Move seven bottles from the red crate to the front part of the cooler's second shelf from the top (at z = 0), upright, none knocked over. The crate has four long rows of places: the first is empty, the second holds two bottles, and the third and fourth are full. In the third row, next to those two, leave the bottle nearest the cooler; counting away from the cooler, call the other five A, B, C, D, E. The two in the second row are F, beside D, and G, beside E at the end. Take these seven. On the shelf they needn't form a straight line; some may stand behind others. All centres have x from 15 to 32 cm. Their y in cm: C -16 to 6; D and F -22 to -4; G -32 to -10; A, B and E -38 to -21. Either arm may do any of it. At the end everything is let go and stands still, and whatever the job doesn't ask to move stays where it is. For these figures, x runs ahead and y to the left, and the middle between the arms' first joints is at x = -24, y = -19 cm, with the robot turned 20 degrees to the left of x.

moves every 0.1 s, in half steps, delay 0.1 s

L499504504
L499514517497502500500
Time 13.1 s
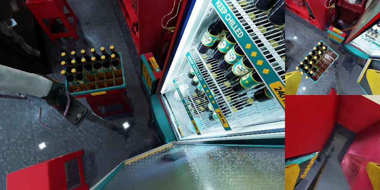C572 R624562218533586540577500436094 L462562349532586540578501437094

L497530539494504501500
L494550565490506500500
L486572587488510498500
L478590600487514494500
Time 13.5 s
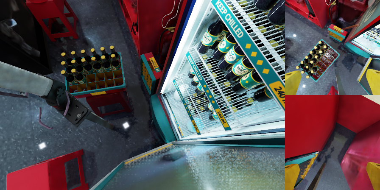C572 R624562218533586540577500436094 L460567355530588537578499438094

L463604609488516490500
L447618616490518484500
L427632616493520477500
L406646606498522470500
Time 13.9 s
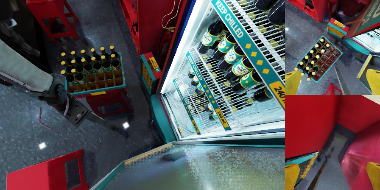C572 R624562218533586540577500436094 L450586372532591526578490438094

L386656593506520464500
L371662570516518459500
L361666547524514455500
L357664521533510452500
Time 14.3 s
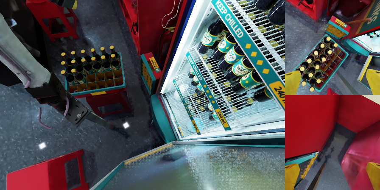C572 R624562218533586540577500436094 L427614385546586521575476439094

L360660495543504453500
L369652468554498456500
L385640445560492461500
L401624432568486467500
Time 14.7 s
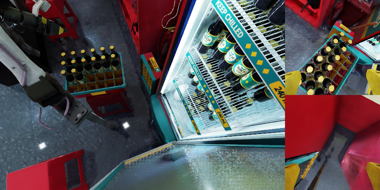C572 R624562218533586540577500436094 L400644381560571535573468440094

L418608423571480476500
L436592417572474481500
L452576417571470488500
L466560421566468495500
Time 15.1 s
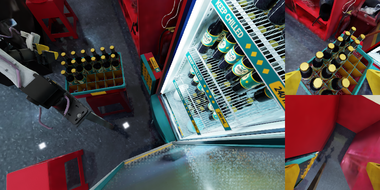C572 R624562218533586540577500436094 L384665365561551561578474444094

L480544430562468499500
L489528440556468501500
L497516453547472502500
L502506466537476502500
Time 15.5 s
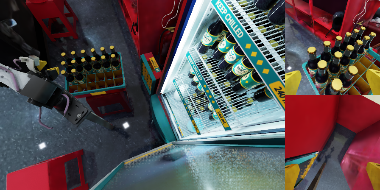C572 R624562218533586540577500436094 L380676351548534581588487454094

L504496480528484500500
L506490492521490496500
L508488499515494494500
L509488502510494490500
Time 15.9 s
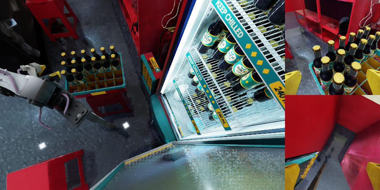C572 R624562218533586540577500436094 L379678348541527587591496459094

L510488500509494489500
L513488500506496487500
L511488499507496485500
L513488500505496484500
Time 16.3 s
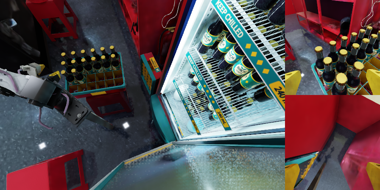C572 R624562218533586540577500436094 L378678348540526588591499459094

L517488498504496483500
L518488497504496483500
L518488497504496483500
L517488498504496483500
L517488498504496483500
L518488497504496483500
L518488497504496483500
L518488497504496483500
L517488498504496483500
L517488498504496483500
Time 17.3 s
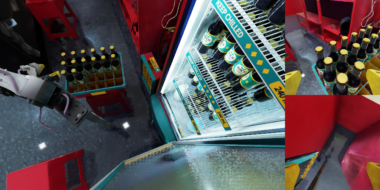C572 R624562218533586540577500436094 L378677348540526588591500459094

L515490497504496483500
L515492497503496484500
L515494497503496484500
L515494497501496486500
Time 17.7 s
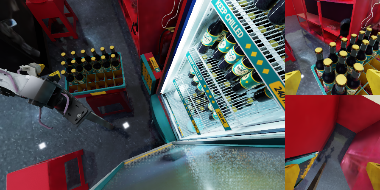C572 R624562218533586540577500436094 L378677348540525588591499459094

L513494497501496486500
L513494497503496487500
L510494498503496487500
L510494498503496487500
L511494499501496486500
L518514484499492479469
L521534471499486473469
L525560476497490475482
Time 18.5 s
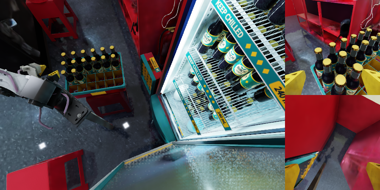C572 R624562218533586540577500436094 L379678347540524589592497460073

L525574492498498480500
L521568509502504488500
L521570515503506493500
L524570515503508493500
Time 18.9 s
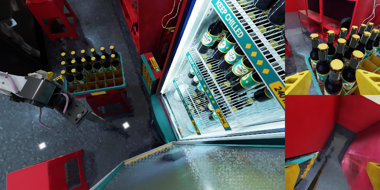C572 R624562218533586540577500436094 L380691346539523589592491462064

L524570512503506493500
L527572511503506493500
L526566513502506494500
L527560514502506494500
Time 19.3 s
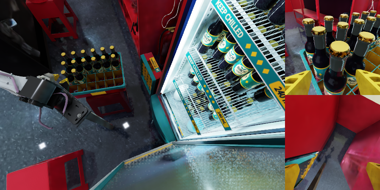C572 R624562218533586540577500436094 L381704348542523587590494458064

L526542509502504491500
L524532512502506494500
L521526512502506494500
L524524515502506494500
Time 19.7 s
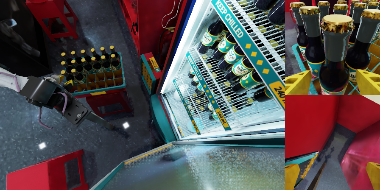C572 R624562218533586540577500436094 L383713350545524586589496454064

L526520513503506493500
L525516507502504491500
L523512506500504490500
L523510506500504490500
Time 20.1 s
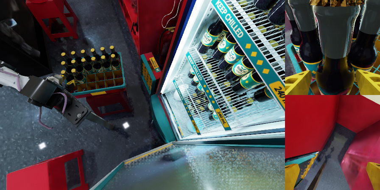C572 R624562218533586540577500436094 L385717352548524584587499450064

L522506505500502490500
L518504500499502492500
L512502494497500495500
L511500493498500493500
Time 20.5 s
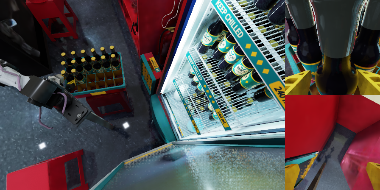C572 R624562218533586540577500436094 L385718353549524584586501449064

L511500493496500492500
L512500494496500492500
L515500494496500492500
L515500494496500492500
L512500494496500492500
L512500494496500492500
L511500493496500492500
L513500493496500492500
L513500493496500492500
L515500494495500491500
L515500494495500491500
L513500493496500492500
L511500493496500492500
L512500494496500492500
L515500494495500491500
L515500494495500491500
L512500494496500492500
L511500493496500492500
L511500493496500492500
L513500493495500491500
L515500494495500491500
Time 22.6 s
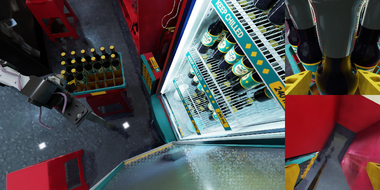C572 R624562218533586540577500436094 L385718353549524583586502449064

L515500494495500491500
L512500494496500492500
L509500495496500492500
L511500493496500492460
L513500493495500491460
L512500494496500492460
L514500496496500492460
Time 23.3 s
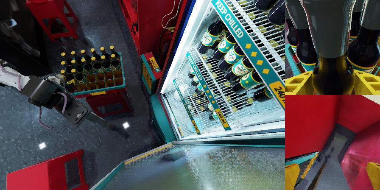C572 R624562218533586540577500436094 L385718353550524583586501449051

L503480503504496488460
L494462511514490483490
L487432510513490484490
L482402509514488486490
L481370510514488486490
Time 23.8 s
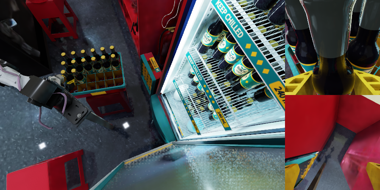C572 R624562218533586540577500436094 L386717353550524583586501449051

L471350517514490486490
L472340519513490484490
L475338515513490484490
L481326513513490484490
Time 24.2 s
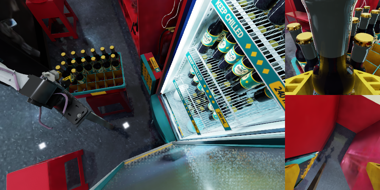C572 R624562218533586540577500436094 L386701352549524584586501449051

L483320512513490484490
L483360512514490483490
L484358513512492482490
L491350514512492482490
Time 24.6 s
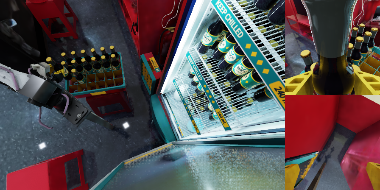C572 R624562218533586540577500436094 L385682353549524584586501449051

L503322515512494482490
L502350517511494483490
L501352521513496484490
L532362531511506480490
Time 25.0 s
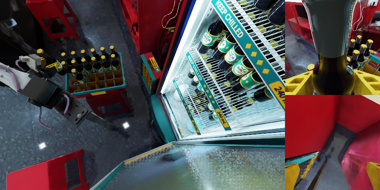C572 R624562218533586540577500436094 L385665353549524584586503449051

L563346536510514478490
L591346543510522475490
L603354545511526473490
L608364541510526475490
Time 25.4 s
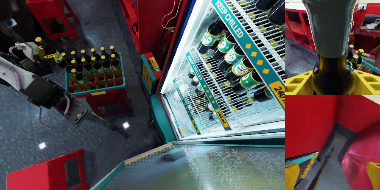C572 R624562218533586540577500436094 L395649358560525576578504438051

L610366535509526474490
L613362530511524473490
L611362528513526474490
L612362521513526474490
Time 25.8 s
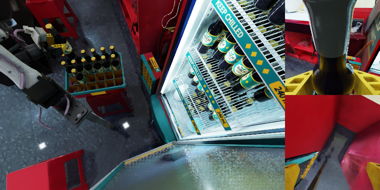C572 R624562218533586540577500436094 L414636362574525562563503423051

L613362517513526474490
L616362509510526475490
L620364505510526475490
L618366501510528478490
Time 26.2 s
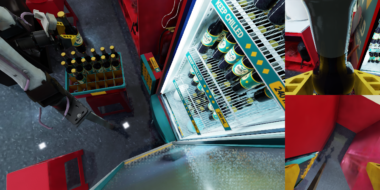C572 R624562218533586540577500436094 L433623362584526548548504413051

L618368498509528482490
L603376496511524483490
L592386495511520486490
L555414499510512488490
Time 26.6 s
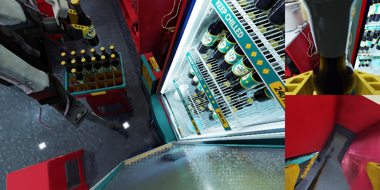C572 R624562218533586540577500436094 L452610360591524535535504406051

L526436506509508489490
L507452511512504489490
L502456510515504491490
L504456508518504491490
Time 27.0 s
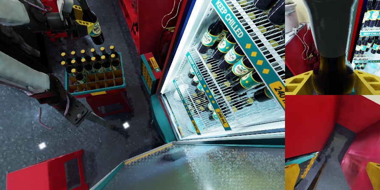C572 R624562218533586540577500436094 L457606359592524532533500406051

L503458505518506491490
L503458505519506492490
L503456505519508492490
L503456505519508492490
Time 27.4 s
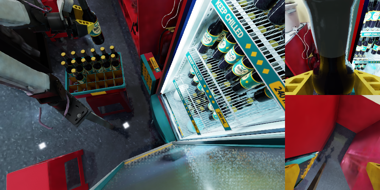C572 R624562218533586540577500436094 L457606359592524533534499406051

L508456506518508494490
L516460508518510497490
L534468512517512501490
L554474516518516507490
L575478519518518509490
L589480523518516512490
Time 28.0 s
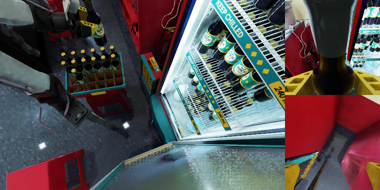C572 R624562218533586540577500436094 L462608359592528528530499405051

L603478529523514513490
L617472533527512511490
L633464533531508510490
L648452530535504505490
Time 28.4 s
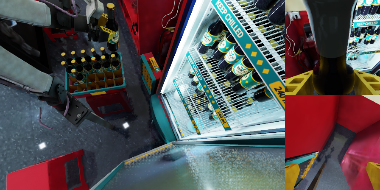C572 R624562218533586540577500436094 L481616355589542516518500402051

L661438520538500497490
L672422511541496487490
L677406497540492476490
L680388481539490465490
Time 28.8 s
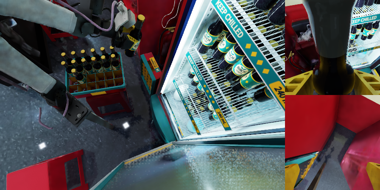C572 R624562218533586540577500436094 L502619348586549512511505401051

L680368466538486453490
L675350449533484444490
L667334434527482435490
L653322426519482425490
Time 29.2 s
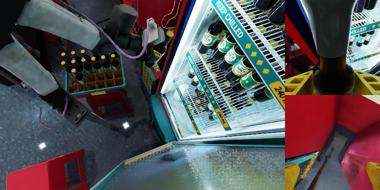C572 R624562218533586540577500436094 L525619332587548512508510401051

L635314419511480419490
L615312418506480417490
L596308420500482415490
L581308429496482417490
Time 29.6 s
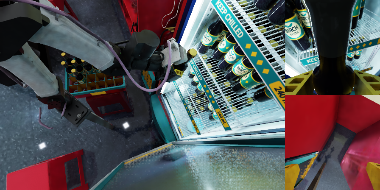C572 R624562218533586540577500436094 L542614308592537512509509401051

L567308443492482418490
L553314463492484421490
L543322486492484427490
L535334505497486433490
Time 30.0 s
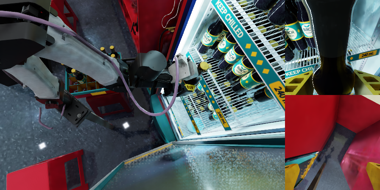C572 R624562218533586540577500436094 L547610297595529511511504401051

L531342515499486438490
L529346518499488440490
L529348516501490442490
L528346513501492442490
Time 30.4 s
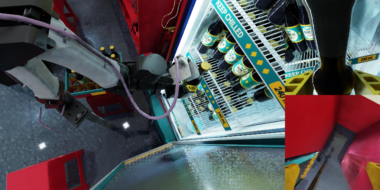C572 R624562218533586540577500436094 L547609297595526514514503401051

L530346511501492442490
L530346511501492442490
L528346513501492442490
L528348513501494442490
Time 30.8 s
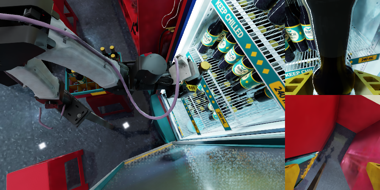C572 R624562218533586540577500436094 L547609297595526515514503401051

L528346513501494442490
L549340509502494440490
L585330500503492436490
L599326498503492433490
L578332499502492437490
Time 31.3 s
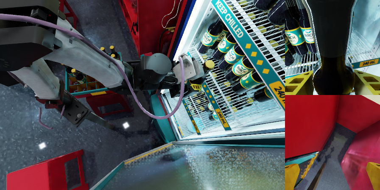C572 R624562218533586540577500436094 L553608297596524516515503401051

L543340501501494442490
L522348508501494444490
L520352511500492446490
L520352511500492446490
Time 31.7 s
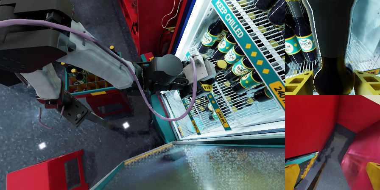C572 R624562218533586540577500436094 L558606296597521515515503401051

L518352509500492446490
L519352508500494446490
L519352508500494446490
L519352508500494446490
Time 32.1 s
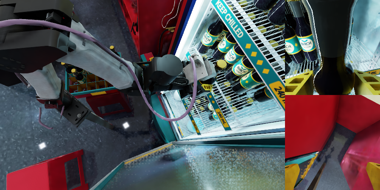C572 R624562218533586540577500436094 L558606296596521516516503401051

L531348510501494444490
L563342515501494439490
L604334525502494434490
L634330532501496429490
L636330536502496427490
L614336541504496428490
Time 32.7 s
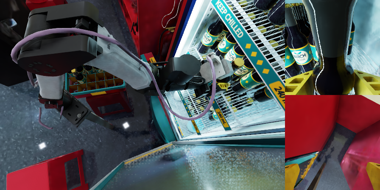C572 R624562218533586540577500436094 L573604298598515516516502401051

L576342533503496433490
L538344520502498440490
L515338510503498443490
L507330503503500443490
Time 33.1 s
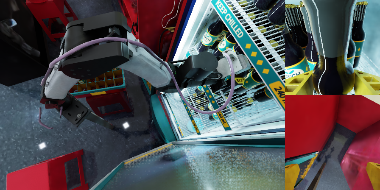C572 R624562218533586540577500436094 L585606302598510518518501402051

L507328503504498441490
L507328503504498441490
L508328506504498441490
L509328505503498443490
L508328506504498441490
L508328506504498441490
L506328505503498443490
L512340504502498447490
L519368505502498460490
L527404504502500478490
L532444502500500497490
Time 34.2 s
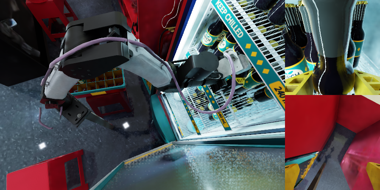C572 R624562218533586540577500436094 L585606302598512517517501402051

L530476501500500510490
L523496500499500517490
L514504501499500514490
L510502500499500507490
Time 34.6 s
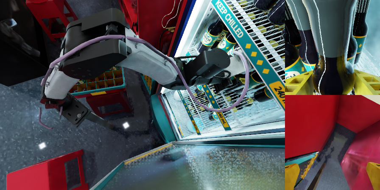C572 R624562218533586540577500436094 L588608302596522517517502401051

L506500499
L504500501
L504500501
L504500498
L504500501
L504500501
L504500501
L504500501
L504500501
hold
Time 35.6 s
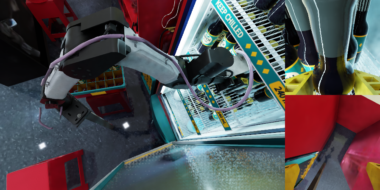C572 R624562218533586540577500436094 L589608302596524517517503401051

hold
hold
hold
L503500500500500500514
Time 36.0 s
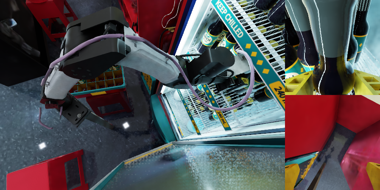C572 R624562218533586540577500436094 L589608302595525517517503401051

L503500500500500500513
L500500500500500500512
L500496500
L500490500
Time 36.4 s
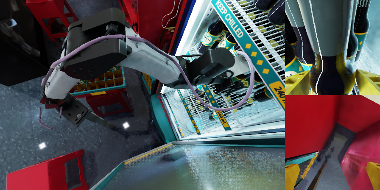C572 R624562218533586540577500436094 L589609302595526516516503401063

L502488501
L478488498
L457486493
L428484488
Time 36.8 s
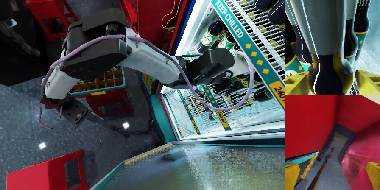C572 R624562218533586540577500436094 L588611302595528516516503401063

L413456486502498488500
L416416489502498478500
L412376485503496471500
L401358482501498473500
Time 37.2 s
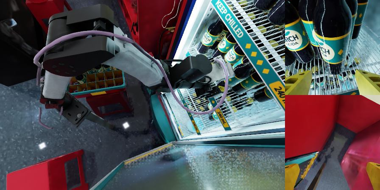C572 R624562218533586540577500436094 L573617301592535516516504401063

L430378485502498476500
L426378486502496478500
L413394486501496486500
L386408482501496493500
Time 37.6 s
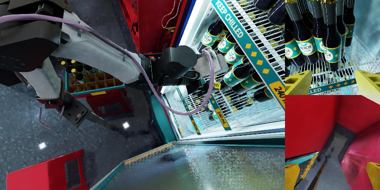C572 R624562218533586540577500436094 L561602298595528515515503401063

L385400484501496493500
L422424491501494493500
L454464499500494497500
L479500504499494502500
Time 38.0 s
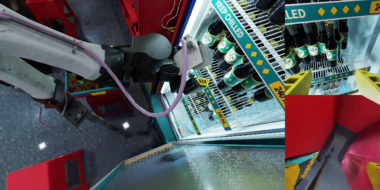C572 R624562218533586540577500436094 L547587295596523515514503401063

L483514505499494504500
L486506504
L489500504
L489500504
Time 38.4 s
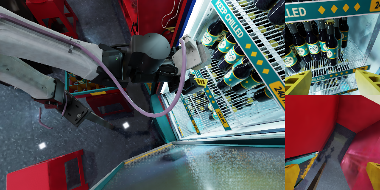C572 R624562218533586540577500436094 L546589295596525515515503401063

L489498504
L489498504
L489498504
L489498504
L489498504
L490496502
L494488501
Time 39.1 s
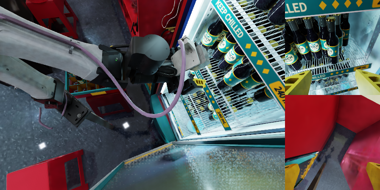C572 R624562218533586540577500436094 L545590295595527516516504401063

L497482500499500494500
L497480500499500494500
L498480499499500494500
L498480499501500493500
L498480499501500493500
L498480499499500494500
L498480499501500493500
L498478499501500493500
L498478499501500493500
L498478499501500493500
L498478499501500493500
L499480504499500494500
L500488513501500496500
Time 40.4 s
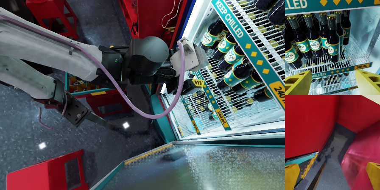C572 R624562218533586540577500436094 L545591295595527517517504401063

L502502532503498500500
L502518551506496505500
L502532577508494512500
L502552592510494519500
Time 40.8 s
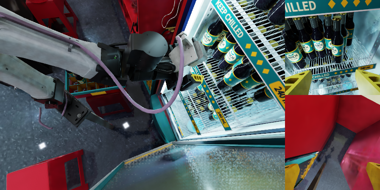C572 R624562218533586540577500436094 L544590300594527520520504402063

L500568605511496524500
L492578617513498529500
L482580630512498530500
L471584641509500530500
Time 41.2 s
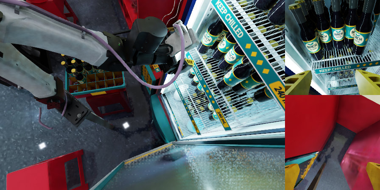C572 R624562218533586540577500436094 L541602322588538530527513405063

L456590647506500533500
L437598650502502532500
L419604648499502533500
L400610645495504532500
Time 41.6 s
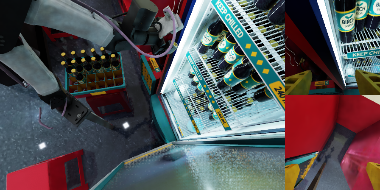C572 R624562218533586540577500436094 L532614346579549537532519407063

L381612640490504528500
L363610631487504523500
L347610615483504517500
L335608598480506512500
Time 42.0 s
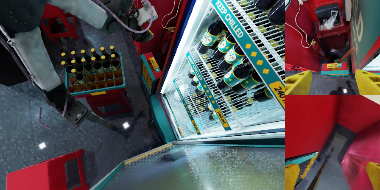C572 R624562218533586540577500436094 L509631373567561541538519409063

L326604581481506505500
L317600560478504498500
L312596538479502491500
L314590517483502483500
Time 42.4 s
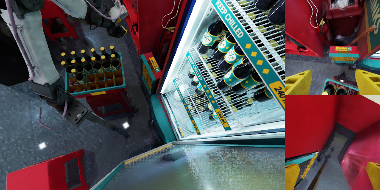C572 R624562218533586540577500436094 L472649392560569541547512412063

L319582497485500477500
L326574480490498471500
L336564464494494467500
L344556451499492463500
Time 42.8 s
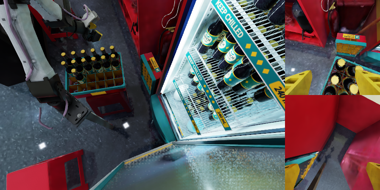C572 R624562218533586540577500436094 L442661394560567544556504417063

L356548437504488460500
L369542430510486459500
L382534423516484459500
L395528420520482460500
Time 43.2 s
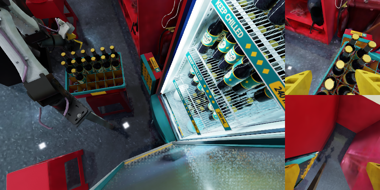C572 R624562218533586540577500436094 L412670387560559554568498426063

L408520420524480461500
L421514420526478462500
L433508420526478465500
L445506425526476467500
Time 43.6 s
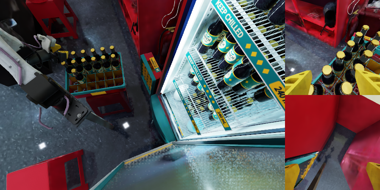C572 R624562218533586540577500436094 L391675375556546569578497438063

L457502429527478470500
L466500437525478472500
L476498444526480475500
L485496455522484476500
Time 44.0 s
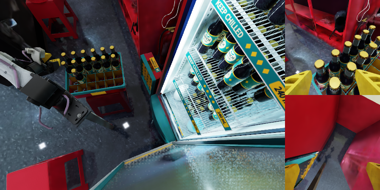C572 R624562218533586540577500436094 L379677365548535581586498450063

L496494463519488477500
L505492475515492479500
L514492483512496479500
L520492488509498479500
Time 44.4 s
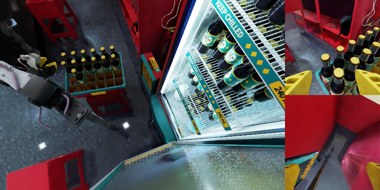C572 R624562218533586540577500436094 L375677361543529585589500455063

L522494489506498479500
L522496489506498479500
L522496489506498479500
L522496489506498479500
L522496489505498478500
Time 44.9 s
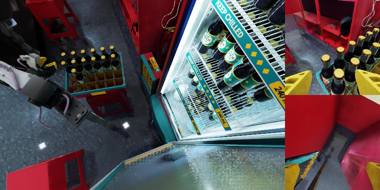C572 R624562218533586540577500436094 L375677361543528586589500455063

L522498489504498480500
L522498489504498480500
L520498488504498480500
L522498489504498480500
L520498488504498480500
L520498488504498480500
L522498489504498480500
L520498488504498480500
L519498490504498480500
L519498490504498480500
L519498490504498480500
L519498490504498480500
L519498490504498480500
L519498490504498480500
L519498490504498480500
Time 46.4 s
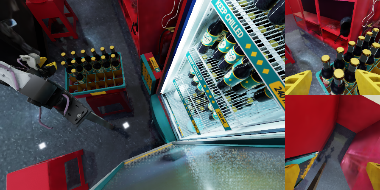C572 R624562218533586540577500436094 L375677361544527586589500455063

L519498490505498481500
L515496491504498483500
L513494493504498485500
L512496492504498485500
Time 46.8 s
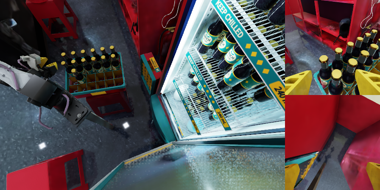C572 R624562218533586540577500436094 L376677360544526586589498454063

L512496492504498485500
L518524497501500483500
L526554500500502482500
L535578505499504479500
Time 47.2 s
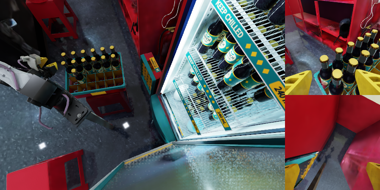C572 R624562218533586540577500436094 L376679360544526586589498454063

L536586503498504480500
L535584508500506482500
L526580509501506486500
L521554506501504486500
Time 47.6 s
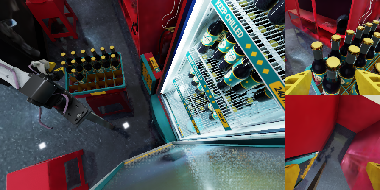C572 R624562218533586540577500436094 L379694362548526584588494452063

L526554503501504486500
L530560504503504487500
L532574505503506490500
L536558501503504487500
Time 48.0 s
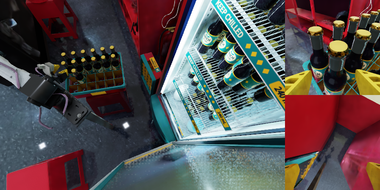C572 R624562218533586540577500436094 L379705364549525583586496450063

L535546505502506488500
L531534510505506491500
L527534514505508494500
L531530510505508491500
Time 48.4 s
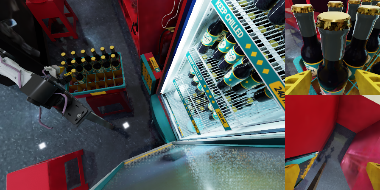C572 R624562218533586540577500436094 L381714366552525581585498447063

L533526504503506490500
L531520500502504488500
L531512497500504487500
L520506498500502490500
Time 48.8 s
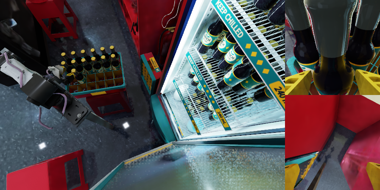C572 R624562218533586540577500436094 L383718368554525580583500444063

L508502499501500493500
L506500499501500496500
L500498500501500498500
hold
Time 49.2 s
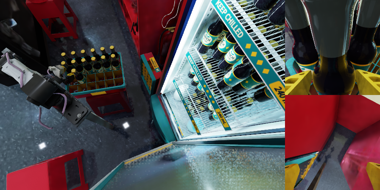C572 R624562218533586540577500436094 L383719368554525580582502443063

hold
L504498498
L504500498
L504500498
L504500498
L505500497
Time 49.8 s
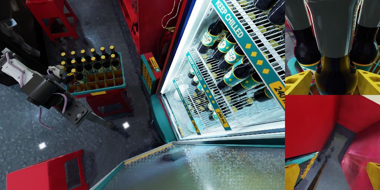C572 R624562218533586540577500436094 L383719369554525580582503443063

L508500496499500494500
L508500496499500494500
L508500496499500494500
L508500496499500494500
L508500496499500494500
L507500495499500494500
L508500496499500494500
L508500496
L508500496
L508500496
L508500496
L508500496
L508500496
L508500496
L508500496
L507500495
L507500495
L507500495
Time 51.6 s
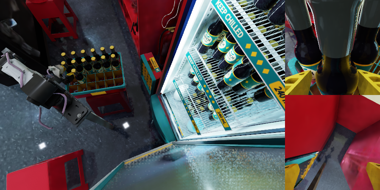C572 R624562218533586540577500436094 L383718369554525580582502443063

L505500497
L504500498
hold
L504500498500500497460
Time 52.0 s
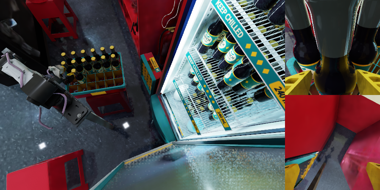C572 R624562218533586540577500436094 L383719369555525580582501443063

L504498498501500498460
L501498498501500498460
L503498500501500498460
L497476507511500493460
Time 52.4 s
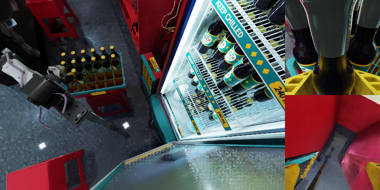C572 R624562218533586540577500436094 L383719369555525580582501443053

L490454515520500491490
L485424516522498492490
L479394514523498490490
L476360517523498493490
L468336523523498490490
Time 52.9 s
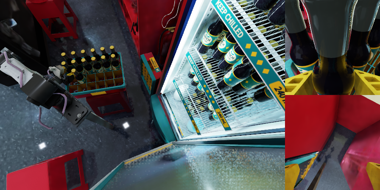C572 R624562218533586540577500436094 L384716367555525580582502443053

L470362524523498493490
L473360524522498492490
L479352519522498492490
L481318518520498491490
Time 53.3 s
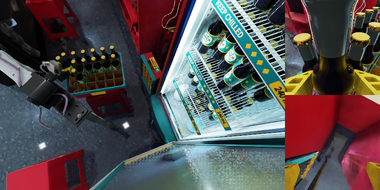C572 R624562218533586540577500436094 L384702367555525580582501443053

L474342523522498492490
L474338523520498491490
L477332522523498493490
L485354519520498491490
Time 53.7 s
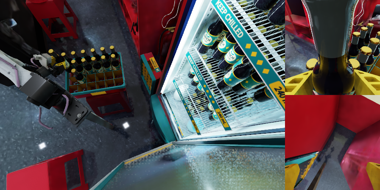C572 R624562218533586540577500436094 L384683368555524580582500443053

L484336520521498494490
L489328527522502495490
L494352523522502495490
L500340528522504495490
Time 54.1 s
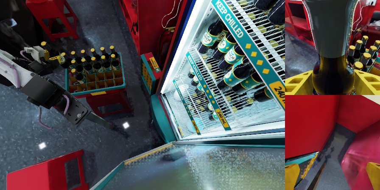C572 R624562218533586540577500436094 L384669368555524580582499443053

L530344530522512495490
L564332529519518490490
L551362529519516490490
L566370530520520491490
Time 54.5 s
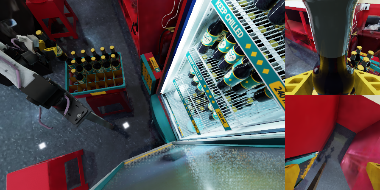C572 R624562218533586540577500436094 L390653370560524576578501438053

L579376526520522488490
L603366519517526488490
L576380521519520490490
L575378522520522491490
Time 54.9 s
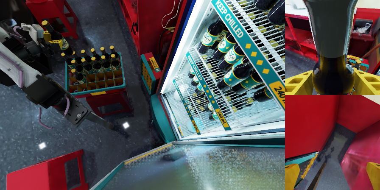C572 R624562218533586540577500436094 L405643372570524567569500428053

L580378519520522491490
L602368511520528491490
L581384511522522492490
L581384509521522494490
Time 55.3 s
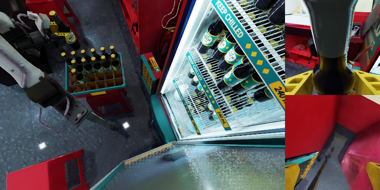C572 R624562218533586540577500436094 L422630374580524555556501417053

L584386501518522491490
L603372494519526492490
L619362493522532495490
L617362489521530496490
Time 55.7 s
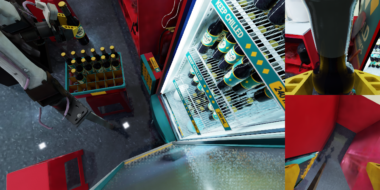C572 R624562218533586540577500436094 L435621372585523547548500412053

L609366486521528496490
L596378483518522497490
L586386482518520497490
L549412493518510497490
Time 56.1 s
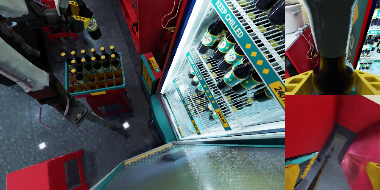C572 R624562218533586540577500436094 L454607367592522533534501406053

L521432506521504496490
L501450511521500496490
L497454513523500498490
L497450513527502499490
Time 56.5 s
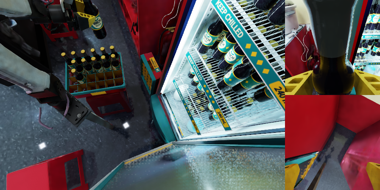C572 R624562218533586540577500436094 L459604365593523530531497405053

L497448513527504499490
L498448512530504498490
L497448513528504497490
L497448513530504498490
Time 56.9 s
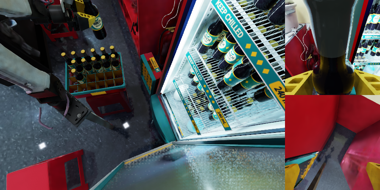C572 R624562218533586540577500436094 L459604365593523530531496405053

L497448513530504498490
L501448514528504500490
L511452514529506503490
L529458518527508504490
L549462522526510509490
L571466524527514511490
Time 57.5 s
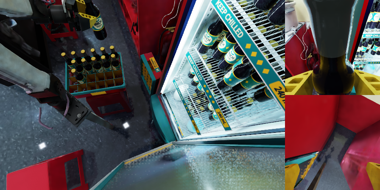C572 R624562218533586540577500436094 L461605365592525529530497405053

L585470528527514514490
L599472534529510516490
L616466538534508515490
L630458536538506513490
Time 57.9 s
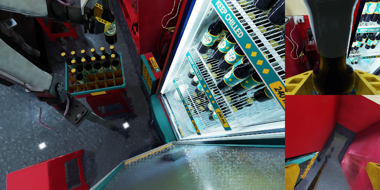C572 R624562218533586540577500436094 L476610362592535518521497402053

L646448533542504508490
L659436526546500501490
L671422515546496494490
L681408500548492485490
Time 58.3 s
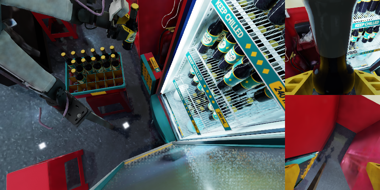C572 R624562218533586540577500436094 L501617355587548509510501400053

L688392485547490474490
L690374469546486463490
L688358452542484452490
L681340436537480442490
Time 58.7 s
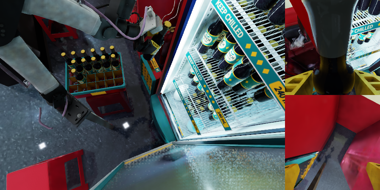C572 R624562218533586540577500436094 L524619341585552507504507400053

L631338475534478442490
L624326464529478433490
L621316446521476427490
L604322471521476430490
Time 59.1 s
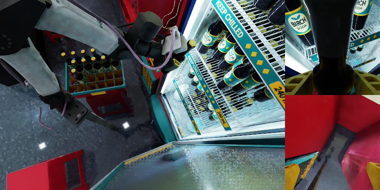C572 R624562218533586540577500436094 L541618323587548508504511401053

L605312431513482423490
L598302414507482418490
L582306453507478421490
L577300434502482419490
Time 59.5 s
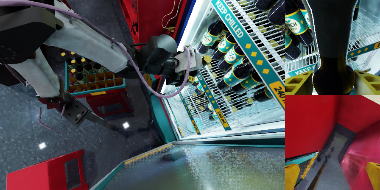C572 R624562218533586540577500436094 L551616305590542509505511401053

L568296426494482415490
L558302460496478419490
L551300446490480420490
L543300444486482419490
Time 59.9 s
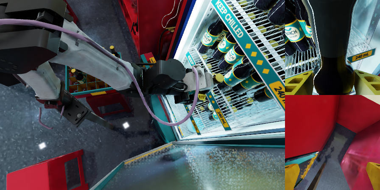C572 R624562218533586540577500436094 L556612289593535507504509400053

L540300445483480419490
L535304457482482421490
L532310477484482425490
L529314506486480429490
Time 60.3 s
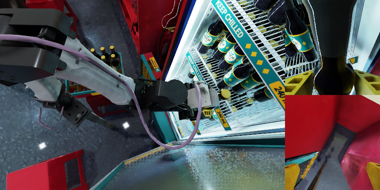C572 R624562218533586540577500436094 L557609276596529506505505400053

L528318523487480433490
L527322530489480434490
L525324526490482436490
L527324524490484436490
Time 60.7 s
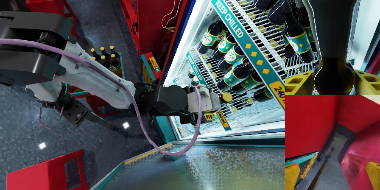C572 R624562218533586540577500436094 L557608274596527507507503400053

L527326524490486436490
L525326523490486436490
L526326521490486436490
L525326523490486436490
L525326523490486436490
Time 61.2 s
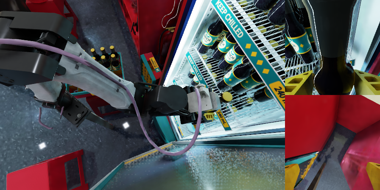C572 R624562218533586540577500436094 L558608275596526508507503400053

L525328523489486437490
L525328523489486437490
L525328523489486437490
L532326524490486436490
L551322523490486433490
L577314526490486430490
L603306529491486426490
L580306529490488427490
L586304531491488426490
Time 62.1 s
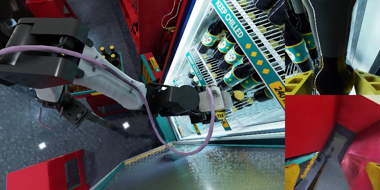C572 R624562218533586540577500436094 L569606275597521509509502400053

L593308532491490426490
L581312527491492428490
L583312531492492427490
L579312536492492427490
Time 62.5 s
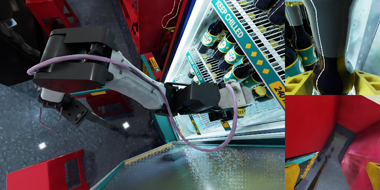C572 R624562218533586540577500436094 L580605277598516510510500400053

L592310539493492422490
L581312540495492424490
L557316538495492427490
L533314532496492432490
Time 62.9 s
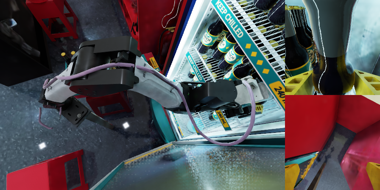C572 R624562218533586540577500436094 L595605280599508510510498401053

L514310524496494435490
L502306520496494435490
L498302519496492435490
L499304520495492437490
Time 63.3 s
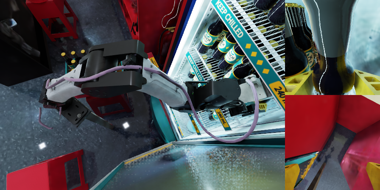C572 R624562218533586540577500436094 L597606281599507509509498400053

L498306522495492437490
L498306522495492437490
L498306522496492438490
L498306522496492438490
L498306522496490438490
L501314521497490441490
L510334519496492451490
L521362515498492465490
L530398511500494482490
L532430508501494496490
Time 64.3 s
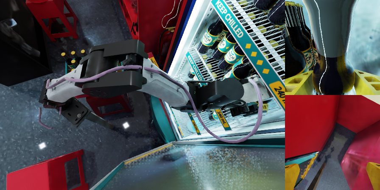C572 R624562218533586540577500436094 L598607280599510509509498400053

L529456506501496508490
L523482503501496514490
L515500504502496517490
L508506506501496514490
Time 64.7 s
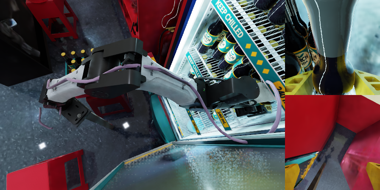C572 R624562218533586540577500436094 L602608280597521508509500400053

L504502511502494507490
L503502513502494504490
L503502513502494501490
L503500513502494501490
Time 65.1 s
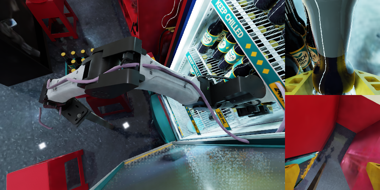C572 R624562218533586540577500436094 L602608280596526508508501400053

L503500513502494501490
L503500513502494501490
L503500513501494498490
L503502513501494498490
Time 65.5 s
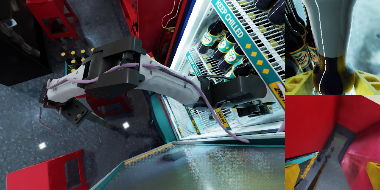C572 R624562218533586540577500436094 L602608280596526508508501400053

L503500513501494498490
L503502513501494498490
L503500513501494498490
L503502513501494498490
L503500513501494498490
L501502514501494498490
L501500514501494498490
L503500513501494498490
L503502513501494498490
L503502513501494498490
L503502513501494498490
L503500513501494498490
L503500513501494498490
L503502513501494498490
L503500513501494498490
L501502511501494498490
L502502510501494498490
L502500510501494498490
L504490511501494496514
L506480512501494493511
L484480510501494493510
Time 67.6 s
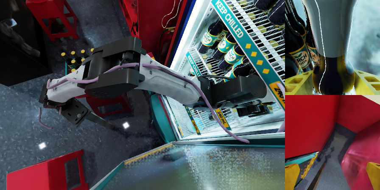C572 R624562218533586540577500436094 L602608280596527508508501400058

L465476508500494490500
L437468505500494490500
L425430504500494482500
L433382500500494469500
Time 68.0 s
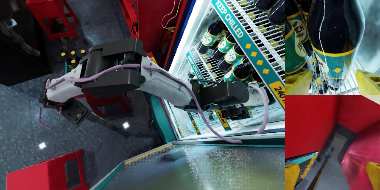C572 R624562218533586540577500436094 L593622280592538508508503400064

L470358499499494460500
L469366500499492460500
L452392502499492466500
L425414504499492473500
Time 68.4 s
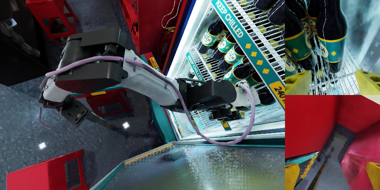C572 R624562218533586540577500436094 L584616278594534507507502400064

L448412504499492473500
L455386505498492470500
L453372503497490469500
L436368502497490472500
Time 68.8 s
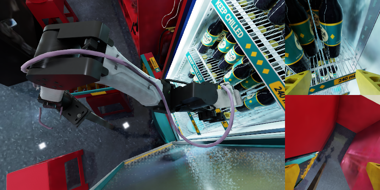C572 R624562218533586540577500436094 L571614277593535506506502400064

L455380505497492472500
L453388503499492476500
L447404506500492482500
L433412503499494486500
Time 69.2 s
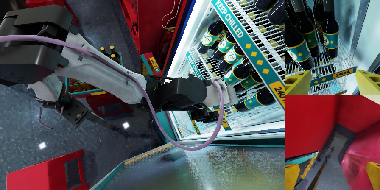C572 R624562218533586540577500436094 L564605276595531506506502400064

L443414503499494486500
L454420506499492486500
L462434508500492487500
L465444508499492489500
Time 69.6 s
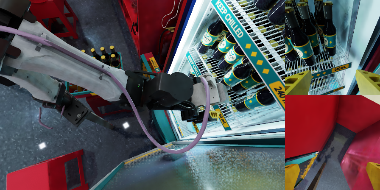C572 R624562218533586540577500436094 L555598275595530505505501400064

L470446509499492489500
L474444510500492487500
L477444510499492486500
L480444509499492486500
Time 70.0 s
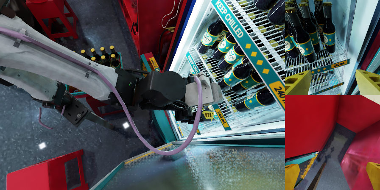C572 R624562218533586540577500436094 L551596274595532504504501400064

L480446509499490486500
L480444509499490486500
L483448512499490486500
L489450514499492486500
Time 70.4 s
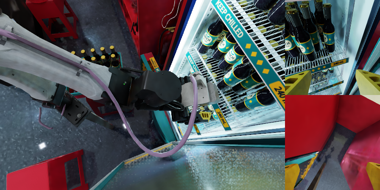C572 R624562218533586540577500436094 L548594274595532504504501400064

L494454513500492484500
L494456513500492487500
L494456513500492484500
L497454513500492484500
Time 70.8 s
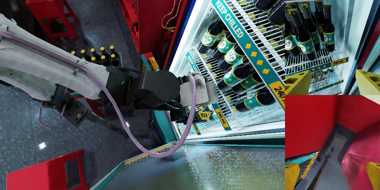C572 R624562218533586540577500436094 L547594274594533504504501400064

L497452513500492484500
L497448513500492484500
L497450513500492484500
L498448512498492483500
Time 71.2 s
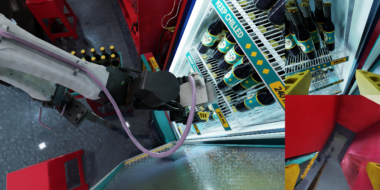C572 R624562218533586540577500436094 L547595274594533504504501400064

L498446512500492482500
L498446512500492482500
L498446512500492482500
L500446513500492482500
L500446513500492482500
L498450512498492483500
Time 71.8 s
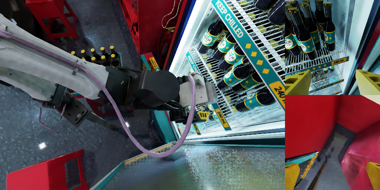C572 R624562218533586540577500436094 L547594274594533505505501400064

L500458510500492484500
L501460508499494486500
L501462508499494486500
L499462507499494486500
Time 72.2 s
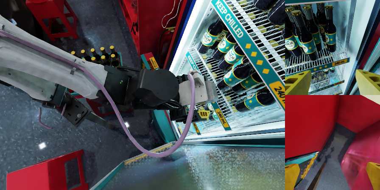C572 R624562218533586540577500436094 L547593275595532506506502400064

L499462507499494486500
L501462506499494486500
L501462506499496486500
L501462506499496486500
L501462506499496486500
L501462508499496486500
L501464511499494486500
L502472520500494490500
L505488535502492494500
L508502553507492498500
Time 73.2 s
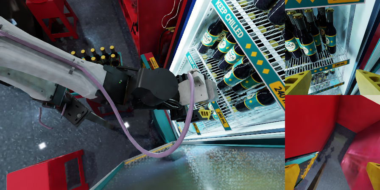C572 R624562218533586540577500436094 L547592275595530506506501400064

L511516576509490502500
L511534591512490507500
L509554603513490513500
L505568612515492517500
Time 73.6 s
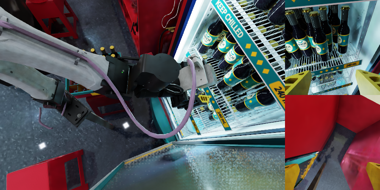C572 R624562218533586540577500436094 L548594287594532514513505401064

L497576624515492520500
L487580636514494521500
L475586645514494524500
L462592652511494524500
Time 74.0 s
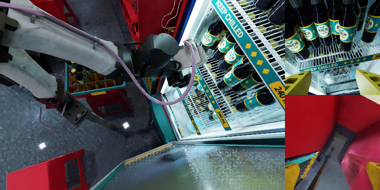C572 R624562218533586540577500436094 L546606309588542523520512403064

L446600655510494526500
L428604655507496526500
L411606654503496525500
L395604649500496523500
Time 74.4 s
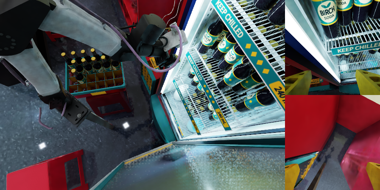C572 R624562218533586540577500436094 L536622337578554533527518405064

L381604640496498520500
L365604628495498519500
L351602614493498515500
L339600596490498510500
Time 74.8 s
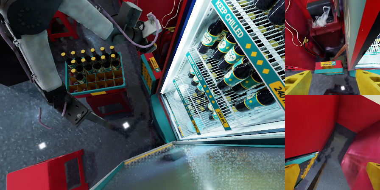C572 R624562218533586540577500436094 L514639363567564538535518408064

L332598577488498506500
L327592558487498500500
L325586538489498494500
L328580518490498490500
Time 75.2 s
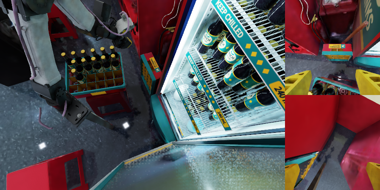C572 R624562218533586540577500436094 L483654379559571539544512411064

L334574502491496485500
L340566484495494481500
L350558469499492476500
L360552453501490473500
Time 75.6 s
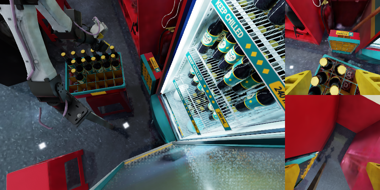C572 R624562218533586540577500436094 L451667382558571541555504417064

L375544445506488471500
L388534438511488470500
L401526432514486470500
L413520429518484471500
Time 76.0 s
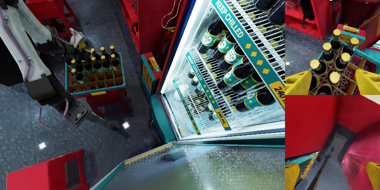C572 R624562218533586540577500436094 L426675375558564550567497426064

L424514428521482471500
L437510426524480470500
L447504429525478472500
L456500433527478476500
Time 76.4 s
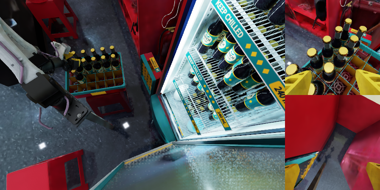C572 R624562218533586540577500436094 L408679365555554564578494438064

L464494440530478478500
L473492442529478480500
L480490445528480481500
L486488450527480483500
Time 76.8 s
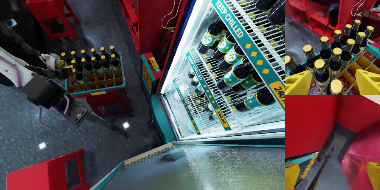C572 R624562218533586540577500436094 L398680355546542578587495451064

L491486457525482485500
L499488463523484485500
L504488470519488487500
L510488475516490487500
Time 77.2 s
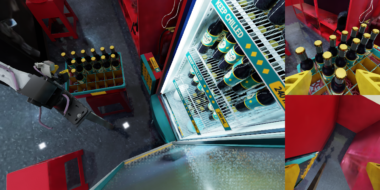C572 R624562218533586540577500436094 L393679349538534586592497461064

L514488483513494487500
L520490488510498488500
L523492490509500486500
L523492493506500487500
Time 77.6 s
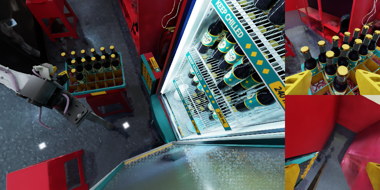C572 R624562218533586540577500436094 L391679347535530589593500463064

L522494492504498485500
L522494492504498485500
L522494492504498485500
L522494492504498485500
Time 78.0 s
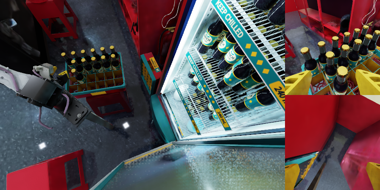C572 R624562218533586540577500436094 L391679347535530589593501463064

L522494492505498484500
L522494492504498483500
L522494492504498483500
L519494492503498484500
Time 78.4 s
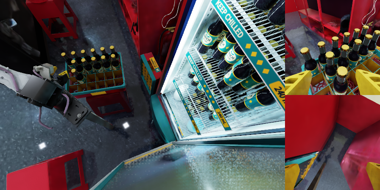C572 R624562218533586540577500436094 L392679347535530589593501463064

L519494492503498484500
L519494492503498484500
L519494492503498484500
L519494492503498484500
L519496492503500484500
L517496495503500487500
L510496498501500493500
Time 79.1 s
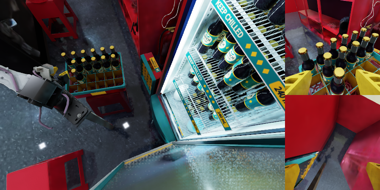C572 R624562218533586540577500436094 L394678346536527589593495464064

hold
hold
hold
L505528507501504498500
L511556512500508497500
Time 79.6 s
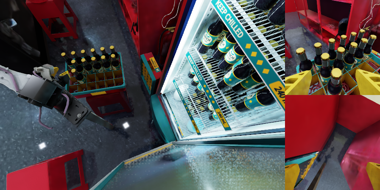C572 R624562218533586540577500436094 L394678346536526589593495464064

L515582517500512497500
L516588518498512499500
L513586519500512500500
L510586516502510501500
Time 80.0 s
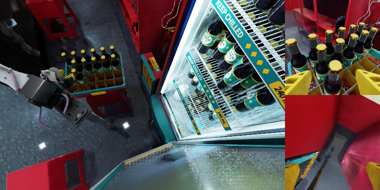C572 R624562218533586540577500436094 L396691348541526588591492460064

L506560512500508503500
L508560512502508504500
L510562516503510505500
L512574517503510505500
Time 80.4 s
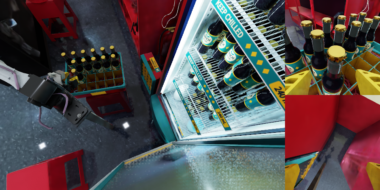C572 R624562218533586540577500436094 L397702350544526586590493456064

L516562513502510504500
L514548514503510505500
L508538519504510508500
L510532519504512508500
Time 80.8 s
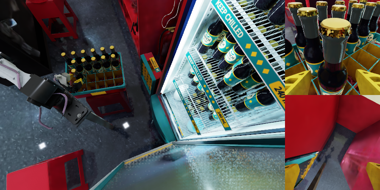C572 R624562218533586540577500436094 L399712352547526584588495452064

L512528517505510507500
L510524513503508505500
L510522510503508505500
L507518511502508504500
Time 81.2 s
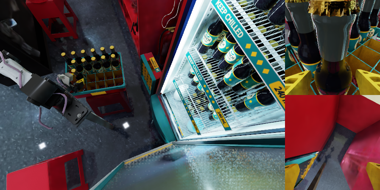C572 R624562218533586540577500436094 L400716354550526582585498448064

L506518512503508505500
L508514509502506504500
L507512503
L504508498499500502500
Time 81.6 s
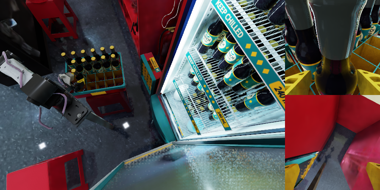C572 R624562218533586540577500436094 L401718355552526581584500446064

L500506500
L500504500
L500504500
L503504500
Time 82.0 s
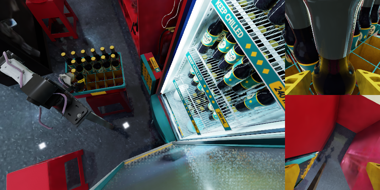C572 R624562218533586540577500436094 L401719355552526581584500446064

L502504501
L502504501
L500506500
L500506500
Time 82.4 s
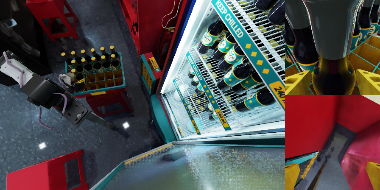C572 R624562218533586540577500436094 L401718355552526581584500446064

L500504500
L502504501
L502506501
L502504501
L500504500
L500504500
L500506500
L502506501
L502504501
L502504501
L500506500
L500504500
L500506500
L502504501
L502504501
L502504501
L500506500
L500504500499500502460
L500504500499502502460
L502504501499502502460
L502504501499502502460
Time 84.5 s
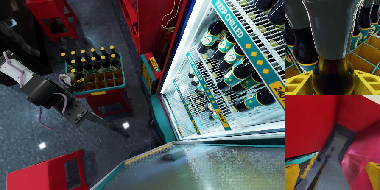C572 R624562218533586540577500436094 L401718355552526581584500446051

L498486506508502496460
L497468510518502494490
L491438511518500494490
L490408510521500494490
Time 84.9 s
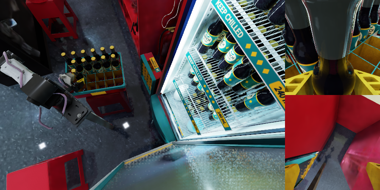C572 R624562218533586540577500436094 L401718355552525581584500446051

L488378511519500495490
L483358517519500492490
L485348516519500492490
L487346516519500492490
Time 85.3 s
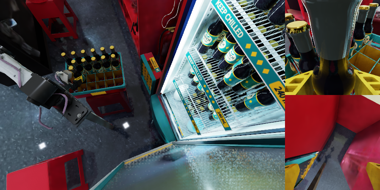C572 R624562218533586540577500436094 L402706354552526581584500446051

L489334514519500492490
L491326514519500492490
L489318517519500492490
L486316520521502496490
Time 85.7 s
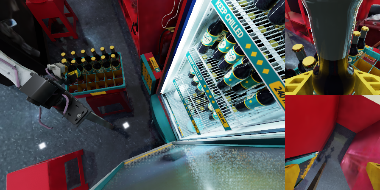C572 R624562218533586540577500436094 L403683354552526581584498446051

L494318523521506496490
L505320525521508496490
L537332527519518492490
L569344530517528488490
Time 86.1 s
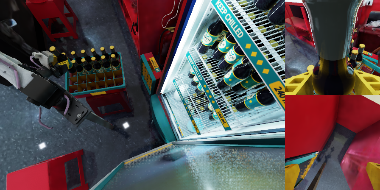C572 R624562218533586540577500436094 L401662356552526581584502445051

L596362531514538486490
L610370530513540487490
L617376528513542487490
L614378528515540491490
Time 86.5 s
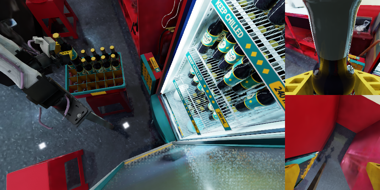C572 R624562218533586540577500436094 L420644359570525567569501428051

L609378527517538495490
L608378523517536495490
L606378522518534497490
L604380520518530500490
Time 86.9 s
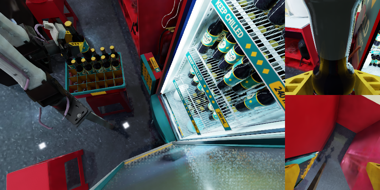C572 R624562218533586540577500436094 L437631359581524553554501416051

L604380518520526501490
L604378518520522501490
L601372518524516499490
L600368519527512499490
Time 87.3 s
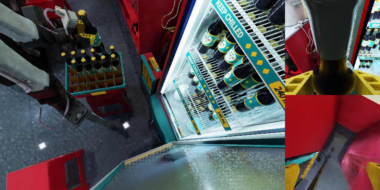C572 R624562218533586540577500436094 L456619358589524539540500408051

L586368521530508498490
L575370525531504497490
L543392532531498497490
L521406540534494496490
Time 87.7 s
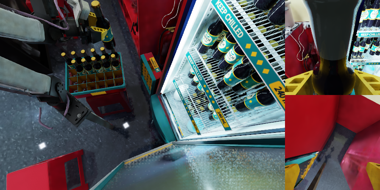C572 R624562218533586540577500436094 L470609355592525531532499405051

L504418542537494496490
L501422540538494497490
L503420538541498497490
L504418537542498496490
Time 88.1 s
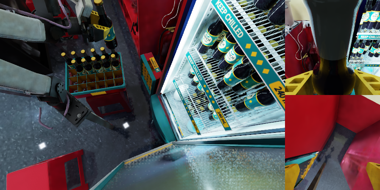C572 R624562218533586540577500436094 L472608355591526532534496406051

L504418537544500497490
L504418537544500497490
L504418537544500497490
L504418537544500497490
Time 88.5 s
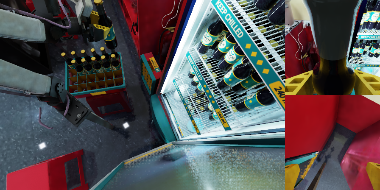C572 R624562218533586540577500436094 L472608355591526532534495406051

L508418538544500497490
L523418542544500500490
L545416547544500500490
L571414552546502501490
L597410555545500498490
L618406557547496497490
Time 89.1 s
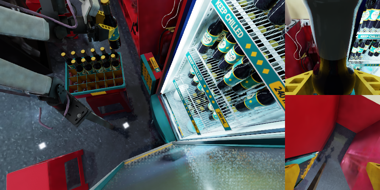C572 R624562218533586540577500436094 L478609355591529529532496405051

L638396552548492492490
L656382546548490485490
L668368534549486475490
L679356517548482467490
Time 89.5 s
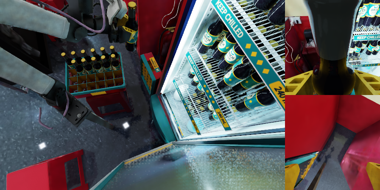C572 R624562218533586540577500436094 L500611353590536524526499403051

L682344495545480457490
L628342514543478453490
L624328503540476445490
L628318485535474438490
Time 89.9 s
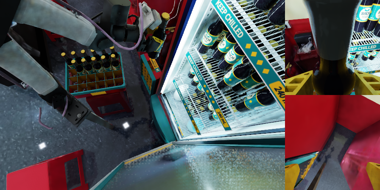C572 R624562218533586540577500436094 L523611342590537521522501403051

L608320500535474438490
L619310465530482431490
L609306455524480426490
L585310484524476429490
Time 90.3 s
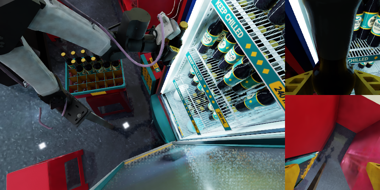C572 R624562218533586540577500436094 L537610332591534524525502403051

L582306469521480427490
L573304467516480426490
L570304471515478425490
L557308484514480426490
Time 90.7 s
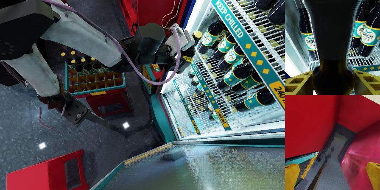C572 R624562218533586540577500436094 L547609322592529526527502404051

L540310504514482429490
L527314524514482432490
L523316535515480435490
L523318532515482435490
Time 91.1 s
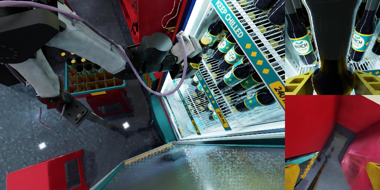C572 R624562218533586540577500436094 L550608316593526526527500404051

L524320530515484435490
L524320527516486436490
L525320526516486436490
L524320527515486437490
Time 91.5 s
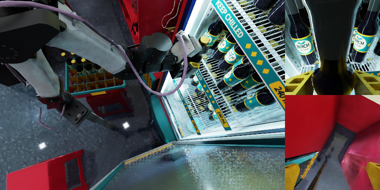C572 R624562218533586540577500436094 L550607317592526528529500404051

L524320527515486437490
L536316529516488436490
L567310539517488431490
L606304550518488427490
L592308546518488430490
L598308551517490429490
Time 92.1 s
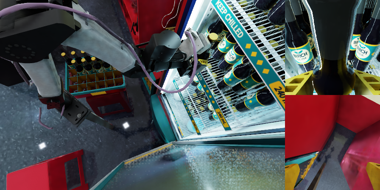C572 R624562218533586540577500436094 L559606319593522529529500404051

L598310551518490427490
L583312547518492430490
L574318542517492431490
L549318532517492434490
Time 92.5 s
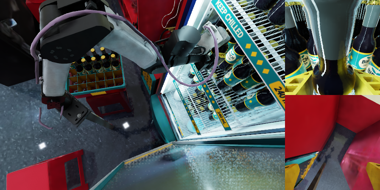C572 R624562218533586540577500436094 L573605325594516530530499405051

L540314527517492434490
L520312519518492437490
L509312518516492439490
L507310516516492439490
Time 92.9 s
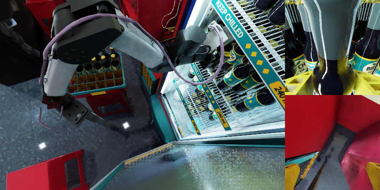C572 R624562218533586540577500436094 L577606326594515529530499405051

L507310516516492439490
L507310516516492439490
L507310516516492439490
L507310516516492439490
L508310519516492439490
L510326519516492446490
L515372517511492465490
L518428512504494485490
L516480508499496507490
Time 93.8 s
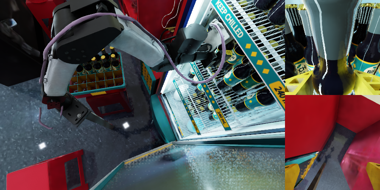C572 R624562218533586540577500436094 L578605326594515529530499405051

L513508506497496516490
L512506504497496513490
L507504503499496507490
L503502503
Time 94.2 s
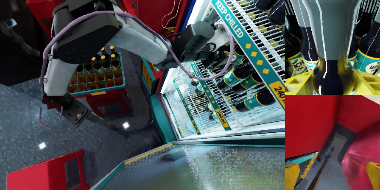C572 R624562218533586540577500436094 L579608327592525529530499405051

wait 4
L502500504
L501500506
L501502506
L501500506
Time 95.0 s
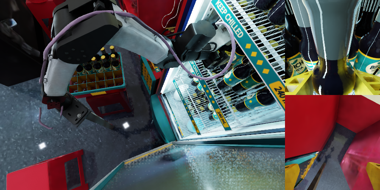C572 R624562218533586540577500436094 L579608327592526529530500405051

L501500506
L501502506
L501502506
L501500506
L501500506
L501500506
L501500506
L501502506
L501500506
L501500506
L501500506
L501502506
L499500507
L501500506
L501500506
L499500504
L501502506500498500514
L499500504501498498513
L499502504500498500512
hold
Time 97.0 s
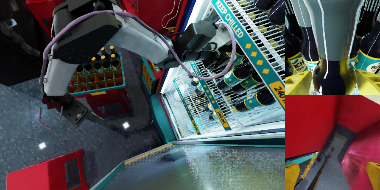C572 R624562218533586540577500436094 L579608327592527530531500405063

hold
hold
L485498493
L466498488
L440488479
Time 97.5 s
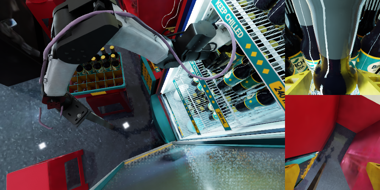C572 R624562218533586540577500436094 L579610327591528530531500405063

L421464474502500494500
L440430479504500485500
L436396477504500480500
L427388472505502481500
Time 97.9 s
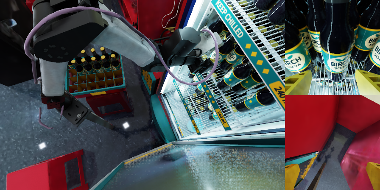C572 R624562218533586540577500436094 L567612324589533530532501405063

L405394462503502487500
L400394458502504488500
L405406459501502493500
L408426461
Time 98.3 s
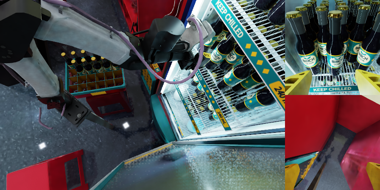C572 R624562218533586540577500436094 L553596320592526530531500405063

L437462472
L463494483
L484516492498502506500
L488524493498502509500
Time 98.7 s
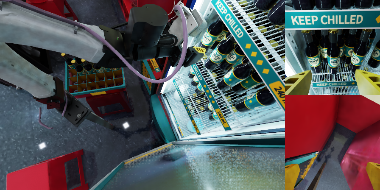C572 R624562218533586540577500436094 L545586317592523530531500405063

L489516494
L492510494
L492506494
L492504494
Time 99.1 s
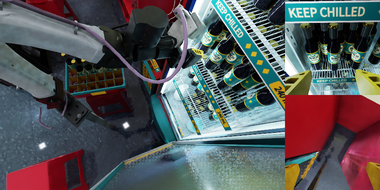C572 R624562218533586540577500436094 L544588317592526530531500405063

L492502494
L492502494
L494502495
L494502495
L494502495
L494502495
L494502495
L494502495
L494498495
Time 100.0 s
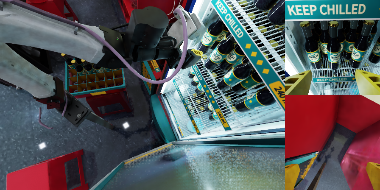C572 R624562218533586540577500436094 L544589316591527530531500405063

L497492497
L498488496
L500488497
L500488497
L500488497
L500488497
L500488497
L500490497
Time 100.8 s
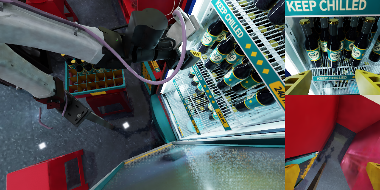C572 R624562218533586540577500436094 L544590316591528530531500405063

L500494497
L500496497
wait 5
L500502503
L499508514502500501500
L496520533502498504500
L493532556504496508500
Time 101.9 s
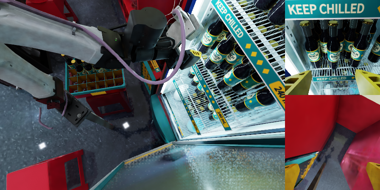C572 R624562218533586540577500436094 L543589316592527530531500405063

L489550584506492512500
L482570604505492517500
L475586616505492519500
L462592626505492522500
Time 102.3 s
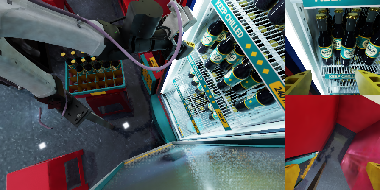C572 R624562218533586540577500436094 L540595329588531535536503407063

L448596633505494522500
L433604639502494523500
L415610642501494521500
L398616641499494520500
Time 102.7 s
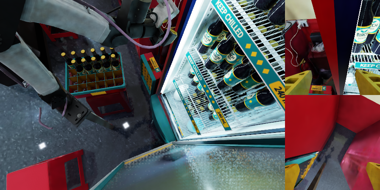C572 R624562218533586540577500436094 L530609353580541543544508411063

L379618636498496519500
L361620627495496516500
L344620613494498513500
L331618597492498509500
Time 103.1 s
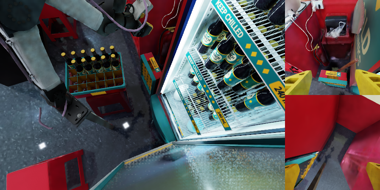C572 R624562218533586540577500436094 L507627378571550550552510415063

L320616578492498504500
L315612556492498501500
L312608535493496497500
L314602514496496492500
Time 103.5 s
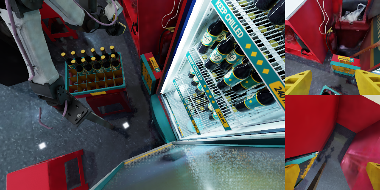C572 R624562218533586540577500436094 L474645393563557553561507421063

L317596493497496487500
L325590474500494484500
L336580457502494481500
L352572444509492479500
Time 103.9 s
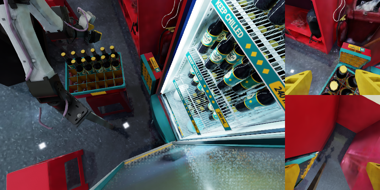C572 R624562218533586540577500436094 L436661393557556560572501430063

L366564433510492478500
L381556424515490476500
L396548418516490477500
L412540418520490478500
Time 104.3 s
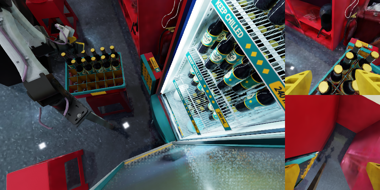C572 R624562218533586540577500436094 L414670384554550568579497439063

L429534419522490479500
L443528421524490480500
L458522425522490482500
L469518431521490484500
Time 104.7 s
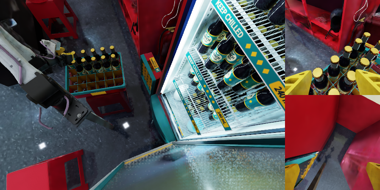C572 R624562218533586540577500436094 L398675373548540578586496449063

L479514440518492484500
L490512448517494485500
L500510459514496486500
L510508469511500486500
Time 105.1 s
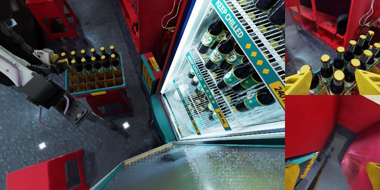C572 R624562218533586540577500436094 L391677365542533585590497456063

L518508478507502488500
L520506485504504488500
L520508485503504487500
L520510485501502486500
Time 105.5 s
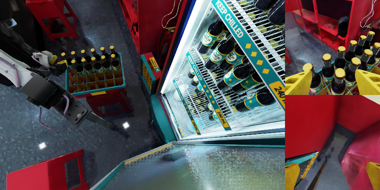C572 R624562218533586540577500436094 L390677363542530586590499456063

L521510484501502486500
L521510484500502484500
L521510484500502484500
L521510484500502484500
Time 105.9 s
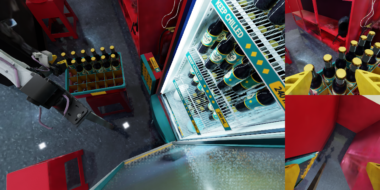C572 R624562218533586540577500436094 L389677364542529586590500456063

L521510484500502484500
L521512484500502484500
L521512484500502484500
L522512482500502484500
L522512482498502483500
L522512482500502484500
L521512484498502483500
L522512482498502483500
L522512482498502483500
L522512482498502483500
L522512482498502483500
L522510482498500483500
L521510484498500483500
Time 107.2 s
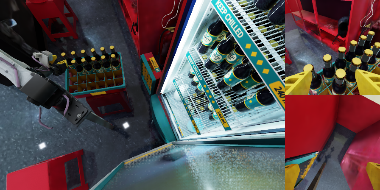C572 R624562218533586540577500436094 L390677364542529586590501456063

L521510484500500484500
L521512484498502483500
L521512484498502483500
L522512482498502483500
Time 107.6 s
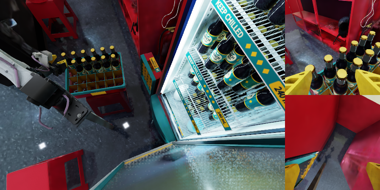C572 R624562218533586540577500436094 L389676364542529586590501456063

L522512482498502483500
L522512482498502483500
L533540485495504478500
L543568486491506472500
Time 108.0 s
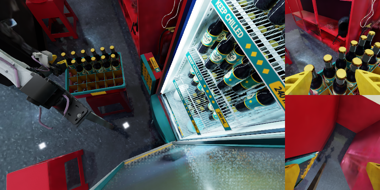C572 R624562218533586540577500436094 L389677364542529586590501456063

L553592486488508470500
L549570483490506471500
L547568487491506472500
L541574487492506475500
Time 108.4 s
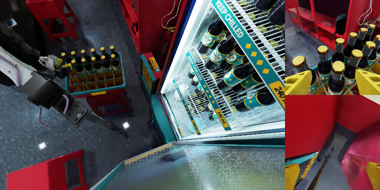C572 R624562218533586540577500436094 L392688364545529584589496454063

L542592490493506477500
L543574486493506477500
L545572485494506479500
L543576488497506482500
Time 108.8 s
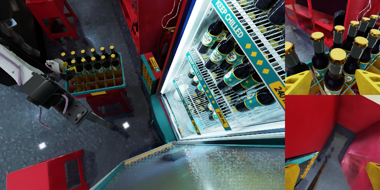C572 R624562218533586540577500436094 L394699365548530583588493452063

L543592491497508485500
L541574487497506485500
L544562490499510486500
L543554494499510489500
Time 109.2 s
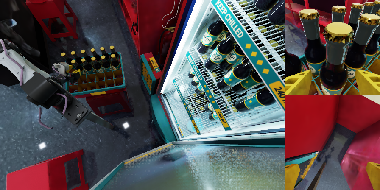C572 R624562218533586540577500436094 L396711367550529581586493449063

L544556497500512490500
L548552492499512489500
L545546485497510487500
L543536478496506486500
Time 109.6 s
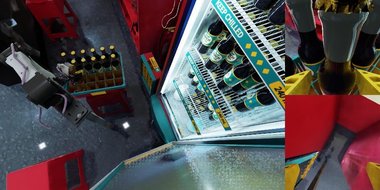C572 R624562218533586540577500436094 L398718371553528580583498445063

L533522478496504486500
L526514480496502489500
L517508485498502490500
L514506489498502493500
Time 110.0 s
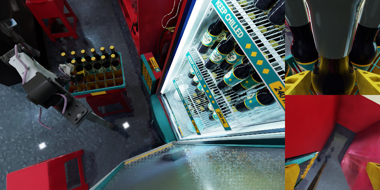C572 R624562218533586540577500436094 L399719371554528579583498444063

L510504490497502495500
L508502493498502496500
L507502495
L507502495
L507502495
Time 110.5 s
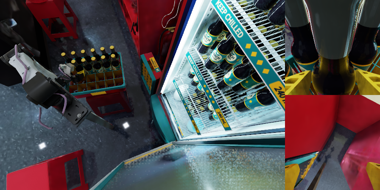C572 R624562218533586540577500436094 L399719371554528579583499444063

L508502493497500495500
L508502493497500495500
L507502495
L507504495
L507504495497500495500
L507504495497500495500
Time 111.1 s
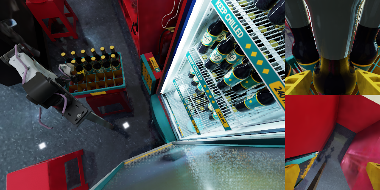C572 R624562218533586540577500436094 L398719371554528579583500444063

L507504495497500495500
L508504493495500493500
L508504493495500493500
L508504493495500493500
L508504493495500493500
L508504493495500493500
L508504493495500493500
L508504493495500493500
L508504493497500495500
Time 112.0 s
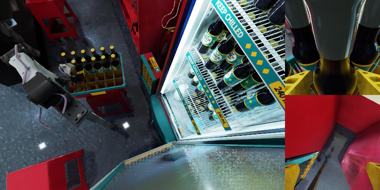C572 R624562218533586540577500436094 L398719371554528579583500444063

L505504494497502495500
L504502495
L504502495
hold
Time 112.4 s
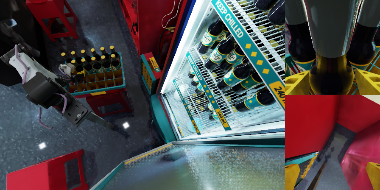C572 R624562218533586540577500436094 L399720370555529579583496444063

hold
hold
hold
L500498500503500500460
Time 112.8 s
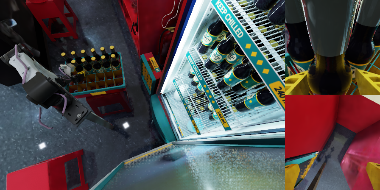C572 R624562218533586540577500436094 L400720370555529578583496444063

L500496500503500500460
L501496498503500500460
L500496500503500500460
L499478507513504497460
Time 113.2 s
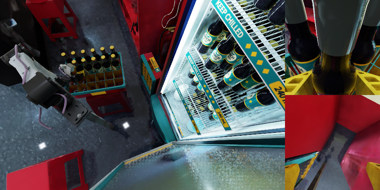C572 R624562218533586540577500436094 L399720370555529578583496444053

L497460513522508495490
L494430513524508496490
L490400512525506497490
L489368514525506497490
L488352518525508497490
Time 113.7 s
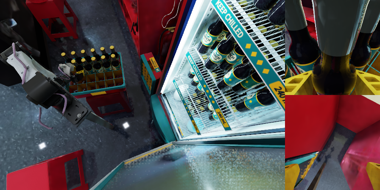C572 R624562218533586540577500436094 L400715369554530579583496444053

L492346516524508496490
L493342515524508496490
L497332513524508496490
L498324512524510496490
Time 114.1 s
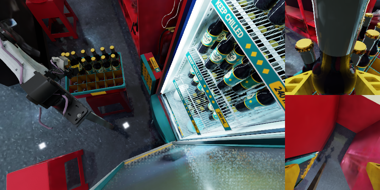C572 R624562218533586540577500436094 L399697370554530579583496444053

L500318513524510496490
L500316513524510496490
L510318513524512496490
L521324512522516495490
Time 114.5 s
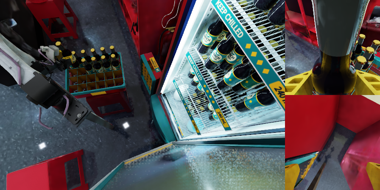C572 R624562218533586540577500436094 L399671370554529579583499444053

L551336513520522491490
L578346515519530490490
L606364512514536489490
L622376509510540488490
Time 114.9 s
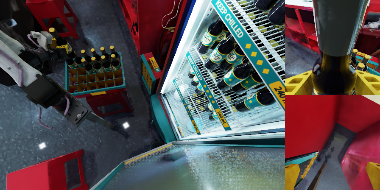C572 R624562218533586540577500436094 L405652372559529575578502438053

L624384503510540488490
L624388500510538488490
L619390493510536488490
L617388492510534490490
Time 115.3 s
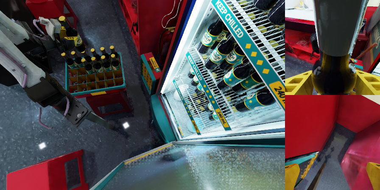C572 R624562218533586540577500436094 L426638372573528562564501423053

L614388490510534490490
L613386488511532493490
L611390484509528492490
L609392480509526492490
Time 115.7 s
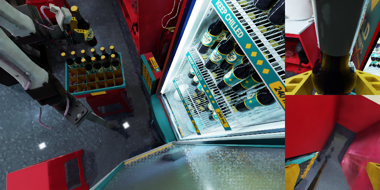C572 R624562218533586540577500436094 L447623369584527547548502412053

L607390476509524492490
L606388478511522493490
L591388483513518493490
L578394489515514494490
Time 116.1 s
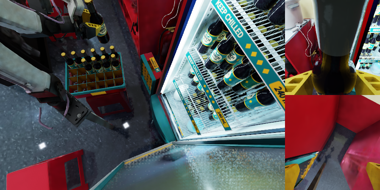C572 R624562218533586540577500436094 L466610362590526534535502406053

L544422502512506494490
L520440514514500496490
L505448525517498495490
L501448527521498494490
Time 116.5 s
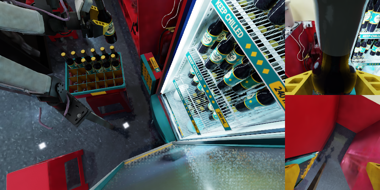C572 R624562218533586540577500436094 L471607359591528531533497406053

L503444525523500493490
L504442524526502493490
L504442524526504493490
L504442524528504494490
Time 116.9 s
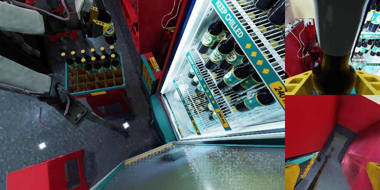C572 R624562218533586540577500436094 L471607359590528532534496406053

L504442524528504494490
L508442525528504494490
L521442528528504494490
L542442531528506497490
L568442534530508498490
L592440539530508498490
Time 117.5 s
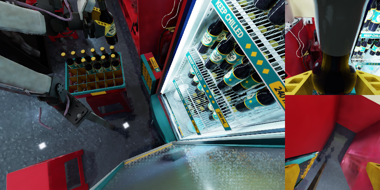C572 R624562218533586540577500436094 L474608359590531530533495406053

L611436544532504498490
L629430541532500495490
L647422534536498491490
L663412524537494483490
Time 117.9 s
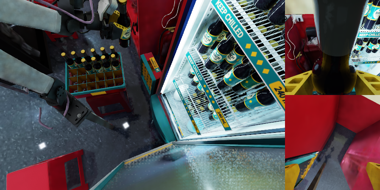C572 R624562218533586540577500436094 L491610356590537523526496404053

L675400510535492477490
L681388493534488468490
L684374474533486460490
L681362458530484450490
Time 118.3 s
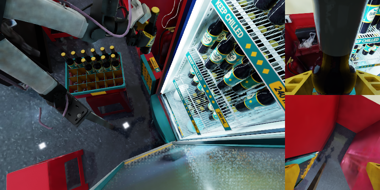C572 R624562218533586540577500436094 L517612347589541519521500402053

L673352442525482441490
L659344431519482435490
L643336423513480430490
L624332423508480427490
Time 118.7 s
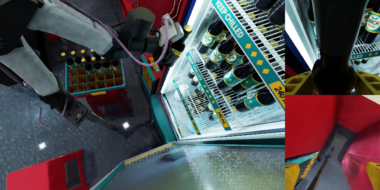C572 R624562218533586540577500436094 L540611327591538517518501402053

L606330429505480424490
L585332443501480426490
L567336462500480428490
L551340488499480432490
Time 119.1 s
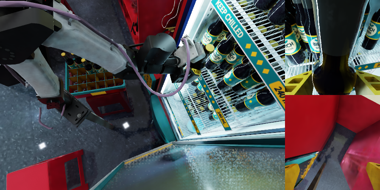C572 R624562218533586540577500436094 L552608309594531517518499402053

L541344513500482436490
L534348528502482440490
L532352531504484441490
L531354525504486441490
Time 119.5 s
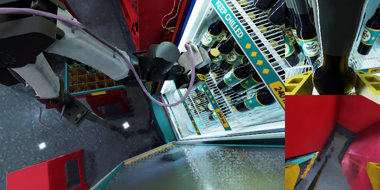C572 R624562218533586540577500436094 L554607305594528519521497402053

L531354522504488441490
L531354522505490443490
L531356522505490443490
L530356520505492443490
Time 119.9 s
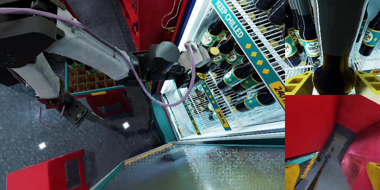C572 R624562218533586540577500436094 L554607306594528521523497403053

L530356520505492443490
L544354522505492443490
L571352530505492440490
L608350539506490435490
L630352546507490434490
L625356550507490434490
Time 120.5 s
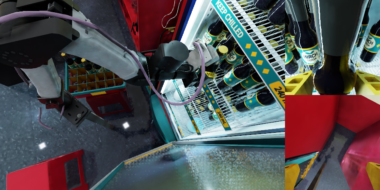C572 R624562218533586540577500436094 L563606307595525521523496403053

L593358544506490438490
L553358536507492441490
L530354527507492444490
L521354522506492445490
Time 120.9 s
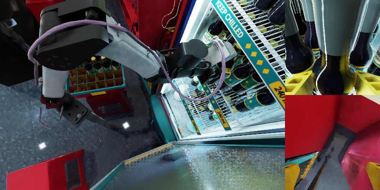C572 R624562218533586540577500436094 L575607311595521523524496403053

L522354520506492445490
L522354520506494445490
L520354519506494445490
L520354519506494445490
L521354522506492445490
L521354522506492445490
L522366520506494451490
L523398516505494465490
L522440510501496483490
L518478507500498500490
L515494504499500507490
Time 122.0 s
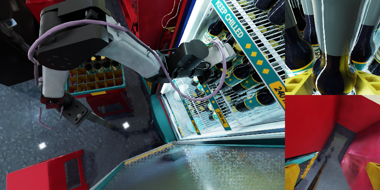C572 R624562218533586540577500436094 L575609311594525522524496403053

L509506502498500509490
L506504502
L503502503
L505502504
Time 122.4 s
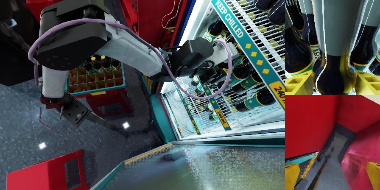C572 R624562218533586540577500436094 L576609311593529522524497403053

L503502505
L503502503
L502502504
L503502503
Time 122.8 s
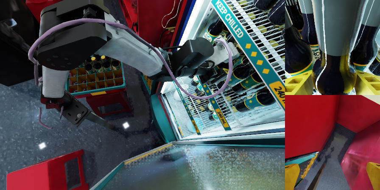C572 R624562218533586540577500436094 L576609311593529522524497403053

L502502504
L503502503
L502502504
L502502504
L502502504
L503502503
L503502503
L503502503
L502502504
L502502504
L503502503
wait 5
L503498503501500498514
L504494501500500497511
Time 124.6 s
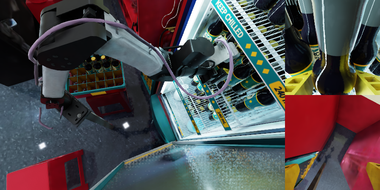C572 R624562218533586540577500436094 L576609311593530522524497403053

L483490496500500497510
L464482494
L430458487502498494500
L411420482502496488500
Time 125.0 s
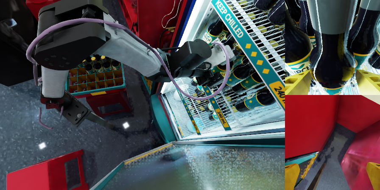C572 R624562218533586540577500436094 L572613310591535521523497403064

L398380479503496484500
L394368478503496484500
L392386477503496487500
L396412480502496494500
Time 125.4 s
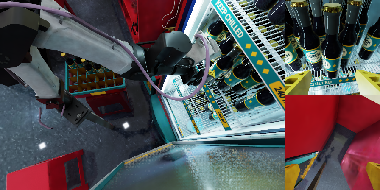C572 R624562218533586540577500436094 L555598306593531520522497403064

L429456489
L463486498500494500500
L486506504500494503500
L492514507500494503500
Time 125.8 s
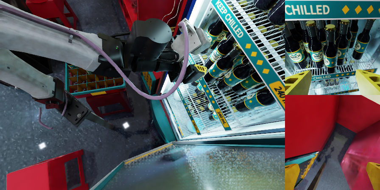C572 R624562218533586540577500436094 L545589303594529519521497402064

L494506508500492500500
L495500506500494497500
L495500506501494496500
L498498506501494496500
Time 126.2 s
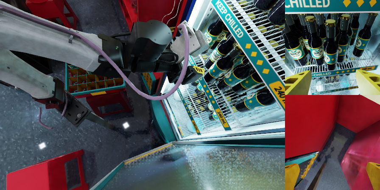C572 R624562218533586540577500436094 L545590303593531519521497402064

L498498506501494496500
L498496506501494496500
L498496506501494496500
L498496506501494496500
L498496506501494496500
L498496506501494496500
L498496506501494496500
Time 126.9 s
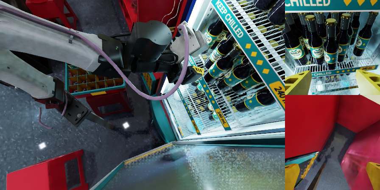C572 R624562218533586540577500436094 L545591303593532520522497402064

L499492504499496494500
L500490503499496494500
L502488501501498493500
L502488501501498493500
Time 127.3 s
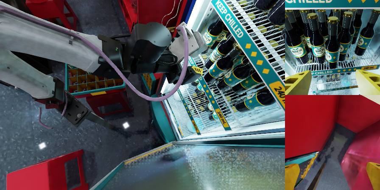C572 R624562218533586540577500436094 L544591304592532522524498403064

L502488501499500494500
L502488501
L503488500
L502488501
L503488500
L503488500
L503490505
L503496518501498496500
L503508538501496498500
L502524561502494501500
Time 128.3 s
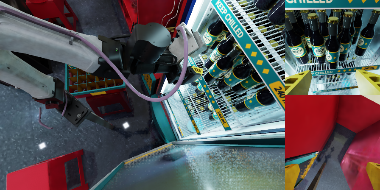C572 R624562218533586540577500436094 L544591304592532522524497403064

L499544590503492505500
L494558606505492507500
L485566620505494509500
L474572631505494509500
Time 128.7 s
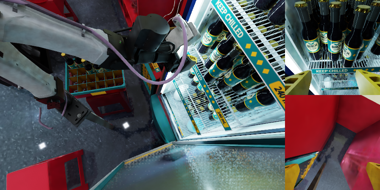C572 R624562218533586540577500436094 L543599320588536530532499405064

L462576642505494509500
L444584648505494509500
L425592653504494508500
L405596652502494507500
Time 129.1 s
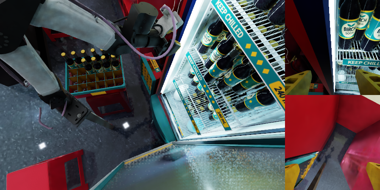C572 R624562218533586540577500436094 L534614346581543539542502409064

L386598647502494504500
L368596637500494503500
L352596625502496501500
L338594608501496498500
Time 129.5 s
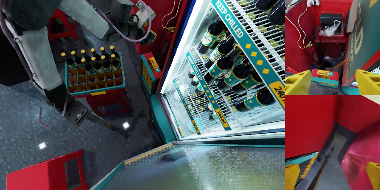C572 R624562218533586540577500436094 L511633372572551547554501416064

L326592588502496494500
L317590563503496493500
L316584539503494490500
L320576516507494488500
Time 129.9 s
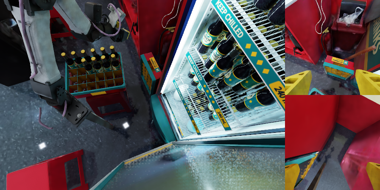C572 R624562218533586540577500436094 L478651389565554554565498424064

L326570495509494486500
L334562476511494483500
L347556461514494483500
L364546446517494483500
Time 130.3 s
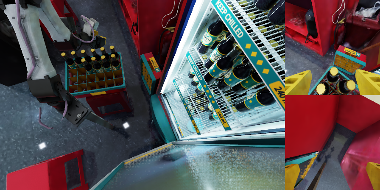C572 R624562218533586540577500436094 L445665390559552562575493434064

L381538437519494482500
L397530430521494484500
L414524428523494485500
L431516426523496485500
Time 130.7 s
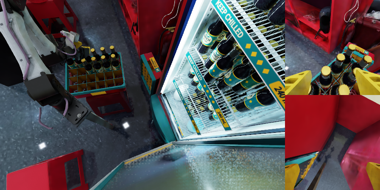C572 R624562218533586540577500436094 L421674381554545571583489445064

L446510430523496488500
L460506434523498488500
L474502440522498489500
L488500449519500490500
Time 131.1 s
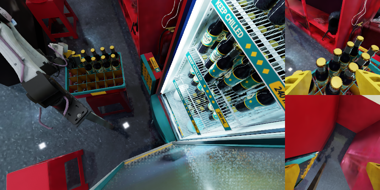C572 R624562218533586540577500436094 L408678371548537580587489453064

L497496459516502493500
L506494471513504493500
L511492480509506495500
L515494484508508493500
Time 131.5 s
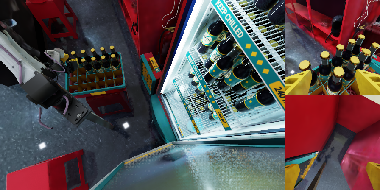C572 R624562218533586540577500436094 L404679366545532583589490455064

L516494487505508494500
L516496487505506494500
L516496487503506493500
L516496487503506493500
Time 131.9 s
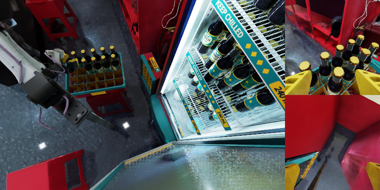C572 R624562218533586540577500436094 L405678366546531583588492454064

L516496487502506491500
L516496487502506491500
L516496487502506491500
L516496487502506491500
L516496487502506491500
L513498487502504491500
L509500489501502493500
L506502492
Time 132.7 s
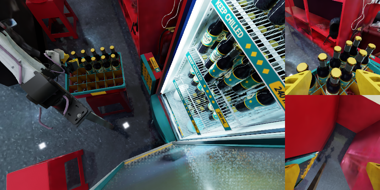C572 R624562218533586540577500436094 L406678366548529583587491452064

L507502495
L505504497
L504504495
L503504497
L503502497
L503502497
L503502497
L503504497
L503504497
L503504497
L503502497
hold
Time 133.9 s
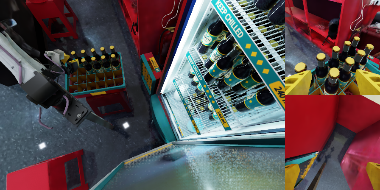C572 R624562218533586540577500436094 L406678365549529582587489452064

L506530505500504500500
L511560512500506500500
L515582517500508500500
L517586517500508500500
L516584518502510504500
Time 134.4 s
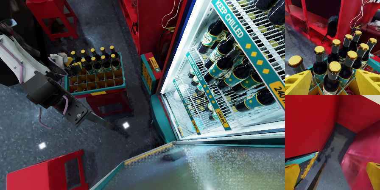C572 R624562218533586540577500436094 L407688366551529581586488450064

L510582519503508505500
L507558513503506503500
L511560512503506503500
L513566513505506504500
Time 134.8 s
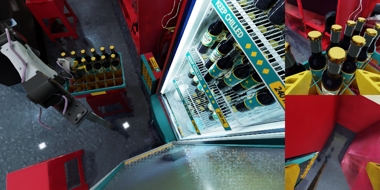C572 R624562218533586540577500436094 L409700368554528580584490447064

L515574517505508507500
L517560511503506505500
L515546517505508507500
L511536522508508506500
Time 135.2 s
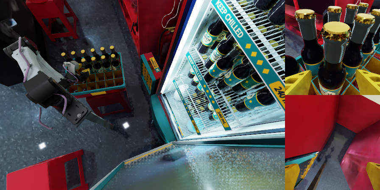C572 R624562218533586540577500436094 L411712369556527578582493443064

L511532522508508506500
L514528514506506505500
L514524511505506504500
L511520512505506504500
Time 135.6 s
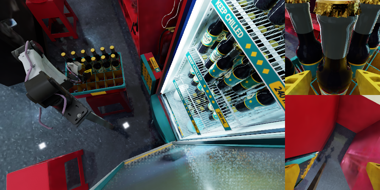C572 R624562218533586540577500436094 L413716371558526577581497441063

L509516515505504504500
L510514513505504504500
L510512510503504503500
L505508507
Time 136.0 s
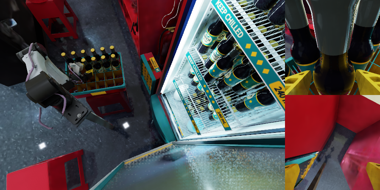C572 R624562218533586540577500436094 L414719373559525577579500439063

L497502503499500502500
hold
hold
L498498506
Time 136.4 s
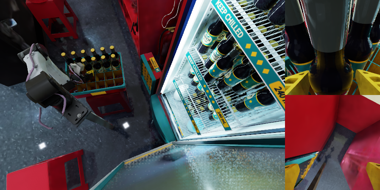C572 R624562218533586540577500436094 L414720372560526576579499439063

L498496509
L495496509
L494496508
L494496508
L494496508
L495496509
L494496508
L494496508
L494496508
L494496508
L492496509
L494496508
L494496508
L494496508
L492496509
L492496509
L494496508
L494496508
L494496508
L494496508
L494496508
L494496508
L494496508
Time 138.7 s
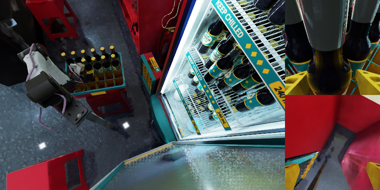C572 R624562218533586540577500436094 L415720372560526576579499438063

L496498505
hold
hold
hold
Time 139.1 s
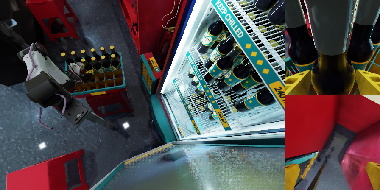C572 R624562218533586540577500436094 L414719373560526576579500438063

L499502502500498500460
L499502502500498500460
L500500500500498500460
L500500500500498500460
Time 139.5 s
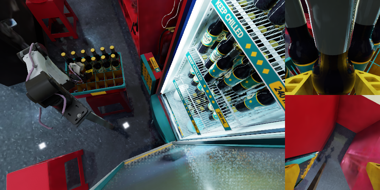C572 R624562218533586540577500436094 L414719373559526576579500439053

L501484506510504500460
L501466514518510500490
L499436514520510501490
L493404515522508502490
L493374515522510502490
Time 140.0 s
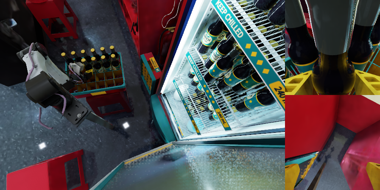C572 R624562218533586540577500436094 L415717372559526576579499439053

L492360519522510502490
L496352517523510503490
L499346514523510503490
L498336512522510502490
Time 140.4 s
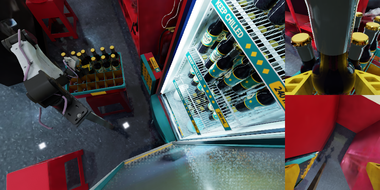C572 R624562218533586540577500436094 L414701372559527576579498439053

L498328512520510501490
L500324513520510501490
L504326514520512501490
L516332513518514500490
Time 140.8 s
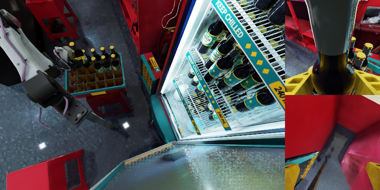C572 R624562218533586540577500436094 L414677373559526576579500439053

L525336510517518498490
L553346507515524497490
L579356505511530496490
L604372499509536495490
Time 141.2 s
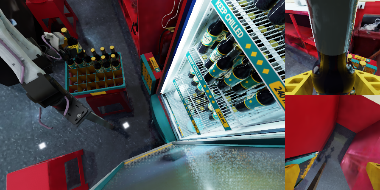C572 R624562218533586540577500436094 L419651374563525574575505434053

L613384494505538494490
L612390493505536494490
L608390490505534494490
L607388486508532493490
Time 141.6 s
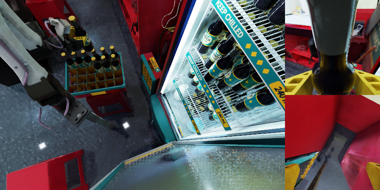C572 R624562218533586540577500436094 L436637372574525562563504423053

L606386483508530493490
L605384482508528493490
L603382481508524493490
L598376487511520493490
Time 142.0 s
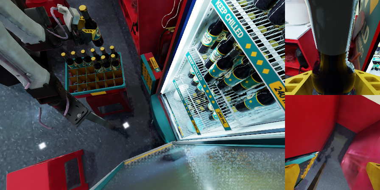C572 R624562218533586540577500436094 L453622368583524550550505414053

L593374490512518494490
L582382492511514493490
L573386495512510492490
L545408508513504493490
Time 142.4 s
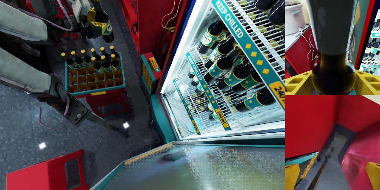C572 R624562218533586540577500436094 L470608362589523540540504408053

L522426520516500493490
L506440528518498494490
L502442530521500494490
L503438528525502495490
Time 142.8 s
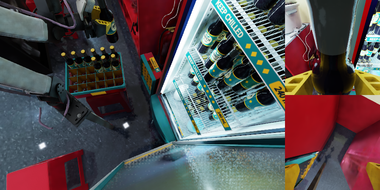C572 R624562218533586540577500436094 L473606360589525539540500408053

L506436528526502493490
L506434528528502494490
L506434528528504494490
L506432528528504494490
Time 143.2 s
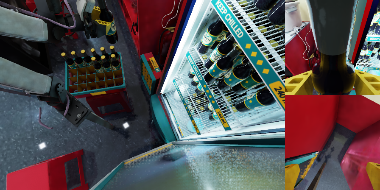C572 R624562218533586540577500436094 L472607360588526539541499409053

L506432528529504493490
L512430530529504493490
L526430531531506494490
L548430536531506494490
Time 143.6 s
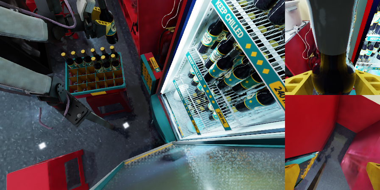C572 R624562218533586540577500436094 L472607360588526539541498409053

L575428538531506494490
L602430536531506494490
L620424536530502491490
L638416533533500488490
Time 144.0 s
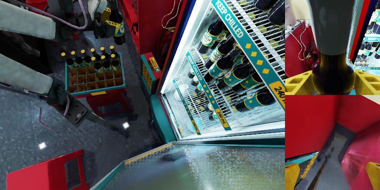C572 R624562218533586540577500436094 L484608359589530535537499407053

L652406525534496481490
L665396513534494474490
L670388496533492465490
L670378481531488458490
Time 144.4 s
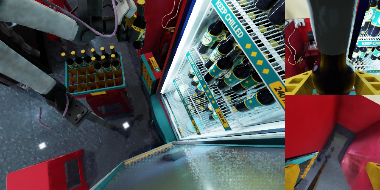C572 R624562218533586540577500436094 L510611352589534529531500405053

L665370469529486451490
L655360458526486446490
L642356453522484441490
L622352452519484438490
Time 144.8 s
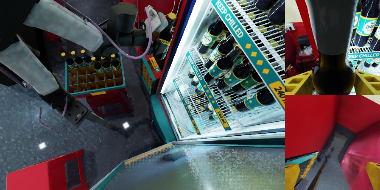C572 R624562218533586540577500436094 L530611340590533528529501404053

L602352457515484437490
L582352472514484439490
L562354494512484440490
L544358515513484443490
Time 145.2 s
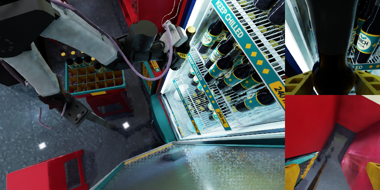C572 R624562218533586540577500436094 L542610326592528528529500404053

L534360525513488446490
L529364531514488447490
L531366525514492447490
L532366524514494447490
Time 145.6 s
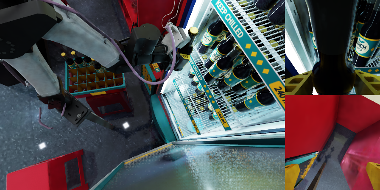C572 R624562218533586540577500436094 L543609326591527531532500405053

L531366522513494449490
L531366522515494450490
L531366522515494450490
L531366522515494450490
L541364526516494449490
L567358531516496446490
L601352541518496443490
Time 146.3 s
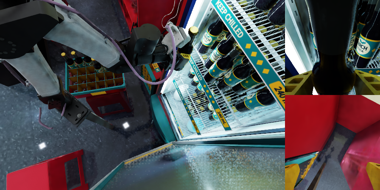C572 R624562218533586540577500436094 L544609326591526531532500405053

L627348546519498438490
L633350546519498438490
L617358540519498441490
L584364530517498444490
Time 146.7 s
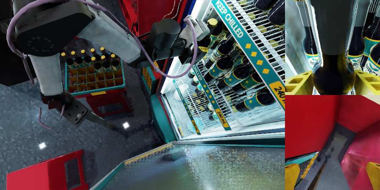C572 R624562218533586540577500436094 L561606332593519532532500405053

L550368520516498449490
L527368514513498452490
L521366512515498453490
L521364512515498453490
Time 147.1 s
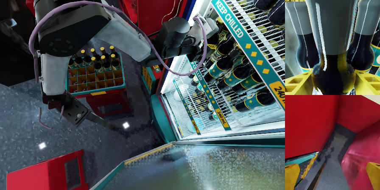C572 R624562218533586540577500436094 L567606334593517532533500406053

L521364512515498453490
L521364512513498452490
L522364510513498452490
L522364510515498453490
L522364510515498453490
L521364512515498453490
L521376512512498456490
L524408512508498471490
L524446509503498487490
L518482507499500504490
L513498506497500510490
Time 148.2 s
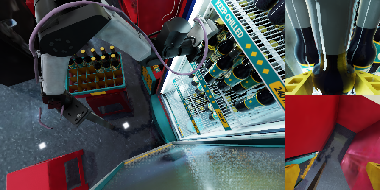C572 R624562218533586540577500436094 L567608334592521532533500406053

L507510503496500512490
L506508502497500507490
L503506503498500506490
L502506501
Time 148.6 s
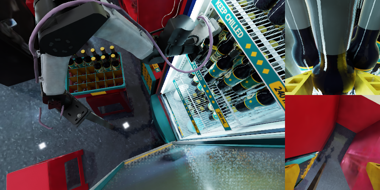C572 R624562218533586540577500436094 L568609334592524532533500406053

L502506501
L502506501
L502506501
L502506501
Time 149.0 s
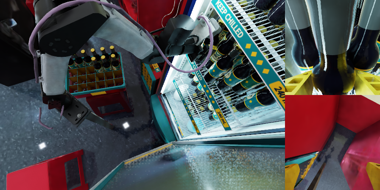C572 R624562218533586540577500436094 L568609334592525532533500406053

L502506501
L502506501
L500506500
L500504500
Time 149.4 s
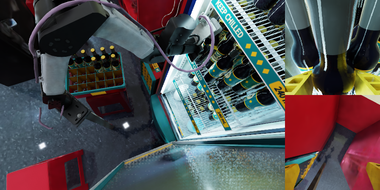C572 R624562218533586540577500436094 L568609334591526532533500406053

L500504500
L501504498
L501504498
L500504500
L500504500
L500504500
L500504500
L500504500
L500504500
L500504500
L500504500
L500504500
L500504500
L500504500
L500504500
L503490500501500496514
L504478501503500493511
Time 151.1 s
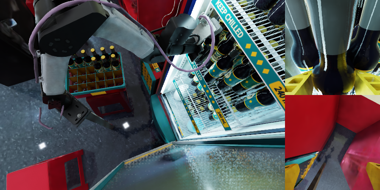C572 R624562218533586540577500436094 L568609334591526532533500406053

L488476496503500493510
L471468492503500490500
L449450484503500490500
L440422479504500485500
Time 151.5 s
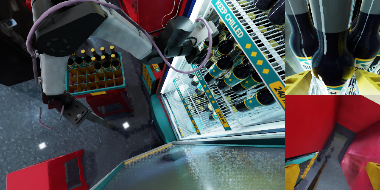C572 R624562218533586540577500436094 L564612333590531531533500406064

L459410484506500479500
L456412485507500482500
L453432485504500488500
L444446483503500493500
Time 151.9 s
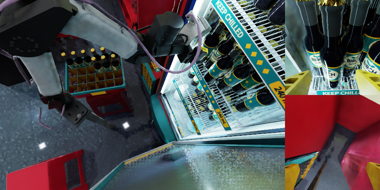C572 R624562218533586540577500436094 L556604330591529531533500405064

L459448487502500491500
L468450489503500490500
L474458491503500493500
L474464491503500493500
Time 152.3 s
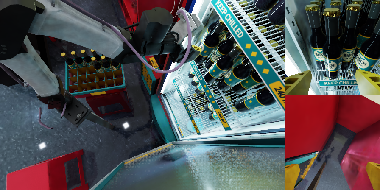C572 R624562218533586540577500436094 L548600328591529531532500405064

L479462494503500493500
L484462495503500490500
L485464496503500490500
L485468496503500490500
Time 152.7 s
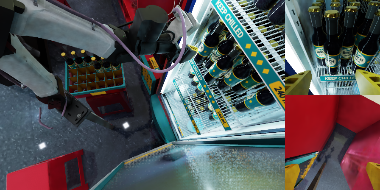C572 R624562218533586540577500436094 L545598326590530531532500405064

L485466496503500490500
L488466496503500490500
L493466497503500490500
L497470497503500490500
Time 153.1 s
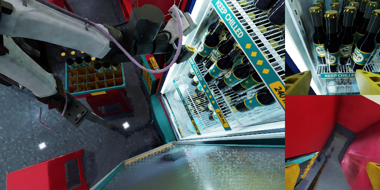C572 R624562218533586540577500436094 L543597326590531531532500405064

L500474500503500490500
L502474501503500490500
L502474501503500490500
L502472501503500490500
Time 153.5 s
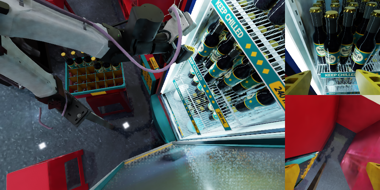C572 R624562218533586540577500436094 L542597325590531531532500405064

L502472501504500488500
L503470500504500488500
L503468500504500488500
L502470501504500488500
L503470503504498488500
L503468503506498487500
L503468503504498488500
L502468504504498488500
L502468504504498488500
L502468504506498487500
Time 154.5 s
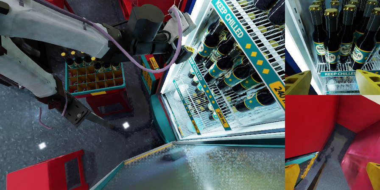C572 R624562218533586540577500436094 L542597325590532530532499405063

L502466504506498487500
L502466504506498487500
L502466504506498487500
L502466504506498487500
L502466504506498487500
L502468504506498487500
L503472505504498488500
L503482503503500493500
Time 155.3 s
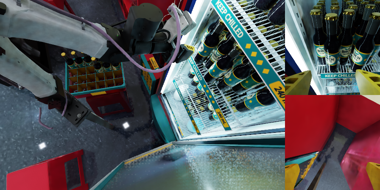C572 R624562218533586540577500436094 L542595325591529531532499405063

L503488503
L502490501
L502492501
L501494508
L497504523501496498500
L492520545503494500500
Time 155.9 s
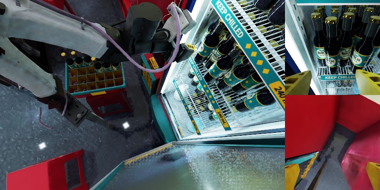C572 R624562218533586540577500436094 L542594325591528531532500405063

L485542573502492504500
L475570598501490508500
L464598615500490513500
L448612625499490514500
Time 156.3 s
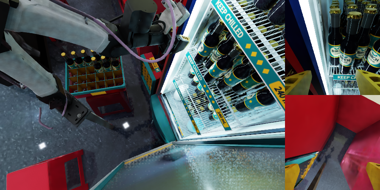C572 R624562218533586540577500436094 L538599338588529538539501408063

L431618632498490512500
L410620636500490510500
L390624632498490509500
L369626626497490507500
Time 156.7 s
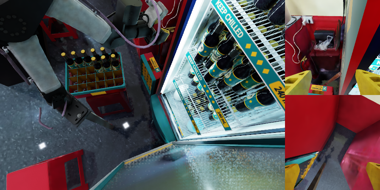C572 R624562218533586540577500436094 L524618362580538547550502413063

L352626612496490505500
L336626594496492502500
L322626570496492499500
L319620546497492497500
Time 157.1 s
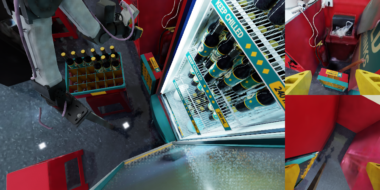C572 R624562218533586540577500436094 L496640383570545555561500421063

L319612520498492493500
L326602495499492492500
L337592473502492488500
L352582454504492488500
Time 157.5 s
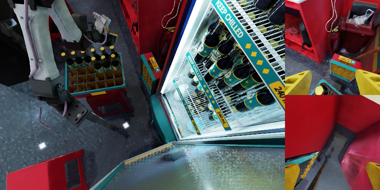C572 R624562218533586540577500436094 L461659389562547562572495431063

L369572440506492487500
L387562429507494485500
L406550426510494485500
L427540425510496485500
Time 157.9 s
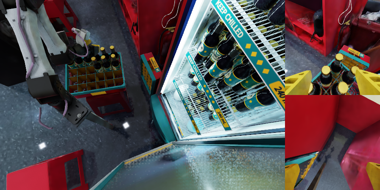C572 R624562218533586540577500436094 L435671382556545570581491442063

L446532427511496486500
L464524430510498488500
L479520437509500489500
L493514448506502489500
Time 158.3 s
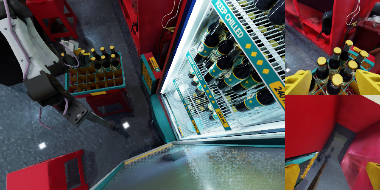C572 R624562218533586540577500436094 L421677372551539577586489449063

L506510461505506491500
L514508470502508491500
L520508475499508492500
L520510475499506492500
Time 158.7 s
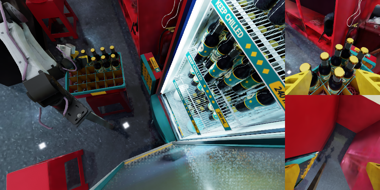C572 R624562218533586540577500436094 L419677370551536578586490449063

L519510477496506492500
L519512477496506492500
L519512477495504491500
L519512477495504491500
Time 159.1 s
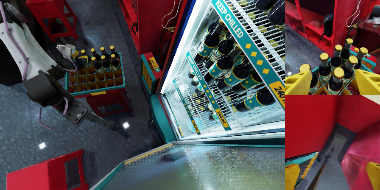C572 R624562218533586540577500436094 L420677370551535578585492448063

L518512478495504491500
L519514477493504489500
L519514477493504489500
L519514477493504489500
L519514477493504489500
L519514477493504489500
L519514477493504489500
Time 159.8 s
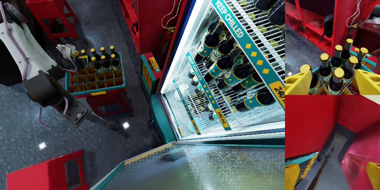C572 R624562218533586540577500436094 L420677370551535578585492448063

L516512480495504491500
L510506488497502495500
L504502495
L501500496
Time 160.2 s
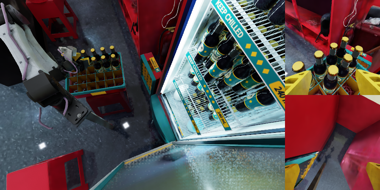C572 R624562218533586540577500436094 L422678367553535577584488447063

hold
L505530504500502497500
L511558512500506497500
L515580517500508497500
L516584515500508497500
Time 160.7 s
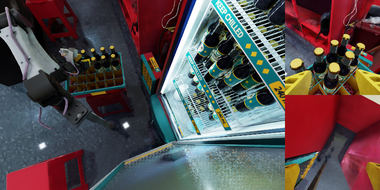C572 R624562218533586540577500436094 L422684368554535577584488447063

L519584515500508497500
L518586512500506497500
L515562507
L514560509501504498500
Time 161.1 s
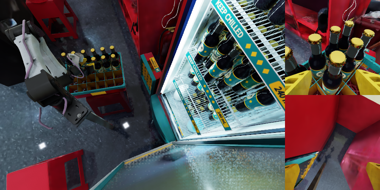C572 R624562218533586540577500436094 L424698370557534575582488443063

L511562514504506501500
L513572519507506503500
L515562510505506504500
L518550509506508502500
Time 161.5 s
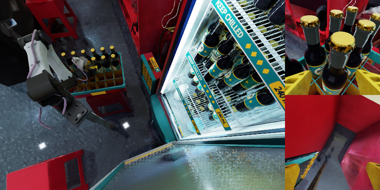C572 R624562218533586540577500436094 L425709372558532575580491441063

L515538517507508503500
L515532520507508503500
L517526514506506502500
L516524508503506503500
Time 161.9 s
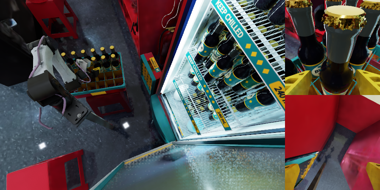C572 R624562218533586540577500436094 L427715374560530574578496438063

L514522509
L511518509503504503500
L510518510
L508518506502504501500
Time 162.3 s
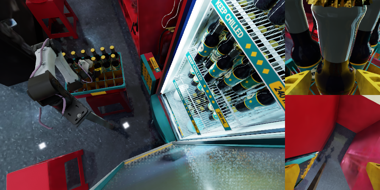C572 R624562218533586540577500436094 L429717375562529573577498436063

L506514502500502503500
L501510498
L501508498
L501508498
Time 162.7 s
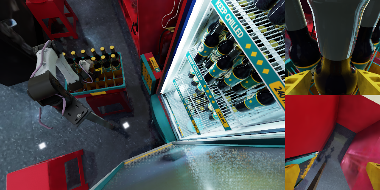C572 R624562218533586540577500436094 L429719376562528573576500436063

L503506500
L503506500
L503506500
L501506498
L501506498
L501506498
L501506498
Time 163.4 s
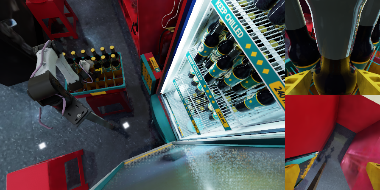C572 R624562218533586540577500436094 L429719375562529573576499435063

L500504500
L500504500
L501504498
L503504500
L503504500
L500504500
L500504500
L500504500
L502504501
L502504501
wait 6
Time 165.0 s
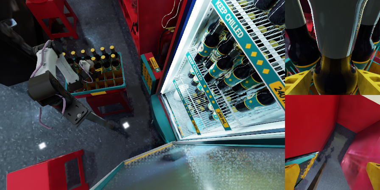C572 R624562218533586540577500436094 L429719376562529573576499435063

hold
L501502498500498500460
L500500500500498500460
L497500500499498502460
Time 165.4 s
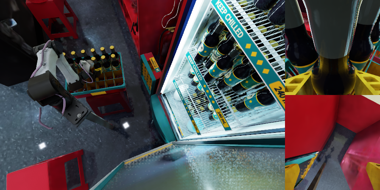C572 R624562218533586540577500436094 L429719375562529573576499435051

L497500500499498502460
L500482510509502502460
L500464518519506502490
L498434519519510502490
L499404517520514501490
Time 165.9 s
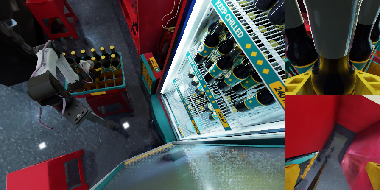C572 R624562218533586540577500436094 L429719375562529573576499435051

L498372519520516501490
L499352520520518498490
L501340521523518498490
L502334520525516497490
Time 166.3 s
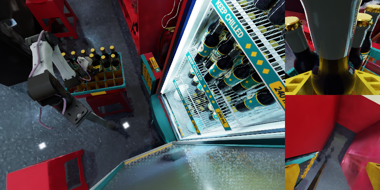C572 R624562218533586540577500436094 L430708374563531571575500434051

L502322517522514495490
L502358517522514495490
L500348518521512496490
L495340525521508499490
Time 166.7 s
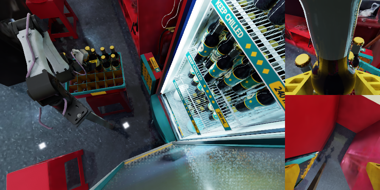C572 R624562218533586540577500436094 L431690373565531569573499432051

L494360523521506499490
L492348532524504502490
L500346531523504503490
L512322523522506502490
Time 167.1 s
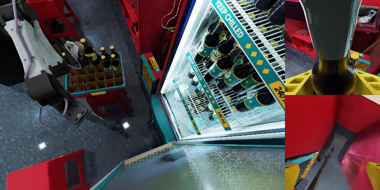C572 R624562218533586540577500436094 L430674374565531570574498432051

L512354523523506500490
L536370522524514502490
L561382508518520500490
L590372493516530500490
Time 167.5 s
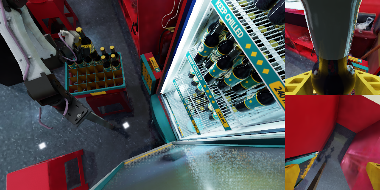C572 R624562218533586540577500436094 L434657375566529569572501431051

L607360489520538498490
L609366486520540498490
L606376480518540497490
L605380466514538496490
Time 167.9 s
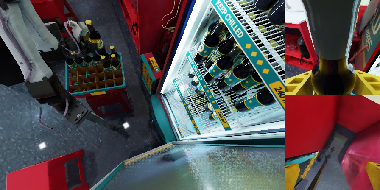C572 R624562218533586540577500436094 L452642370578529555557502418051

L604382458512538494490
L600382453513538493490
L599380451513536493490
L593378449513536493490
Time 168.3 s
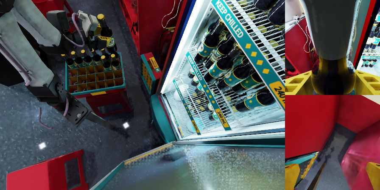C572 R624562218533586540577500436094 L469628362588528538539502408051

L591372448515534491490
L587370444515534491490
L587368444516532490490
L576372448516528490490
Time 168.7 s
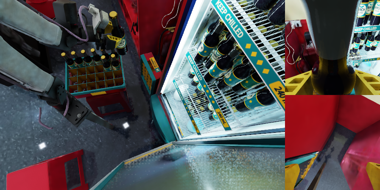C572 R624562218533586540577500436094 L484616350594528519520502402051

L566378453517526488490
L542402477514516489490
L521420499517506488490
L509432515519500487490
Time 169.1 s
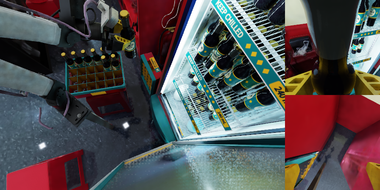C572 R624562218533586540577500436094 L493608340596528506506500400051

L508432519521500486490
L508426519525500485490
L509424520527502483490
L509422520528502481490
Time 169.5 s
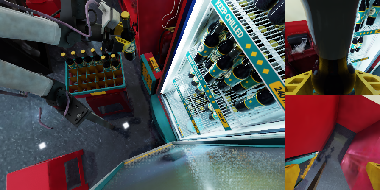C572 R624562218533586540577500436094 L493609340595531506507497400051

L509420520528502481490
L510420519528502481490
L518420519528504481490
L536416516528506481490
L565410515531510481490
L602402508531516481490
L635398499530518478490
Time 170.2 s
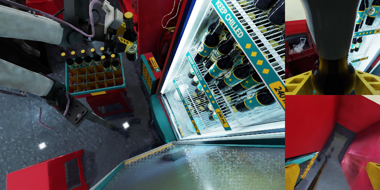C572 R624562218533586540577500436094 L497609338595532503504497400051

L661390486531518474490
L681384464531516468490
L694376441529516461490
L700366415524514455490
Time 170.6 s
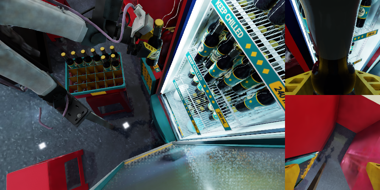C572 R624562218533586540577500436094 L521608329593535489489498401051

L695358393519512448490
L635360435516502449490
L627354423511500445490
L621350408505500443490
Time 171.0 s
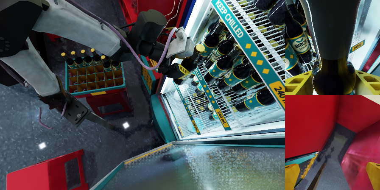C572 R624562218533586540577500436094 L546607306591533476475500403051

L631346383504502438490
L598342407504502441490
L579338415499502440490
L568336442497496441490
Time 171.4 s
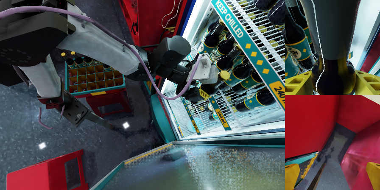C572 R624562218533586540577500436094 L559608285590531469468500405051

L565338468498492439490
L551340488498492442490
L537340499498494442490
L532340511499492445490
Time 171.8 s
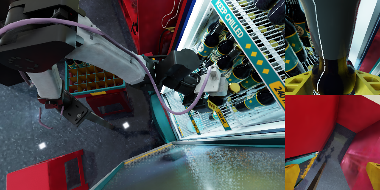C572 R624562218533586540577500436094 L563607278590529469468499405051

L533340514500492443490
L531340515500494443490
L531340515500494443490
L530340514500496443490
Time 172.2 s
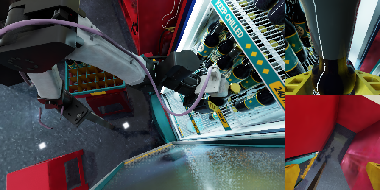C572 R624562218533586540577500436094 L563607278591529470469499405051

L531342512499496445490
L531342512499496445490
L530342511499496445490
L541338507500496443490
L569332497501496439490
L605324482499496435490
L630320467497496431490
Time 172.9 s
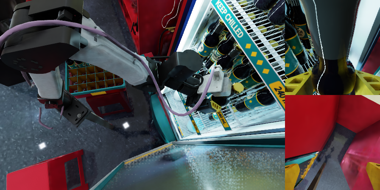C572 R624562218533586540577500436094 L567607278592527471469500405051

L630322451495498429490
L612326451493498432490
L579330469492496437490
L546330494494494441490
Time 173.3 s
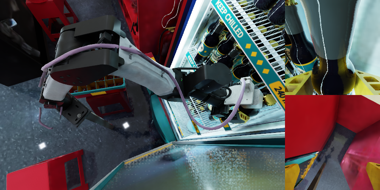C572 R624562218533586540577500436094 L586606267593519468467503406051

L525328510494492444490
L519324515494492444490
L517324517494492444490
L517324514494494444490
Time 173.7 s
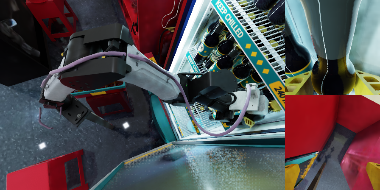C572 R624562218533586540577500436094 L587606266593519468467503406051

L517322514494494444490
L517324514494494444490
L517324514494494444490
L517324514494494444490
L518338512493494451490
L525376510496496466490
L525432507497498487490
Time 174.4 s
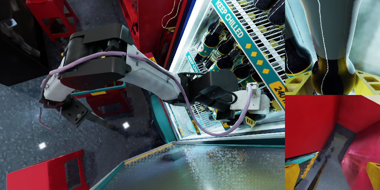C572 R624562218533586540577500436094 L588605266593518469468503405051

L519490505501500508490
L510530503501500521490
L506530502500500518490
L505506504501500508490
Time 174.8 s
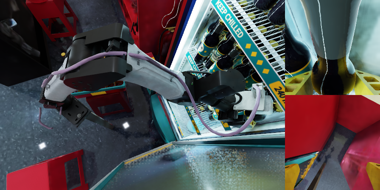C572 R624562218533586540577500436094 L590609266591527469468500405051

L502504504
L502502504
L502502504
L502502504
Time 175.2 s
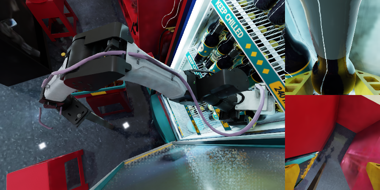C572 R624562218533586540577500436094 L590609266590530469468500405051

L502502504
L502502504
L502502504
L502502504
L502502504
L502502504
L502502504
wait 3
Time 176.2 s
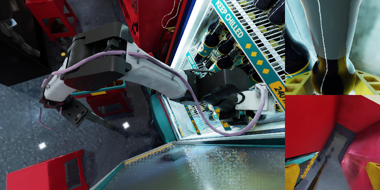C572 R624562218533586540577500436094 L590609266590530469467499405051

hold
hold
L500502503500500500514
L500502503500500500513
L500502503500500500512
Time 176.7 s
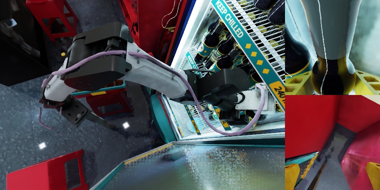C572 R624562218533586540577500436094 L590609267590530469468499405063

L499502494
L499502492
L498502493
L479500501
L458500507
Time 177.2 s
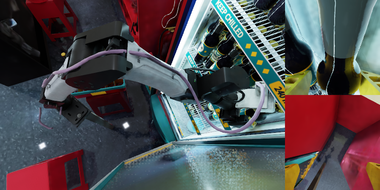C572 R624562218533586540577500436094 L590609268590529469468499405063

L431500516
L413482525
L421446524500500490500
L426424522501502483500
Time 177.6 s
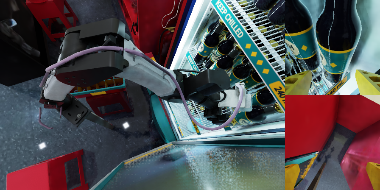C572 R624562218533586540577500436094 L580618271588536470469497405063

L424424518501504483500
L416440517501504486500
L406430521502504488500
L396414524500504490500
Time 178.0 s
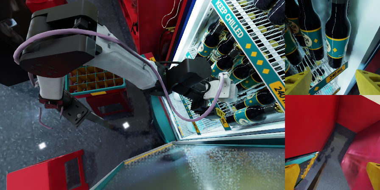C572 R624562218533586540577500436094 L568611276590533471470498405063

L387396525502506491500
L385392525501506493500
L387412522501508498500
L388440517501508506500
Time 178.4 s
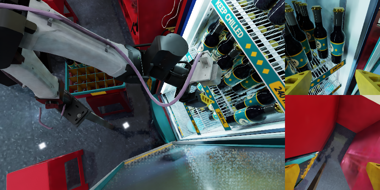C572 R624562218533586540577500436094 L553594283592526472471500404063

L419480504501508511500
L448508491500508513500
L470526483499508514500
L476530485499506514500
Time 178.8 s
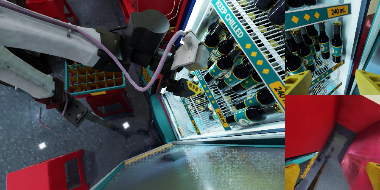C572 R624562218533586540577500436094 L544586286592525471470501405063

L477524487500504510500
L479520488499504507500
L482518488499504507500
L482516488499504507500
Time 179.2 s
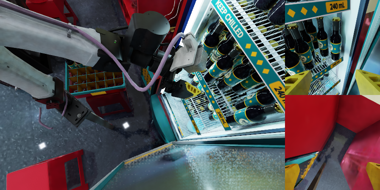C572 R624562218533586540577500436094 L543588285592527470469500405063

L482514488501504506500
L482514488501504506500
L482512488501504506500
L482512488501504506500
L482512488501504506500
L482512488501504506500
L482512488501504506500
L485510490
L488502493
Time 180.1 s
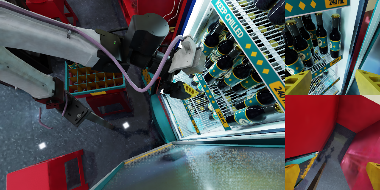C572 R624562218533586540577500436094 L542589285591529470469499405063

L493496497
L495496496
L497496497
L497496497
L497496497
L497496497
L497496497
L497496497
L499498504
L502508523500496500500
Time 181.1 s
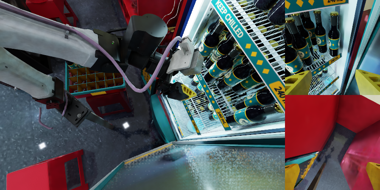C572 R624562218533586540577500436094 L541590285590530469468499405063

L507524549499490502500
L510546583500484503500
L514568617502478504500
L508590643501474506500
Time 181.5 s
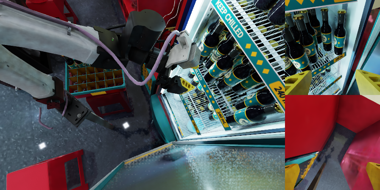C572 R624562218533586540577500436094 L541593293592531474473499404063

L495600661502472504500
L479604679503470503500
L458608688503468500500
L433612693503466500500
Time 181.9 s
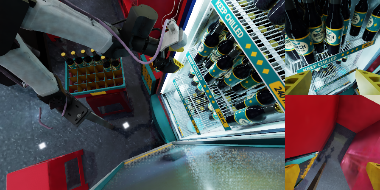C572 R624562218533586540577500436094 L538612325593537494495496400063

L406618692503464500500
L383622683504464498500
L360622667504464498500
L337624646503462497500
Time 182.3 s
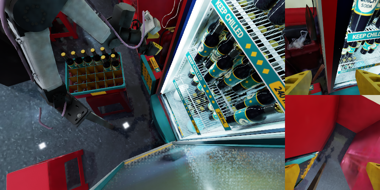C572 R624562218533586540577500436094 L521631353590541513517494402063

L325618621504462495500
L315612595505464494500
L315604566507464495500
L318594540507466495500
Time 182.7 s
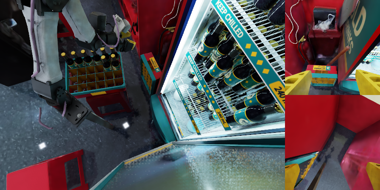C572 R624562218533586540577500436094 L489653374583543535543491410063

L330584516507468495500
L344576495508470493500
L361570477508472493500
L381560465507474495500
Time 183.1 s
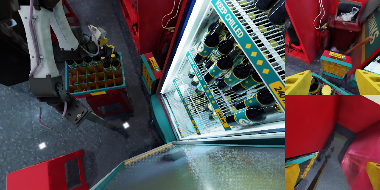C572 R624562218533586540577500436094 L458668378573543553563489423063

L402548462507478495500
L422536460508482496500
L442530461507486495500
L461524463505490497500
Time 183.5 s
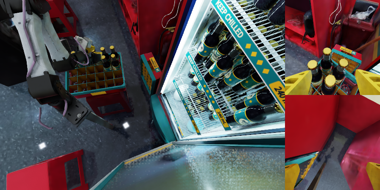C572 R624562218533586540577500436094 L440676374564541565574489434063

L481516472503496497500
L496510479
L505508484
L507510482
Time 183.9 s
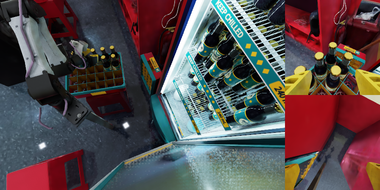C572 R624562218533586540577500436094 L435677372561540569577490437063

L505512484
L507512482
L507512482
L505512484
L507512482
L507512482
L507512482
L507512482
L507512482
L505512484
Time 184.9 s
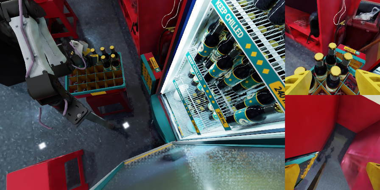C572 R624562218533586540577500436094 L436677372562539568577490437063

L502508488
L499504494
L498500499
hold
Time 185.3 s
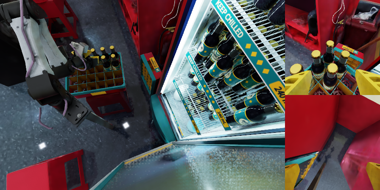C572 R624562218533586540577500436094 L436678370562539568576488437063

hold
L507530503500502500500
L514560509500506500500
L517582514500508500500
L520586514502508501500
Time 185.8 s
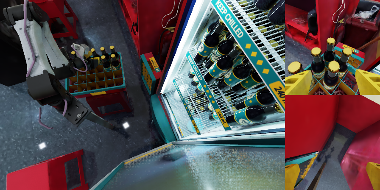C572 R624562218533586540577500436094 L436684371563539567576489436063

L521584512503508500500
L520586511503508500500
L513560506
L514556509504506501500
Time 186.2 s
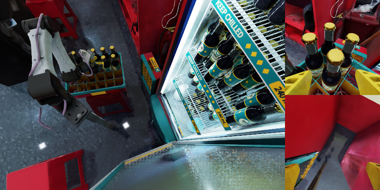C572 R624562218533586540577500436094 L439698372565539566574489433063

L517562511506506502500
L518574512509508502500
L519562505506506502500
L518548509506506502500
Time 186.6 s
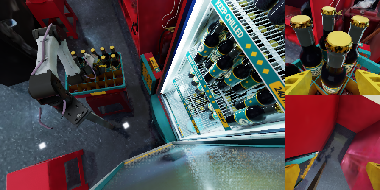C572 R624562218533586540577500436094 L441709374566537565572493431063

L517534517509506502500
L518530519510506503500
L518528512509506502500
L516524508506506502500
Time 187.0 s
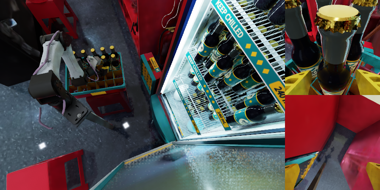C572 R624562218533586540577500436094 L443715376568534565570497428063

L512520510506504502500
L511516509504504501500
L511518509504504501500
L512514504
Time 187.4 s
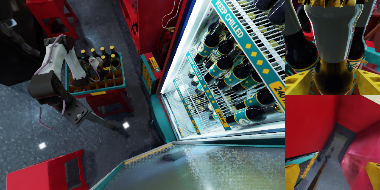C572 R624562218533586540577500436094 L444718377569533565568500427063

L507510501
L503506500496500499500
L500506500
L500506500
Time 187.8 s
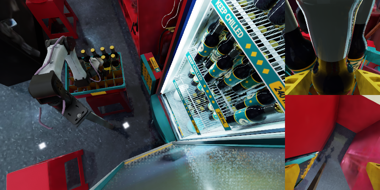C572 R624562218533586540577500436094 L445719377569532564568500427063

L502506501
L502506501
L502506501
L502506501
L502504501
L502504501
L502504501
L502504501
hold
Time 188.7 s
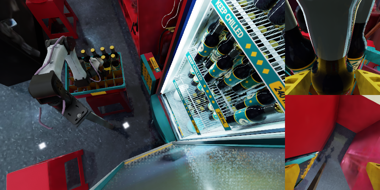C572 R624562218533586540577500436094 L445719377569533564568500427063

hold
L500502503
hold
hold
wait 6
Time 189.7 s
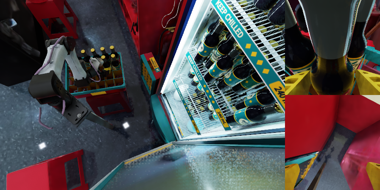C572 R624562218533586540577500436094 L445720377570533564568499427063

L500500503502500501460
L500498503502500501460
L500498503500500500460
L500498503500500500460
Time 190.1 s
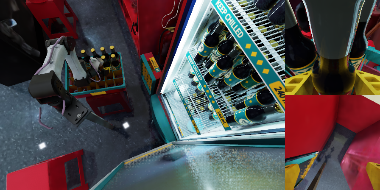C572 R624562218533586540577500436094 L445720377569533564568499427053

L503478513510504500460
L505460525521508499490
L505426522521512499490
L505394522521516499490
L505360522524518499490
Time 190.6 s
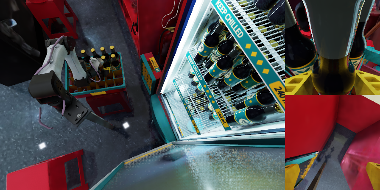C572 R624562218533586540577500436094 L445717376569534563568499426053

L505344525524520496490
L508334522527520496490
L508326522527518496490
L508314519527514496490
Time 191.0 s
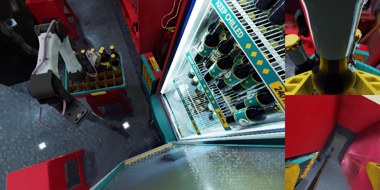C572 R624562218533586540577500436094 L445701376571535561566499424053

L505354519525512495490
L502348523524510496490
L504338524524506496490
L504360521523506498490
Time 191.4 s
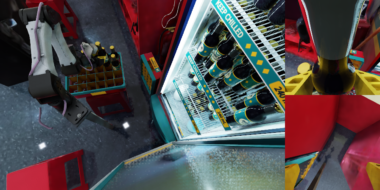C572 R624562218533586540577500436094 L446684376572535560564498424053

L503346531528504500490
L514344527527506501490
L527322514523506500490
L528356513524508499490
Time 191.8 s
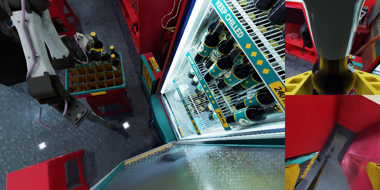C572 R624562218533586540577500436094 L446665376571534561565499424053

L552372509524518499490
L571386495518524497490
L597376473515530497490
L613360465519536495490
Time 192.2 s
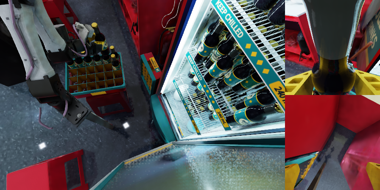C572 R624562218533586540577500436094 L455650373576533556559500420053

L610362463522536495490
L603368462519532495490
L598372456518528494490
L597372450515526494490
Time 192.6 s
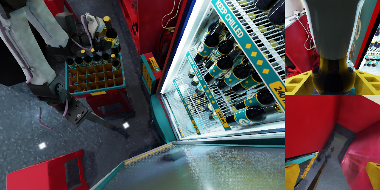C572 R624562218533586540577500436094 L473633364586531541542502409053

L593368452516524493490
L591362458519522490490
L585362456517518488490
L586358454516516487490
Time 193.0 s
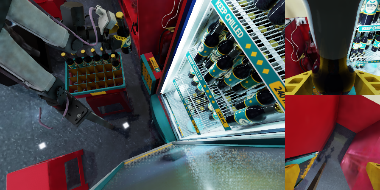C572 R624562218533586540577500436094 L488619353591530527528503404053

L578356458517514485490
L570356464521510484490
L544384490521504484490
L525408510521498484490
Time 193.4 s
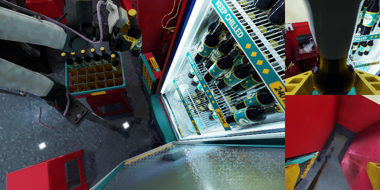C572 R624562218533586540577500436094 L500607341594531517517501401053

L514424524521496484490
L513422529525494482490
L514414527528498479490
L514412527529498477490
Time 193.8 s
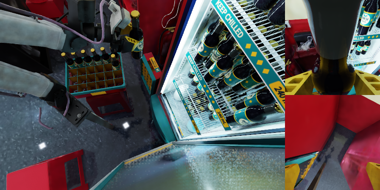C572 R624562218533586540577500436094 L500608340593534516518498402053

L515412525529500477490
L517412524530500478490
L522410523530500478490
L541408523530500478490
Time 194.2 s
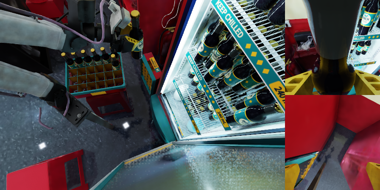C572 R624562218533586540577500436094 L500608340593534517519498402053

L567402519529502477490
L603396509529504477490
L632390499529502474490
L653384485527500470490
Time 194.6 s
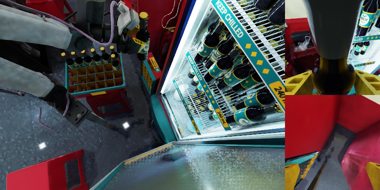C572 R624562218533586540577500436094 L509608337592536514515498401053

L669378467526496465490
L678370449524492458490
L682360428522490451490
L677352409517488444490
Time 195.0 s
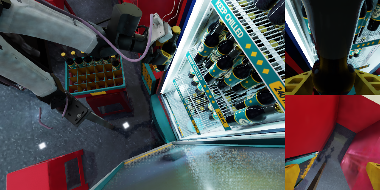C572 R624562218533586540577500436094 L532609323591541507508499400053

L664348396511484439490
L646344387505482437490
L624344389499482435490
L601342401496482435490
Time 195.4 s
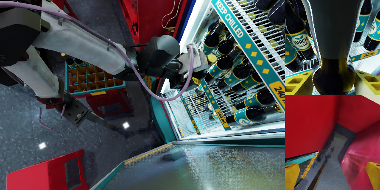C572 R624562218533586540577500436094 L553609298592538504504501400053

L581342429493480435490
L562344465494480438490
L547342499495480439490
L538344526495480442490
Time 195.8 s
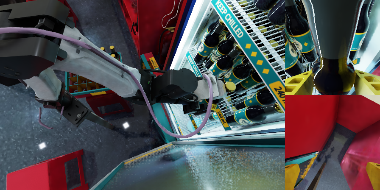C572 R624562218533586540577500436094 L561609281594535503504500400053

L536344529497482443490
L535346523497486443490
L535346521497490443490
L536346519497490443490
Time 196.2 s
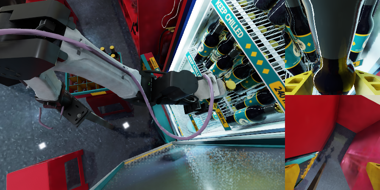C572 R624562218533586540577500436094 L561609282594534507508500400053

L535346518497490443490
L535346518497490443490
L535348518497490443490
L549344519495492442490
L580336521496492438490
L619328527495492434490
L643324533495492429490
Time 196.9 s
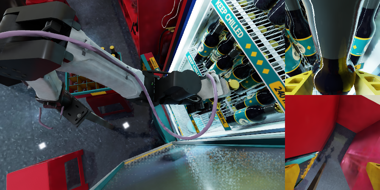C572 R624562218533586540577500436094 L565608282594532508508500400053

L634326534497494431490
L601332531496496435490
L560340521498496442490
L533344514499498445490
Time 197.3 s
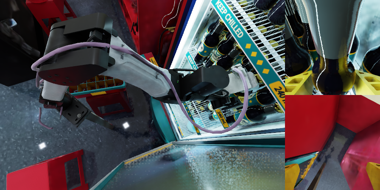C572 R624562218533586540577500436094 L583606286597524510510498401053

L521344509499498448490
L521344509499498448490
L520344511499496448490
L520344511499496448490
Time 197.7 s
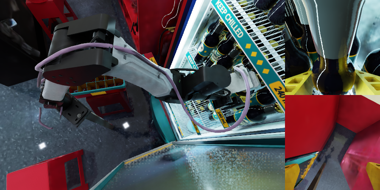C572 R624562218533586540577500436094 L584606286597524509510498400053

L520344511499496448490
L521344512499496448490
L520344511499496448490
L521358509499496453490
L522394508499496466490
L523438503500498484490
L518480500500500503490
L515498497500500510490
L508506499501500511490
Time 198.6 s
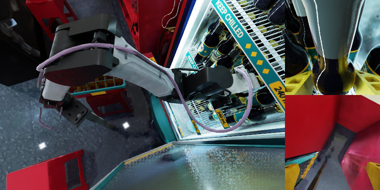C572 R624562218533586540577500436094 L584609286595530509510499400053

L507504501501500506490
L505502504
L505502504
L505502504
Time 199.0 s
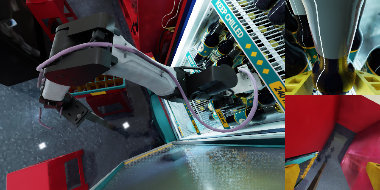C572 R624562218533586540577500436094 L584609286594533509510499400053

L505502504
L505502504
L505502504
L505502504
L504502501
L504502501
hold
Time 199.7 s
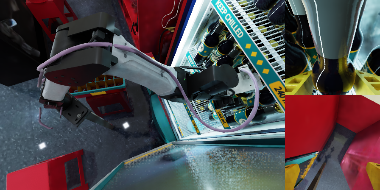C572 R624562218533586540577500436094 L585609286594533509510499400053

hold
L504482501499500494514
L510464500500498487511
L488464498500498487510
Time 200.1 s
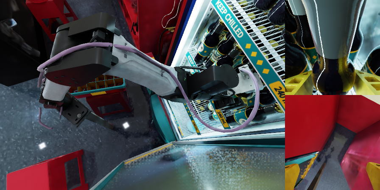C572 R624562218533586540577500436094 L585609286594533509509499400058

L468464498500498487500
L439464499499498489500
L419448496500498487500
L428420493500498482500
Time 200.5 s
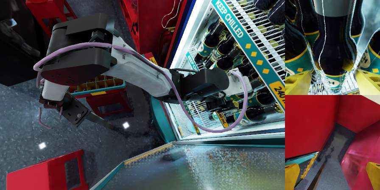C572 R624562218533586540577500436094 L578614286592537509509500400064

L435394491499498476500
L434390493499498479500
L425400494498498483500
L420410494499496489500
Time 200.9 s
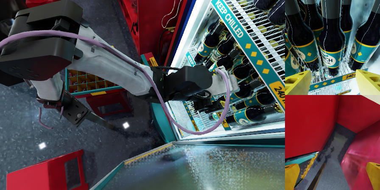C572 R624562218533586540577500436094 L567607284594535507508499400064

L417424494501496493500
L420442497501496498500
L435460501
L445466504
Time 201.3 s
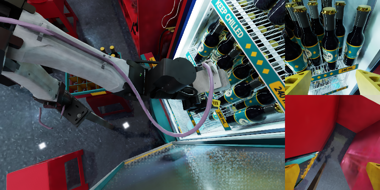C572 R624562218533586540577500436094 L556597282595532506507499400064

L452472502
L455472502500494500500
L459468503498494499500
L465468505500494497500
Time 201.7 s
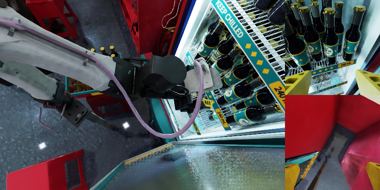C572 R624562218533586540577500436094 L550595282594534506507500400064

L467474506500494497500
L468478505500494497500
L469478503
L469474503500494497500
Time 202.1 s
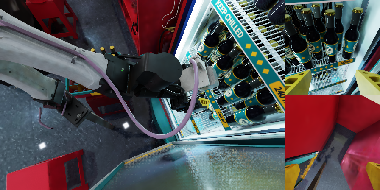C572 R624562218533586540577500436094 L547593282594535506507499400064

L475474505501494496500
L479478506499494494500
L484482507499494494500
L485484506501496496500
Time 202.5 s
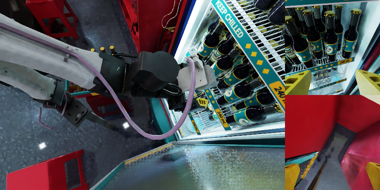C572 R624562218533586540577500436094 L546592282593535507507500400064

L485482506499496494500
L485482506499496494500
L487480507499496494500
L488480506499496494500
L488478506499496494500
L488478506501496493500
L488478506501496493500
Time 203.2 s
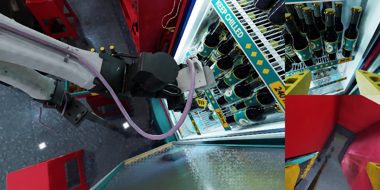C572 R624562218533586540577500436094 L545593282593536507507500400064

L488476506501496493500
L488476506501496493500
L488476506501496493500
L488476506501496493500
L488476506501496493500
L491480505501496493500
L495488503
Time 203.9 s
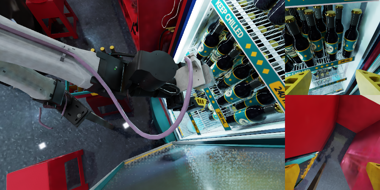C572 R624562218533586540577500436094 L544591282594534507508500400064

L499496502
hold
hold
hold
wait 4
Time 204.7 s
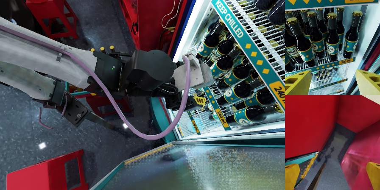C572 R624562218533586540577500436094 L544590282594534508509500400064

hold
hold
hold
hold
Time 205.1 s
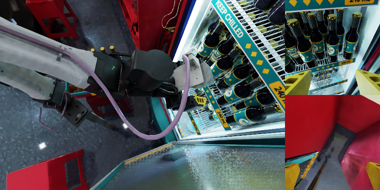C572 R624562218533586540577500436094 L544589282594533508509500400064

hold
hold
hold
hold
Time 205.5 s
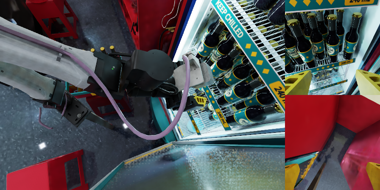C572 R624562218533586540577500436094 L544589282594533508509500400064

done
